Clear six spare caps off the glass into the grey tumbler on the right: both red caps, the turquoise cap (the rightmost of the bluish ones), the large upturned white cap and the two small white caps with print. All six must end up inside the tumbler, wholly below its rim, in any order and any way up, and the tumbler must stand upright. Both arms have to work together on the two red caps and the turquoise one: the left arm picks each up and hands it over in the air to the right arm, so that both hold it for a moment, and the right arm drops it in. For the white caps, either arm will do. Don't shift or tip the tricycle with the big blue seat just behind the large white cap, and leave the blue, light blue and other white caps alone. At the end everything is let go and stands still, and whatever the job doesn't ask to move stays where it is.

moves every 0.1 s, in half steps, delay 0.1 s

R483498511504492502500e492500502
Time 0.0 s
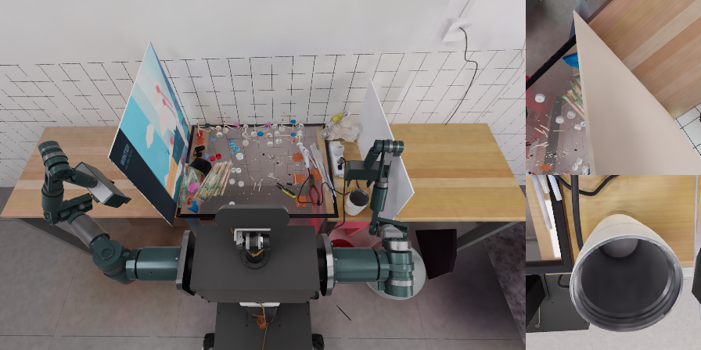C560 R598783402502600500600498495080e606774348 L368722363499596529425480563080e319721342

R435492542516466508500e468500510
R368480577532438517500e439498517
R303454593545418522500e415494523
R256420588558408524500e398486525
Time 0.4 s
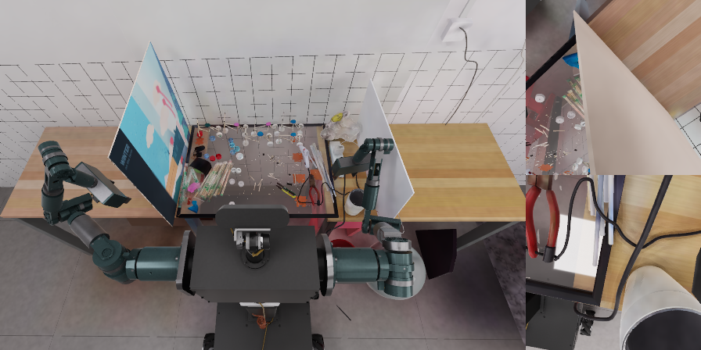C560 R578779415490598517596504529080e597774351 L368722363499596529425480563080e319721342

R232386566564406525500e393480522
R233362533566412524500e397474520
R261356502563424522500e409472513
R318376480550444517500e428474507
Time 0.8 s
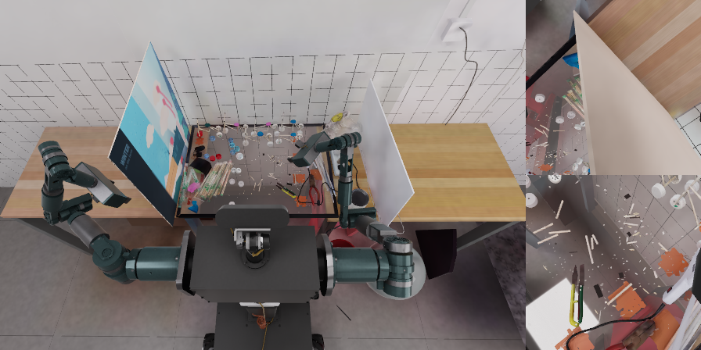C560 R522753428452577543556489582080e576769355 L368722363499596529425480563080e319721342

R394420478528468511500e457484504
R462470487510488503500e486494501
R495496497
hold
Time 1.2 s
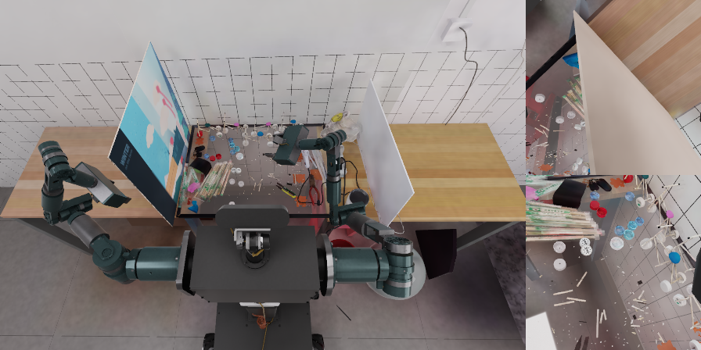C560 R501739425438565545539476589080e567766356 L368722363499596529425480563080e319721342

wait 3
R497504501e501502498
R484512509499496502500e501502498
R465524520497492505500e499502497
R448536529496492507500e496502495
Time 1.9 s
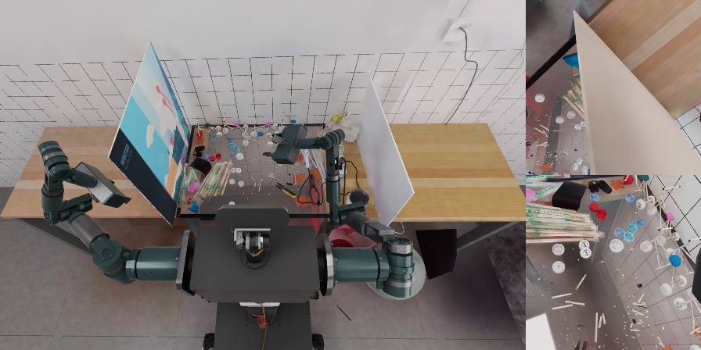C560 R499740428437564544538477589080e567766356 L368722363499596529425480563080e319721342

R438550535494492508500e494502494
R428564537491492509500e493502496
R423578538491494509500e494502494
R423592538490494510500e492502494
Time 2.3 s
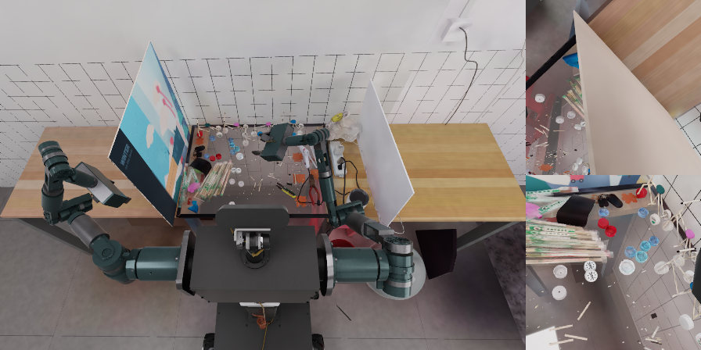C560 R484751436430561538534483592080e566766355 L368722363499596529425480563080e319721342

R426606533488496510500e492502494
R432618530489500508500e492502494
R441624525490504506500e492502494
R452630518489506503500e492502494
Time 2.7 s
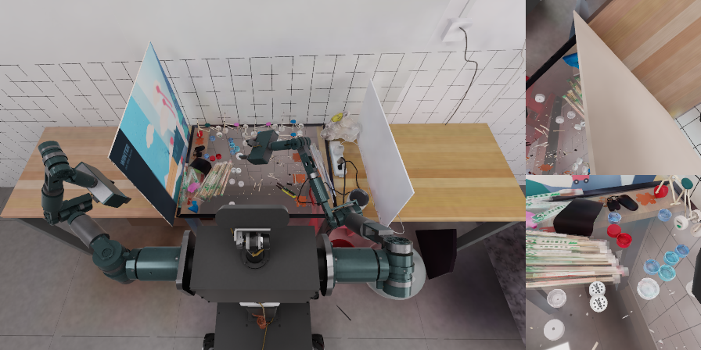C560 R469774445425558533534492594080e564767354 L368722363499596529425480563080e319721342

R465628511490506502500e494500494
R477620506492508498500e493500496
R487610502493508496500e493500496
R492590498495506497500e495500497
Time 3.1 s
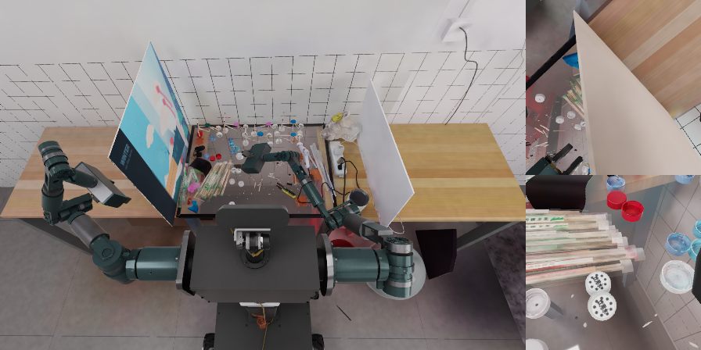C560 R462801448427559534540498592080e563767353 L368722363499596529425480563080e319721342

R496568498496506498500e496500498
R499540497e498500499
R501514498e499498502
hold
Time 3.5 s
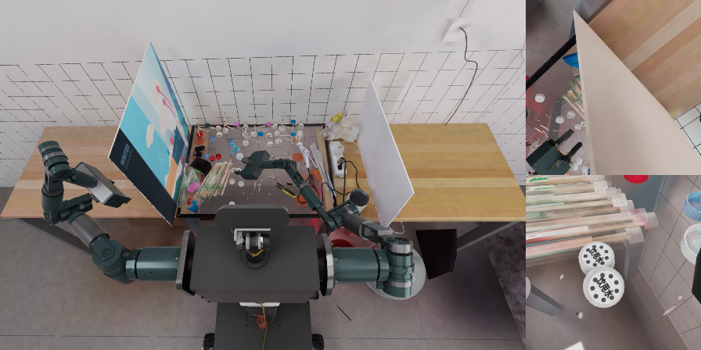C560 R461813448428561535543499590080e562767352 L368722363499596529425480563080e319721342

hold
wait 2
R495506502498500499494
R490514502498500499494
R488518501500500500488
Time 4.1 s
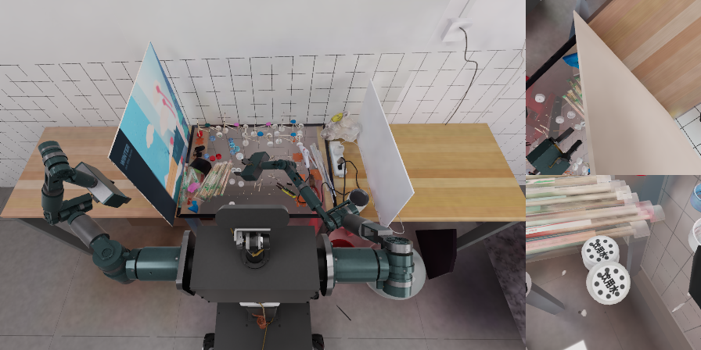C560 R460816447429562534543500590077e562767352 L368722363499596529425480563080e319721342

R486514504500500500488
R487518502500500500488e497486514
R488516501500500500488e501486514
R495520502501498498490
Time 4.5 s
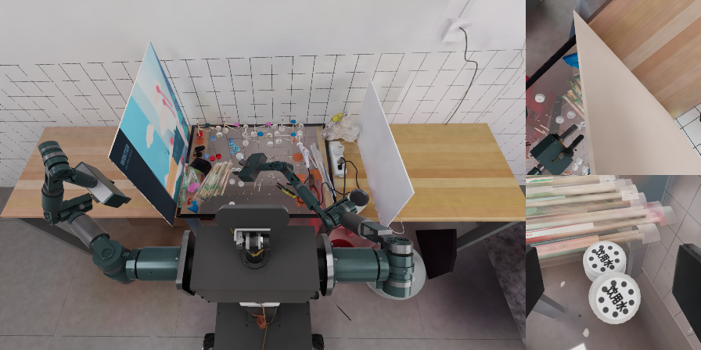C560 R457819448428561534543500590059e560765354 L368722363499596529425480563080e319721342

R497520501500500500493
R496518498
R498516499
R500514500
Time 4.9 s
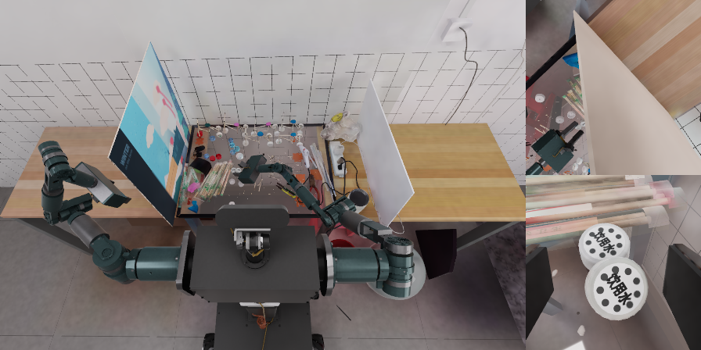C560 R457823447429562534543500590052e559763355 L368722363499596529425480563080e319721342

R500512500
R500506500500500500494e507496508
R500500500500500500494e510496507
R501500498500498500488
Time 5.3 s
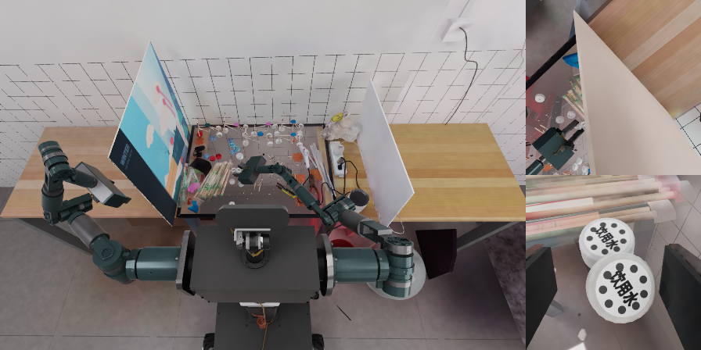C560 R456825447428561534543500590048e558763355 L368722363499596529425480563080e319721342

R500500500500500500488
R502500501500500500488
R500500500500500500488
R500500500500500500488
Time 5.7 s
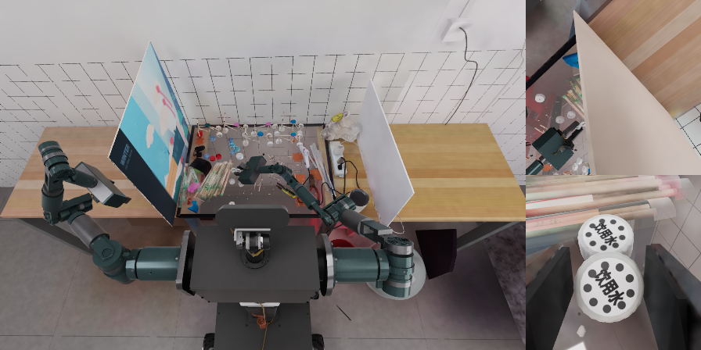C560 R456825447428561533543500590031e559762356 L368722363499596529425480563080e319721342

R500500500500500500488
R502500501500500500488
R498500499500500500494
R500502500500500500494
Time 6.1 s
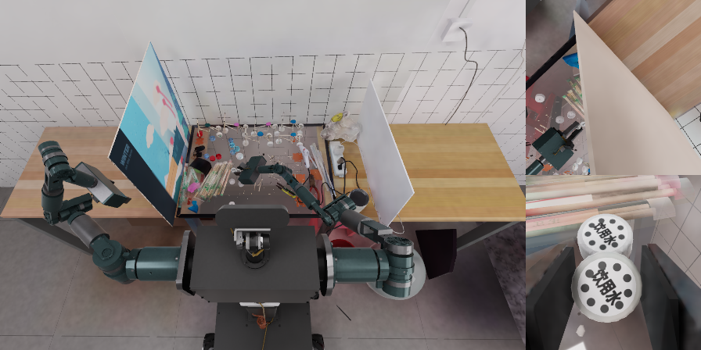C560 R456825447428561534543500590029e559763356 L368722363499596529425480563080e319721342

R500488500500500500494
R502476501500500500504
R503474499
R503474499
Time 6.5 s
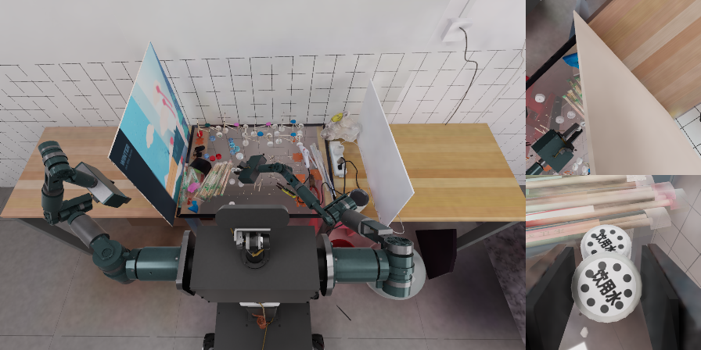C560 R457822447428561533543501590029e560763356 L368722363499596529425480563080e319721342

R500484500
R503486499
R506478497e527500510
R505486498e524498510
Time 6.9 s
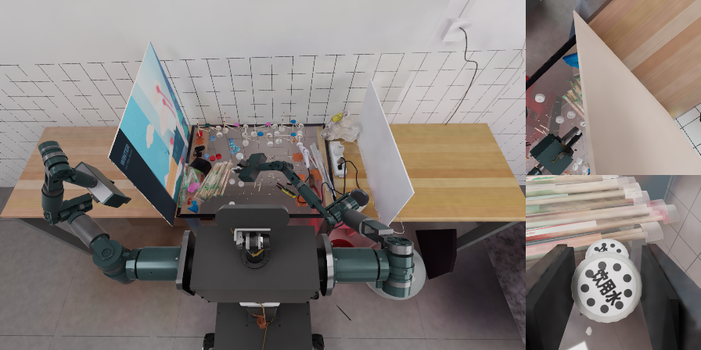C560 R457818447428561533543501590029e562764356 L368722363499596529425480563080e319721342

R507486499
R506478497
R504484500
R505486498
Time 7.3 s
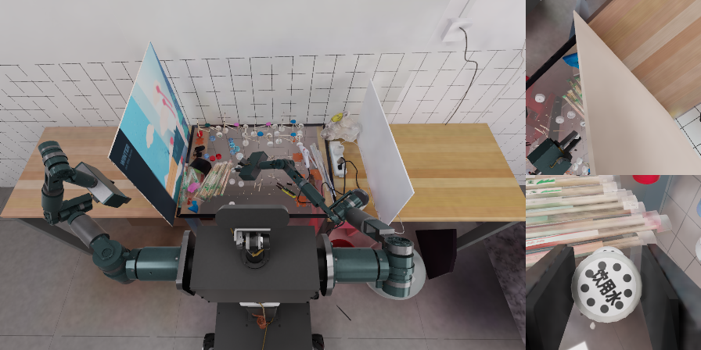C560 R458814447428561533543501590029e567764357 L368722363499596529425480563080e319721342

R506478497
R504486500
hold
hold
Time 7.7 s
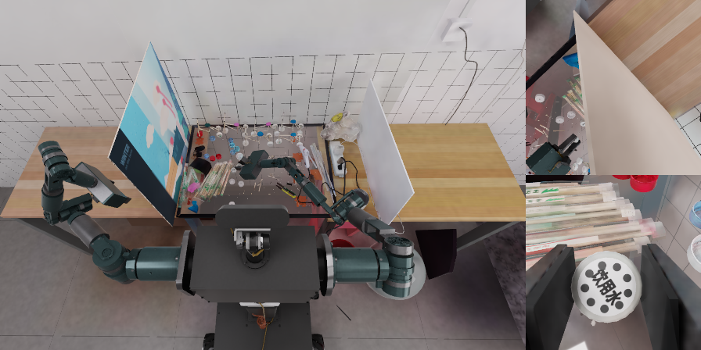C560 R459811446428561533543501590029e568764358 L368722363499596529425480563080e319721342

hold
R500498500e500500500
R500488500498502499500e496502498
R503476504496504498500e493502496
R507464508496506500500e493502496
R514454512496508500500e489504494
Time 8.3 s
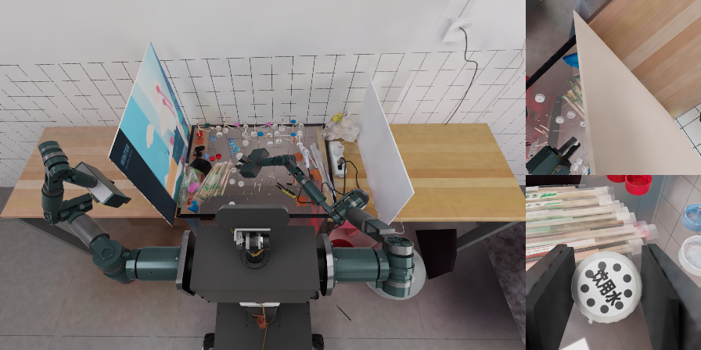C560 R460807447430563534544501590029e567764358 L368722363499596529425480563080e319721342

R528446520494512499500e488504493
R544442528492520498500e486504492
R563442536491526495500e484504492
R585444541487532495500e481502492
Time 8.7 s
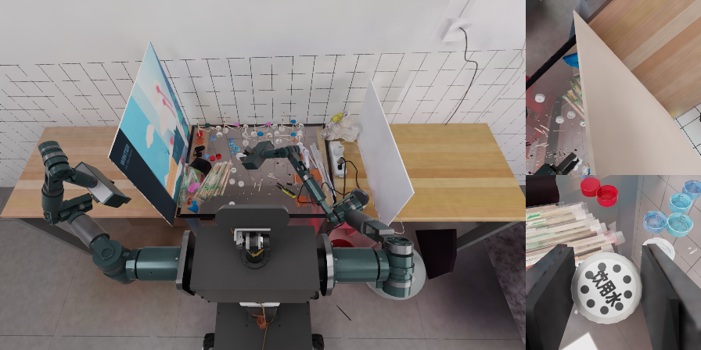C560 R468796452436566539555505583029e565764356 L368722363499596529425480563080e319721342

R610446545485542494500e480502491
R637452546485550494500e481504490
R663460539482558495500e482504491
R686472524478566495500e482502491
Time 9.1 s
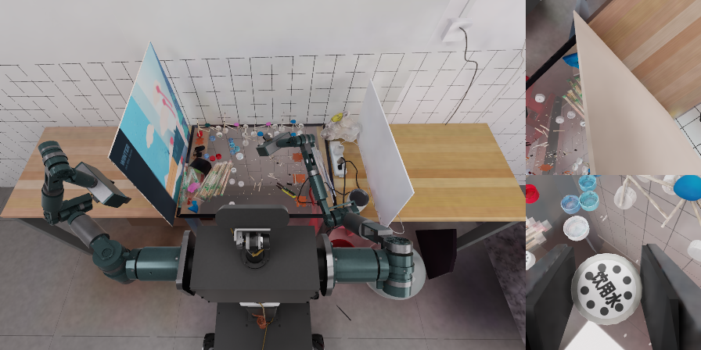C560 R496785461455575549580510559029e561765355 L368722363499596529425480563080e319721342

R706482505474574498500e482502491
R715490479472582501500e482502491
R719500451470586500500e484504492
R711510422470588502500e486502492
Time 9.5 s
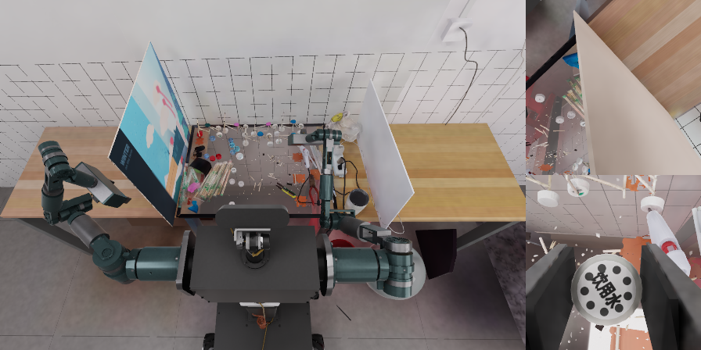C560 R542782460487586549599514501029e557766353 L368722363499596529425480563080e319721342

R694514395469590506500e487504491
R672518372469592506500e489504492
R646518358469590506500e489502492
R616516354471584507500e489502494
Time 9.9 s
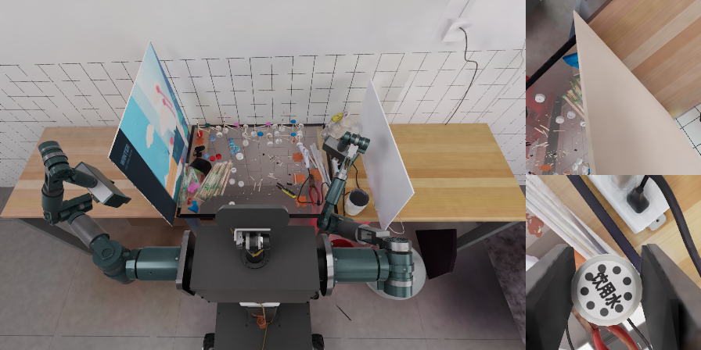C560 R584786435511596525574509433029e555766351 L368722363499596529425480563080e319721342

R587512358474578506500e492502494
R562510367478570507500e492504494
R540506386481560506500e494502494
R525504407484548505500e497502496
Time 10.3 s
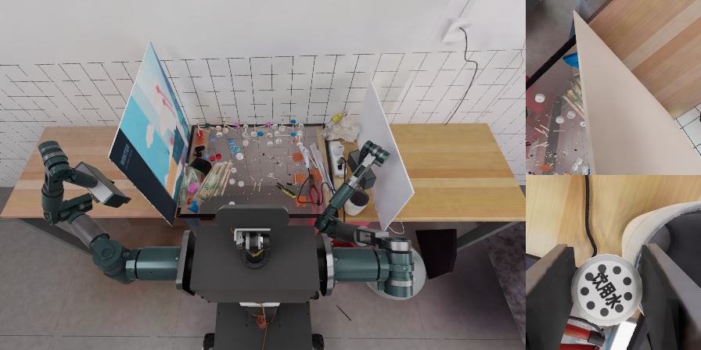C560 R602788404513599498525495403029e553767350 L368722363499596529425480563080e319721342

R514502435489534503500e497502496
R508502464493520501500e498500499
R502500488497506501500e498500499
hold
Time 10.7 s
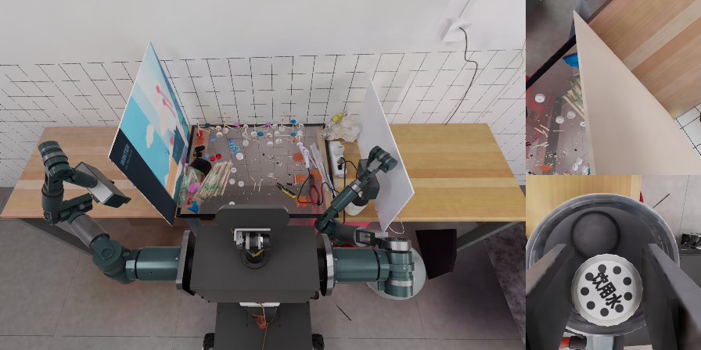C560 R605789392510599488504488401029e552767349 L368722363499596529425480563080e319721342

hold
hold
hold
R500500500500500500528
R500500500500500500528
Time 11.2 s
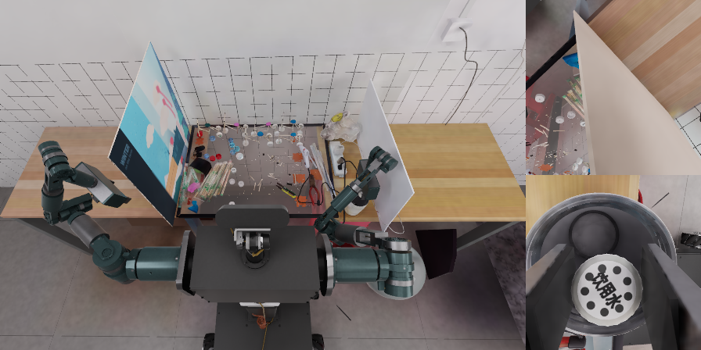C560 R605789392510599488504488401037e552767349 L368722363499596529425480563080e319721342

R500500500500500500510
hold
hold
hold
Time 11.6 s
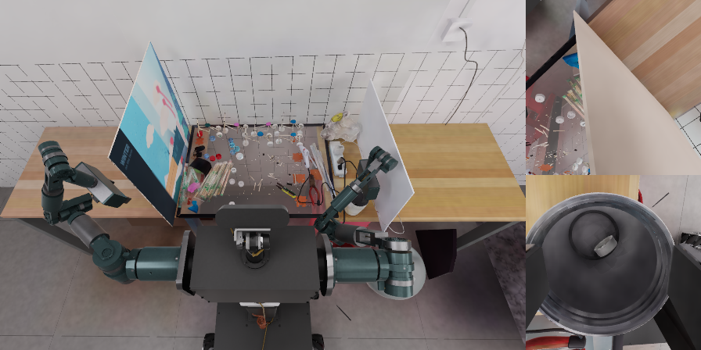C560 R605789392510599488504488401056e552767349 L368722363499596529425480563080e319721342

hold
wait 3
R499502506502496501500e500500500
R495502527504486500500e500500500
R488502552508472498500e500498500
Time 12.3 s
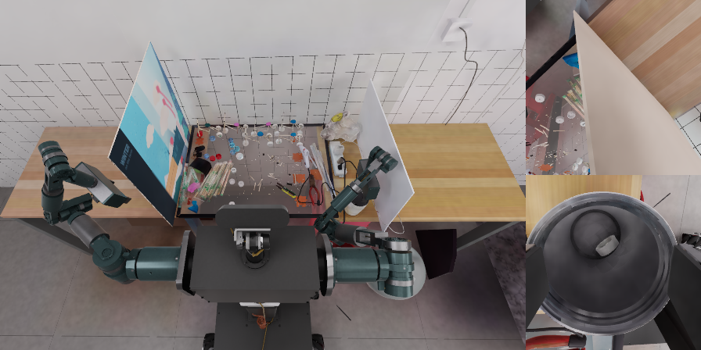C560 R604789393510599489506489401056e552767349 L368722363499596529425480563080e319721342

R478502579514456496500e502498501
R463500603517444498500e504498502
R443500619520434497500e504496505
R420496634524424497500e503498504
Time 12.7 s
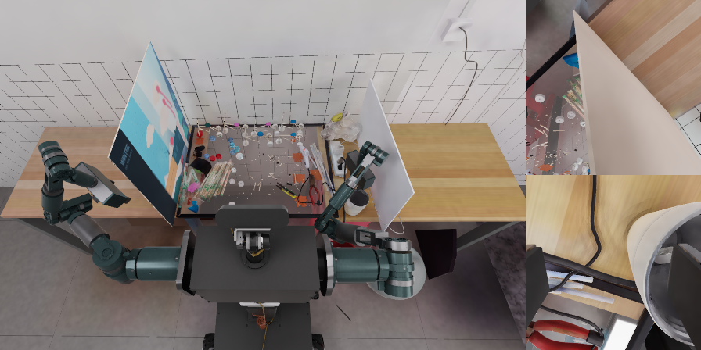C560 R598790412513599505542499409056e553767349 L368722363499596529425480563080e319721342

R394494640527418496500e504496505
R367492640529414497500e506496506
R337490628530410498500e506496506
R314490612532410499500e506498506
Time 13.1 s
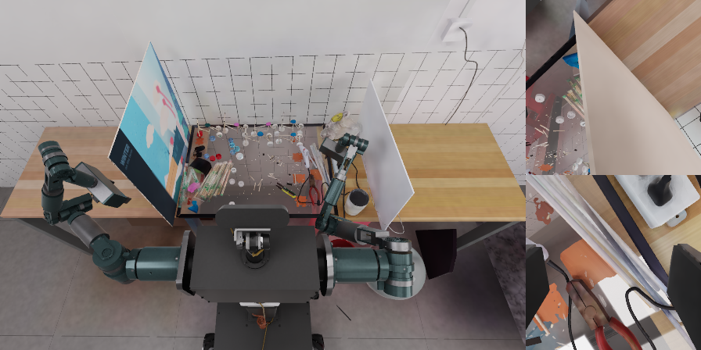C560 R571788444502594533588514455056e553766350 L368722363499596529425480563080e319721342

R295492588531410501500e508496506
R284496562531414501500e510496507
R280502535532418504500e511498506
R286508506530424507500e511498506
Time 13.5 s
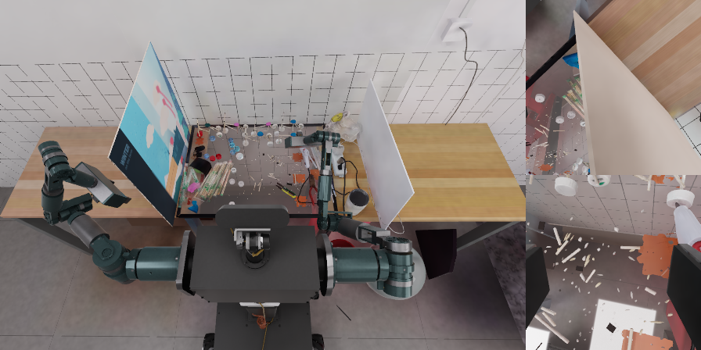C560 R525786462472583548595518526056e555766352 L368722363499596529425480563080e319721342

R302514485527432510500e512498507
R321524470525440509500e511496508
R344532462522448510500e511496508
R367538456518456509500e511496508
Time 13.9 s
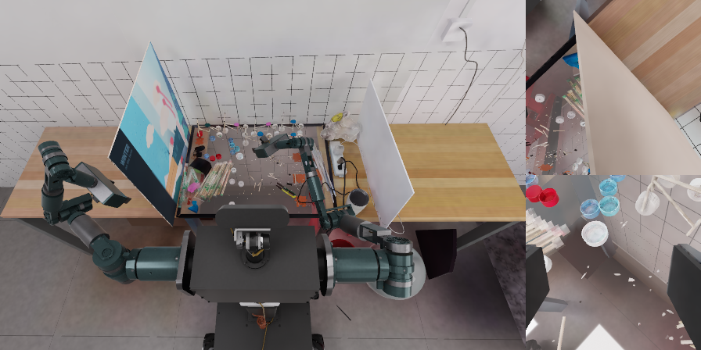C560 R482789458442569543568513572056e558765353 L368722363499596529425480563080e319721342

R395544458516466508500e512498507
R420550464514474508500e513500505
R442554469512480504500e512498507
R459552476510486503500e511498506
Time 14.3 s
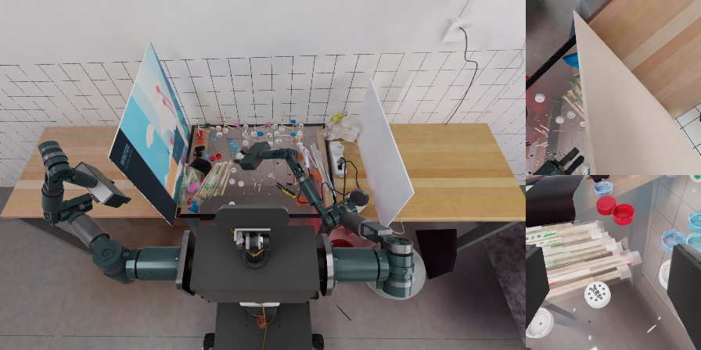C560 R459798450427559535548507588056e560765354 L368722363499596529425480563080e319721342

R474550484508492502500e511498506
R487548491507494499500e509498505
R494540494505496498500e507498504
R499528497504498500500e505500503
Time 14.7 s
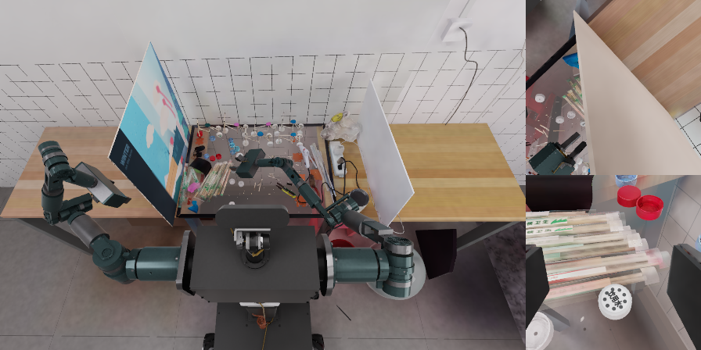C560 R454809447424556534542502591056e562764355 L368722363499596529425480563080e319721342

R500516500e504500502
R500508500e499498502
hold
hold
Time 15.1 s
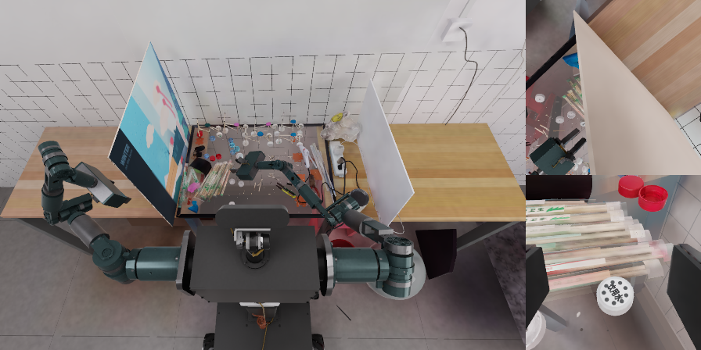C560 R454811447424555534541500591056e563764356 L368722363499596529425480563080e319721342

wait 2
R496510503500500500494
R493520505500500500494
R490524506498500499489
R489522508500500500490
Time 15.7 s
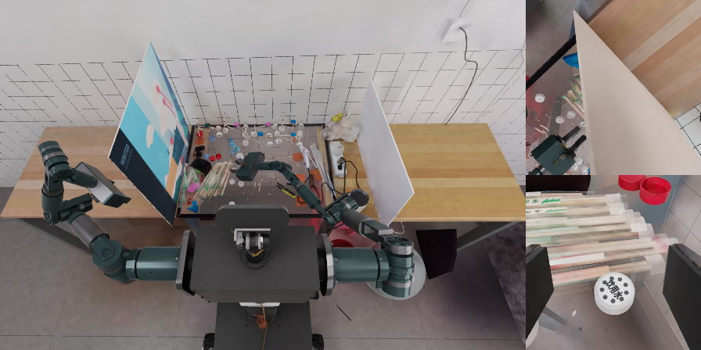C560 R453815448424556534541500591049e561763356 L368722363499596529425480563080e319721342

R487522507
R488524505
R494512503
R497510501e497488510
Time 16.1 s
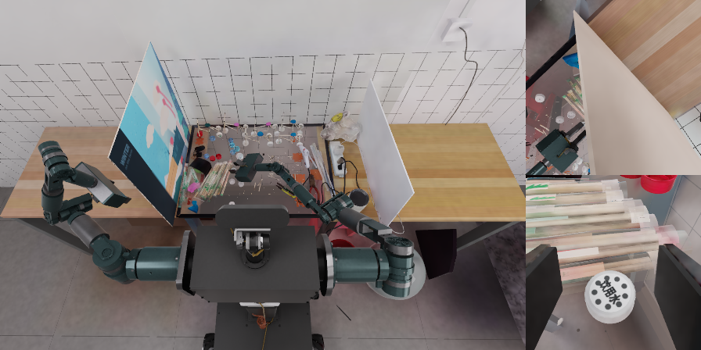C560 R451820449424556534541500591043e555759357 L368722363499596529425480563080e319721342

R497520501e493484510
R500522500
R498518499
R498512499
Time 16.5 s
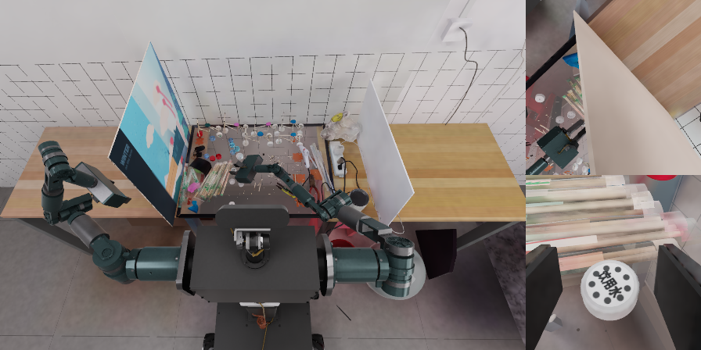C560 R451823449424556534541500591043e554757358 L368722363499596529425480563080e319721342

R498510499
R500506500500500500494
R500500500500500500494
R500500500500500500488
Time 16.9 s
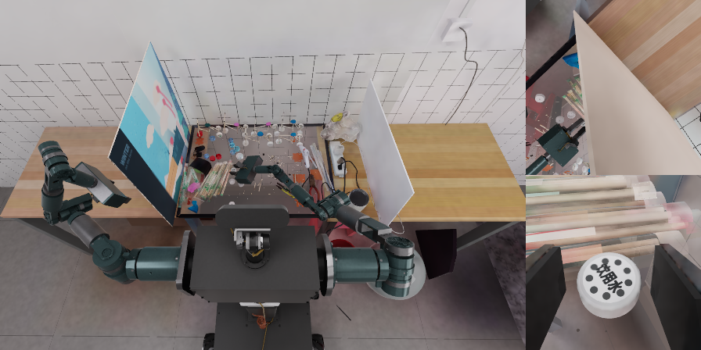C560 R451825449424556534541500591040e552756358 L368722363499596529425480563080e319721342

R500500500498500499488
R500500500498500499488
R500500500500500500488
R498500499500500500488
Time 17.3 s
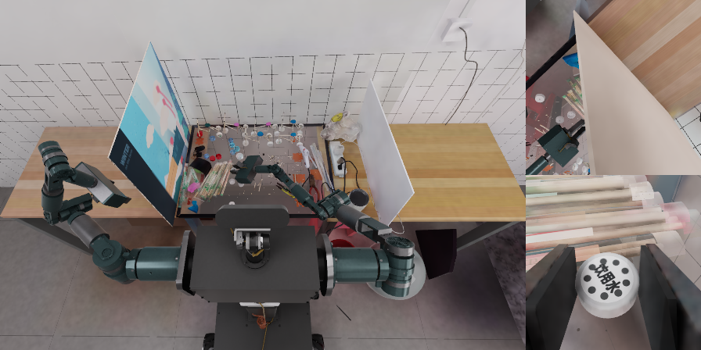C560 R451825450424556534541500591028e552755359 L368722363499596529425480563080e319721342

R500500500500500500494
R500500500500500500494
R500490500500500500494
R500482500500500500504
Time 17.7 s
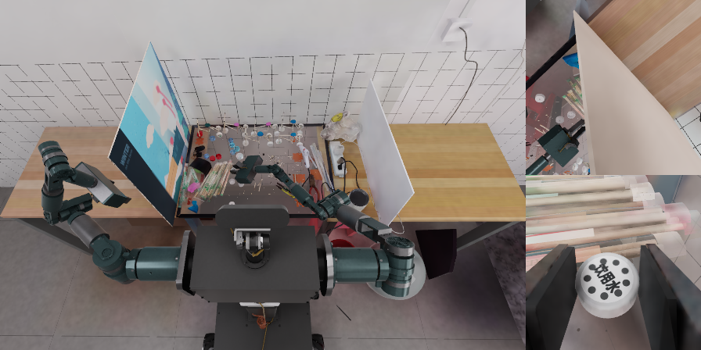C560 R450824450424556534541500591028e552755359 L368722363499596529425480563080e319721342

R502480501
R503478499
R504478497
R505480498
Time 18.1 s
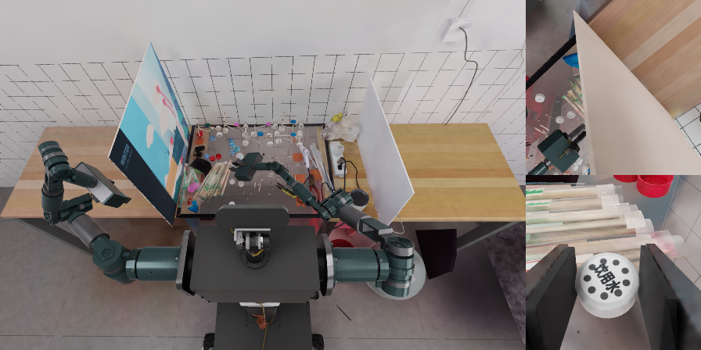C560 R451819450424556534541500591028e556757359 L368722363499596529425480563080e319721342

R507480499
R508478498
R508480498
R505480498e527500510
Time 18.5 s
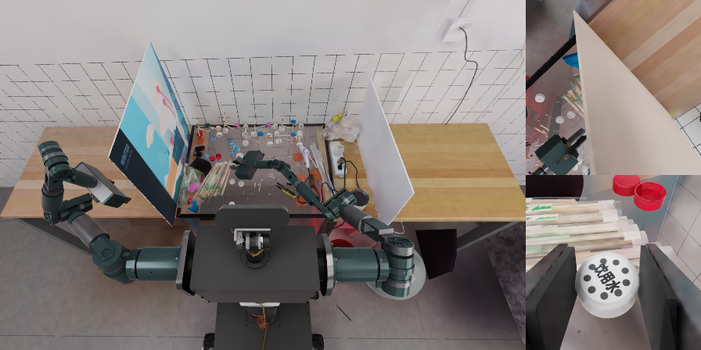C560 R452814450424555534541500591028e560759359 L368722363499596529425480563080e319721342

R503490499e519496510
hold
hold
hold
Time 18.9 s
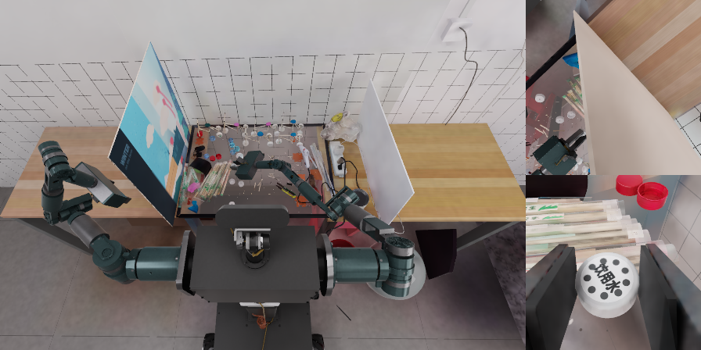C560 R452813449424556534541500591028e563760360 L368722363499596529425480563080e319721342

hold
R500496500e501502498
R497486496e501502498
R492476494499496502500e498502499
R492464494e493502496
R496454498500496500500e493504496
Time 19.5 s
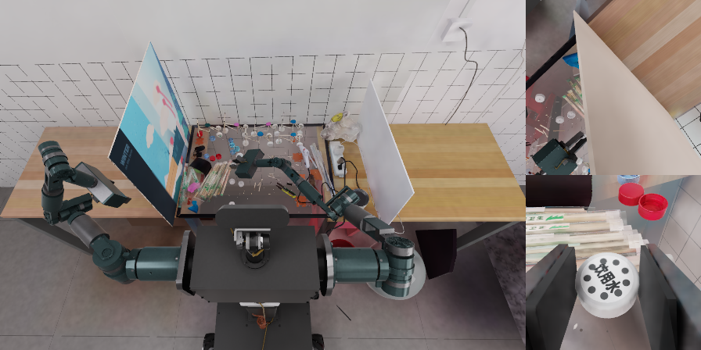C560 R452809448424556533539500592028e563760360 L368722363499596529425480563080e319721342

R500446500501496498500e491502495
R511440506499498497500e489502494
R526438511500500496500e489504494
R544438523499506493500e490504493
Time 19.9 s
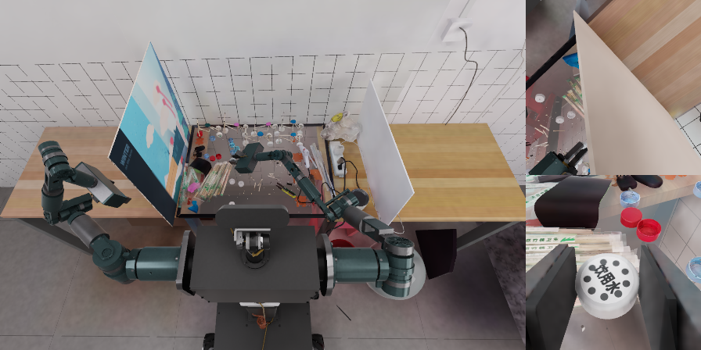C560 R454797449424558530537499593028e561760359 L368722363499596529425480563080e319721342

R564442532498512490500e488504493
R588444540498518487500e489506492
R614452545494526486500e490504493
R638460546491534484500e490504493
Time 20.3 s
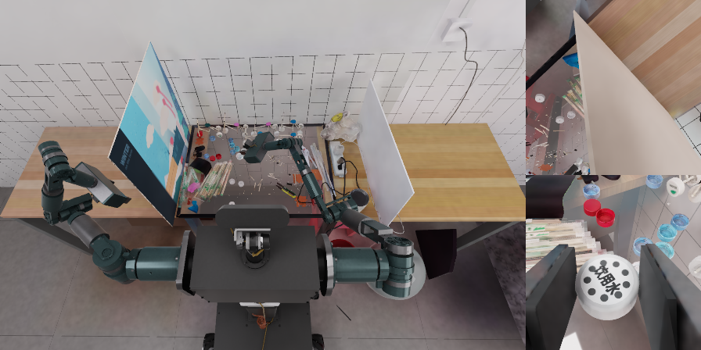C560 R471785456434566537546497589028e559761357 L368722363499596529425480563080e319721342

R664472542487540482500e489504494
R687480532484548483500e490506493
R705488514479556484500e490506493
R715498492475560487500e492506494
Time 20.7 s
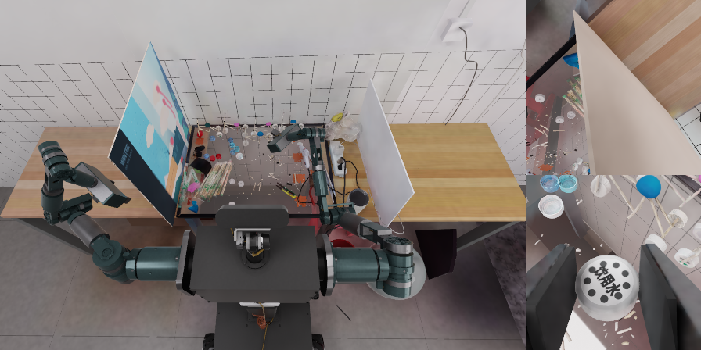C560 R509780463459579546573497569028e557762356 L368722363499596529425480563080e319721342

R717504466472566489500e493506492
R716512438469570490500e495506493
R703516413469572495500e495508493
R683516391468572496500e495506493
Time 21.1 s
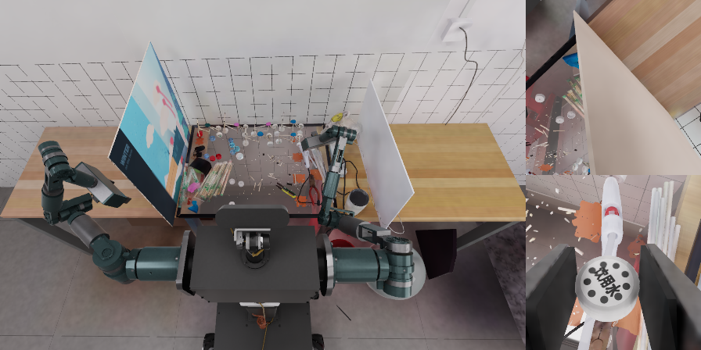C560 R557782453490592539597501524028e556764355 L368722363499596529425480563080e319721342

R660516374467572498500e497506494
R632516366470570502500e497506494
R604514365470566505500e497506494
R578508370473562504500e497504496
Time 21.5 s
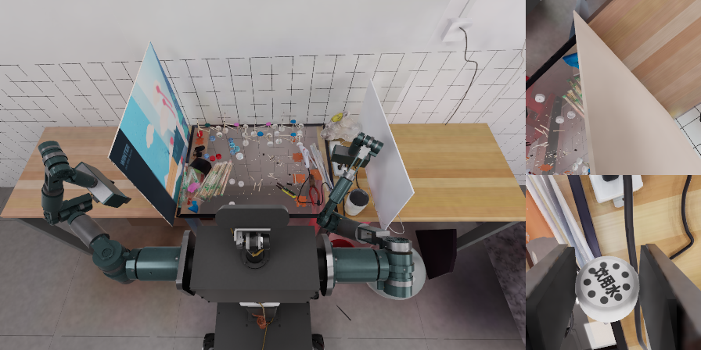C560 R591786424505599515595500469028e555765353 L368722363499596529425480563080e319721342

R556504382478554504500e498504495
R537504400481546506500e500504496
R524502420484538505500e499502497
R512500443489526503500e499502497
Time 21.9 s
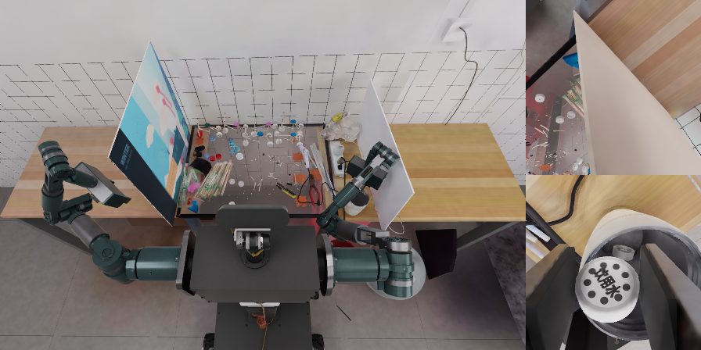C560 R602787400504600495576494435028e555766352 L368722363499596529425480563080e319721342

R505500469495514502500e499502497
R503500490e500500500
hold
hold
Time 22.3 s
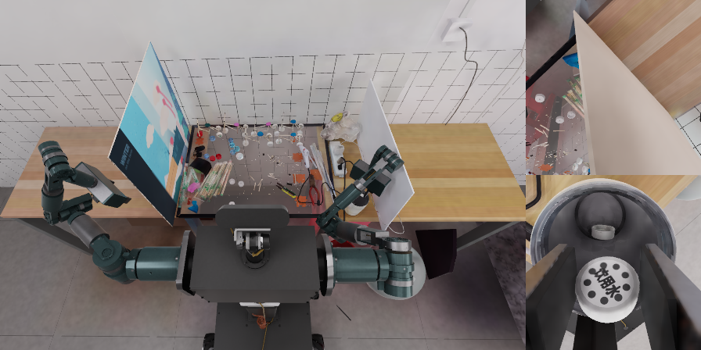C560 R604787394502600491570492429028e555766352 L368722363499596529425480563080e319721342

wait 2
R500500500500500500529
R500500500500500500529
R500500500500500500511
hold
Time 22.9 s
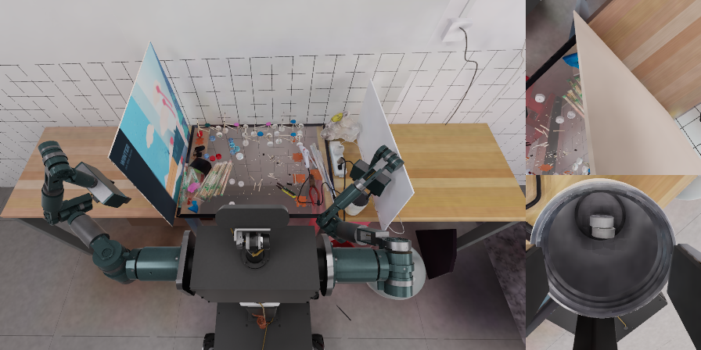C560 R604787394502600491570492429056e555766352 L368722363499596529425480563080e319721342

hold
hold
hold
hold
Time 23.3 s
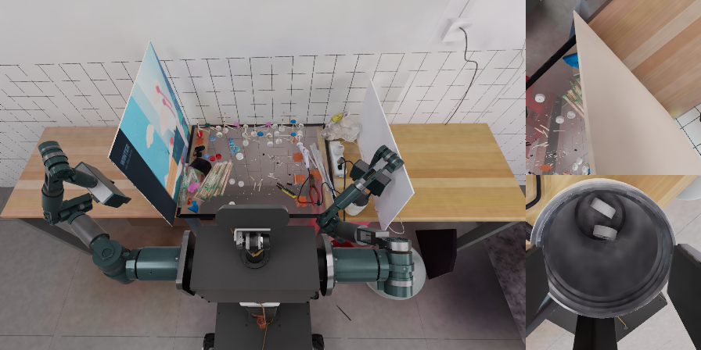C560 R604787394502600491570492429056e555766352 L368722363499596529425480563080e319722341

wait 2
L504504497500500496500e498506495
L515512492499500486500e492522480
L526520485499500472500e486538458
L534520475497498462500e481552438
L539514469496494457500e479552421
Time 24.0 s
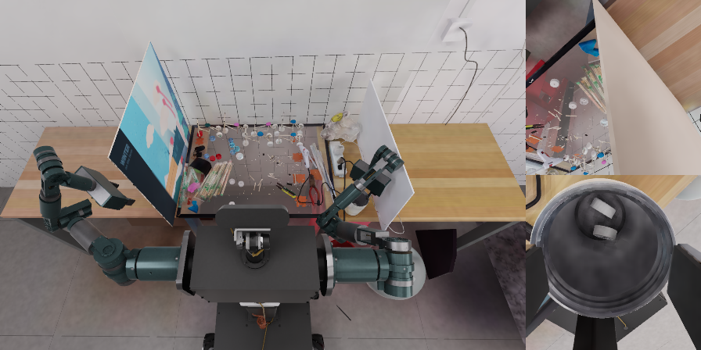C560 R604787394502600491570492429056e555766352 L372725361514595529423492563080e317727335

L540502467498490453500e477548406
L537488465499488454500e479536398
L534476466499488459500e481522399
L528468472498488465500e484506407
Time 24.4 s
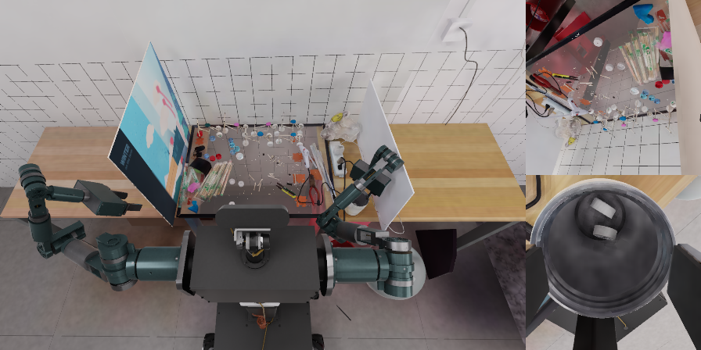C560 R604787394502600491570492429056e555766352 L381723354545584531421520558080e313736316

L521466477499488472500e487496423
L516470483500490479500e491494441
L509482491499494488500e496494466
L501496498e498496487
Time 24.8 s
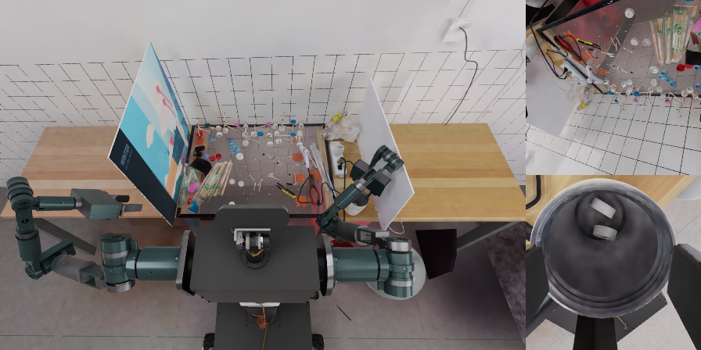C560 R604787394502600491570492429056e555766352 L386716350558574535423536553080e310736301

hold
hold
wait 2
L512502499497504496500e502504501
L539510498489512483500e509522505
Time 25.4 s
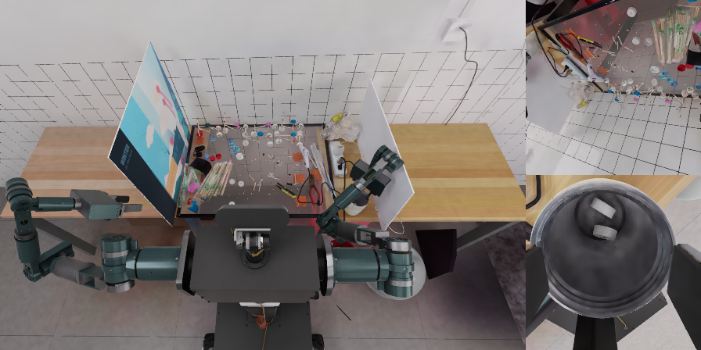C560 R604787394502600491570492429056e555766352 L387716350559573534423537552080e310737300

L574518497478520465500e522548510
L603516489465526447500e536572508
L620506482454526433500e551592498
L623490482443522420500e569606478
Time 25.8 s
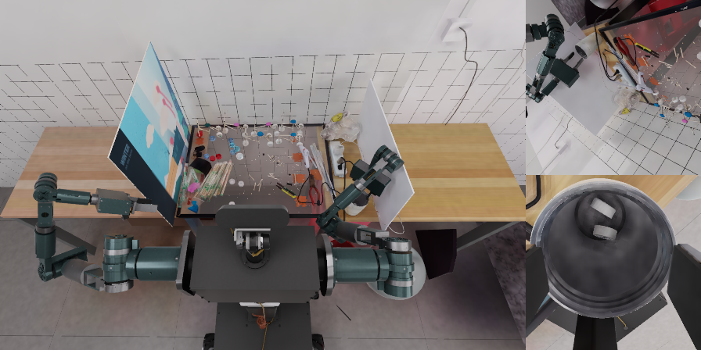C560 R604787394502600491570492429056e555766352 L405718348583554510449568552080e316748300

L613472488433518410500e586612453
L591458508425508406500e602608427
L564456532418500407500e614594404
L539470555415494409500e624574387
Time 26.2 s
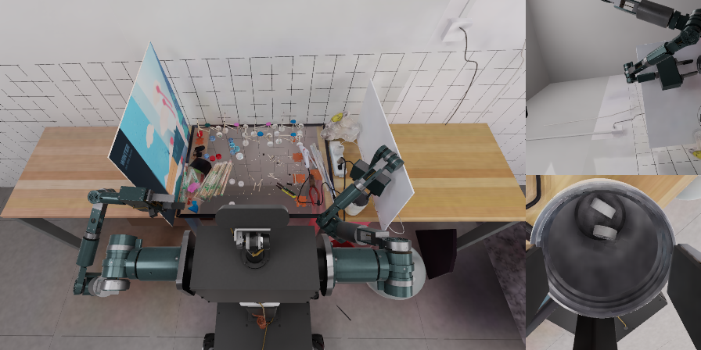C560 R604787394502600491570492429056e555766352 L427709349599486491515599508080e335770289

L518494573413488417500e629550376
L503520579416486428500e627526377
L497540573424486439500e616504389
L497550562436488450500e596490409
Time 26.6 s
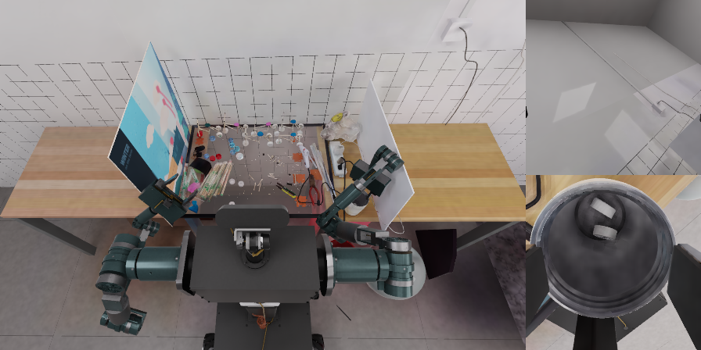C560 R604787394502600491570492429056e555766352 L431709365572437527568560459080e361780266

L498548542454492464500e571486434
L499532522472496480500e543490462
L501512507489498494500e517496484
hold
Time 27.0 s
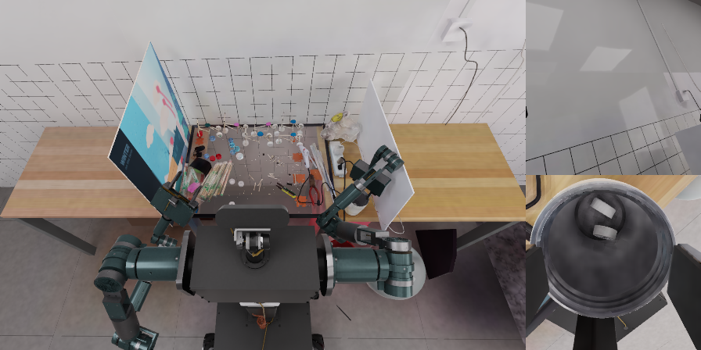C560 R604787394502600491570492429056e555766352 L430717373555434551581529449080e375778253

hold
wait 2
L502504505498500499500e501502503
L504516522492500498500e505508512
L510532546486500497500e510516524
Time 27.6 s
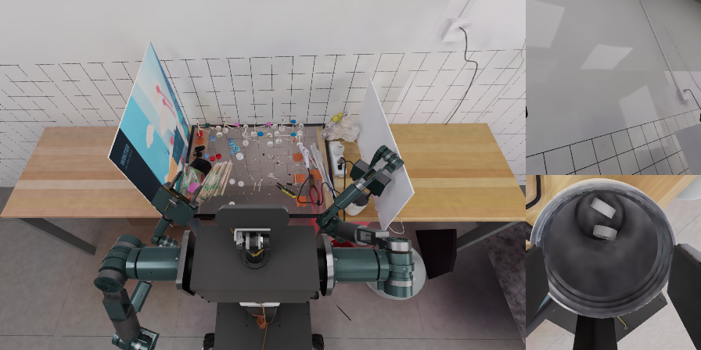C560 R604787394502600491570492429056e555766352 L430718374555435552581528449080e375778253

L513548568480498496500e513522534
L520564586472498497500e518526543
L528576601468498496500e524530553
L535588614464498495500e527532564
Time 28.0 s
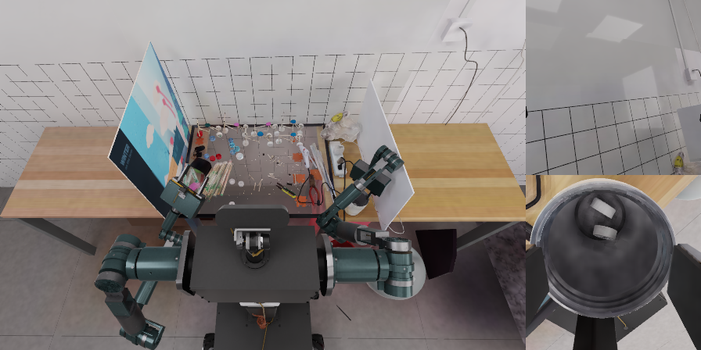C560 R604787394502600491570492429056e555766352 L434730391552444565583515446080e379783261

L543600620460498495500e531532573
L551610625457498495500e534528581
L558614626454498496500e535526591
L565618625452496497500e537520597
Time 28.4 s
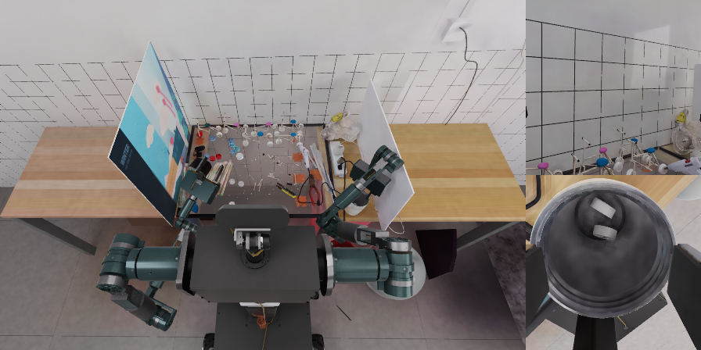C560 R604787394502600491570492429056e555766352 L443755418549467581584494446080e386789277

L570620619453496500500e539514602
L574620607452496504500e539508605
L569614600452494506500e541500606
L565606591453492507500e542492608
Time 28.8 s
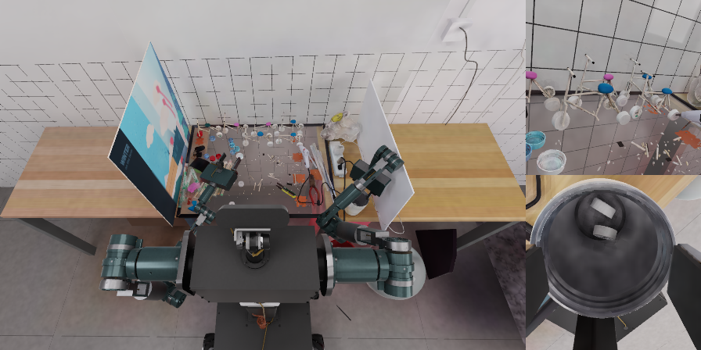C560 R604787394502600491570492429056e555766352 L458784443545502589587475457080e394791298

L558596578456490511500e541484606
L546586567458488514500e541476601
L533574558462484516500e540470599
L518558548466482518500e540464591
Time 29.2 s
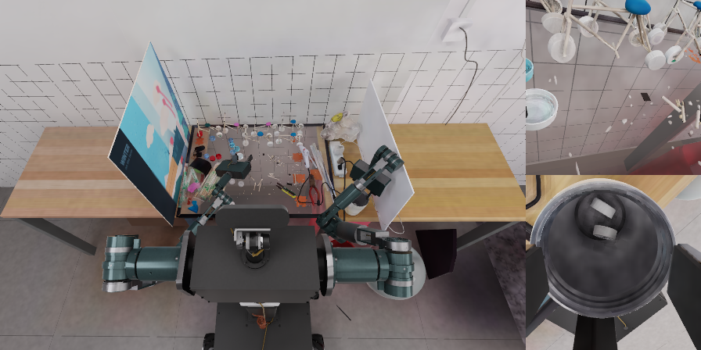C560 R604787394502600491570492429056e555766352 L468807459535537586592471475080e403788320

L503544540469482520500e537460583
L493528535473480522500e534458577
L483514527479480523500e531456569
L477504522482480520500e526460557
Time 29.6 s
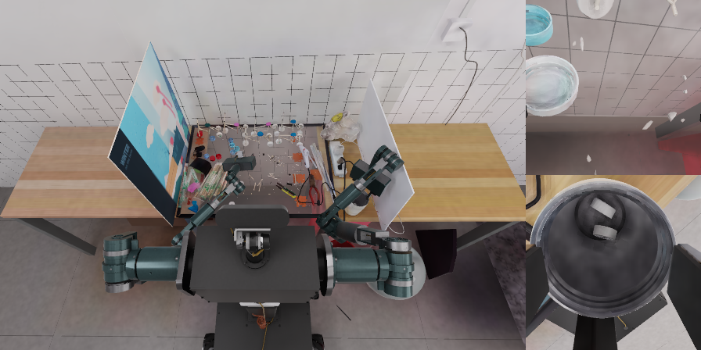C560 R604787394502600491570492429056e555766352 L467817467514561578598483496080e410779338

L473496517486480518500e524462549
L472488514492482516500e521466538
L476488510493486512500e516472529
L483490507495490509500e511478522
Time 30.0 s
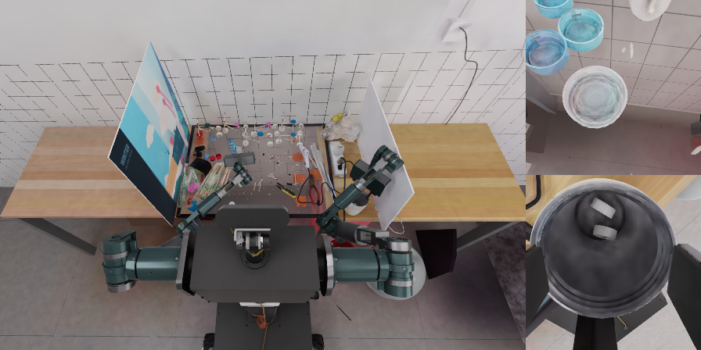C560 R604787394502600491570492429056e555766352 L461817470494569572599496512080e415772348

L491492504497494505500e507488513
L496496503e504494505
hold
hold
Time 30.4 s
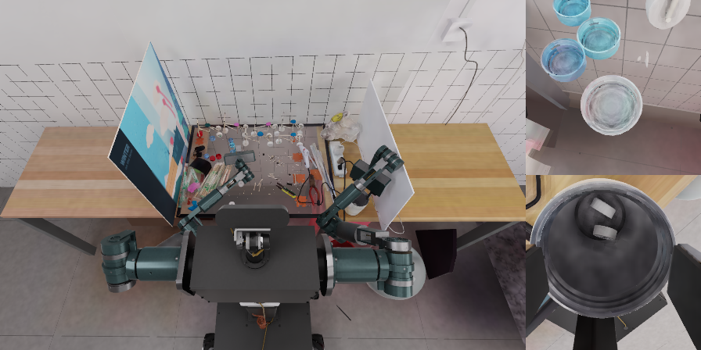C560 R604787394502600491570492429056e555766352 L460816470489570570599500515080e417769351

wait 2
L499506506496498500494
L498514512492494498494
L497514514494494499488
L497516514494494499488e498468533
L497516510496496500492e491474529
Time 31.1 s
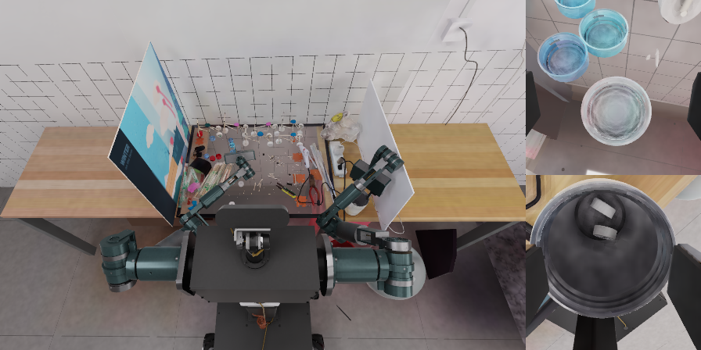C560 R604787394502600491570492429056e555766352 L459820472487574566598500519067e419765354

L495512509499498502495
L499518502
L498518499
L500514500
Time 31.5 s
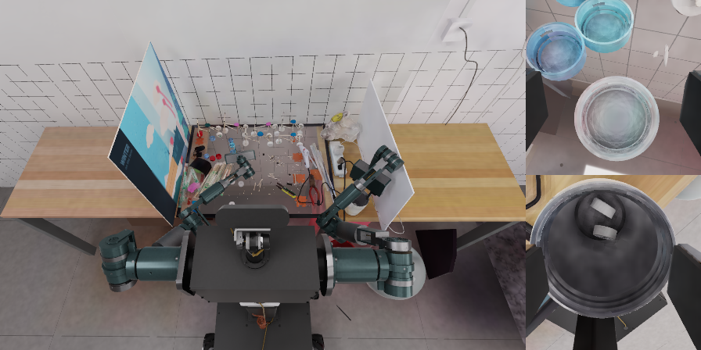C560 R604787394502600491570492429056e555766352 L458823474486575564598500521061e419762357

L500512500e487492511
L500506500500500500494e485494510
L495498504502502501494
L500498500500500500488
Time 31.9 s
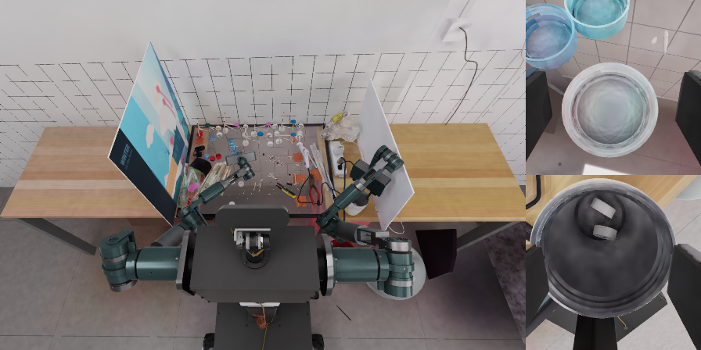C560 R604787394502600491570492429056e555766352 L459825473487576564598500521056e418761358

L498500499499500502488
L500500500500500500488
L500500500500500500488
L500500500500500500488
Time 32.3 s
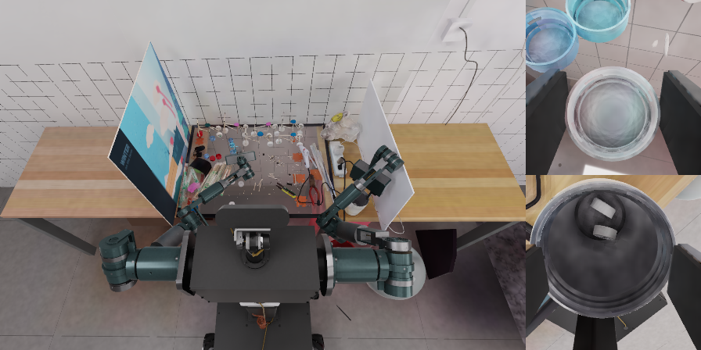C560 R604787394502600491570492429056e555766352 L459825474487575564598500520039e417761358

L500500500500500500488
L500500500500500500488
L500500500500500500494
L500500500500500500494
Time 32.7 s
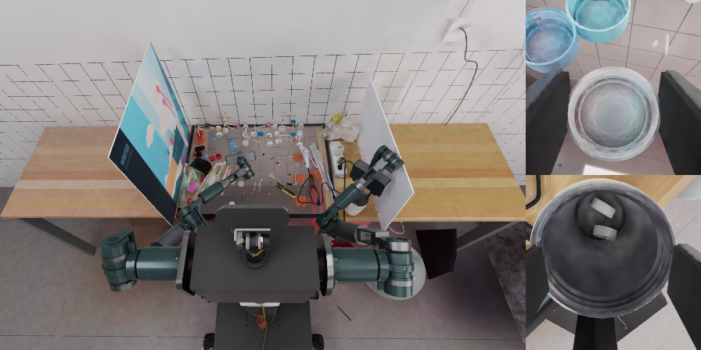C560 R604787394502600491570492429056e555766352 L459825474487575564598500520038e417761358

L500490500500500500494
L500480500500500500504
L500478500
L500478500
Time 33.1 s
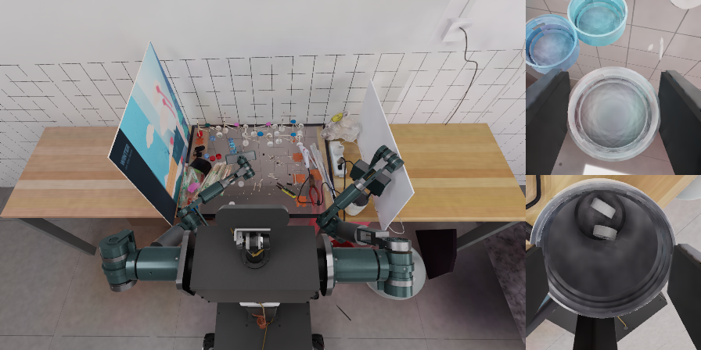C560 R604787394502600491570492429056e555766352 L459823473486575564598500521037e417761359

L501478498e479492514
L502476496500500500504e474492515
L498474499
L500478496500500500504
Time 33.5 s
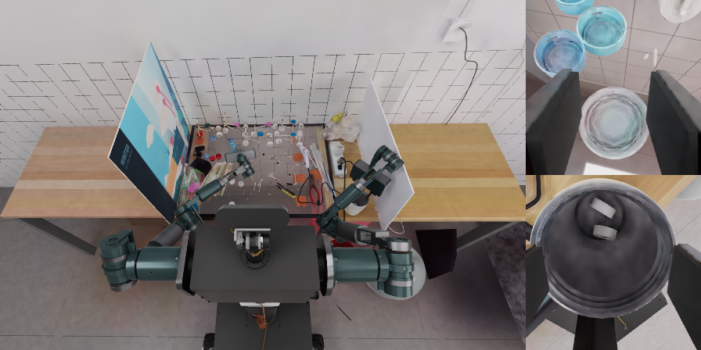C560 R604787394502600491570492429056e555766352 L459818472486576564598500521029e414760360

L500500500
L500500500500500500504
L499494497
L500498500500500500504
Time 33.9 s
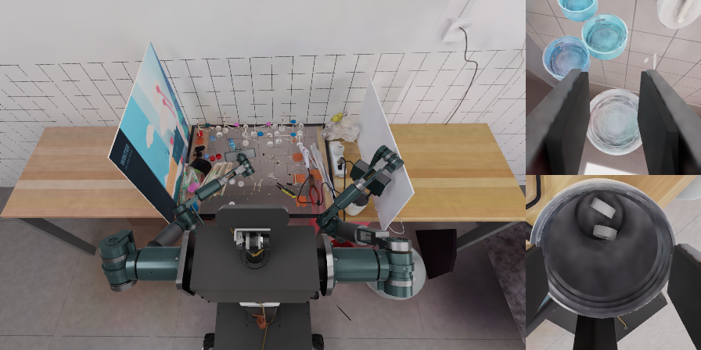C560 R604787394502600491570492429056e555766352 L459817472486576564598501521021e413760361

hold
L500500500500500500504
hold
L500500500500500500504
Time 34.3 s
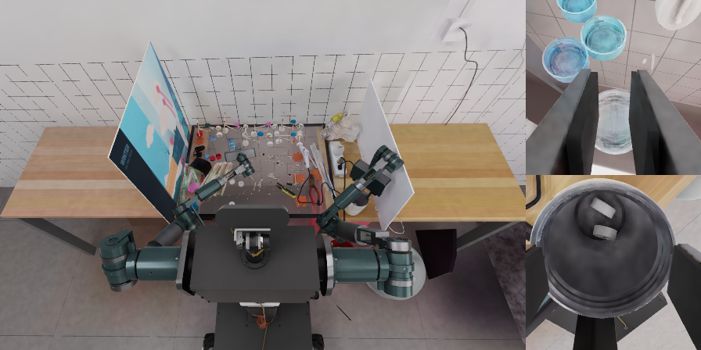C560 R604787394502600491570492429056e555766352 L459816472486576564598500521013e413760361

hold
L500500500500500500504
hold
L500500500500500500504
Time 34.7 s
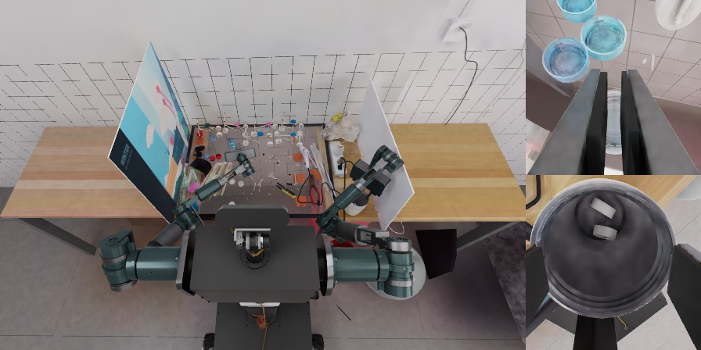C560 R604787394502600491570492429056e555766352 L459816472486576564598500521005e413760361

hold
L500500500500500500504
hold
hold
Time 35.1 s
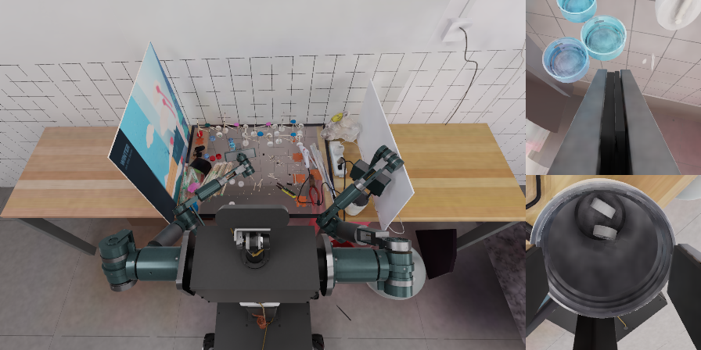C560 R604787394502600491570492429056e555766352 L459816472486576564598500521000e413760361

hold
L500500500500500500540
L500500500500500500540
L500500500500500500540
L500500500500500500524
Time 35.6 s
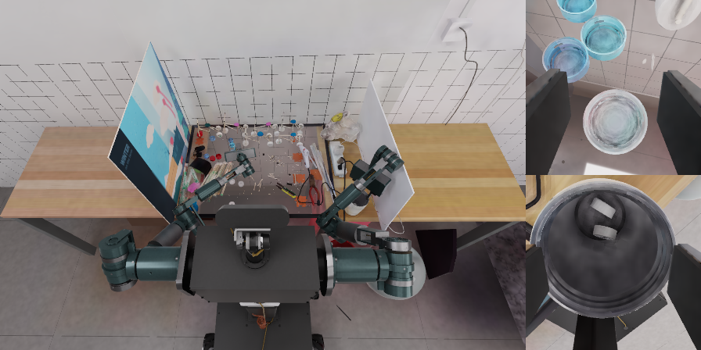C560 R604787394502600491570492429056e555766352 L459816472486576564598500521047e413760361

L500500500500500500508
hold
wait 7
L500508500500512500500
L502516501498522499500
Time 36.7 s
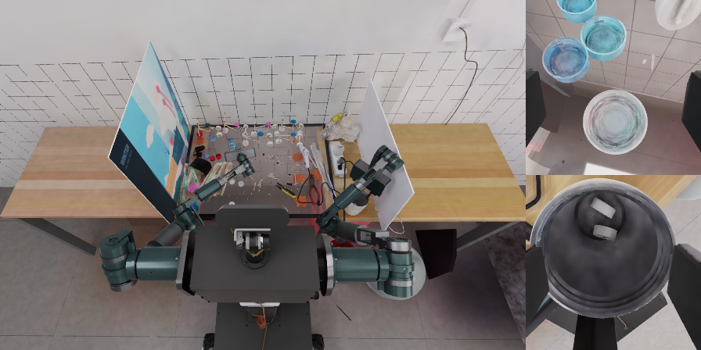C560 R604787394502600491570492429056e555766352 L460816472488575564598500519063e412761361

L500522500498522499500
L500522500498522499500
L497522501500514500500e471498507
L497520501e482494508
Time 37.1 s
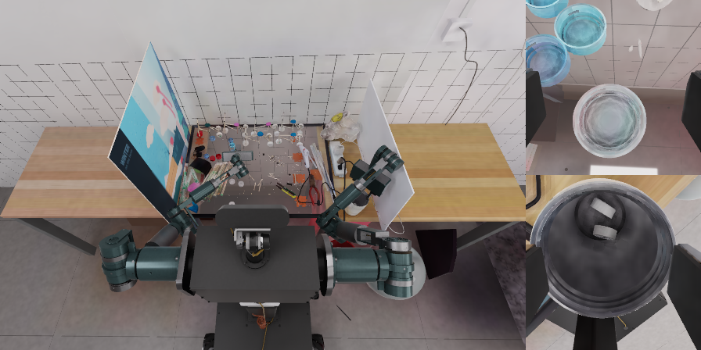C560 R604787394502600491570492429056e555766352 L460821472499577564600500502063e406763360

L495516502
L497516501
L500514500
L500510500
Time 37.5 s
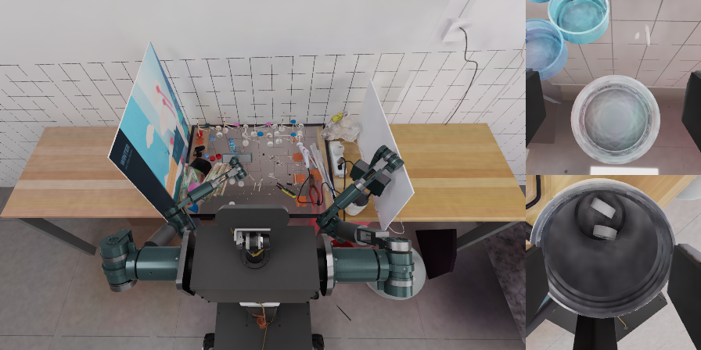C560 R604787394502600491570492429056e555766352 L460824473499576565600500501063e404763360

L500506500500500500494
L501502498500500500494e494492508
L500500500500500500488e494492508
L496500503499500502488
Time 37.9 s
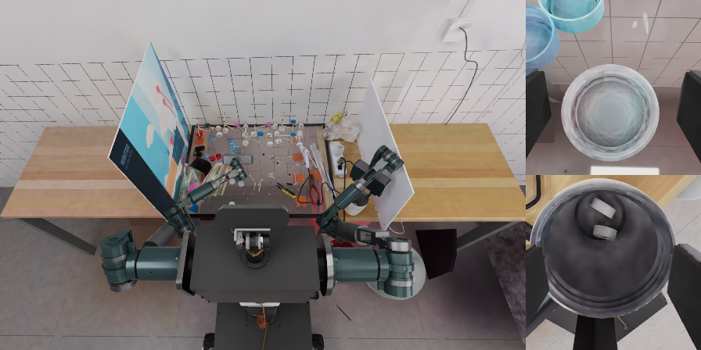C560 R604787394502600491570492429056e555766352 L460826472499576565600500501055e404763361

L500500500500500500488
L500500500500500500488
L498502499497500501488
L500498500500500500488
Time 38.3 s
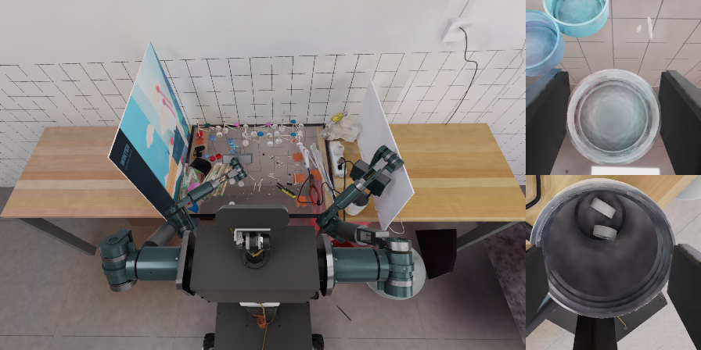C560 R604787394502600491570492429056e555766352 L460825472499576564600500501037e404762361

L500500500500500500488
L500502500500500500494
L500500500500500500494
L500490500500500500494
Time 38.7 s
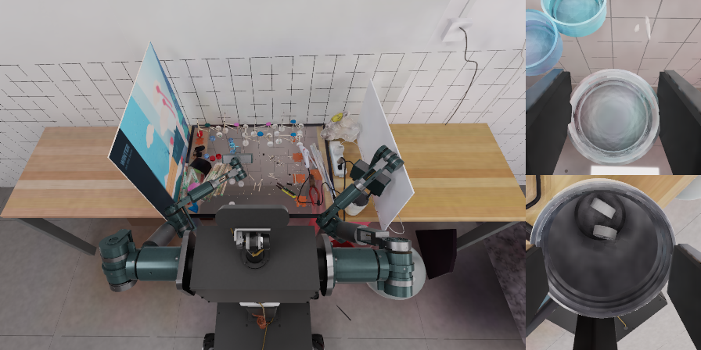C560 R604787394502600491570492429056e555766352 L460825472499576564600500501036e404762361

L500480500500500500504
L500478500
L500476500
L501476498
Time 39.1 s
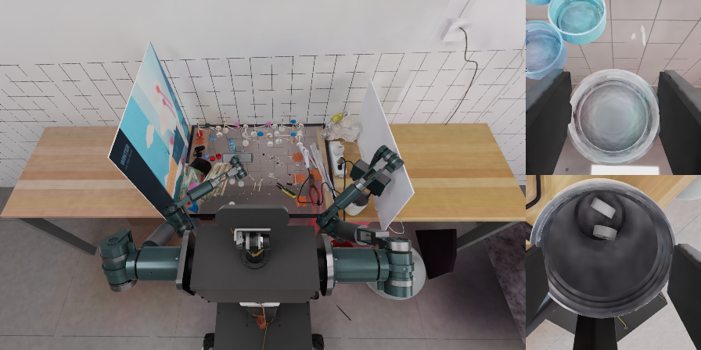C560 R604787394502600491570492429056e555766352 L460822472499577564600500501036e403762362

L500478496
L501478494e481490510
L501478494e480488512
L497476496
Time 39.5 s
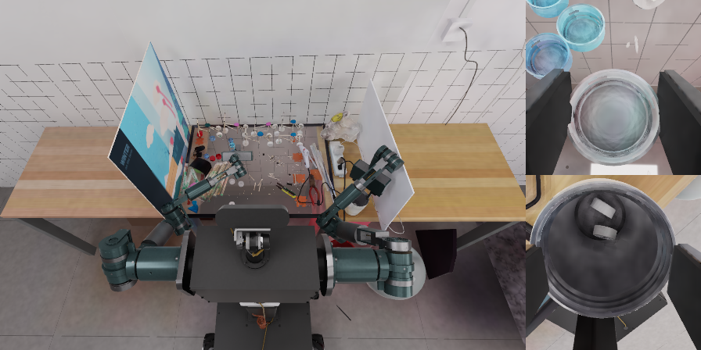C560 R604787394502600491570492429056e555766352 L460817471499577564600500501036e400761363

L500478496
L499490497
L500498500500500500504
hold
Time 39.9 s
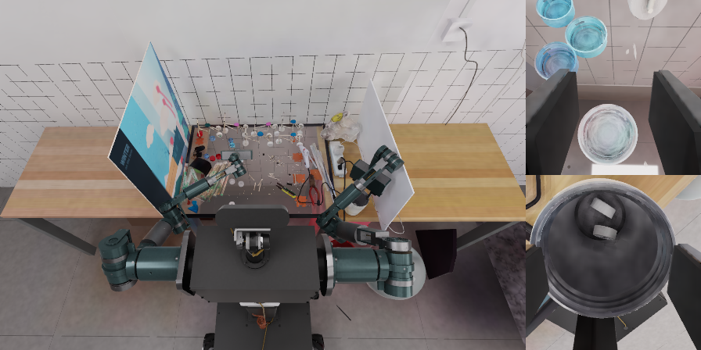C560 R604787394502600491570492429056e555766352 L460814470499577564600500501030e399760364

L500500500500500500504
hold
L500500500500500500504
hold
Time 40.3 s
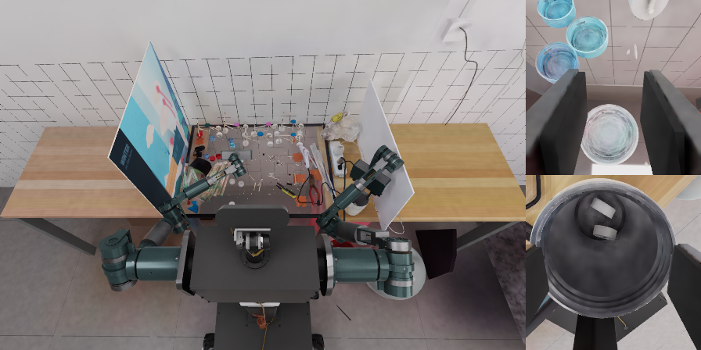C560 R604787394502600491570492429056e555766352 L460814470499577564600500501022e399760364

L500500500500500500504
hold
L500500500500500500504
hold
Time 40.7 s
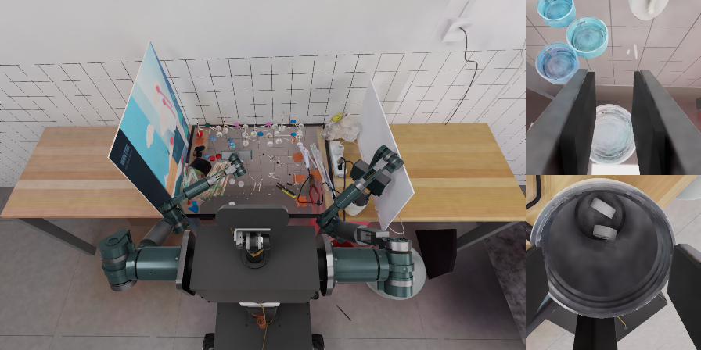C560 R604787394502600491570492429056e555766352 L460814470499577564600500501014e399760364

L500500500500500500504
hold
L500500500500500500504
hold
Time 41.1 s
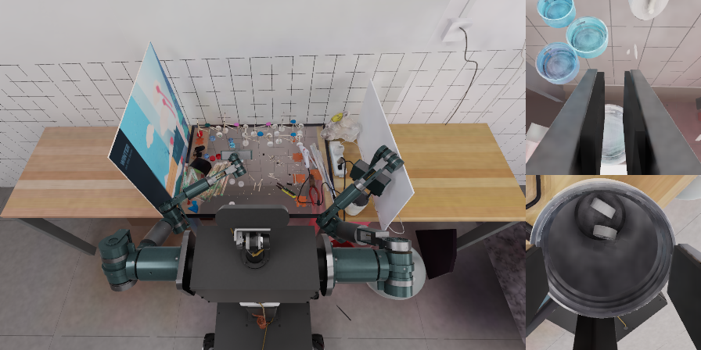C560 R604787394502600491570492429056e555766352 L460814470499577564600500501006e399760364

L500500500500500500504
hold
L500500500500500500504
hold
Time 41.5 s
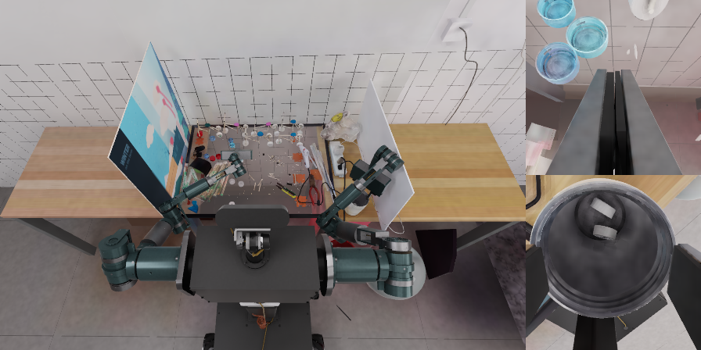C560 R604787394502600491570492429056e555766352 L460814470499577564600500501000e399760364

hold
L500500500500500500540
L500500500500500500540
L500500500500500500540
L500500500500500500524
L500500500500500500508
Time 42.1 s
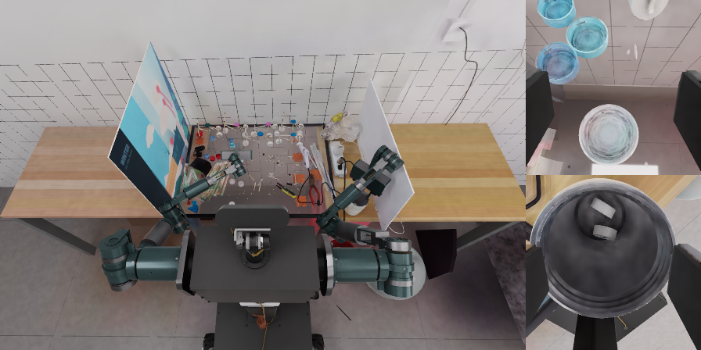C560 R604787394502600491570492429056e555766352 L460814470499577564600500501058e399760364

hold
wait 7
L504500497500504500500e500504496
L514504491501512498500e499518486
L519506485500520496500e497534471
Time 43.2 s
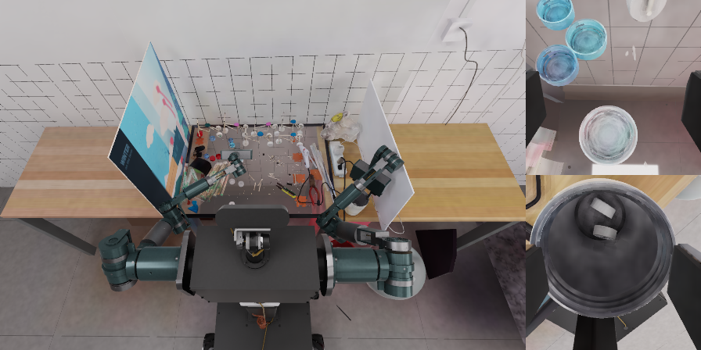C560 R604787394502600491570492429056e555766352 L461813470501577564600500499063e398761363

L517508482500524496500e497544458
L507508483504524497500e499548452
L492508485505522498500e497550446
L479508489507518499500e496544448
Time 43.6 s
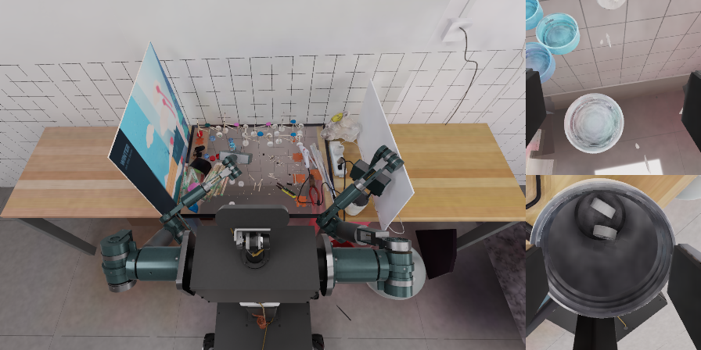C560 R604787394502600491570492429056e555766352 L462814467514575565598499480063e398769355

L477508492507512499500e497534455
L482506495504506500500e499520472
L493504496e501508489
hold
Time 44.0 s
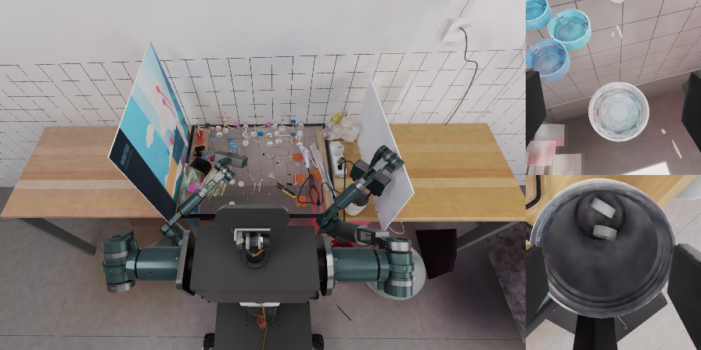C560 R604787394502600491570492429056e555766352 L458815466519572567596500473063e397776347

hold
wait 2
L503506504
L503514506500502500500
L503512506500504500500
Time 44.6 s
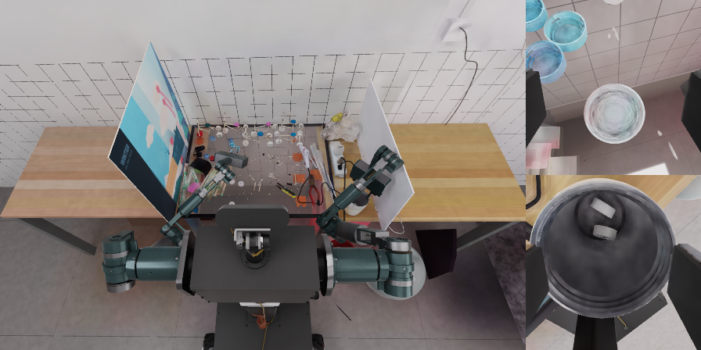C560 R604787394502600491570492429056e555766352 L459816466520572567596500472063e397776347

L503512506e488490514
L503512506e485490515
L499510506499502502500
L501510503
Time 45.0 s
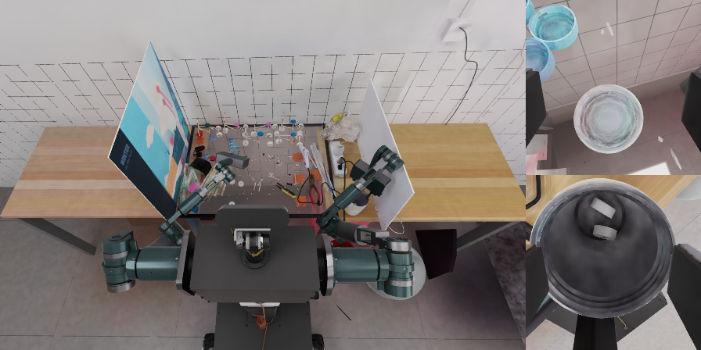C560 R604787394502600491570492429056e555766352 L460819467521572566595500470063e396775348

L501504503
L502506501
L500508500
L500508500e487496507
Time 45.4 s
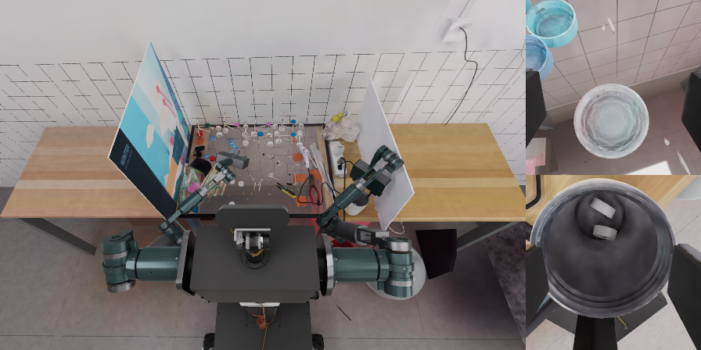C560 R604787394502600491570492429056e555766352 L460820468521572566595500469063e396774349

L500508500e485494508
L497506501
L499504502
L500504500
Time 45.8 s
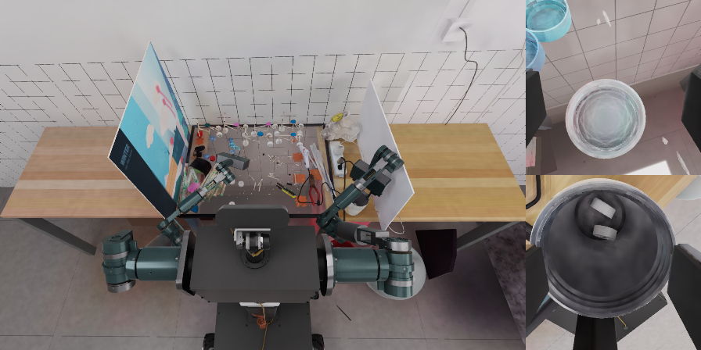C560 R604787394502600491570492429056e555766352 L461822467521572566595500469063e395774350

L500504500
L500506500
L500506500
L500504500e488496505
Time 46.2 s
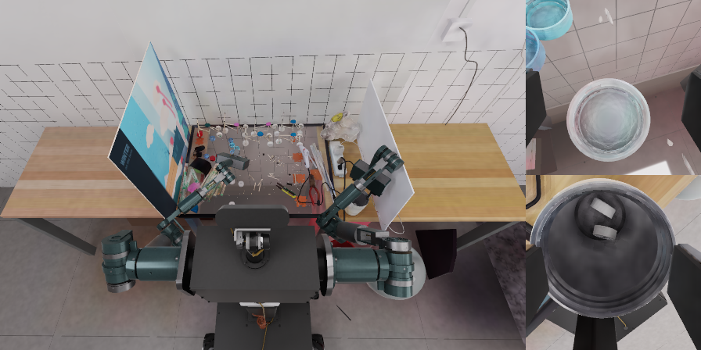C560 R604787394502600491570492429056e555766352 L460822468521572566595500469063e394773350

L500504500e487494507
L499504502
L499504502
L498504499
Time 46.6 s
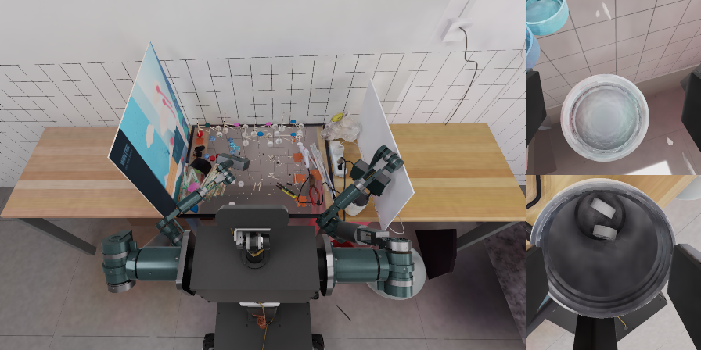C560 R604787394502600491570492429056e555766352 L461824467521572566595500469063e393773351

L498504499
L500506500
hold
hold
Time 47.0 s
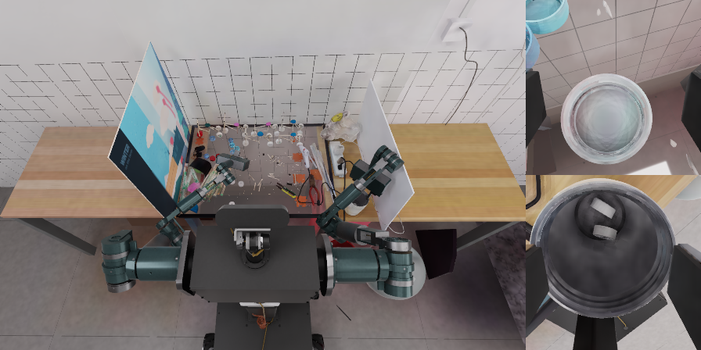C560 R604787394502600491570492429056e555766352 L461824468521572566595500469063e393773351

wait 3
L500500500500502500494
L500500500500502500494
L500500500500500500488
L500500500500500500488
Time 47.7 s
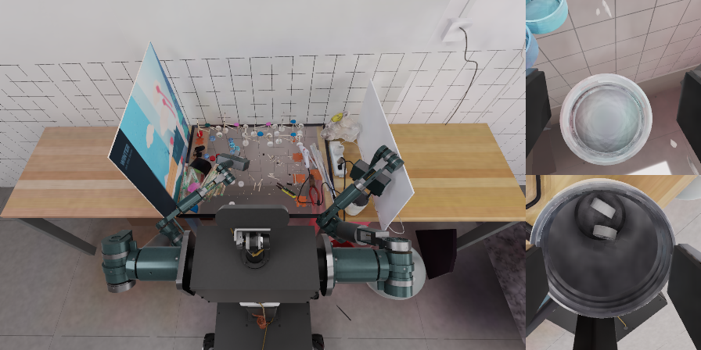C560 R604787394502600491570492429056e555766352 L461824468522572566595500469055e393773351

L500500500500500500488
L500500500500500500488
L500500500500500500488
L500500500500500500488
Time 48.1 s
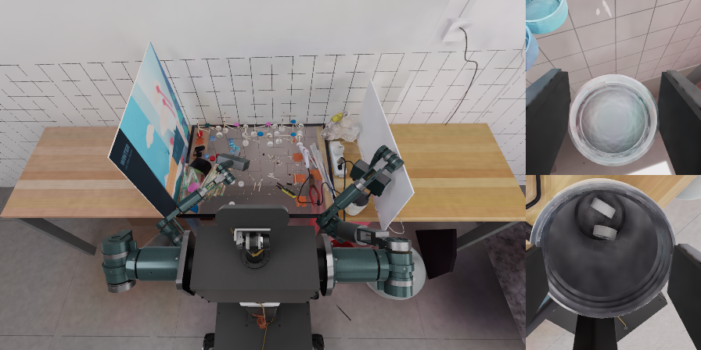C560 R604787394502600491570492429056e555766352 L461824468522572566595500469038e393773351

L500500500500500500488
L500500500500500500494
L500500500500500500494
L500500500500500500494
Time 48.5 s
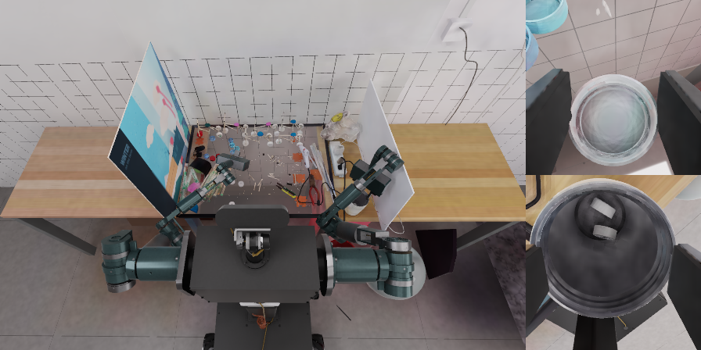C560 R604787394502600491570492429056e555766352 L461824468522572566595500469037e393773351

L500500500500500500504
hold
hold
L500500500500500500507
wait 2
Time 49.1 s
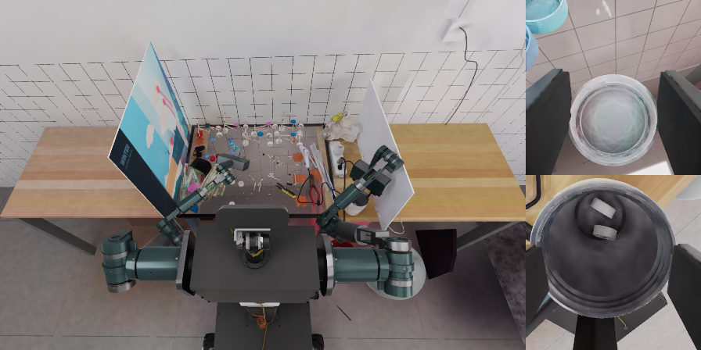C560 R604787394502600491570492429056e555766352 L461824468522572566595500469037e393773351

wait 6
L500488500
L500478500
L499476497
L498474495
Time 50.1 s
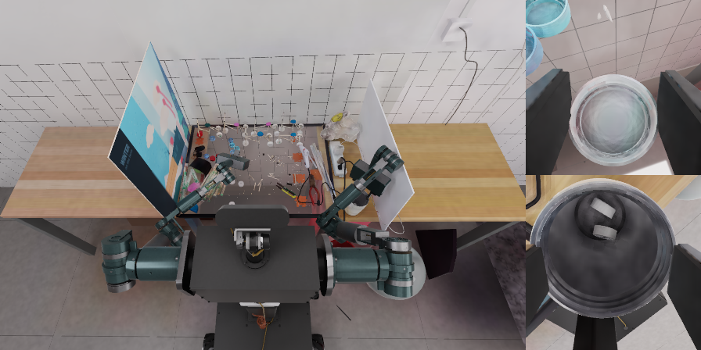C560 R604787394502600491570492429056e555766352 L461822467521572566595500469037e393773351

L497478489
L494480486
L495480484
L495482484
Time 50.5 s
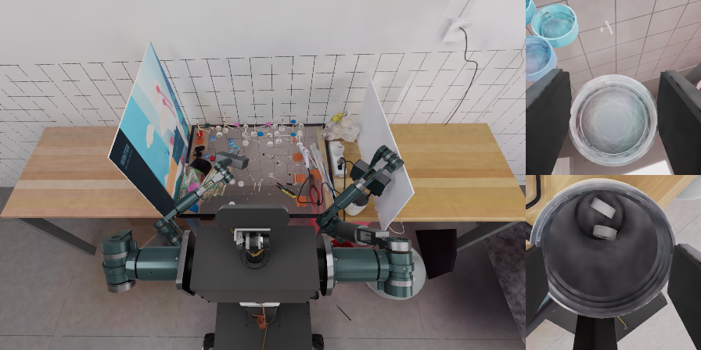C560 R604787394502600491570492429056e555766352 L460817465521572566595500469037e391773350

L493484483
L493484483
L494482481
L495482484
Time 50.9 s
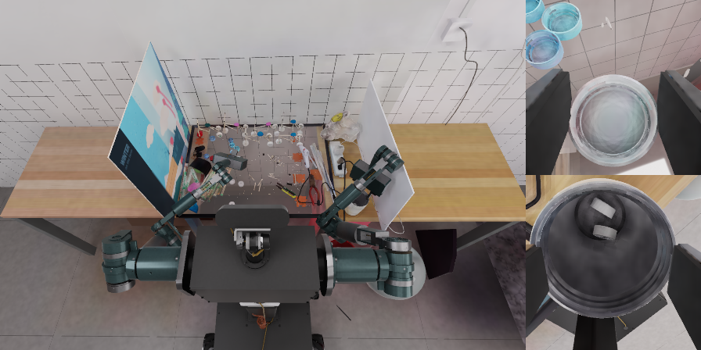C560 R604787394502600491570492429056e555766352 L459813461522572566595500469037e388774349

L498492492
hold
hold
hold
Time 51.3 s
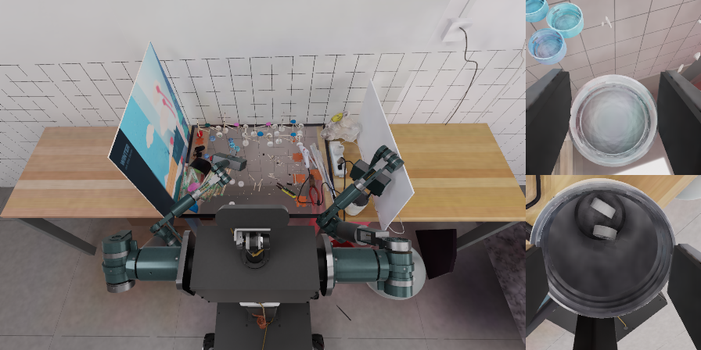C560 R604787394502600491570492429056e555766352 L458811460522572566595500469037e388775348

L522490498500500491500e504502497
L581462493500500466500e520504497
L646422485499498438500e540504497
L691378473495498416500e557504494
L705338460489500401500e568504491
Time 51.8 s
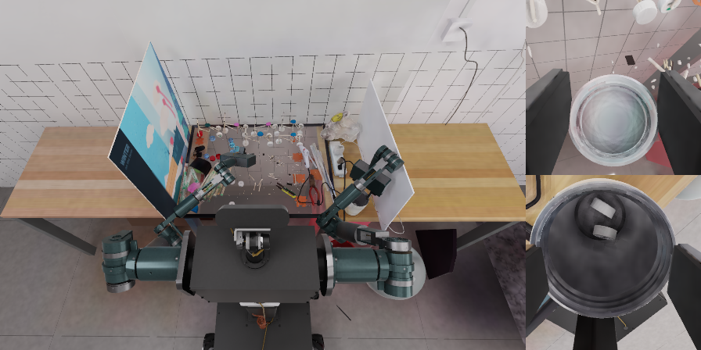C560 R604787394502600491570492429056e555766352 L480799457544561566590468470037e393776347

L689310451483500396500e572502488
L657300448478502397500e571500486
L615312450478506409500e564498486
L572350459482506432500e549496490
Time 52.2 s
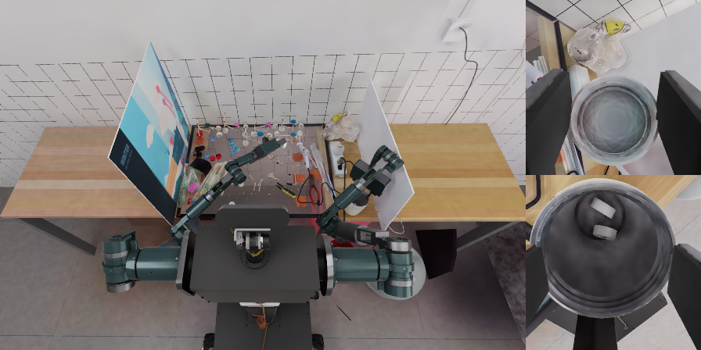C560 R604787394502600491570492429056e555766352 L518758447578520560539410479037e407776345

L537410477488504459500e529498493
L514466491496502486500e511498497
L501496498
hold
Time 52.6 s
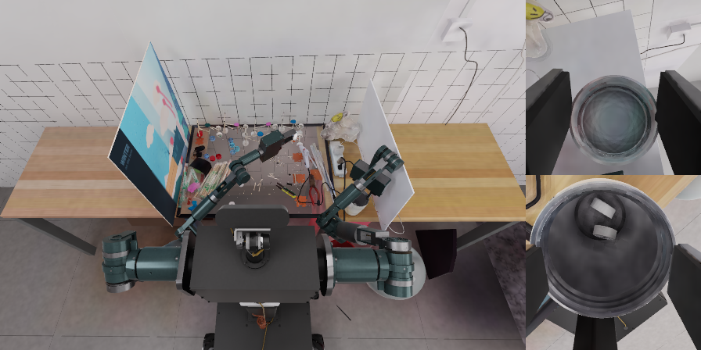C560 R604787394502600491570492429056e555766352 L526740442582503557514402485037e414775343

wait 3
R498500504500498500500e500500500
R493498517504490502500e502498501
R484496534511480506500e503498504
R475492550514470508500e505496507
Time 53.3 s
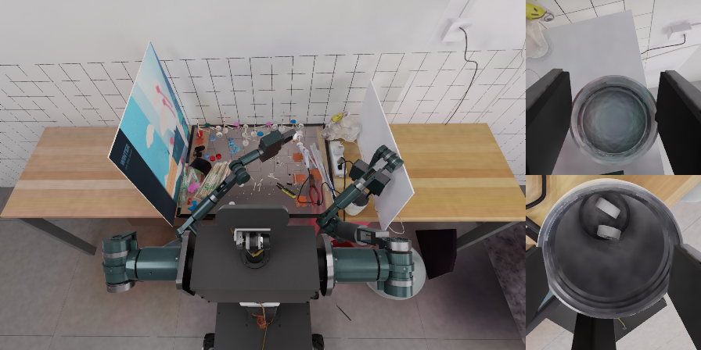C560 R602788396501600493573495432056e555766352 L526740442582503557514402485037e414775343

R470488561516460508500e508494511
R460482571522452510500e510494512
R450478577526448511500e510494512
R439470581526442511500e512490516
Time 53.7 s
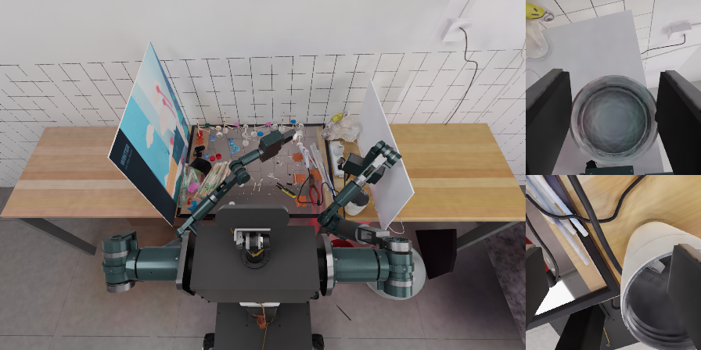C560 R594785410493599507591509460056e556765354 L526740442582503557514402485037e414775343

R430464581528438511500e513488518
R425458578532436512500e514490516
R418450569534434513500e516488517
R413444562535432512500e515488519
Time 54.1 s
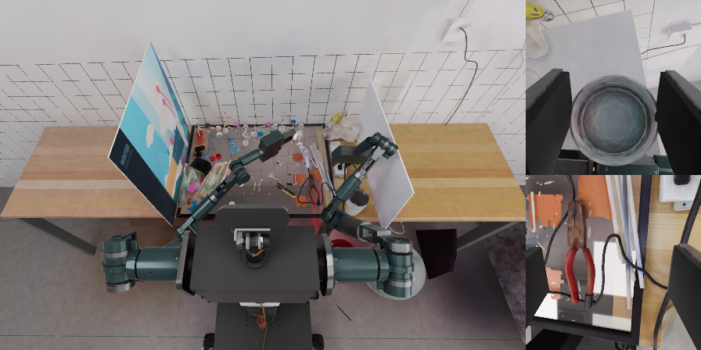C560 R578776428476594523597522512056e559763358 L526740442582503557514402485037e414775343

R410442554536434513500e514486516
R411438543538436513500e514488516
R413434531538438513500e514488516
R419434520536442513500e514486516
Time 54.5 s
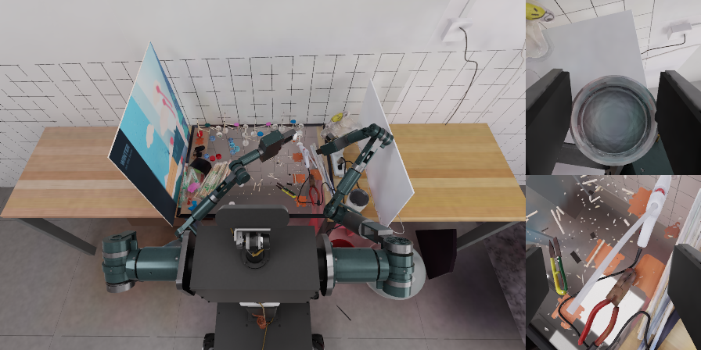C560 R557762439452582531574520564056e562760361 L526740442582503557514402485037e414775343

R424436511535448512500e515488515
R432438505534452513500e513488514
R440442498532456512500e511488513
R451448494528464511500e510490510
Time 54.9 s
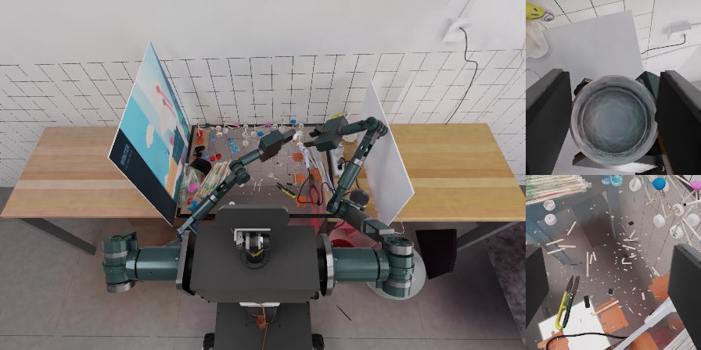C560 R541748441432568528541504591056e565758364 L526740442582503557514402485037e414775343

R461456493522470510500e509490509
R470464493518476509500e509492509
R479474493512482507500e506494506
R488486496507490504500e503496504
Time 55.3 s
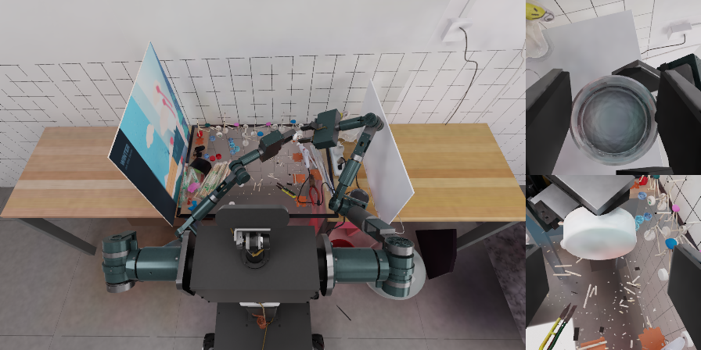C560 R532739439422558522521491597056e567756366 L526740442582503557514402485037e414775343

R496494500e502500501
hold
hold
hold
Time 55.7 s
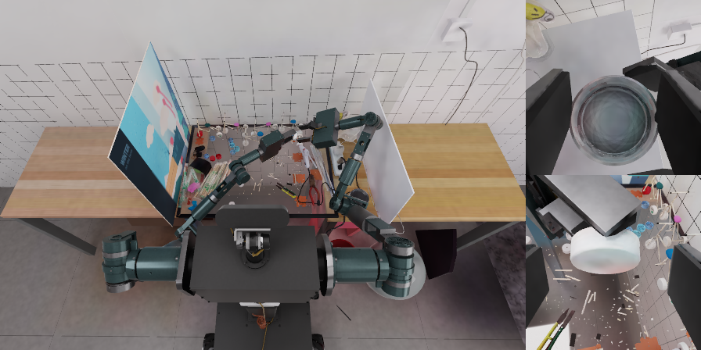C560 R531737439420556521518488598056e567756366 L526740442582503557514402485037e414775343

hold
R487510502e494504494
R462528507e483512484
R458532507e480514482
R479518500e491506491
R496504498
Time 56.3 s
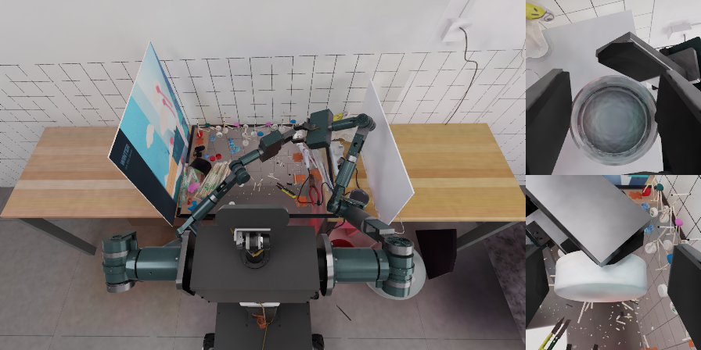C560 R525741441420556522518488598056e564757365 L526740442582503557514402485037e414775343

R500500500
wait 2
R500500500501500498494
R500500500500500500494
R500500500500500500488
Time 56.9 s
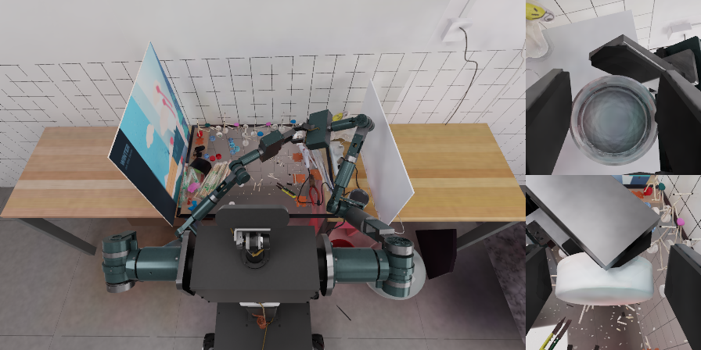C560 R525741440420556522518488598053e564757364 L526740442582503557514402485037e414775343

R500498500500500500488
R500500500500500500488
R500500500500500500488
R500500500500500500488
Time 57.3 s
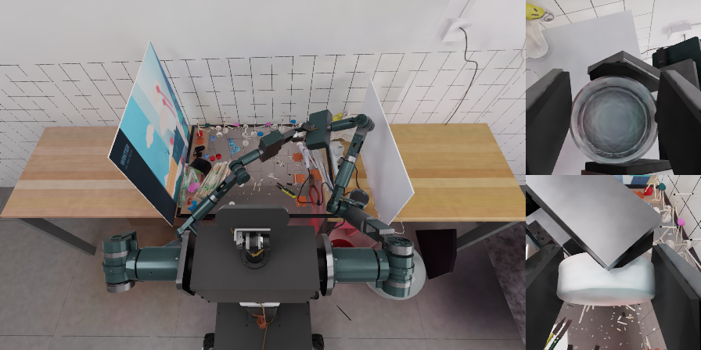C560 R525741440420556521518488598038e564757364 L526740442582503557514402485037e414775343

R500500500500500500488
R500500500500500500494
R500500500500500500494
R500500500500500500494
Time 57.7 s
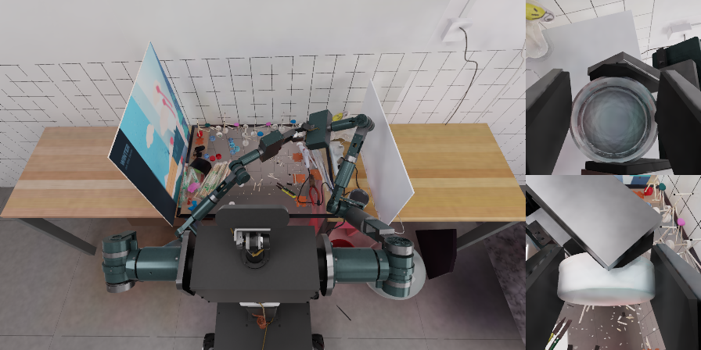C560 R525741440420556521518488598037e564757364 L526740442582503557514402485037e414775343

R500500500500500500504
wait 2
L500500500501500498540
L500500500500500500540
L500500500500500500519
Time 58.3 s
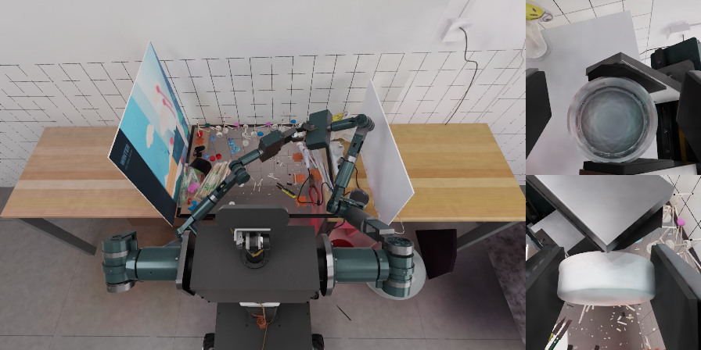C560 R525741440420556521518488598037e564757364 L526740442582502557513402485067e414775343

hold
hold
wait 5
R518516496499502493500e513508498
R571558481501502478500e547530489
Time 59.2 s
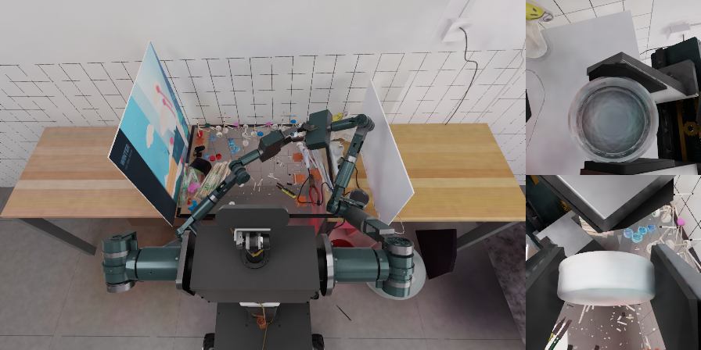C560 R526742440421557522518488598037e566759364 L526740442582502557513402485077e413775343

R633606455500502457500e589556473
R680636426496502439500e625568456
R706642394491498427500e649566437
R713628369487492423500e659554424
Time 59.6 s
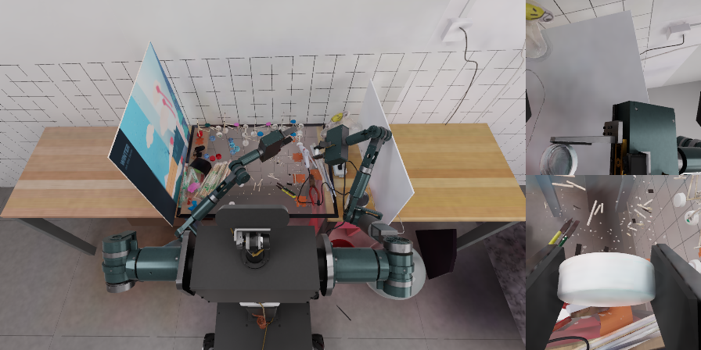C560 R556765428446582521513484598037e586769357 L526740442582502557513402485077e413775343

R699600357481488424500e653534416
R669570361479488432500e634516422
R626542386483488448500e603504435
R573520430489492469500e560498459
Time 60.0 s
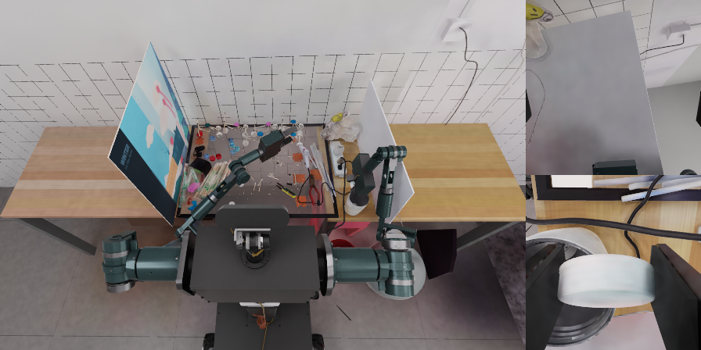C560 R595785398494600506498494600037e614776342 L526740442582502557513402485077e413775343

R527506476497498489500e524498485
R506500497
hold
hold
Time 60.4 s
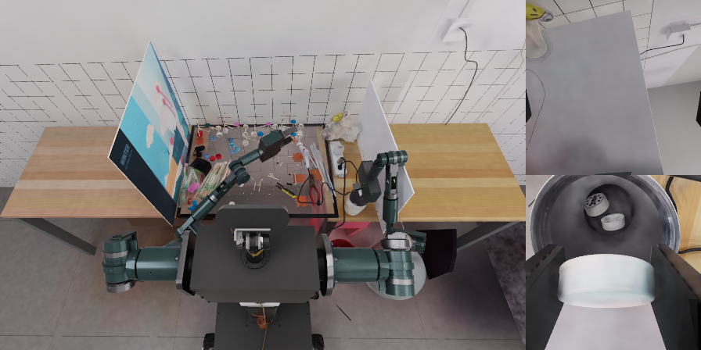C560 R602786392504600502495498600037e621776337 L526740442582502557513402485077e413775343

hold
R500500500500500500520
R499500502500500500520
R500500500500500500506
hold
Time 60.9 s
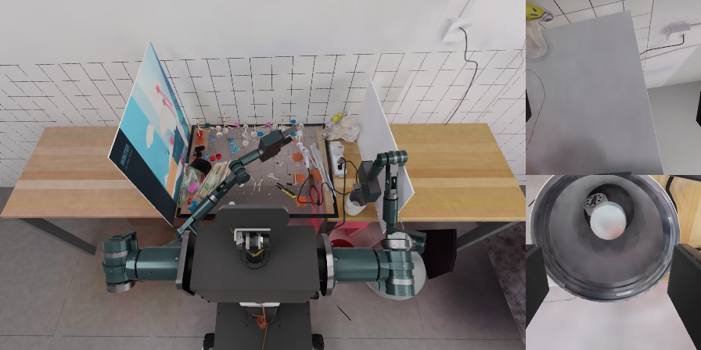C560 R602786392504600502495498600056e621776337 L526740442582502557513402485077e413775343

hold
hold
hold
hold
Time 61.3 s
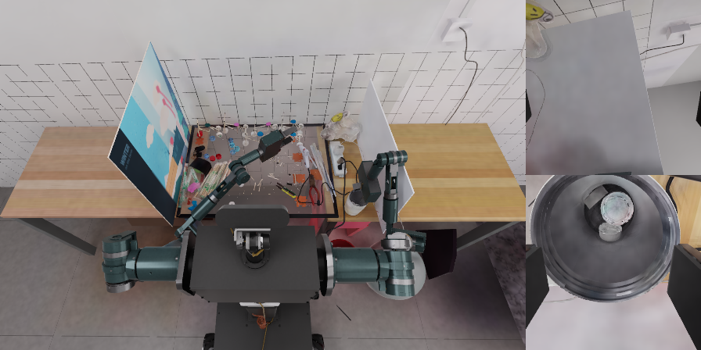C560 R602786392504600502495498600056e621776337 L526740442582502557513402485077e413775343

hold
hold
L498502504499500502500e502500501
L488506514502498505500e502498501
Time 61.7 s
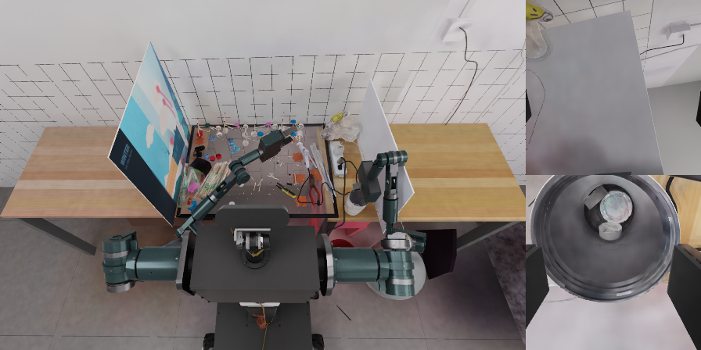C560 R602786392504600502495498600056e621776337 L526740442582502557513402485077e413775343

L476510528506494510500e499498502
L465514540510492515500e498498504
L453520550512490520500e499498506
L442526558512488524500e498496508
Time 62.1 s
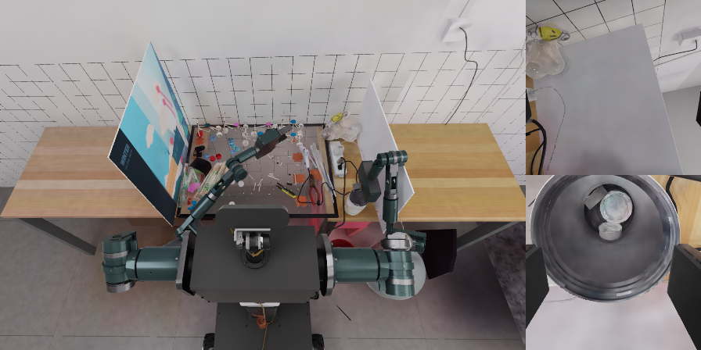C560 R602786392504600502495498600056e621776337 L519744449579507561523405480077e413775344

L432530564514488528500e498496508
L423534568514488533500e500494509
L413540569512488536500e499494511
L407544568512490538500e498494512
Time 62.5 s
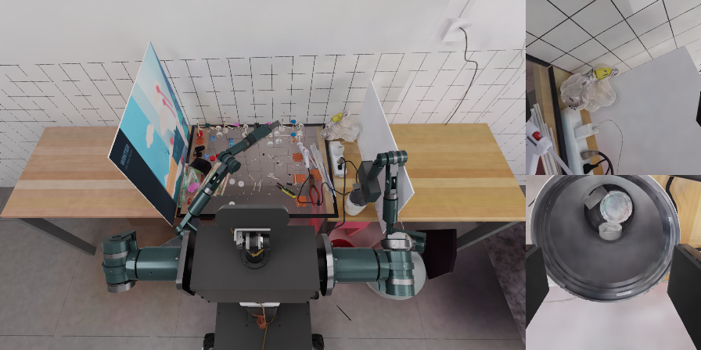C560 R602786392504600502495498600056e621776337 L504751463570518569548416474077e413774346

L402552565509492539500e501494512
L397556561508494540500e501494512
L395560553507496542500e501492512
L395564544504498543500e501492512
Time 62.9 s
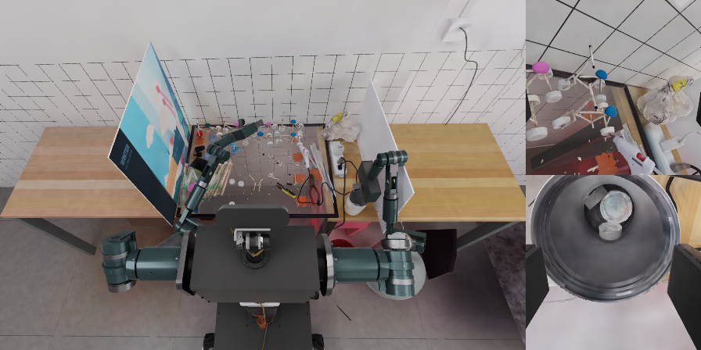C560 R602786392504600502495498600056e621776337 L481764477558533574573438471077e413773348

L398568534500502543500e500492513
L401570524496506541500e500490513
L406570515495510538500e502492513
L416570505495512536500e503492511
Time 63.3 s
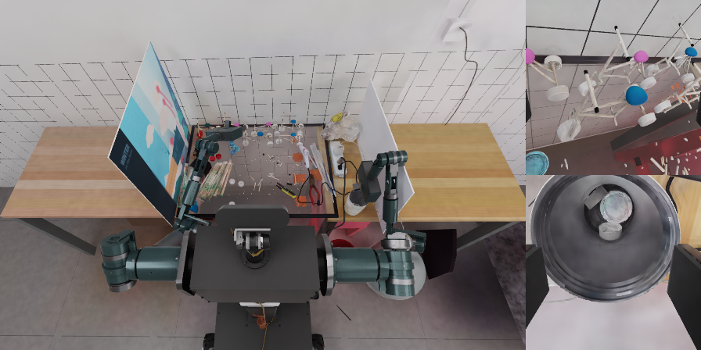C560 R602786392504600502495498600056e621776337 L459780484546551572588466468077e413771351

L425572496493514535500e502492510
L433570489490518531500e503492511
L442564485490520527500e503492511
L451560481490520522500e504492509
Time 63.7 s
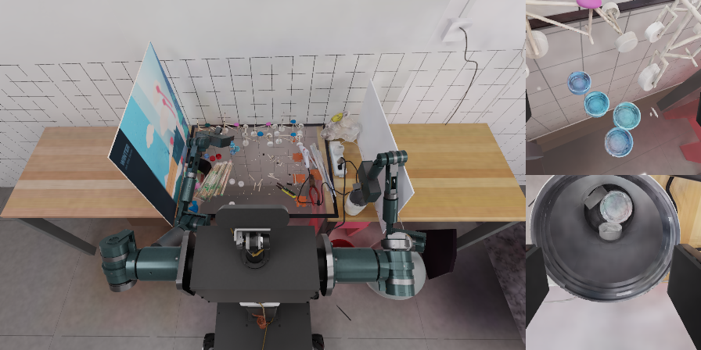C560 R602786392504600502495498600056e621776337 L443796482539567563590488458077e414769353

L460556474490520519500e502494508
L469550472491522518500e503494506
L476544473492520514500e503494506
L481538476493518510500e503494506
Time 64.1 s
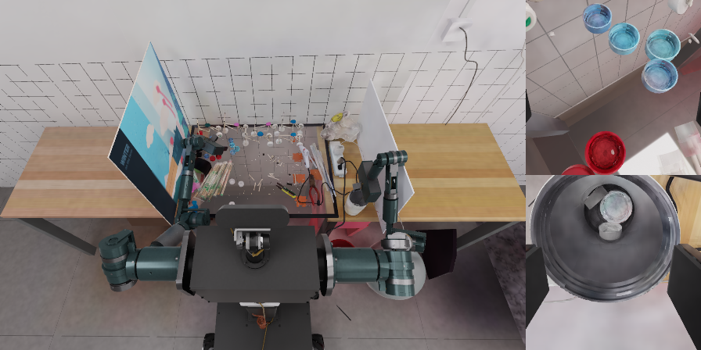C560 R602786392504600502495498600056e621776337 L434808477537577552583498444077e414768355

L486532479494516508500e503494506
L492522482496514507500e503496504
L496516486497510505500e501498503
L499508493e501498503
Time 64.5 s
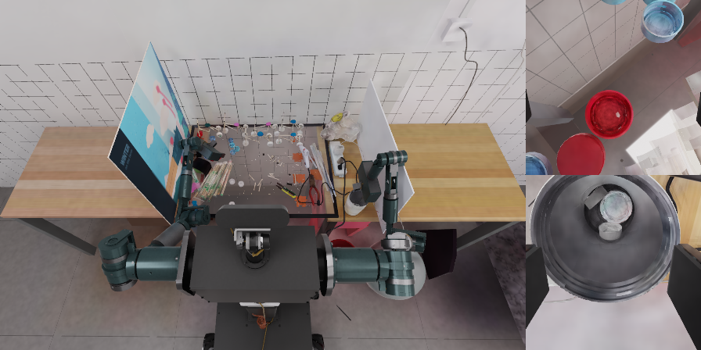C560 R602786392504600502495498600056e621776337 L431815472538581544575500434077e415767356

Le501498503
hold
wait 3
L499506502498506499495
L498512504498510499495
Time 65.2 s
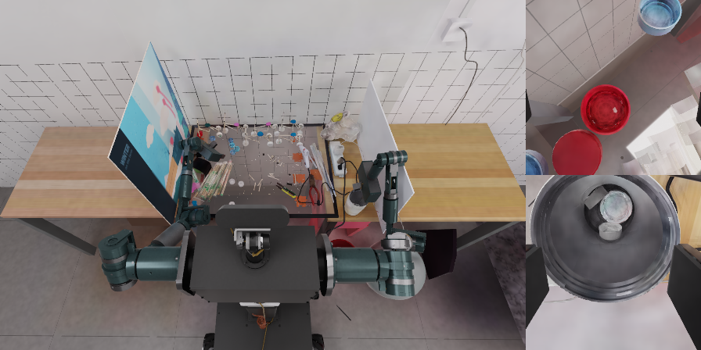C560 R602786392504600502495498600056e621776337 L432816471539582543574500433075e414767356

L497512505500508500494
L497512505500508500494e467502507
L500512504500508500494e462502507
L494516503501506503494
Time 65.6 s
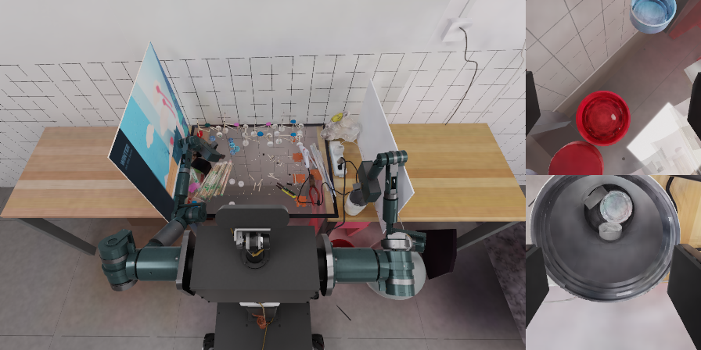C560 R602786392504600502495498600056e621776337 L432818472542582540569500428067e410766358

L497510501499504502494
L500506500500500500494
L500506500500500500494
L500510500500502500494e477504501
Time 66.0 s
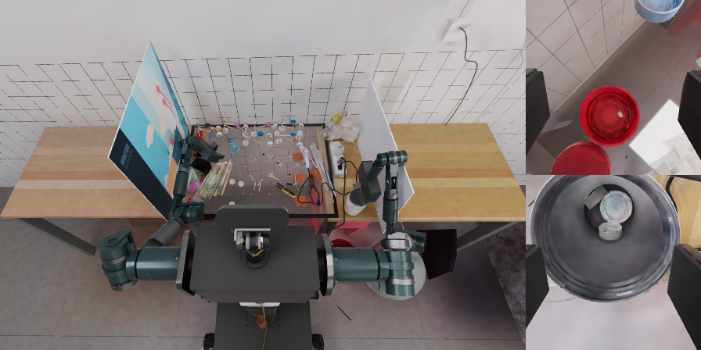C560 R602786392504600502495498600056e621776337 L432820473542582539567500426058e407766359

L499508502500502500494e473504499
L494508499499500502494
L497504501500500500494
L500504500
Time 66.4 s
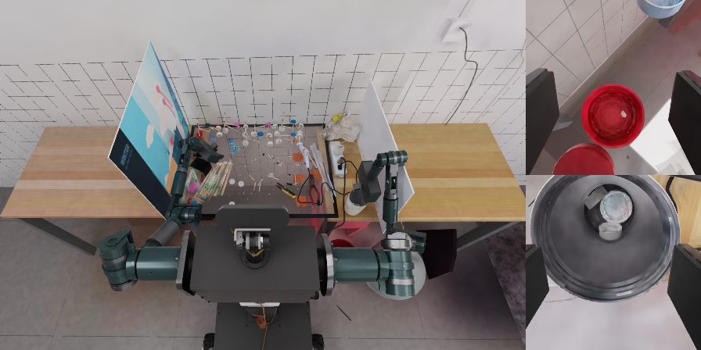C560 R602786392504600502495498600056e621776337 L432821473543582538567500425049e404766359

L500506500
L500506500e483504498
L500504500e479504498
L496506500
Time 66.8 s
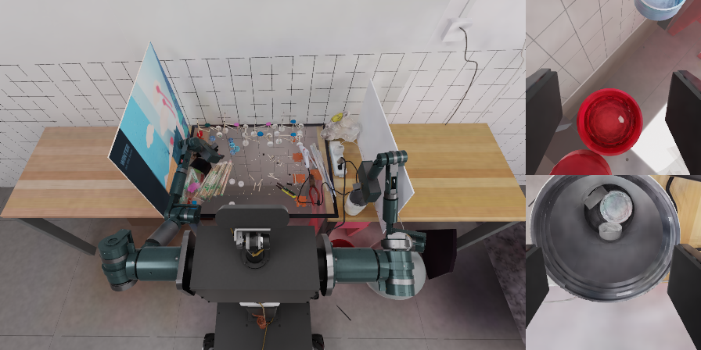C560 R602786392504600502495498600056e621776337 L432822473543582538566500425047e403766359

L498506499
L500506500
hold
L500504500
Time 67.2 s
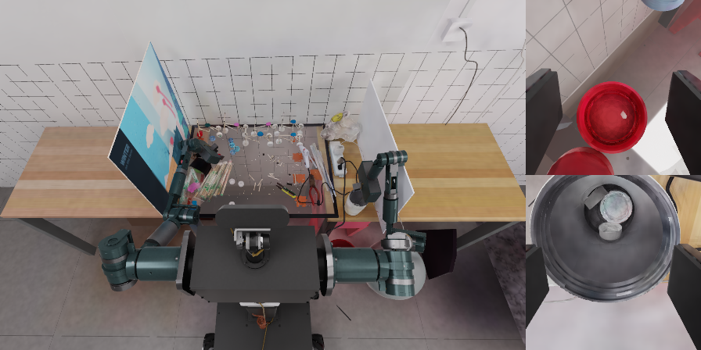C560 R602786392504600502495498600056e621776337 L432823473543582538566500425047e401767359

L500504500e483502498
L501504498e480502499
L496506498
L500504500
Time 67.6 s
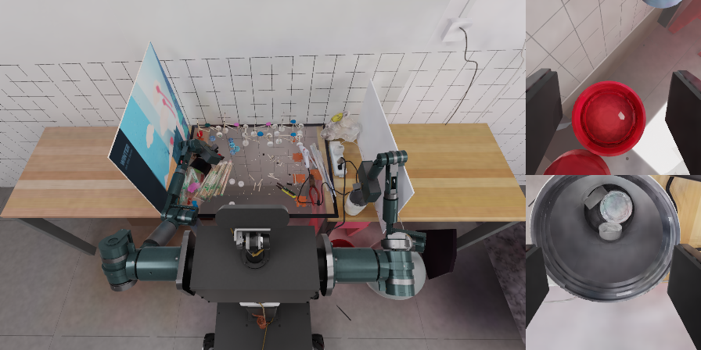C560 R602786392504600502495498600056e621776337 L432824473543582538566500425047e399767359

L500502500500500500495
L500502500500500500495
L500500500500500500494
L500500500500500500494
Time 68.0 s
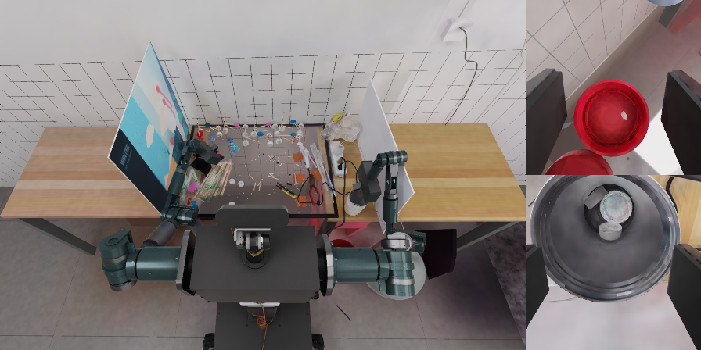C560 R602786392504600502495498600056e621776337 L432825473543582538566500425042e399767359

L500500500500498500494
L500500500500500500494
L500502500500500500494
L499498502500500500494
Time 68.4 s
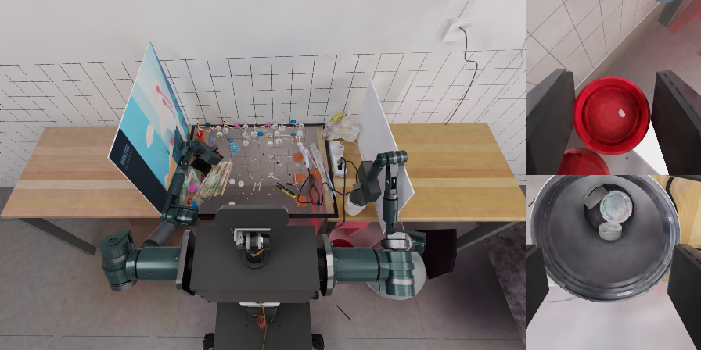C560 R602786392504600502495498600056e621776337 L432825472543582538566500425033e399767359

L500500500500500500494
L500500500500500500494
L500500500500500500495
L500500500500500500507
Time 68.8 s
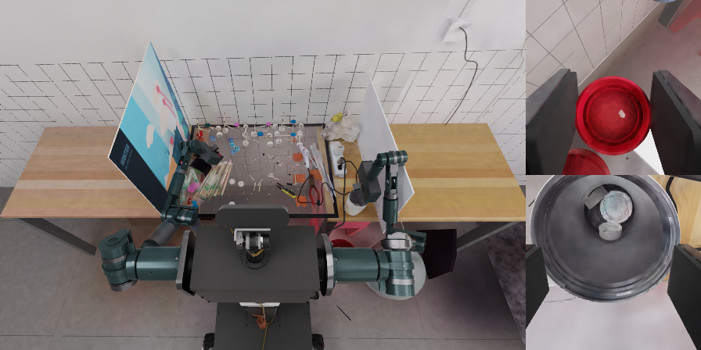C560 R602786392504600502495498600056e621776337 L432825472543582538566500425031e399767359

hold
hold
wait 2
L500490500
L500480500
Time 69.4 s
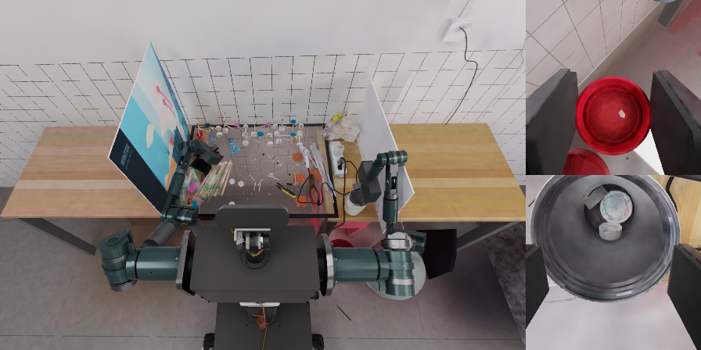C560 R602786392504600502495498600056e621776337 L432825472543582538566500425031e399767359

L498478499
L498476499
L494478494
L489480492e479508493
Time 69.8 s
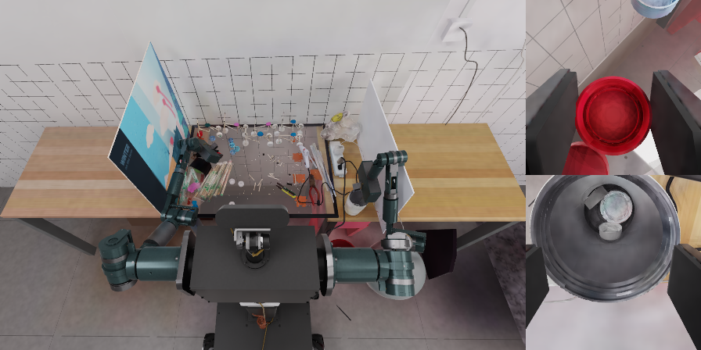C560 R602786392504600502495498600056e621776337 L431819472543582538566500425031e398767359

L489482492e475508491
L485486490
L488484489
L488484489
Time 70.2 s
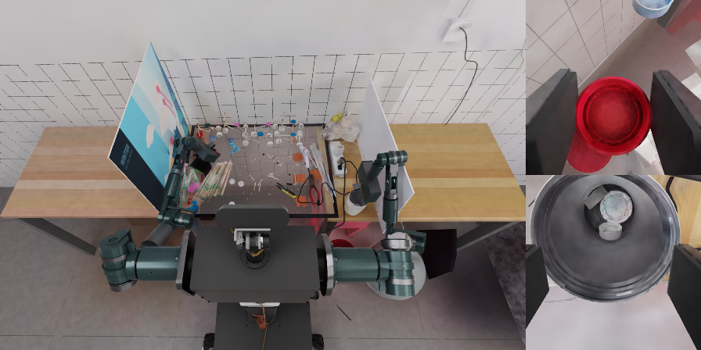C560 R602786392504600502495498600056e621776337 L429816470543582538566500425031e395768358

L493492496
L498498499
hold
hold
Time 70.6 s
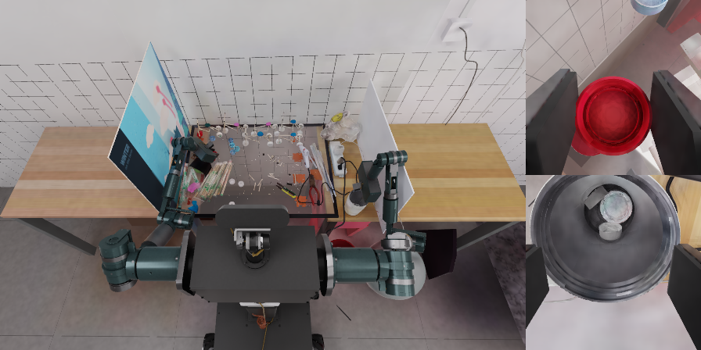C560 R602786392504600502495498600056e621776337 L428814469543582538566500425031e395769357

L504498502e501500498
L515492506500494496500e503502499
L529482509503490490500e505504496
L546474511502488488500e509504496
L560466511502486483500e511502497
L573458512503484477500e513504493
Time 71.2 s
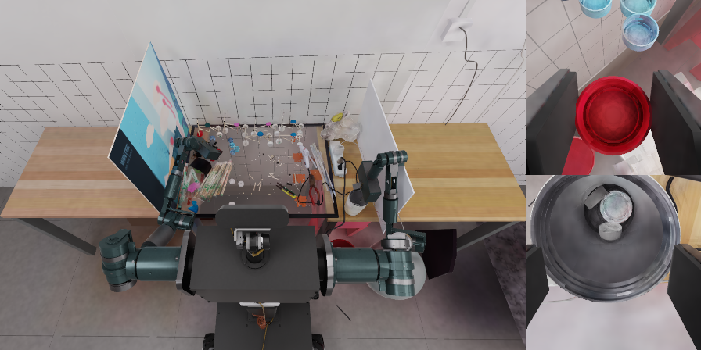C560 R602786392504600502495498600056e621776337 L435810471546578543572495431031e396769356

L583452510501482473500e514504494
L595444505498482470500e516502495
L606436500498482465500e519504494
L612430494496484461500e520504492
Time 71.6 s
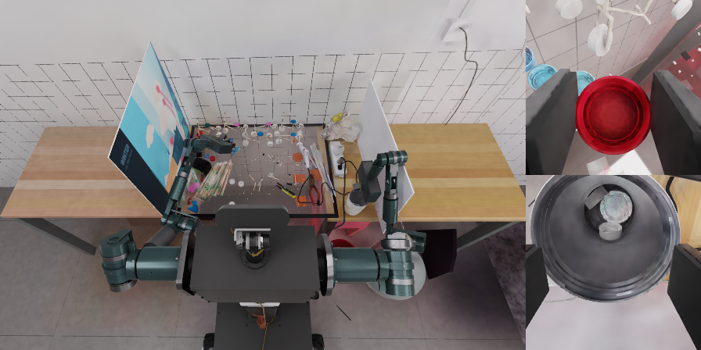C560 R602786392504600502495498600056e621776337 L454798474555566551579478443031e399770355

L617426485493486458500e521504491
L619420477490488454500e521504491
L620418466488490455500e522504489
L617416458484492453500e522504489
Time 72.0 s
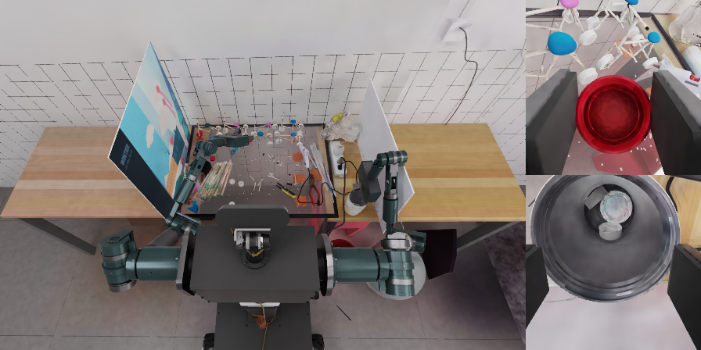C560 R602786392504600502495498600056e621776337 L480780470569548554572448454031e404771353

L615416450482496452500e522504489
L608420446481498456500e519502490
L599422442480500457500e518502492
L588424441479502459500e517502489
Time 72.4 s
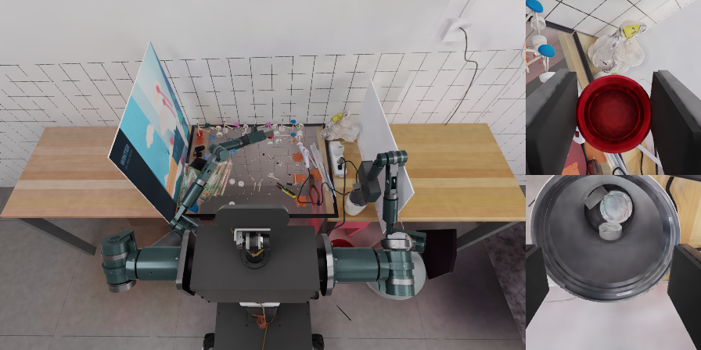C560 R602786392504600502495498600056e621776337 L504762460581528552549420466031e408772351

L578432442479504462500e518502492
L568440445481504467500e515502492
L556448450483506473500e513500493
L542458459486506479500e512500495
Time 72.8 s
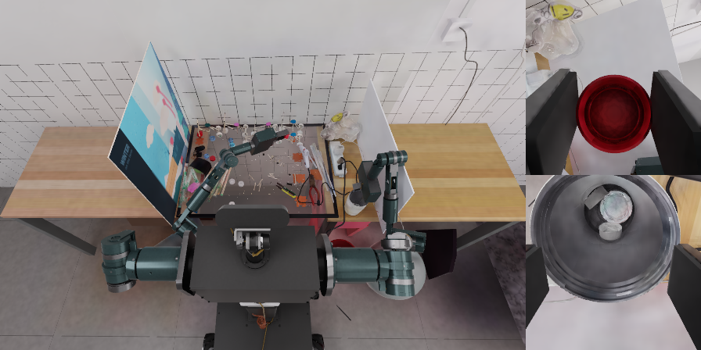C560 R602786392504600502495498600056e621776337 L520747448588512547524405479031e411772349

L529472470490504485500e506500497
L517484482494502490500e504500497
L506494494e501500498
hold
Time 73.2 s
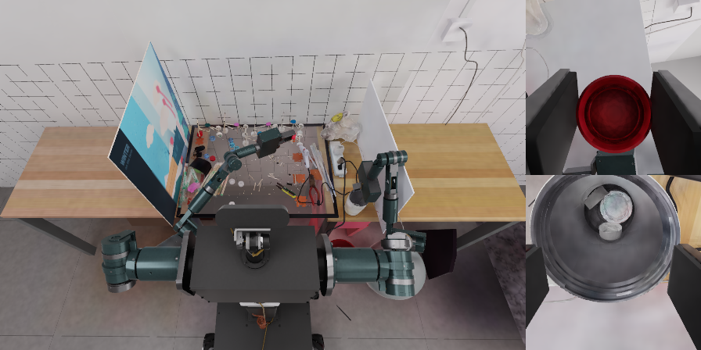C560 R602786392504600502495498600056e621776337 L526741442590506544514402485031e413772348

hold
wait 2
R485496515502502505500e488500510
R449482554508506523500e456500531
R402460599517512545500e417496558
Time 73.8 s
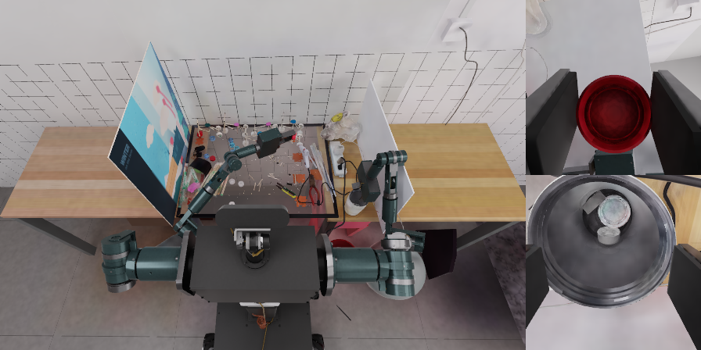C560 R599786395500600504497496600056e618775339 L526741442590506544514402485031e413772348

R358430631520516560500e383484578
R326396640519514571500e359466590
R309366634515508578500e349446587
R307348612511502576500e353430576
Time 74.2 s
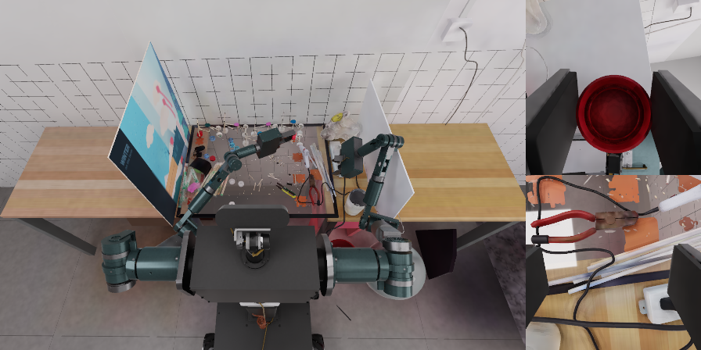C560 R567769423455588519512485598056e594770355 L526741442590506544514402485031e413772348

R323348582507498567500e368426557
R358370549502496551500e398434539
R414418522500496530500e440456520
R467468507501498512500e477482506
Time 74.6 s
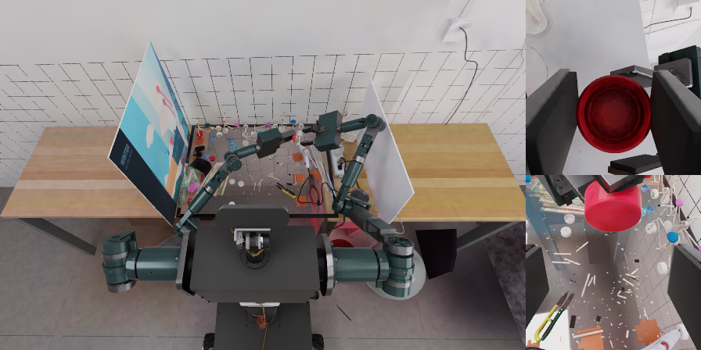C560 R534740438422559522518488598056e570758366 L526741442590506544514402485031e413772348

R495494502
hold
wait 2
R484512505e494504494
R458534511e482512483
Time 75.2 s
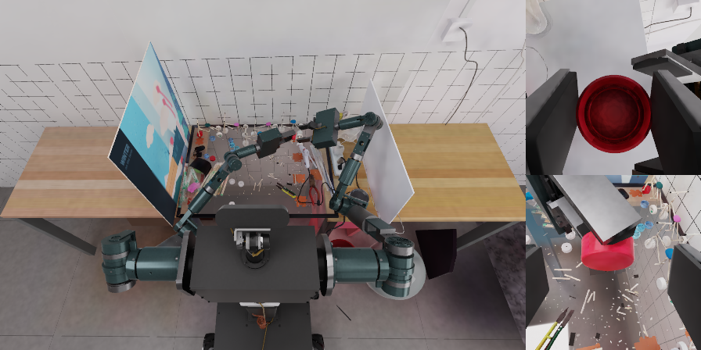C560 R531737439420556522518488597056e567756366 L526741442590506544514402485031e413772348

R452538509e480514482
R477520501e490506490
R496504500
hold
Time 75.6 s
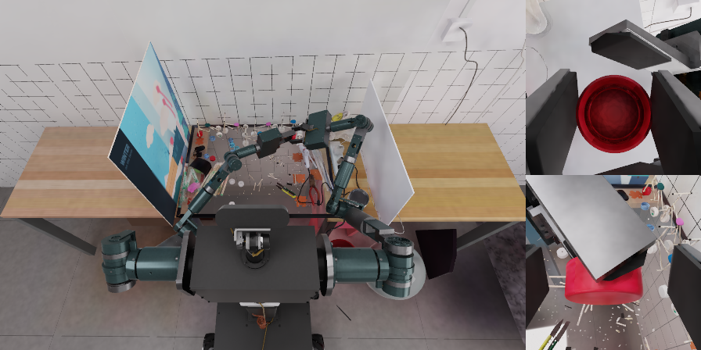C560 R524742441420556522518488598056e564758364 L526741442590506544514402485031e413772348

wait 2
R498502499501500498495
R500500500501500498495
R500500500500498500494
R500500500500500500494
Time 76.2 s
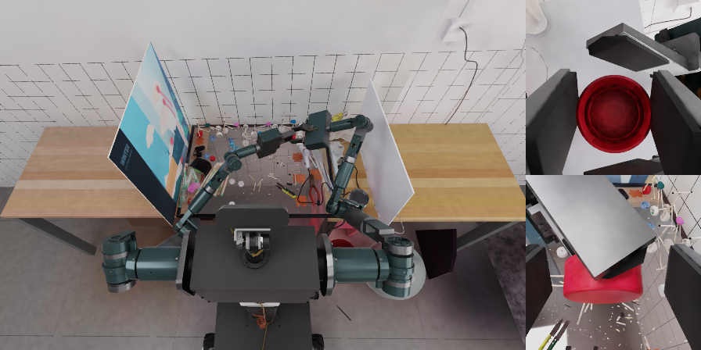C560 R524743441420556522518488598052e564758364 L526741442590506544514402485031e413772348

R500500500500500500494
R500500500500500500494
R500500500500500500494
R500500500500500500494
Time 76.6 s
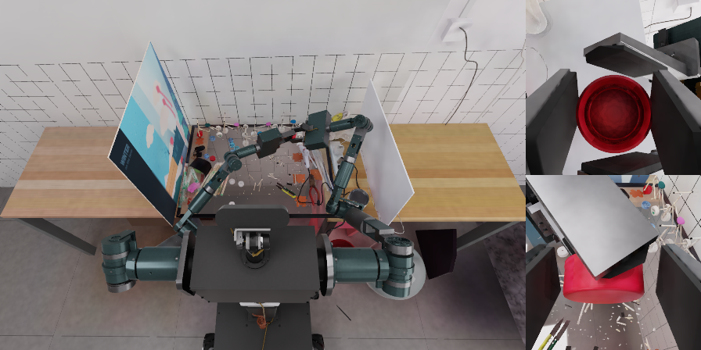C560 R524743441420556522518488598044e564758364 L526741442590506544514402485031e413772348

R500500500500500500494
R500500500500500500494
R500500500500500500494
R500500500500500500494
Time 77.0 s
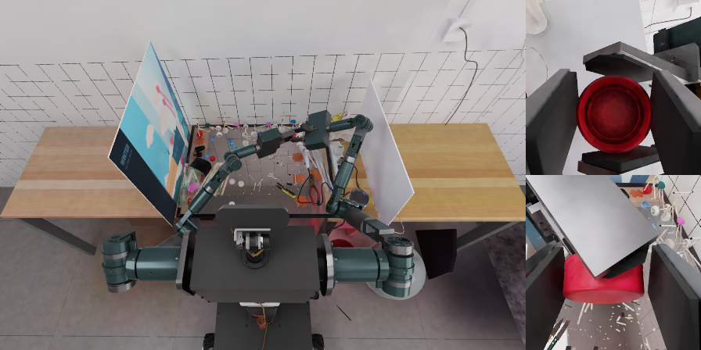C560 R524743441420556522518488598037e564758364 L526741442590506544514402485031e413772348

R500500500500500500494
R500500500500500500494
R500500500500500500494
R500500500500500500495
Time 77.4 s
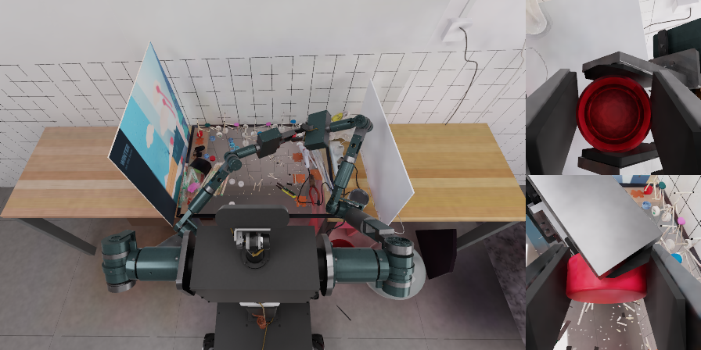C560 R524743441420556522518488598032e564758364 L526741442590506544513402485031e413772348

R500500500500500500495
R500500500500500500507
hold
hold
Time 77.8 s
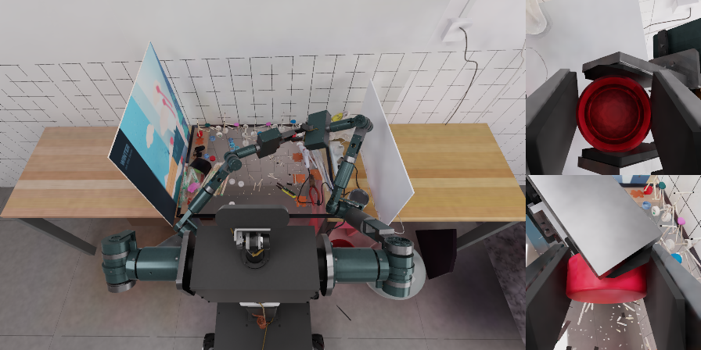C560 R524743441420556522518488598032e564758364 L526741442590506544513402485031e413772348

hold
L500500500500500500540
L500500500500500500540
L500500500499500502525
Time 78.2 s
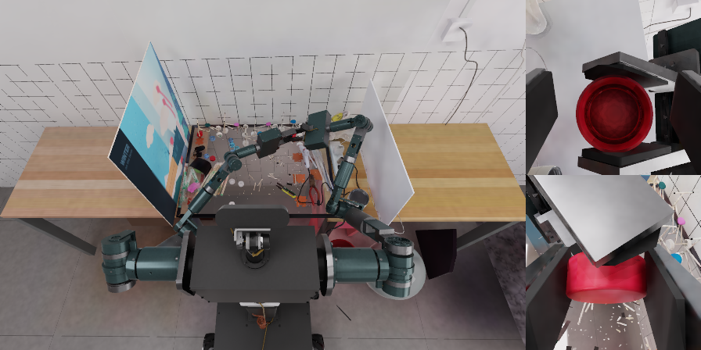C560 R524743441420556522518488598032e564758364 L526741442590506544513402485061e413772348

L500500500499500502507
hold
hold
hold
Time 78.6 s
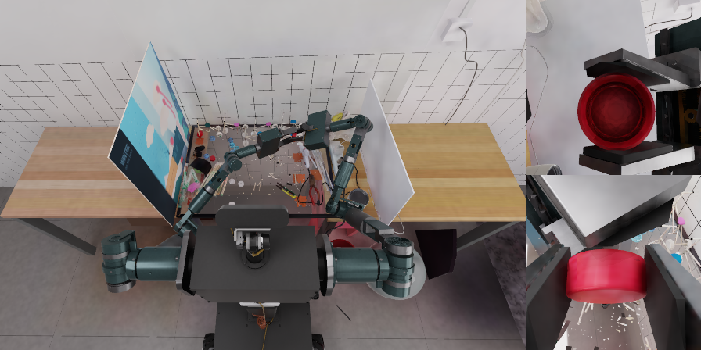C560 R524743441420556522518488598032e565758364 L526742442590506544514402486077e413772348

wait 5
R519518494497502494500e513508498
R572560479491508479500e547530489
R634608456482518461500e588554475
R683638425475524444500e621568456
R709642392470526432500e644566438
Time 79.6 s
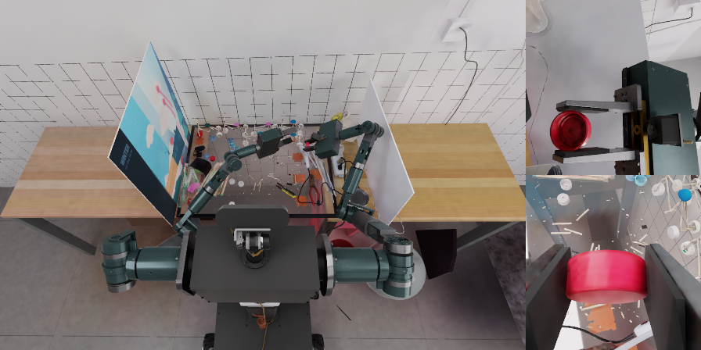C560 R545759434436574522525493597032e577765359 L526742442590506544514402486077e413772348

R715626365468526428500e655554426
R701598353470524429500e650538419
R672566360473520436500e632518423
R628538387479514450500e601504438
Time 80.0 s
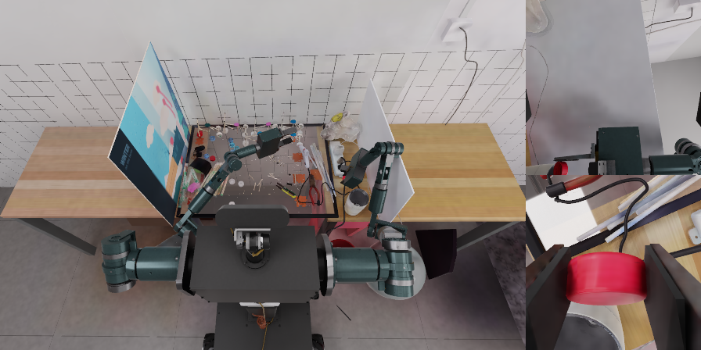C560 R588783405486599508541498591032e607776345 L526742442590506544514402486077e413772348

R573518430488508471500e560500459
R528506474497502489500e522500484
R506502497
hold
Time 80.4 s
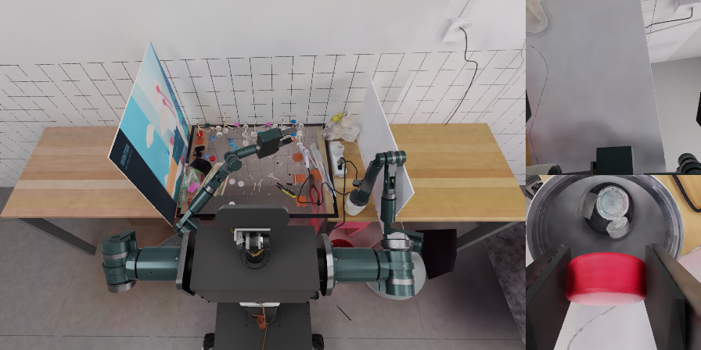C560 R602787392505600501545497589032e619777337 L526742442590506544514402486077e413772348

hold
hold
R500500500500500500525
R500500500500500500525
R500500500500500500507
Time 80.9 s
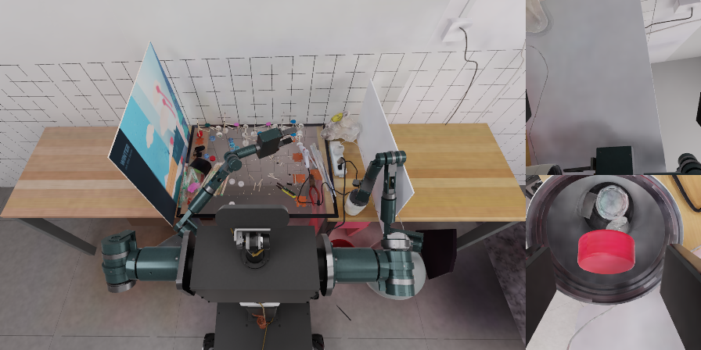C560 R602787392505600501545497589053e619777337 L526742442590506544514402486077e413772348

hold
hold
hold
hold
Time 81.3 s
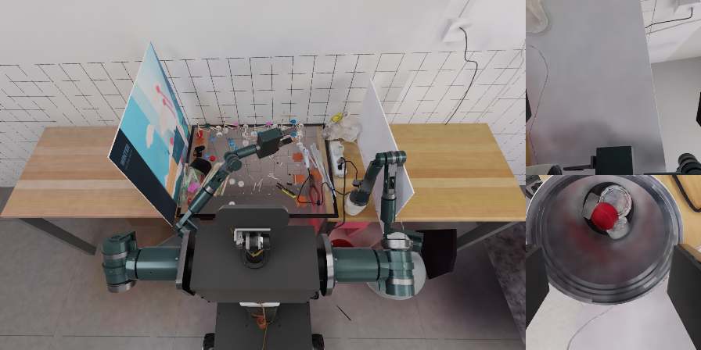C560 R602787392505600501545497589056e619777337 L526742442590506544514402486077e413772348

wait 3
L500518504502500505500e499498502
L496566520504498522500e494494511
L485624542503492545500e490486519
L458670562505488564500e488480527
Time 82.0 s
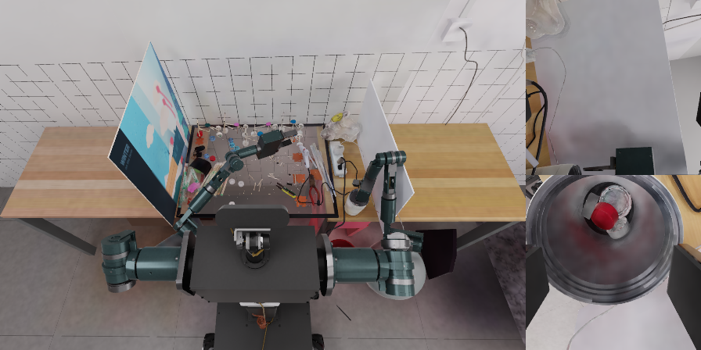C560 R602787392505600501545497589056e619777337 L526751445588516545526405485077e412771350

L419692579507486576500e485476533
L375690594509482586500e483470536
L333670601511478590500e483468536
L303632601513476586500e483470532
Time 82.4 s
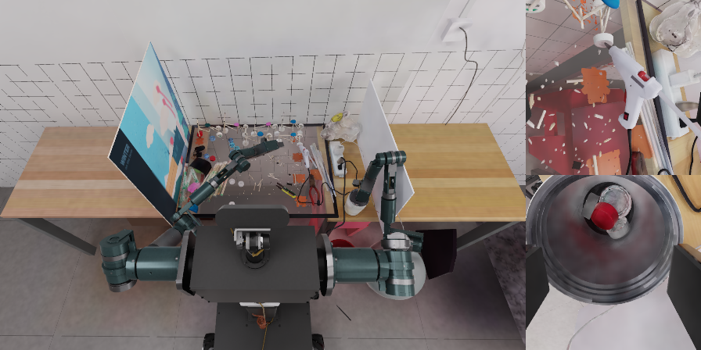C560 R602787392505600501545497589056e619777337 L504792463557559557578439486077e409766357

L292590593512474579500e485472528
L309548577513476566500e487474525
L350518556509482550500e488480518
L411502532506490531500e494488511
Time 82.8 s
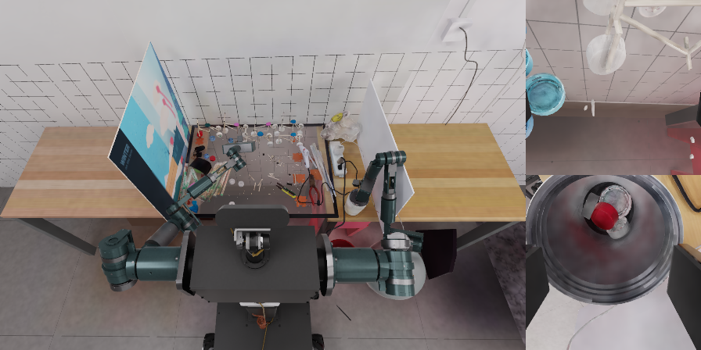C560 R602787392505600501545497589056e619777337 L462810482507572569600491500077e406761362

L469498511503496511500e498496504
hold
hold
hold
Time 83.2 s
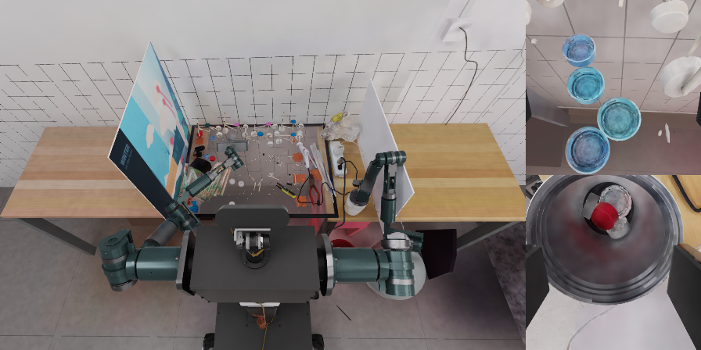C560 R602787392505600501545497589056e619777337 L453811485497571571600501504077e405759364

hold
L501510503500504500495
L502520505500508500495
L502522505500508500494
L503520504500506500494
L499514502500504500494
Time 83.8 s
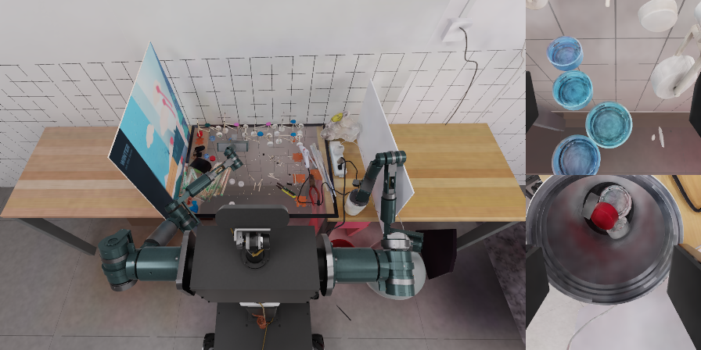C560 R602787392505600501545497589056e619777337 L455813486501570571600500498069e405759364

L499512502500504500494e488492510
L501516503500504500494e488490510
L498516504499506502494
L499508502499504502494
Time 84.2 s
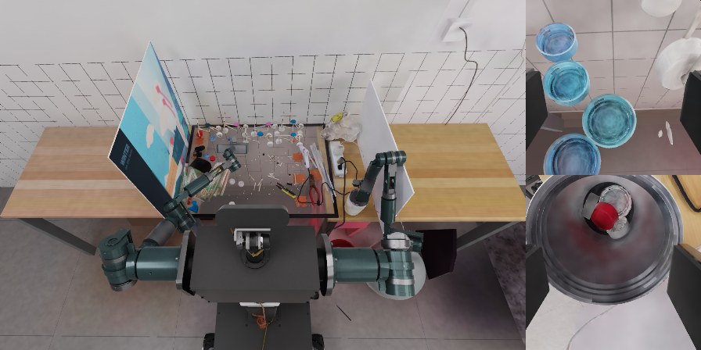C560 R602787392505600501545497589056e619777337 L455817486504571571600500495060e403759364

L499506502500500500494
L501510503500502500494
L500512500500502500494
L500510500500502500494
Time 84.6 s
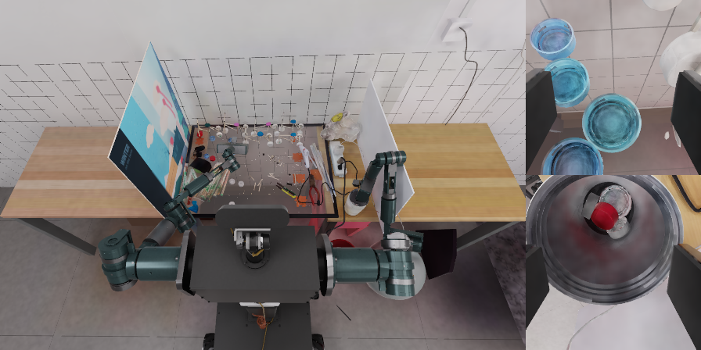C560 R602787392505600501545497589056e619777337 L455819487505571571600500493052e403758365

L500506500500500500494e494492508
L500506500e494490508
L499506502
L497506501
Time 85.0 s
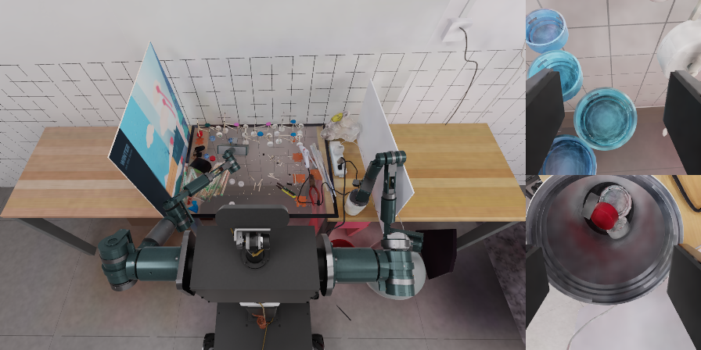C560 R602787392505600501545497589056e619777337 L456820486505571571600500493045e403757365

L500506500
L500506500
L498504499
L500504500
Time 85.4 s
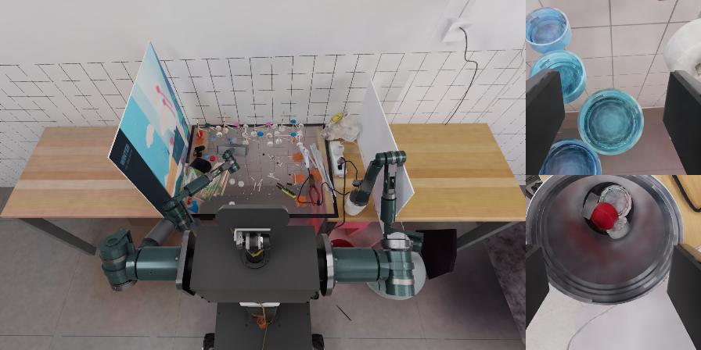C560 R602787392505600501545497589056e619777337 L455821487505571571600500493045e403757365

L500504500
L500504500e492492507
L501506498e494490508
L497504501
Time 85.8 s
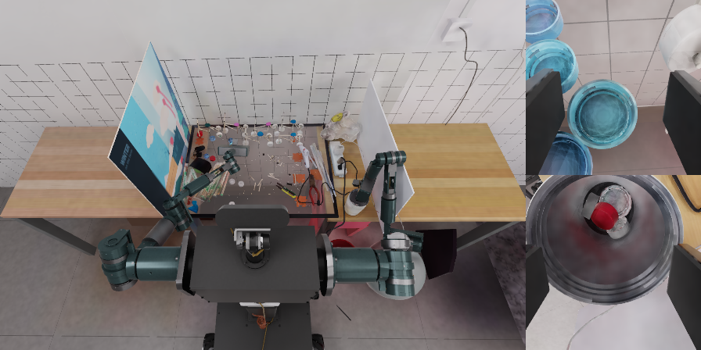C560 R602787392505600501545497589056e619777337 L456823486505571570600500493045e403757366

L497504501
L500504500
L500504500
L500506500
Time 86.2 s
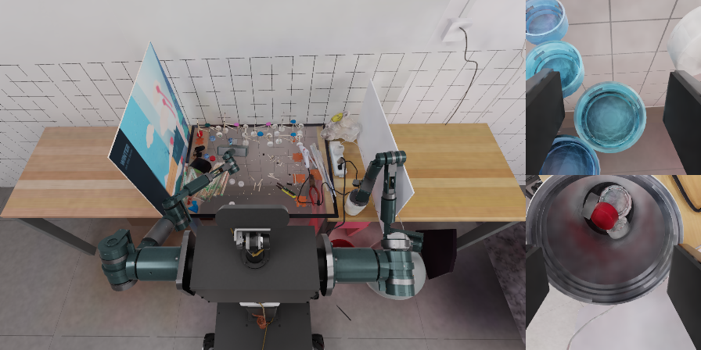C560 R602787392505600501545497589056e619777337 L455823487505571571600500493045e402756366

L500504500
L501502498500500500495
L500502500500500500495
L500500500500500500494
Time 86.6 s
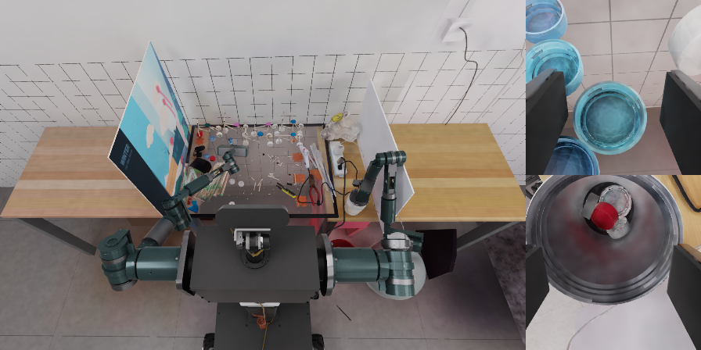C560 R602787392505600501545497589056e619777337 L455824487505571571600500493042e403756366

L500500500500500500494
L500500500500500500494
L500500500500500500494
L500500500500500500494
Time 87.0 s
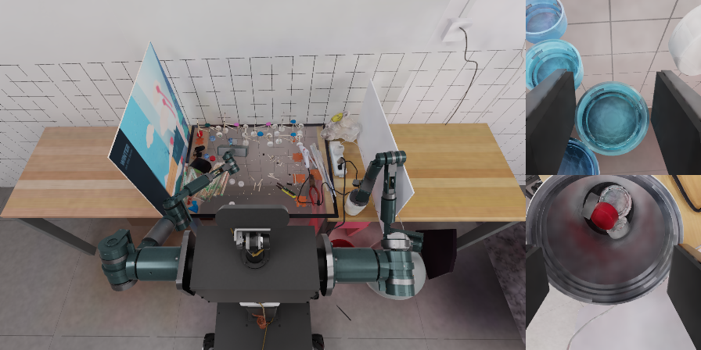C560 R602787392505600501545497589056e619777337 L455824487505571571600500493033e403756366

L500500500500500500494
L500500500500500500494
L500500500500500500495
L500500500500500500495
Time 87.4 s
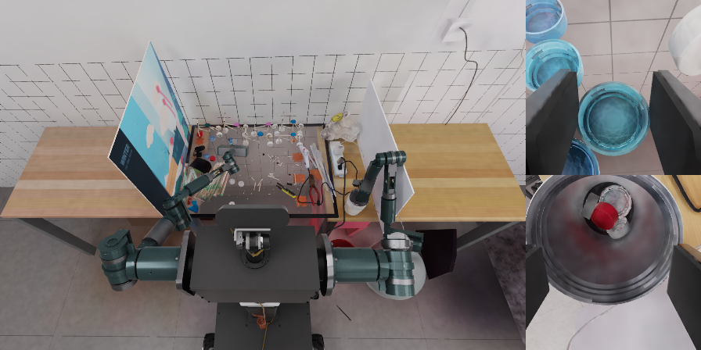C560 R602787392505600501545497589056e619777337 L455824487505571571600500493031e403756366

L500500500500500500507
hold
hold
hold
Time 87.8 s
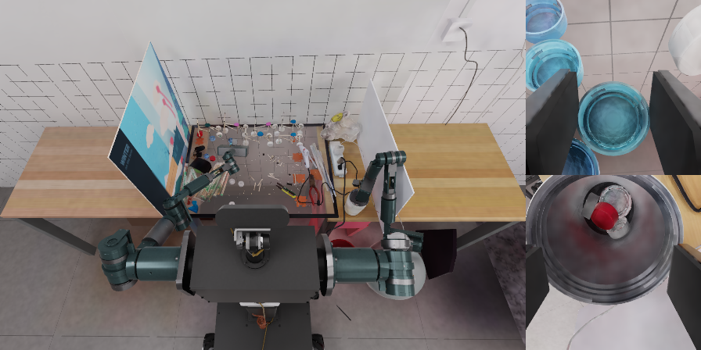C560 R602787392505600501545497589056e619777337 L455824487505571571600500493031e403756366

L500490500
L500480500
L500476500
L500476500
L499478497
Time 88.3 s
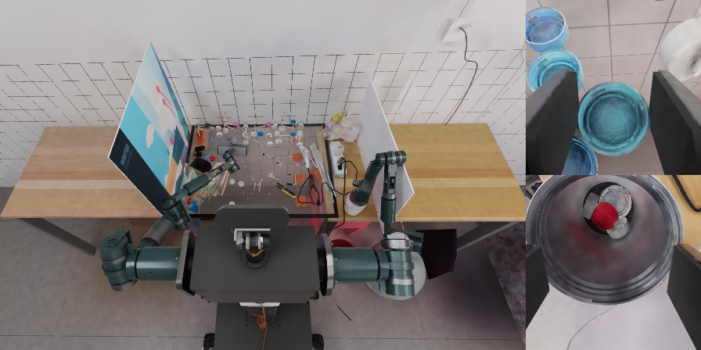C560 R602787392505600501545497589056e619777337 L455820486505571571600500493031e401756366

L500478496
L498476495
L498476495e480490508
L499488497e487490507
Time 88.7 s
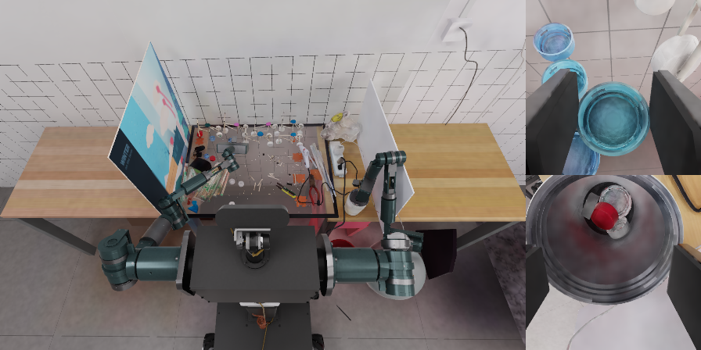C560 R602787392505600501545497589056e619777337 L455815485505571571600500493031e398756367

hold
hold
hold
L533490486498502495500e506504497
L589472457496506482500e515514490
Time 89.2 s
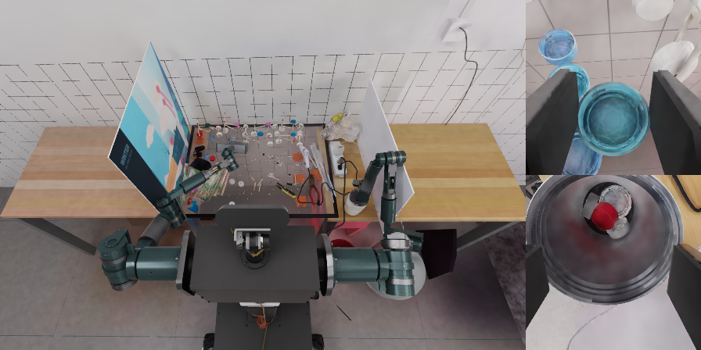C560 R602787392505600501545497589056e619777337 L456814485505571571600500493031e397755367

L594466451495508479500e516516488
L547482475498504490500e508508493
L509496496
hold
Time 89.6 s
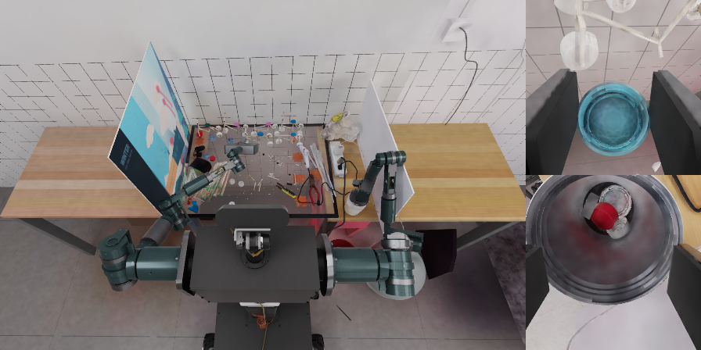C560 R602787392505600501545497589056e619777337 L471808478516571569599489489031e399757366

hold
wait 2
L551490482497504485500e508508493
L672452428494514443500e525534470
L773372371493522394500e541562440
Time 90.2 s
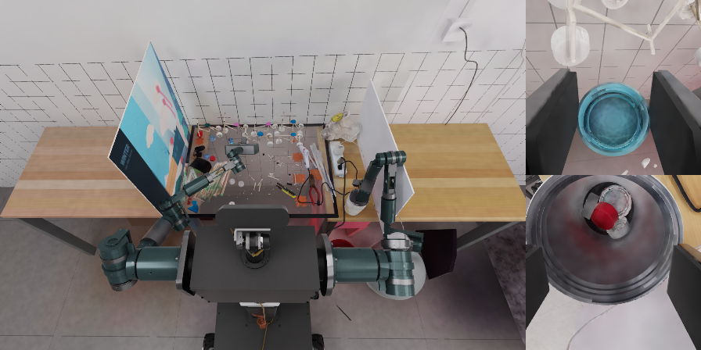C560 R602787392505600501545497589056e619777337 L479806474525569568597478487031e400759364

L668404410494514431500e527542458
L634354410491508423500e532544449
L640242391488506378500e547560421
L575226406490504382500e550554415
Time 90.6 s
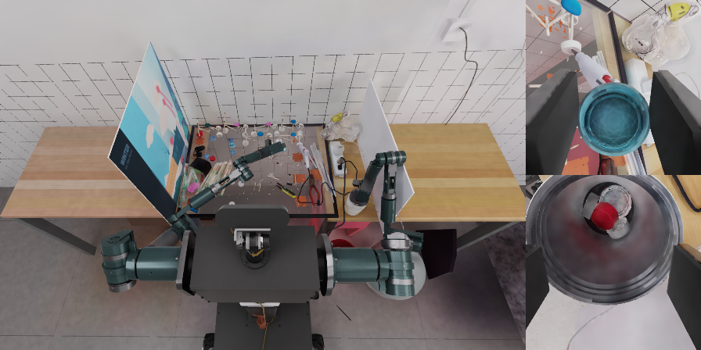C560 R602787392505600501545497589056e619777337 L521771451572536560556419481031e407769353

L503324456492498426500e530532444
L493438487496500473500e514512478
L499492497
hold
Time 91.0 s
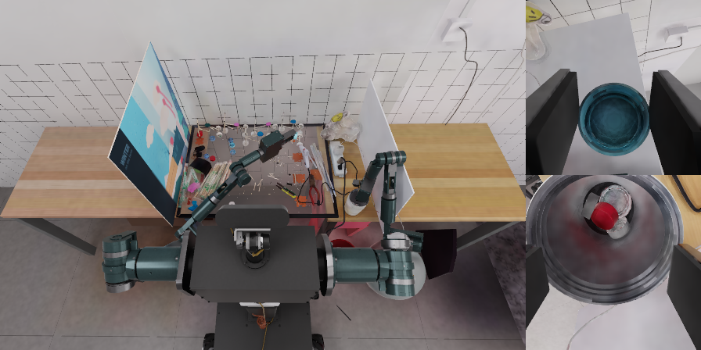C560 R602787392505600501545497589056e619777337 L526740442581501558513402484031e414776343

hold
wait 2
R485496515502498505500e488500510
R449482554508494523500e458498532
R400460599518490543500e419494559
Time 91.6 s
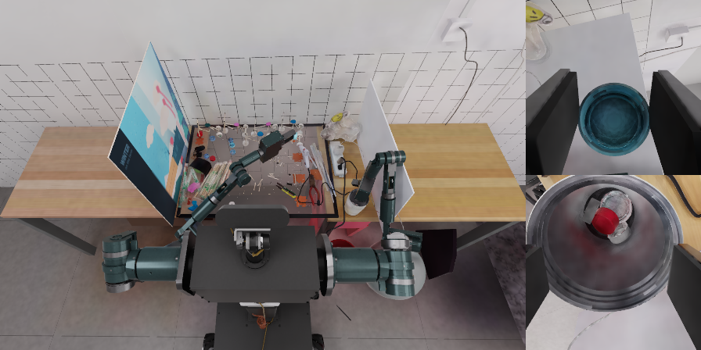C560 R599787395501600502544498590056e616776340 L526740442581501558513402484031e414776342

R356430630525484559500e388482579
R325396642531478569500e365462587
R309364634532476572500e356444587
R307344612531474569500e360428575
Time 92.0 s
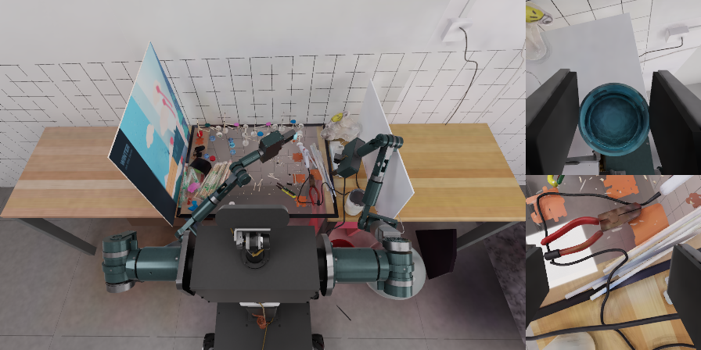C560 R567769423456588518532496595056e593771355 L526740442581501558513402484031e414776342

R323342582527474560500e374424558
R360366550520478547500e402434539
R414416525512486529500e440458518
R467468507504496509500e477484506
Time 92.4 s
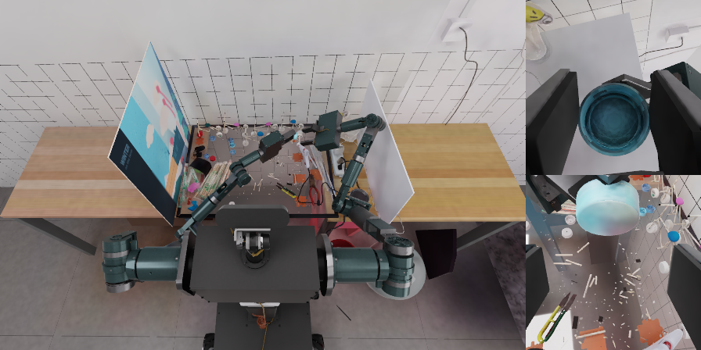C560 R534740438422559521518489598056e570757366 L526740442581501558513402484031e414776342

R493494501
hold
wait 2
R490508502e494504494
R468524505e485512485
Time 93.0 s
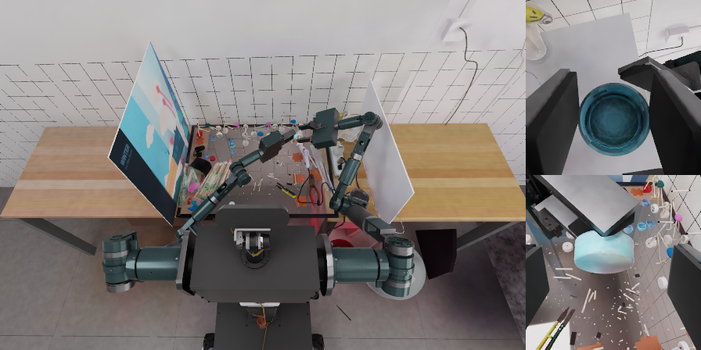C560 R531738439421557521518488598056e567756366 L526740442581501558513402484031e414776342

R463526505e483514484
R481514501e490506493
R496504500
hold
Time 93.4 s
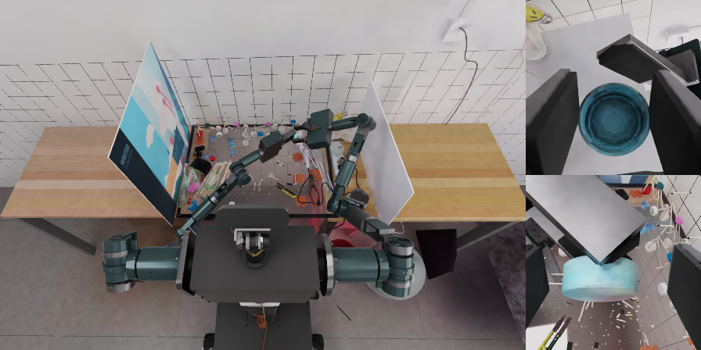C560 R526740440421557522518488598056e565757365 L526740442581501558513402484031e414776342

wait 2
R500500500500500500495
R500500500500500500495
R500500500500500500494
R500500500500500500494
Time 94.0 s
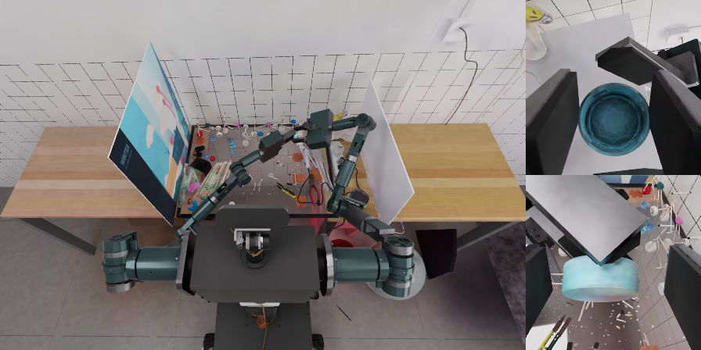C560 R526740440421557522518488598052e564757365 L526740442581501558513402484031e414776342

R500500500500500500494
R500500500500500500494
R500500500500500500494
R500500500500500500494
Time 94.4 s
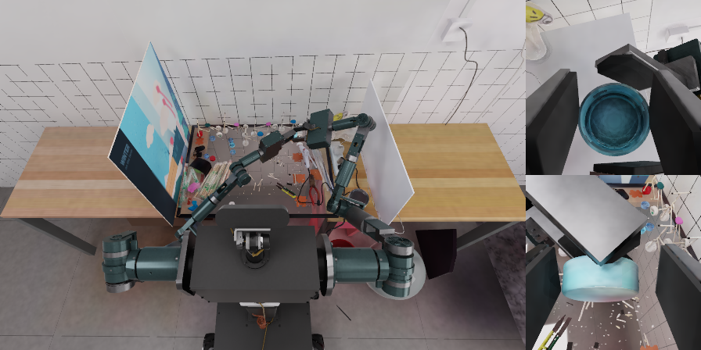C560 R526740440421557522518488598044e564757365 L526740442581501558513402484031e414776342

R500500500500500500494
R500500500500500500494
R500500500500500500494
R500500500500500500494
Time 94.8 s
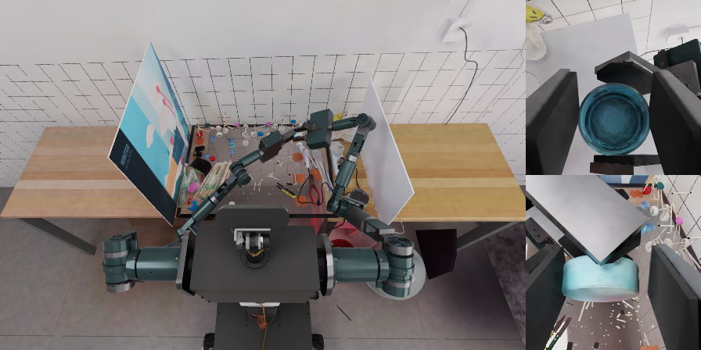C560 R526740440421557522518488598036e564757365 L526740442581501558513402484031e414776342

R500500500500500500494
R500500500500500500494
R500500500500500500494
R500500500500500500495
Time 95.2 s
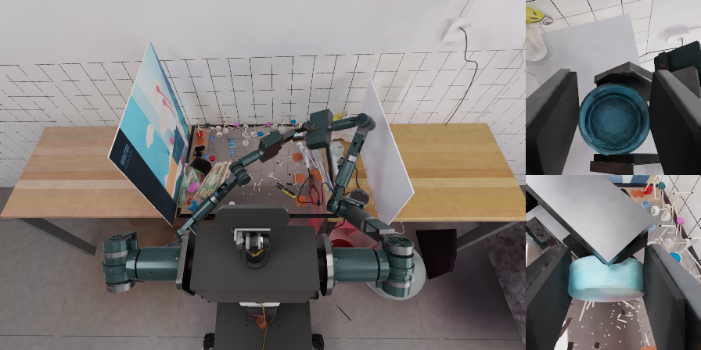C560 R526741440421557522518487598031e564757365 L525740442581501558513402485031e414776342

R500498500500500500495
R500500500500500500507
hold
hold
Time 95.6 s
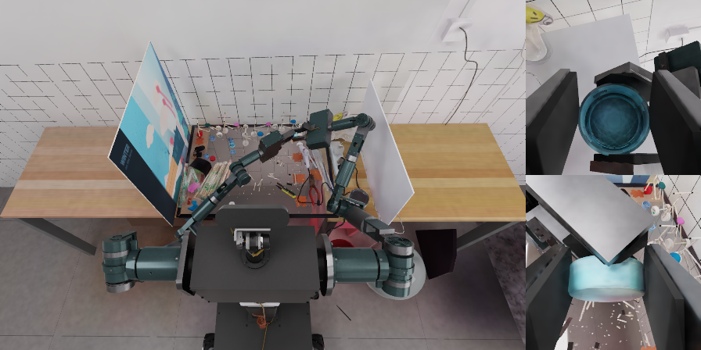C560 R526741440421557522518487598031e564757365 L525740442581501558513402485031e414776342

hold
L499500502500500500540
L500500500500500500540
L500500500500500500525
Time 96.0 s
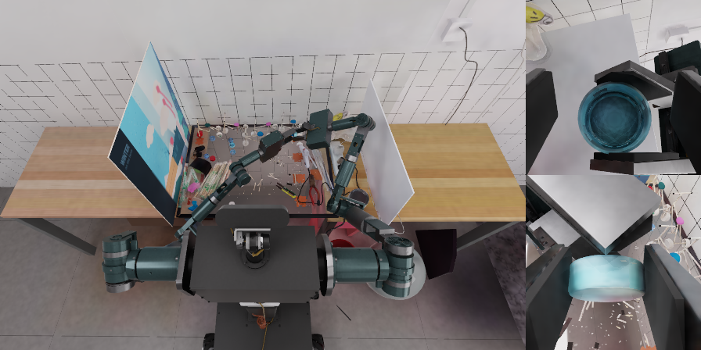C560 R526741440421557522518487598031e564757365 L526740442581501558513402485061e414776342

L500500500500500500507
hold
hold
hold
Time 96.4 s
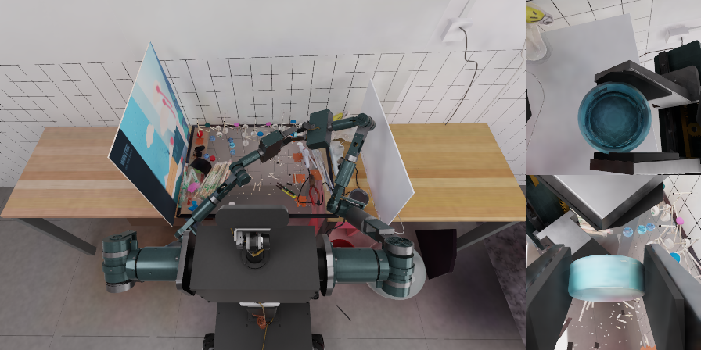C560 R526741440421557522518487598031e566758364 L526740442581501558513402485077e414776342

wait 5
R519516494497502496500e511510497
R570560479490510481500e545532488
R632608457480520460500e588554475
R677638427474526443500e623568457
R704644393469528434500e647568438
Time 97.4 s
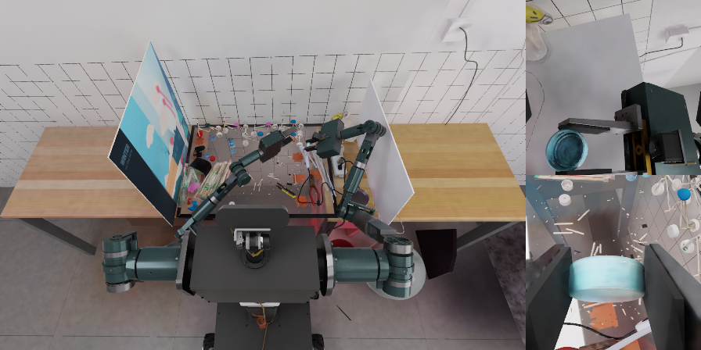C560 R546757433437574522526494596031e578765360 L526740442581501558513402485077e414776342

R711630368467528430500e654556423
R697602356468526428500e648538418
R669570361473522436500e633518421
R626542386481516451500e603506435
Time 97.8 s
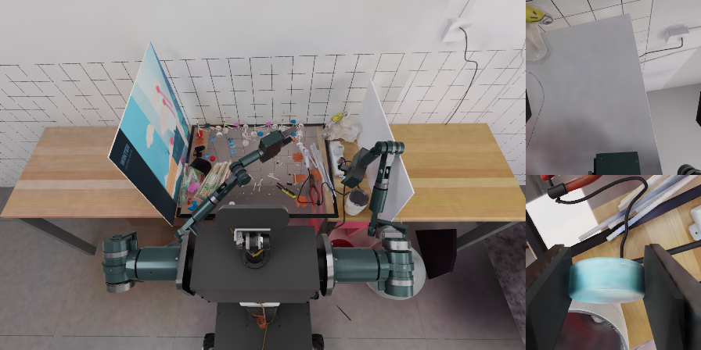C560 R588782404486599509544498590031e607775346 L526740442581501558513402485077e414776342

R573520430488510471500e560498459
R528506477495504488500e523498487
R506502497
hold
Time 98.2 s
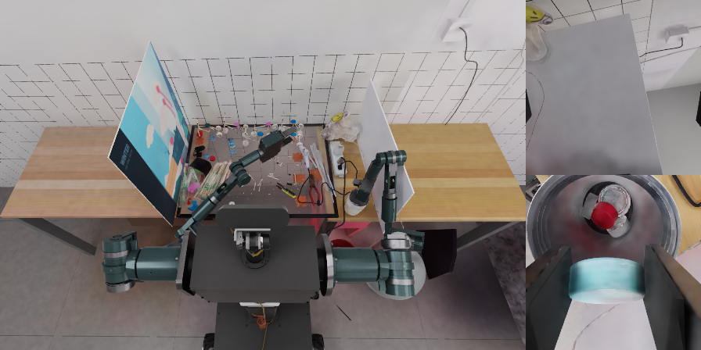C560 R602787392505600501549497587031e620776338 L526740442581501558513402485077e414776342

hold
hold
R500500500500500500526
R500500500500500500526
R500500500500500500507
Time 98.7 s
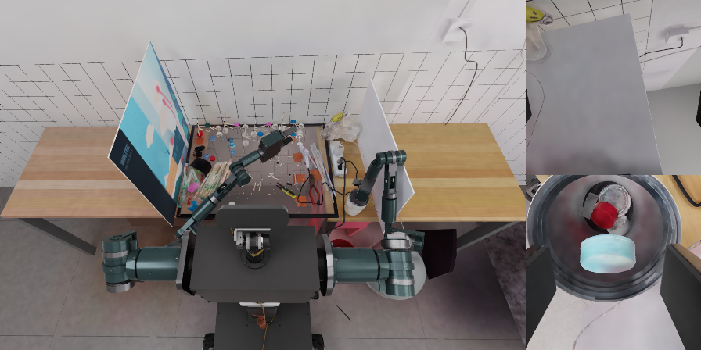C560 R602787392505600501549497587053e620776338 L526740442581501558513402485077e414776342

hold
hold
hold
hold
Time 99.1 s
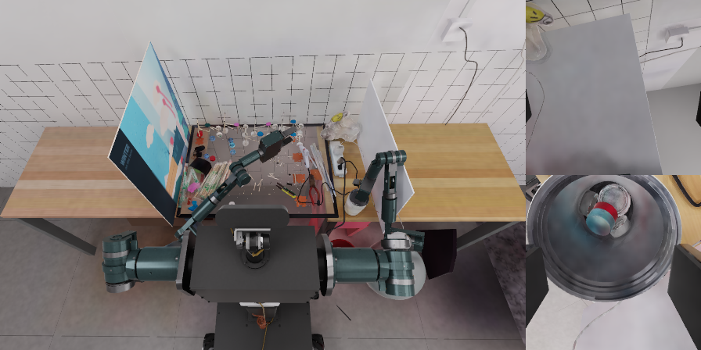C560 R602787392505600501549497587057e620776338 L526740442581501558513402485077e414776343

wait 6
L501512503497500505500e502498501
L506550510492500516500e500494509
L506594519485498528500e495486522
L493632526480496542500e492480532
L467662537476492553500e490474540
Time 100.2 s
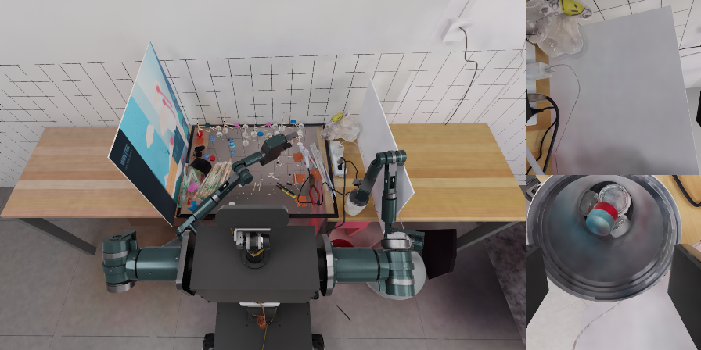C560 R602787392505600501549497587057e620776338 L527756444579520558529405494077e413774346

L429676548472486562500e489466546
L386674557471478566500e487460550
L343656561474468570500e485458549
L302628562478460572500e485454549
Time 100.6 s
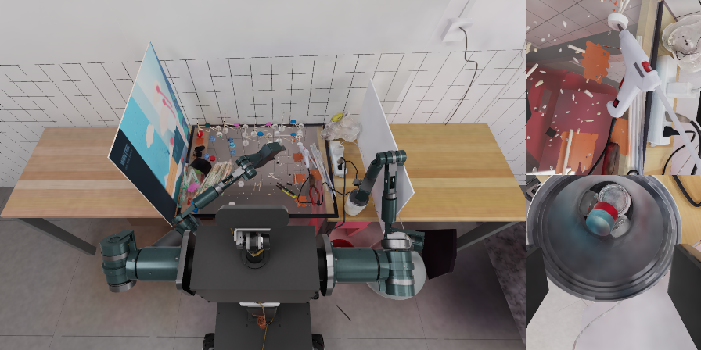C560 R602787392505600501549497587057e620776338 L507795455549566557570431520077e411766355

L277586558482456568500e485454546
L264544551486452565500e486454543
L272506537490450558500e491454538
L294478524494454549500e490460531
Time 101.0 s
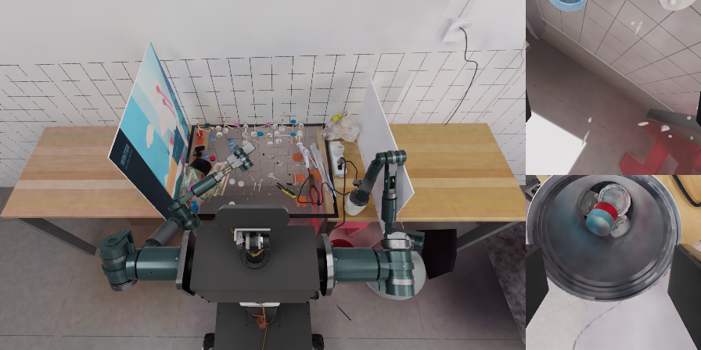C560 R602787392505600501549497587057e620776338 L458813466489585552581477555077e408757365

L331466514499460540500e491466525
L377464505500470530500e494474520
L429476501500482516500e497484510
L477490501502494505500e500494504
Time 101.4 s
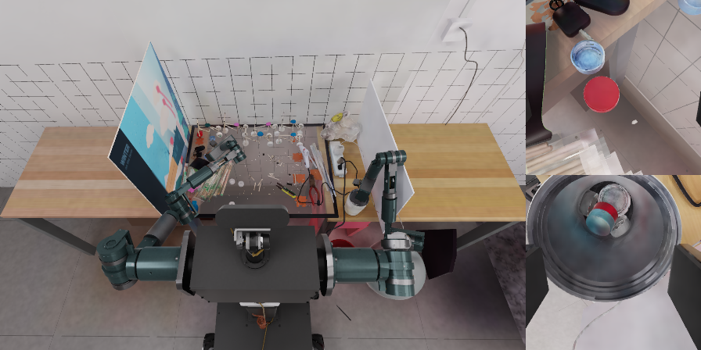C560 R602787392505600501549497587057e620776338 L424807468453578542566499575077e406751370

L497498501
hold
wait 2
L497510501498500499495
L495520504496500498495
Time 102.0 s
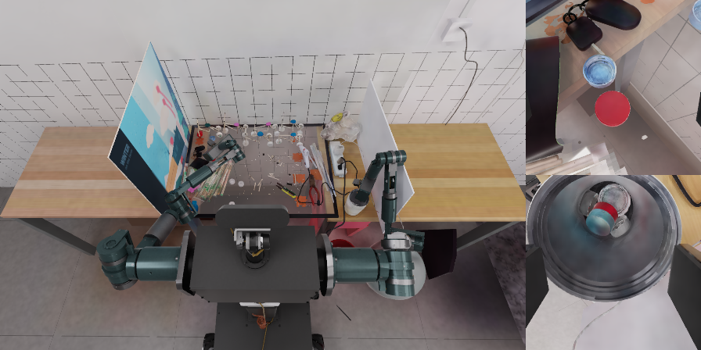C560 R602787392505600501549497587057e620776338 L423807468451577542565500576075e406750370

L495524504497500496494
L494524503497498496494
L494526503496498498494
L494524503498500499494
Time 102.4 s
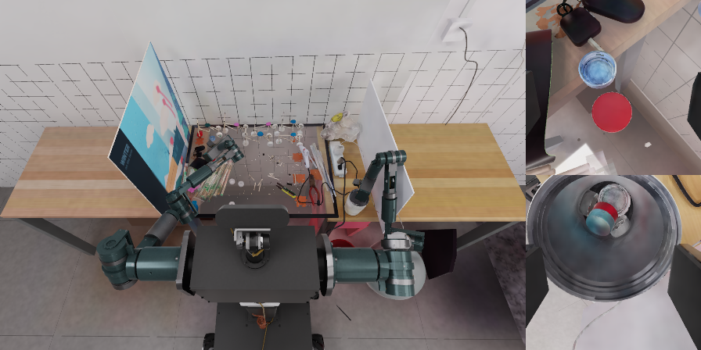C560 R602787392505600501549497587057e620776338 L421812469452578540564500577067e407750370

L497514501498500499494e491494504
L496512500498500499494e490492506
L494512506501500498494
L496516503499500497494
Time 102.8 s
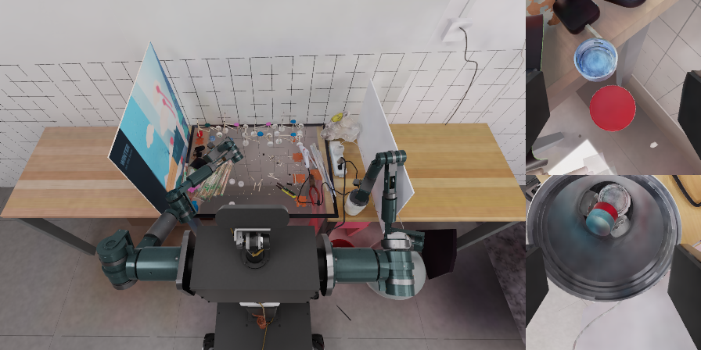C560 R602787392505600501549497587057e620776338 L421815470454580539565500576058e407749370

L497514501498500499494
L497514501498500499494
L497512501498500499494
L497510501500500500494
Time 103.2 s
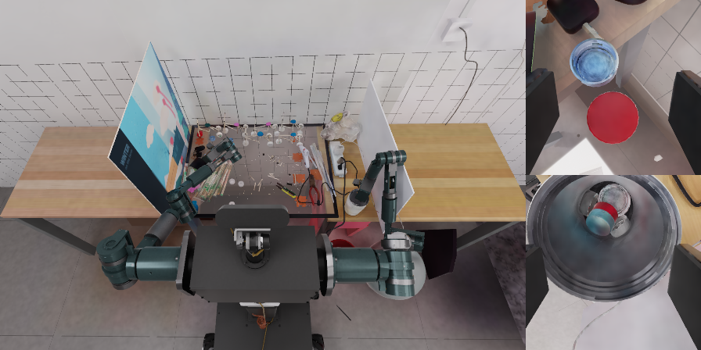C560 R602787392505600501549497587057e620776338 L420818470454580538564500577049e408749370

L499506502500500500494
L500506500500500500494
L500508500500500500495e495492504
L500508500e496490507
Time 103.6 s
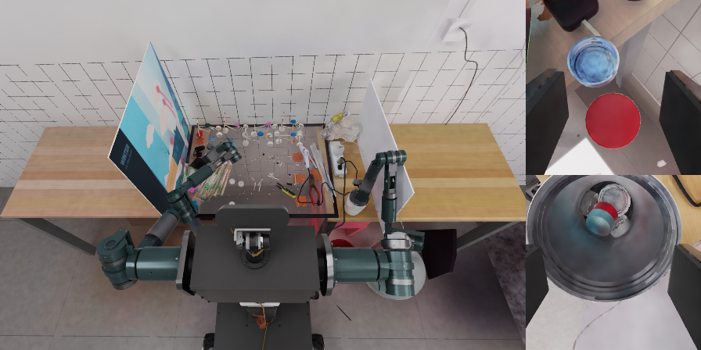C560 R602787392505600501549497587057e620776338 L420820470455581538565500576041e409749370

L495506502
L499506502
L500504500
L500504500
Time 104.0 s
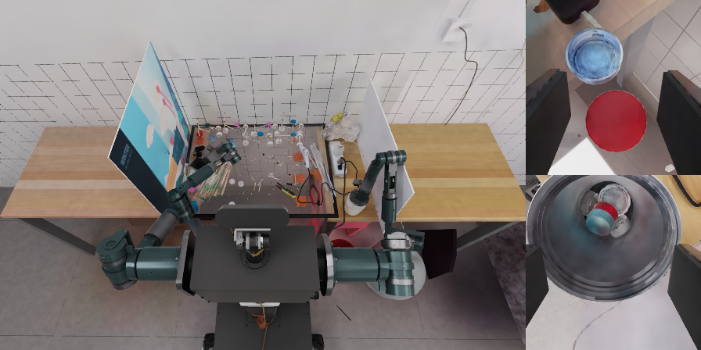C560 R602787392505600501549497587057e620776338 L419822470454581538565501576039e409748371

L500506500
L501506498
L503504499
L500504500
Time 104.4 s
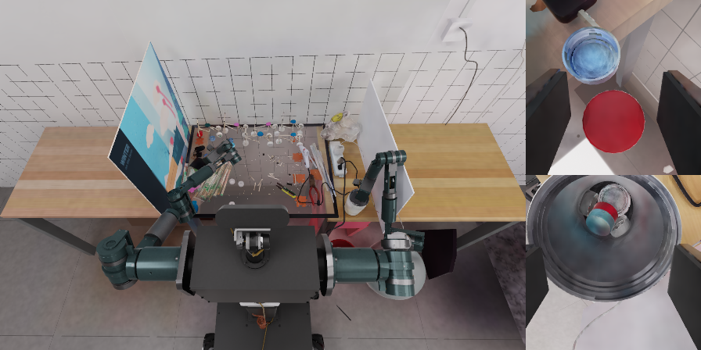C560 R602787392505600501549497587057e620776338 L419822471455580538565500576039e409748371

L500504500e495492504
L500506500e497492505
L496502503
L499502502
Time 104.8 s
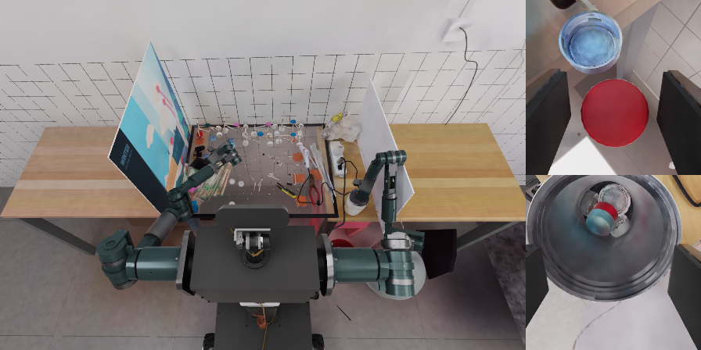C560 R602787392505600501549497587057e620776338 L420824470455581538565501576039e410747371

L500504500
L501504498
L501504498
L500504500
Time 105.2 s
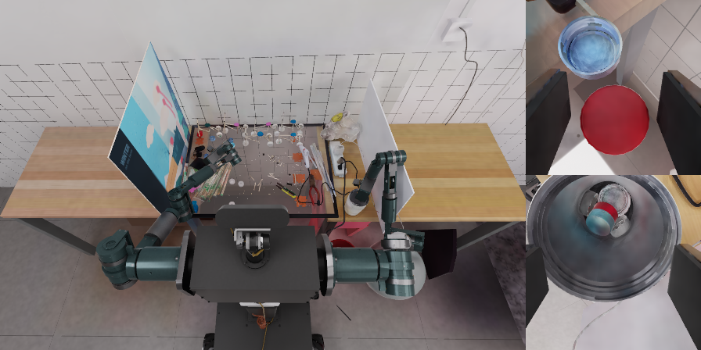C560 R602787392505600501549497587057e620776338 L419824470455581538565500576039e410747371

L500502500500500500495
L500502500500500500495
L500500500500500500494
L500500500500500500494
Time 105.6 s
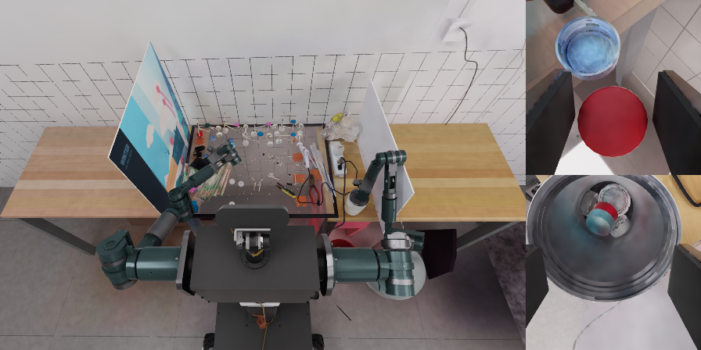C560 R602787392505600501549497587057e620776338 L419825471455580538565500576034e410747371

L500500500500500500494
L500500500500500500494
L500500500500500500494
L500500500500500500495
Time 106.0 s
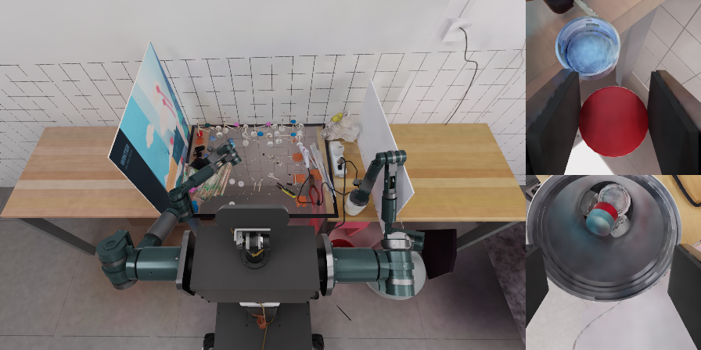C560 R602787392505600501549497587057e620776338 L419825471455580538565500576029e410747371

L500500500500500500495
L500500500500500500507
hold
hold
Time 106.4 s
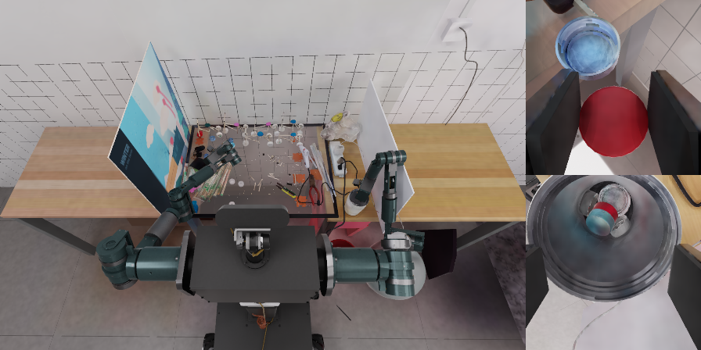C560 R602787392505600501549497587057e620776338 L419825471455580538565500576029e410747371

hold
L500490500
L500480500
L502476501
L500476500
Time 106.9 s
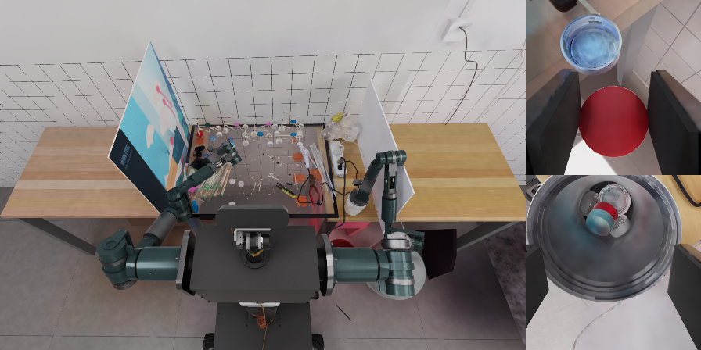C560 R602787392505600501549497587057e620776338 L420823470455581538565501576029e408747371

L503476499
L504476497
L504476497
L504476497
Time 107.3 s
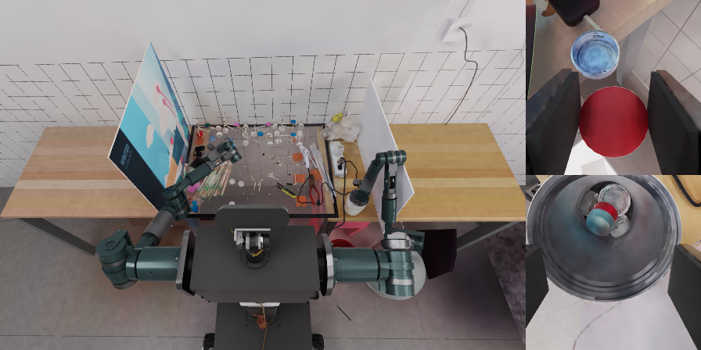C560 R602787392505600501549497587057e620776338 L421818469455581538565501576029e405746372

L506476497e483484511
L506474497e483484511
L500472500
L504476497
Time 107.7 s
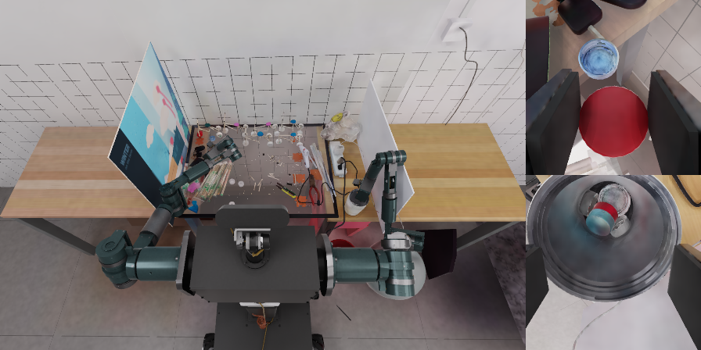C560 R602787392505600501549497587057e620776338 L422812469455581538565501576029e402743374

L505476496
L505476498
L503488499
hold
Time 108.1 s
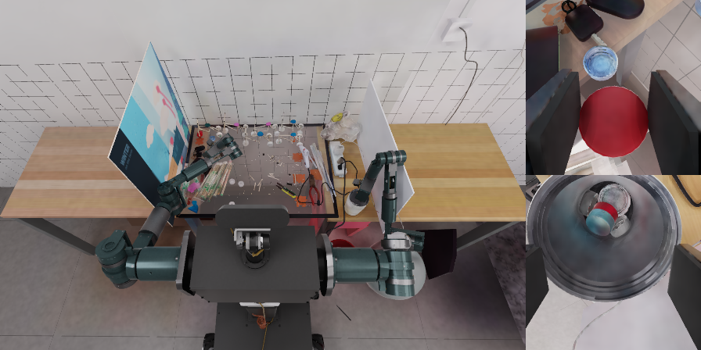C560 R602787392505600501549497587057e620776338 L423807468455581538565500576029e401742375

hold
hold
L524508497497506494500e501504498
L591532487492524477500e506516492
L674548470490544459500e510534481
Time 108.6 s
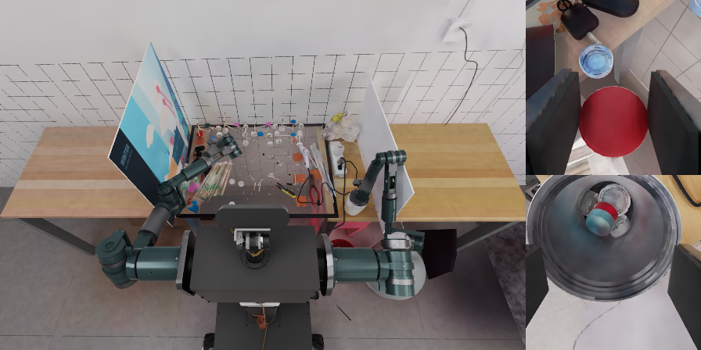C560 R602787392505600501549497587057e620776338 L427808468460583539568499573029e401743374

L749540445491560441500e518550471
L794502421494568426500e522558462
L805442408504566416500e526564455
L783372411518558407500e526566446
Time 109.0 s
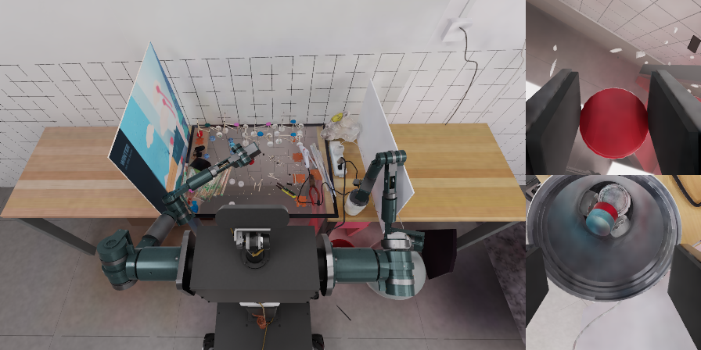C560 R602787392505600501549497587057e620776338 L483811455523589540585462536029e404753368

L728312424526546405500e527566442
L653278450532528410500e527560440
L578276476533510418500e525552441
L518304496529498432500e519544447
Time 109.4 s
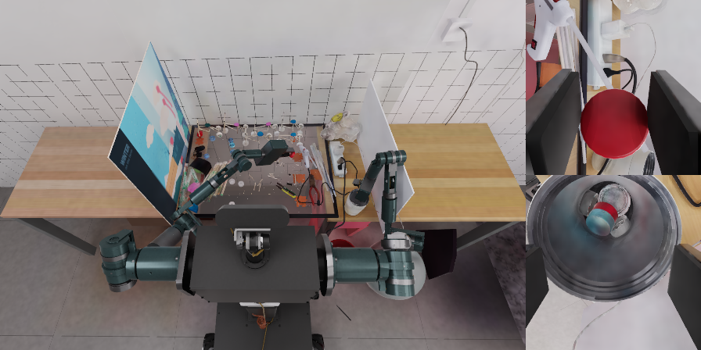C560 R602787392505600501549497587057e620776338 L528768442583540539544410498029e410766356

L485354508522492450500e515530458
L480418508512494473500e510518476
L490472502505498491500e503506490
hold
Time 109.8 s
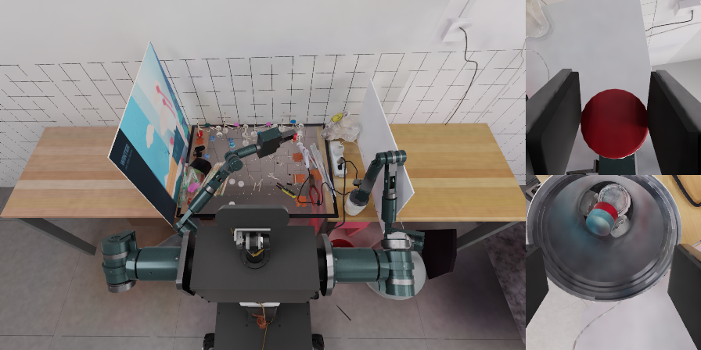C560 R602787392505600501549497587057e620776338 L526741443589506545514402485029e413772349

hold
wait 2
R485496515503498506500e488500510
R447482553510492524500e458500532
R400460599518486543500e418494561
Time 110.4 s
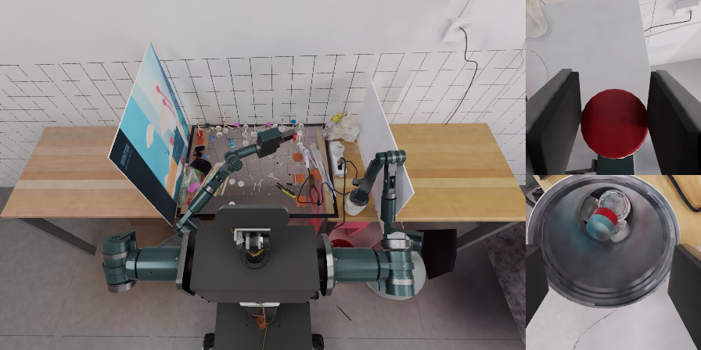C560 R599786394501600503548497588057e617776340 L526741443589506545514402485029e413772348

R358430631525482559500e384482581
R325396642531476566500e364464589
R306366635533472570500e354444588
R304346613533470570500e357430573
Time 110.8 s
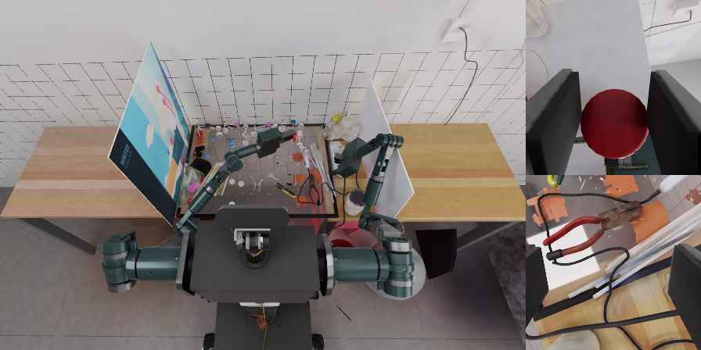C560 R567769422457588518534497594057e593770355 L526741443589506545514402485029e413772348

R323346582529472561500e372426557
R359370552523478546500e401434538
R414416525514486528500e440458520
R469468506504494509500e478482507
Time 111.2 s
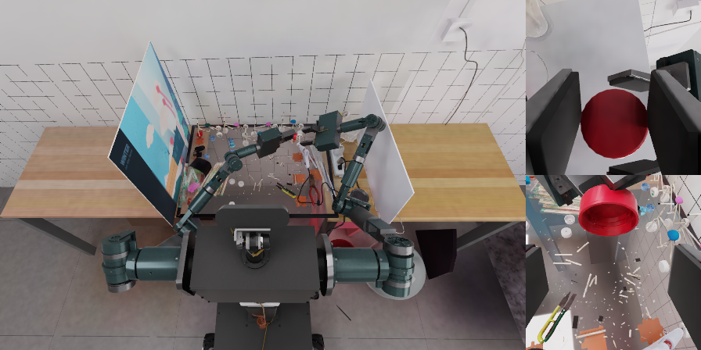C560 R534740438422559522519489598057e570758366 L526741443589506545514402485029e413772348

R493494501
hold
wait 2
R487510502e494506494
R464532508e483516482
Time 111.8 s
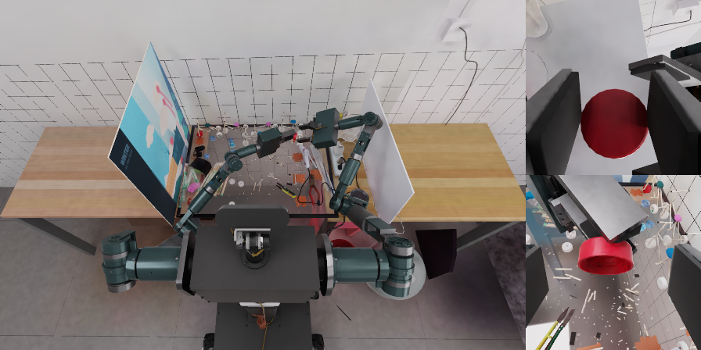C560 R531738439421557522518488598057e567756366 L526741443589506545514402485029e413772348

R458538507e480518478
R479520500e490510488
R496504498
hold
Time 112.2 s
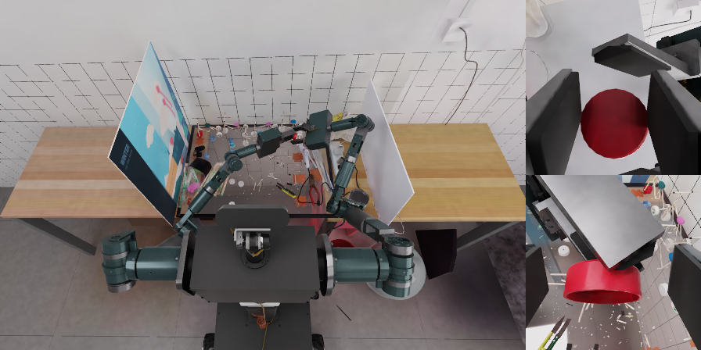C560 R525742441421557522518488598057e564757364 L526741443589506545514402485029e413772348

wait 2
R500500500500500500495
R500500500500500500495
R500500500500500500494
R500500500500500500494
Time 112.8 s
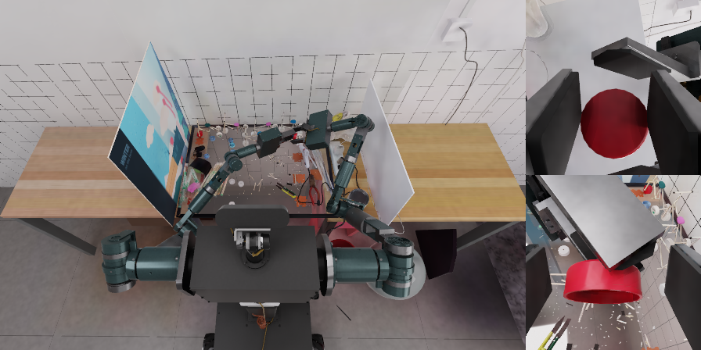C560 R525742441421557522518488598052e564757364 L526741443589506545514402485029e413772348

R500500500500500500494
R500500500500500500494
R500500500500500500494
R500500500500500500494
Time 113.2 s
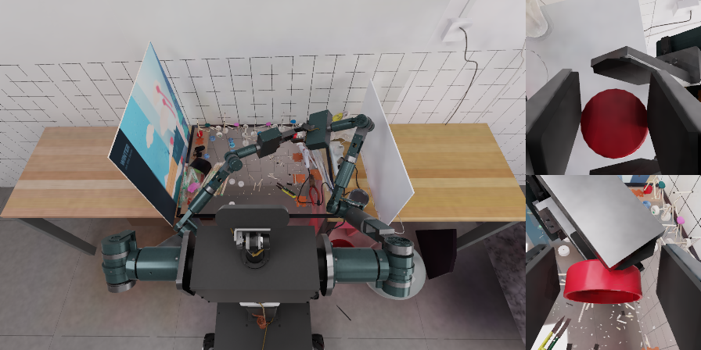C560 R525742441421557522518488598045e564757364 L526741443589506545514402485029e413772348

R500500500500500500494
R500500500500500500494
R500500500500500500494
R500500500500500500494
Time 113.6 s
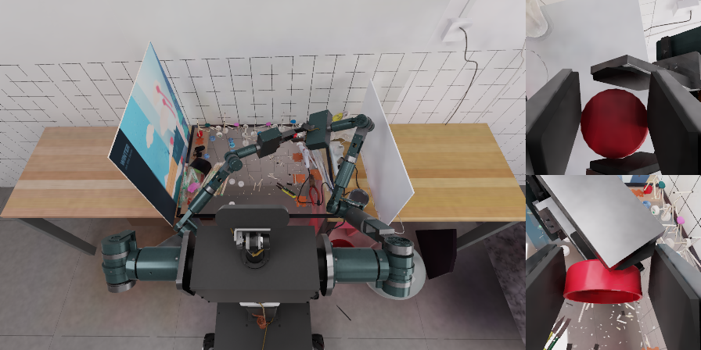C560 R525742441421557522518488598037e564757364 L526741443589506545514402485029e413772348

R500500500500500500494
R500500500500500500494
R500500500500500500494
R500500500500500500494
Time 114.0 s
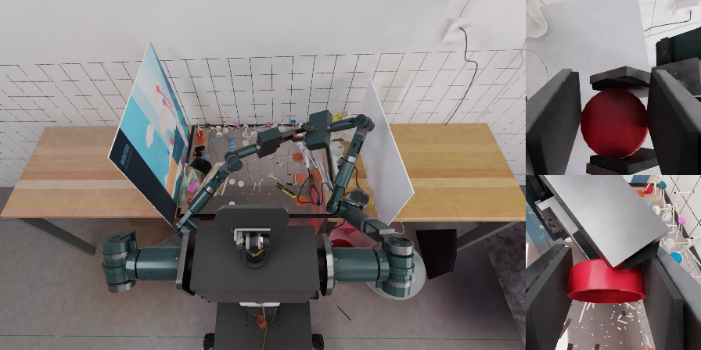C560 R525742440420557521517488598030e564757364 L526741443589506545514402485029e413772348

R500500500500500500495
R500500500500500500495
R500500500500500500507
hold
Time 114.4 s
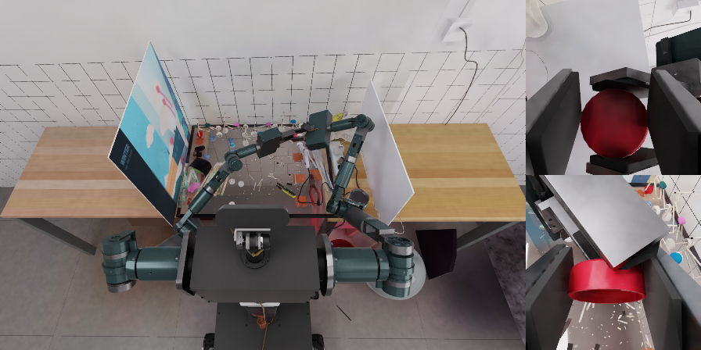C560 R525742440420557521517488598030e564757364 L526741443589506545514402485029e413772348

hold
hold
L500500500500500500540
L500500500500500500540
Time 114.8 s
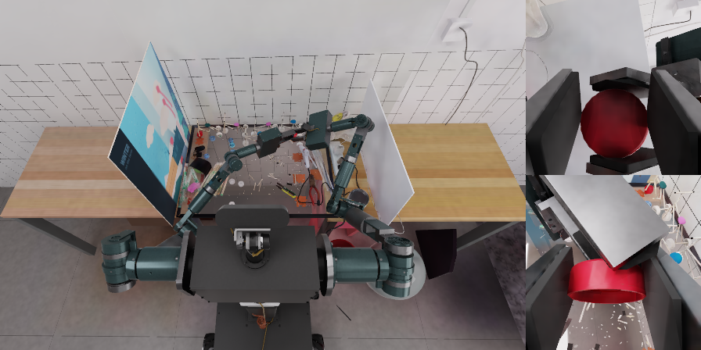C560 R525742440420557521517488598030e564757364 L526741443589506545514402485040e413772348

L500500500500500500527
L500500500500500500509
hold
hold
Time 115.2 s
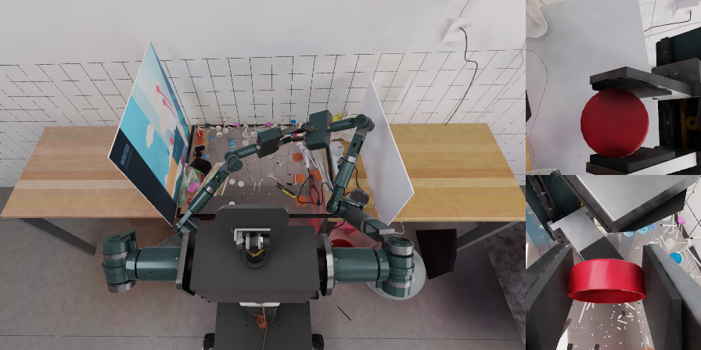C560 R525742440420557521517488598030e565758364 L526741443589506545514402485077e413772348

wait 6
R518516496498504495500e511510497
R569558480490510481500e547532489
R633606455478520461500e592552476
R681634424471528444500e631566459
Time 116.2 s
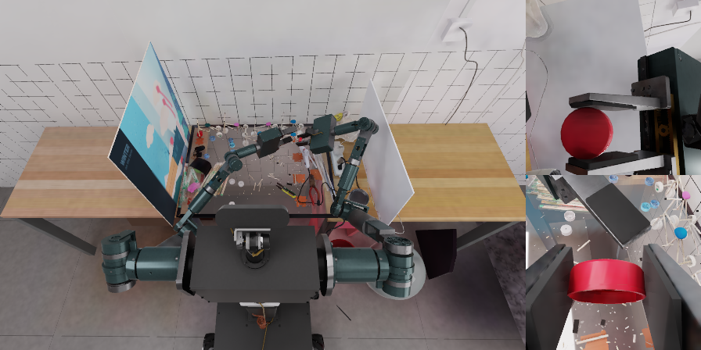C560 R536751437428566522522492597030e572762362 L526741443589506545514402485077e413772348

R705640392468530433500e655564440
R713626369466530428500e662550425
R700598355468528428500e657530418
R672568360473524436500e637514421
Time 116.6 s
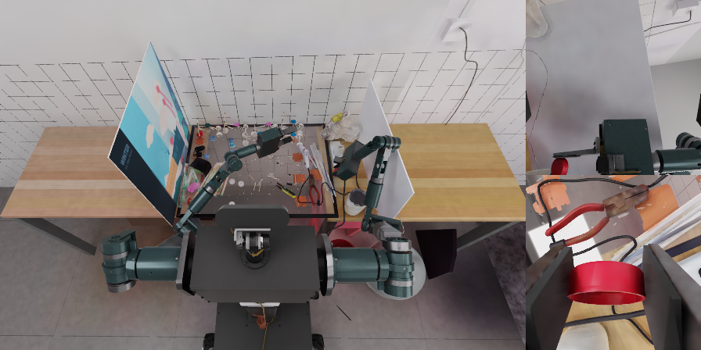C560 R579779412474596513542499591030e602774350 L526741443589506545514402485077e413772348

R631540386479518450500e605500436
R576518429489510469500e564496461
R527506476497504489500e524496485
R506502497
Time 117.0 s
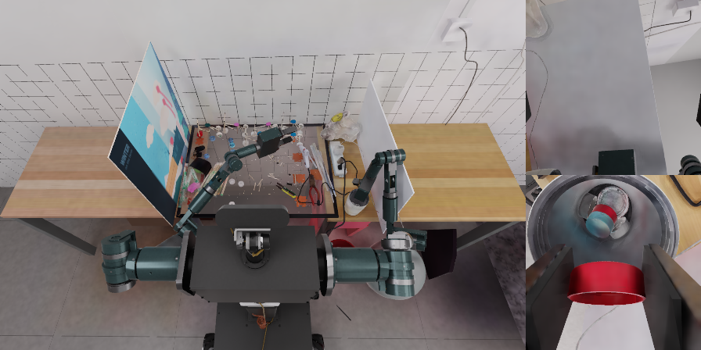C560 R602786392506600501552496586030e622775338 L526741443589506545514402485077e413772348

hold
hold
hold
R500500500500500500527
R500500500500500500527
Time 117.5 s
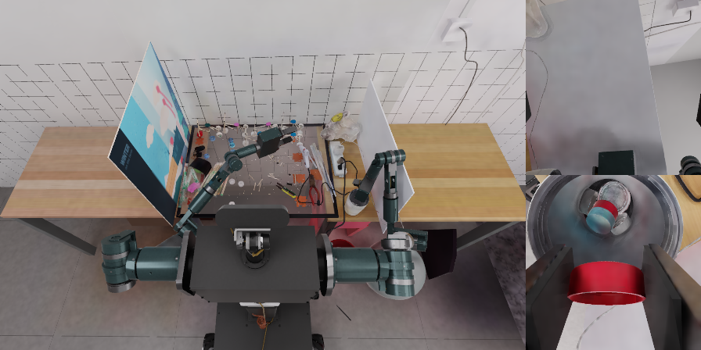C560 R602787392506600501552496585039e623775337 L526741443589506545514402485077e413772348

R500500500500500500508
hold
hold
hold
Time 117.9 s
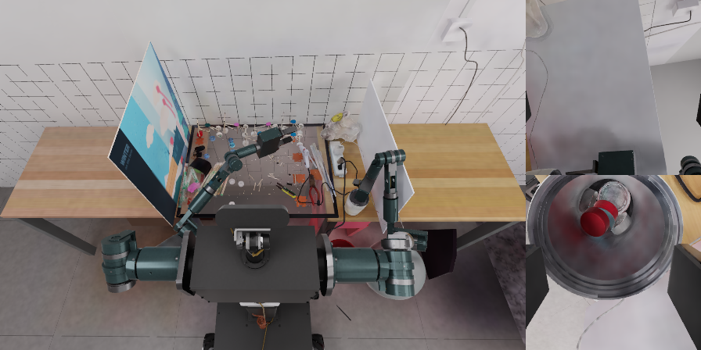C560 R602787392506600501552496585057e623775338 L526741443589506545514402485077e413772348

hold
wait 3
R494474524507494504500e492492523
R483424566522486510500e478474558
R482412572524486510500e475470564
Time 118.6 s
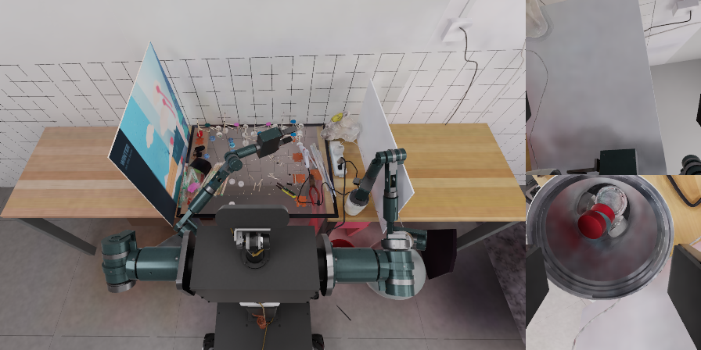C560 R602783395504600505549494587057e622774340 L526741443589506545514402485077e413772348

R490454536513494505500e488484532
R498490508
hold
hold
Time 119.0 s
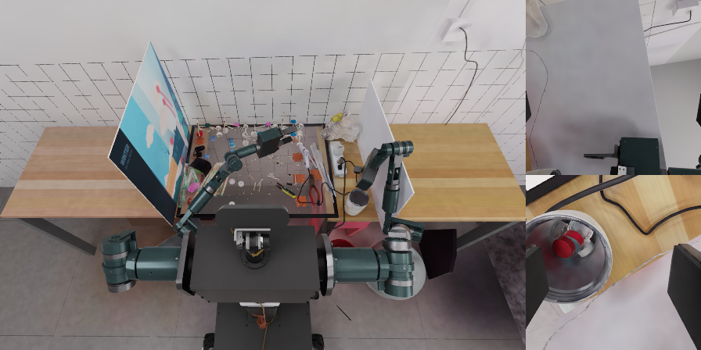C560 R600774402500599514545488588057e619770347 L526741443589506545514402485077e413772348

hold
hold
hold
hold
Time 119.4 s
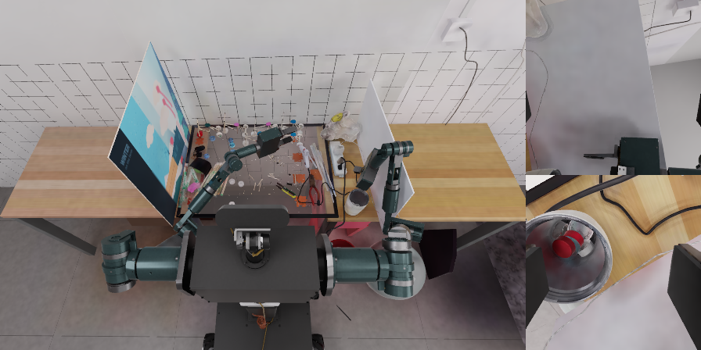C560 R600774402500599514545488588057e619770347 L526741443589506545514402485077e413772348

hold
hold
hold
hold
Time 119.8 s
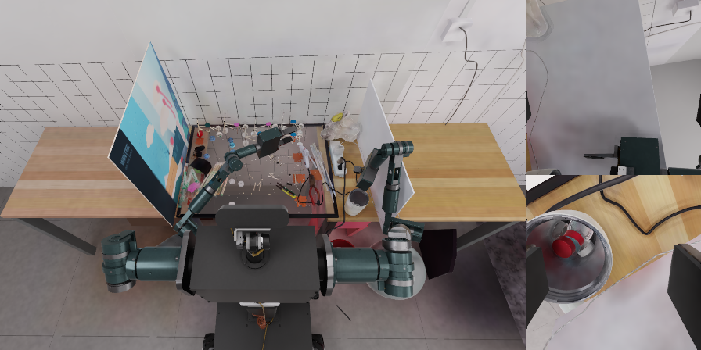C560 R600774402500599514545488588057e619770347 L526741443589506545514402485077e413772348

hold
hold
hold
hold
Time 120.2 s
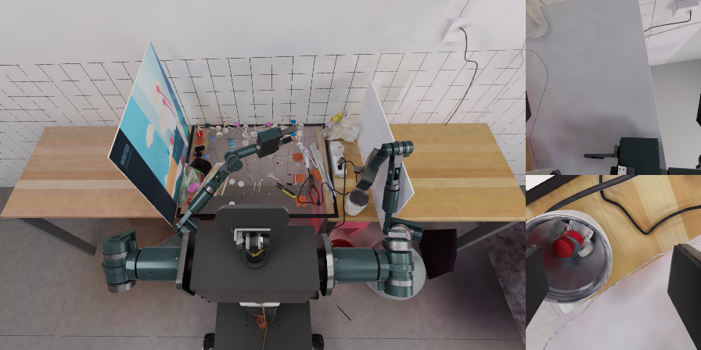C560 R600774402500599514545488588057e619770347 L526741443589506545514402485077e413772348

done
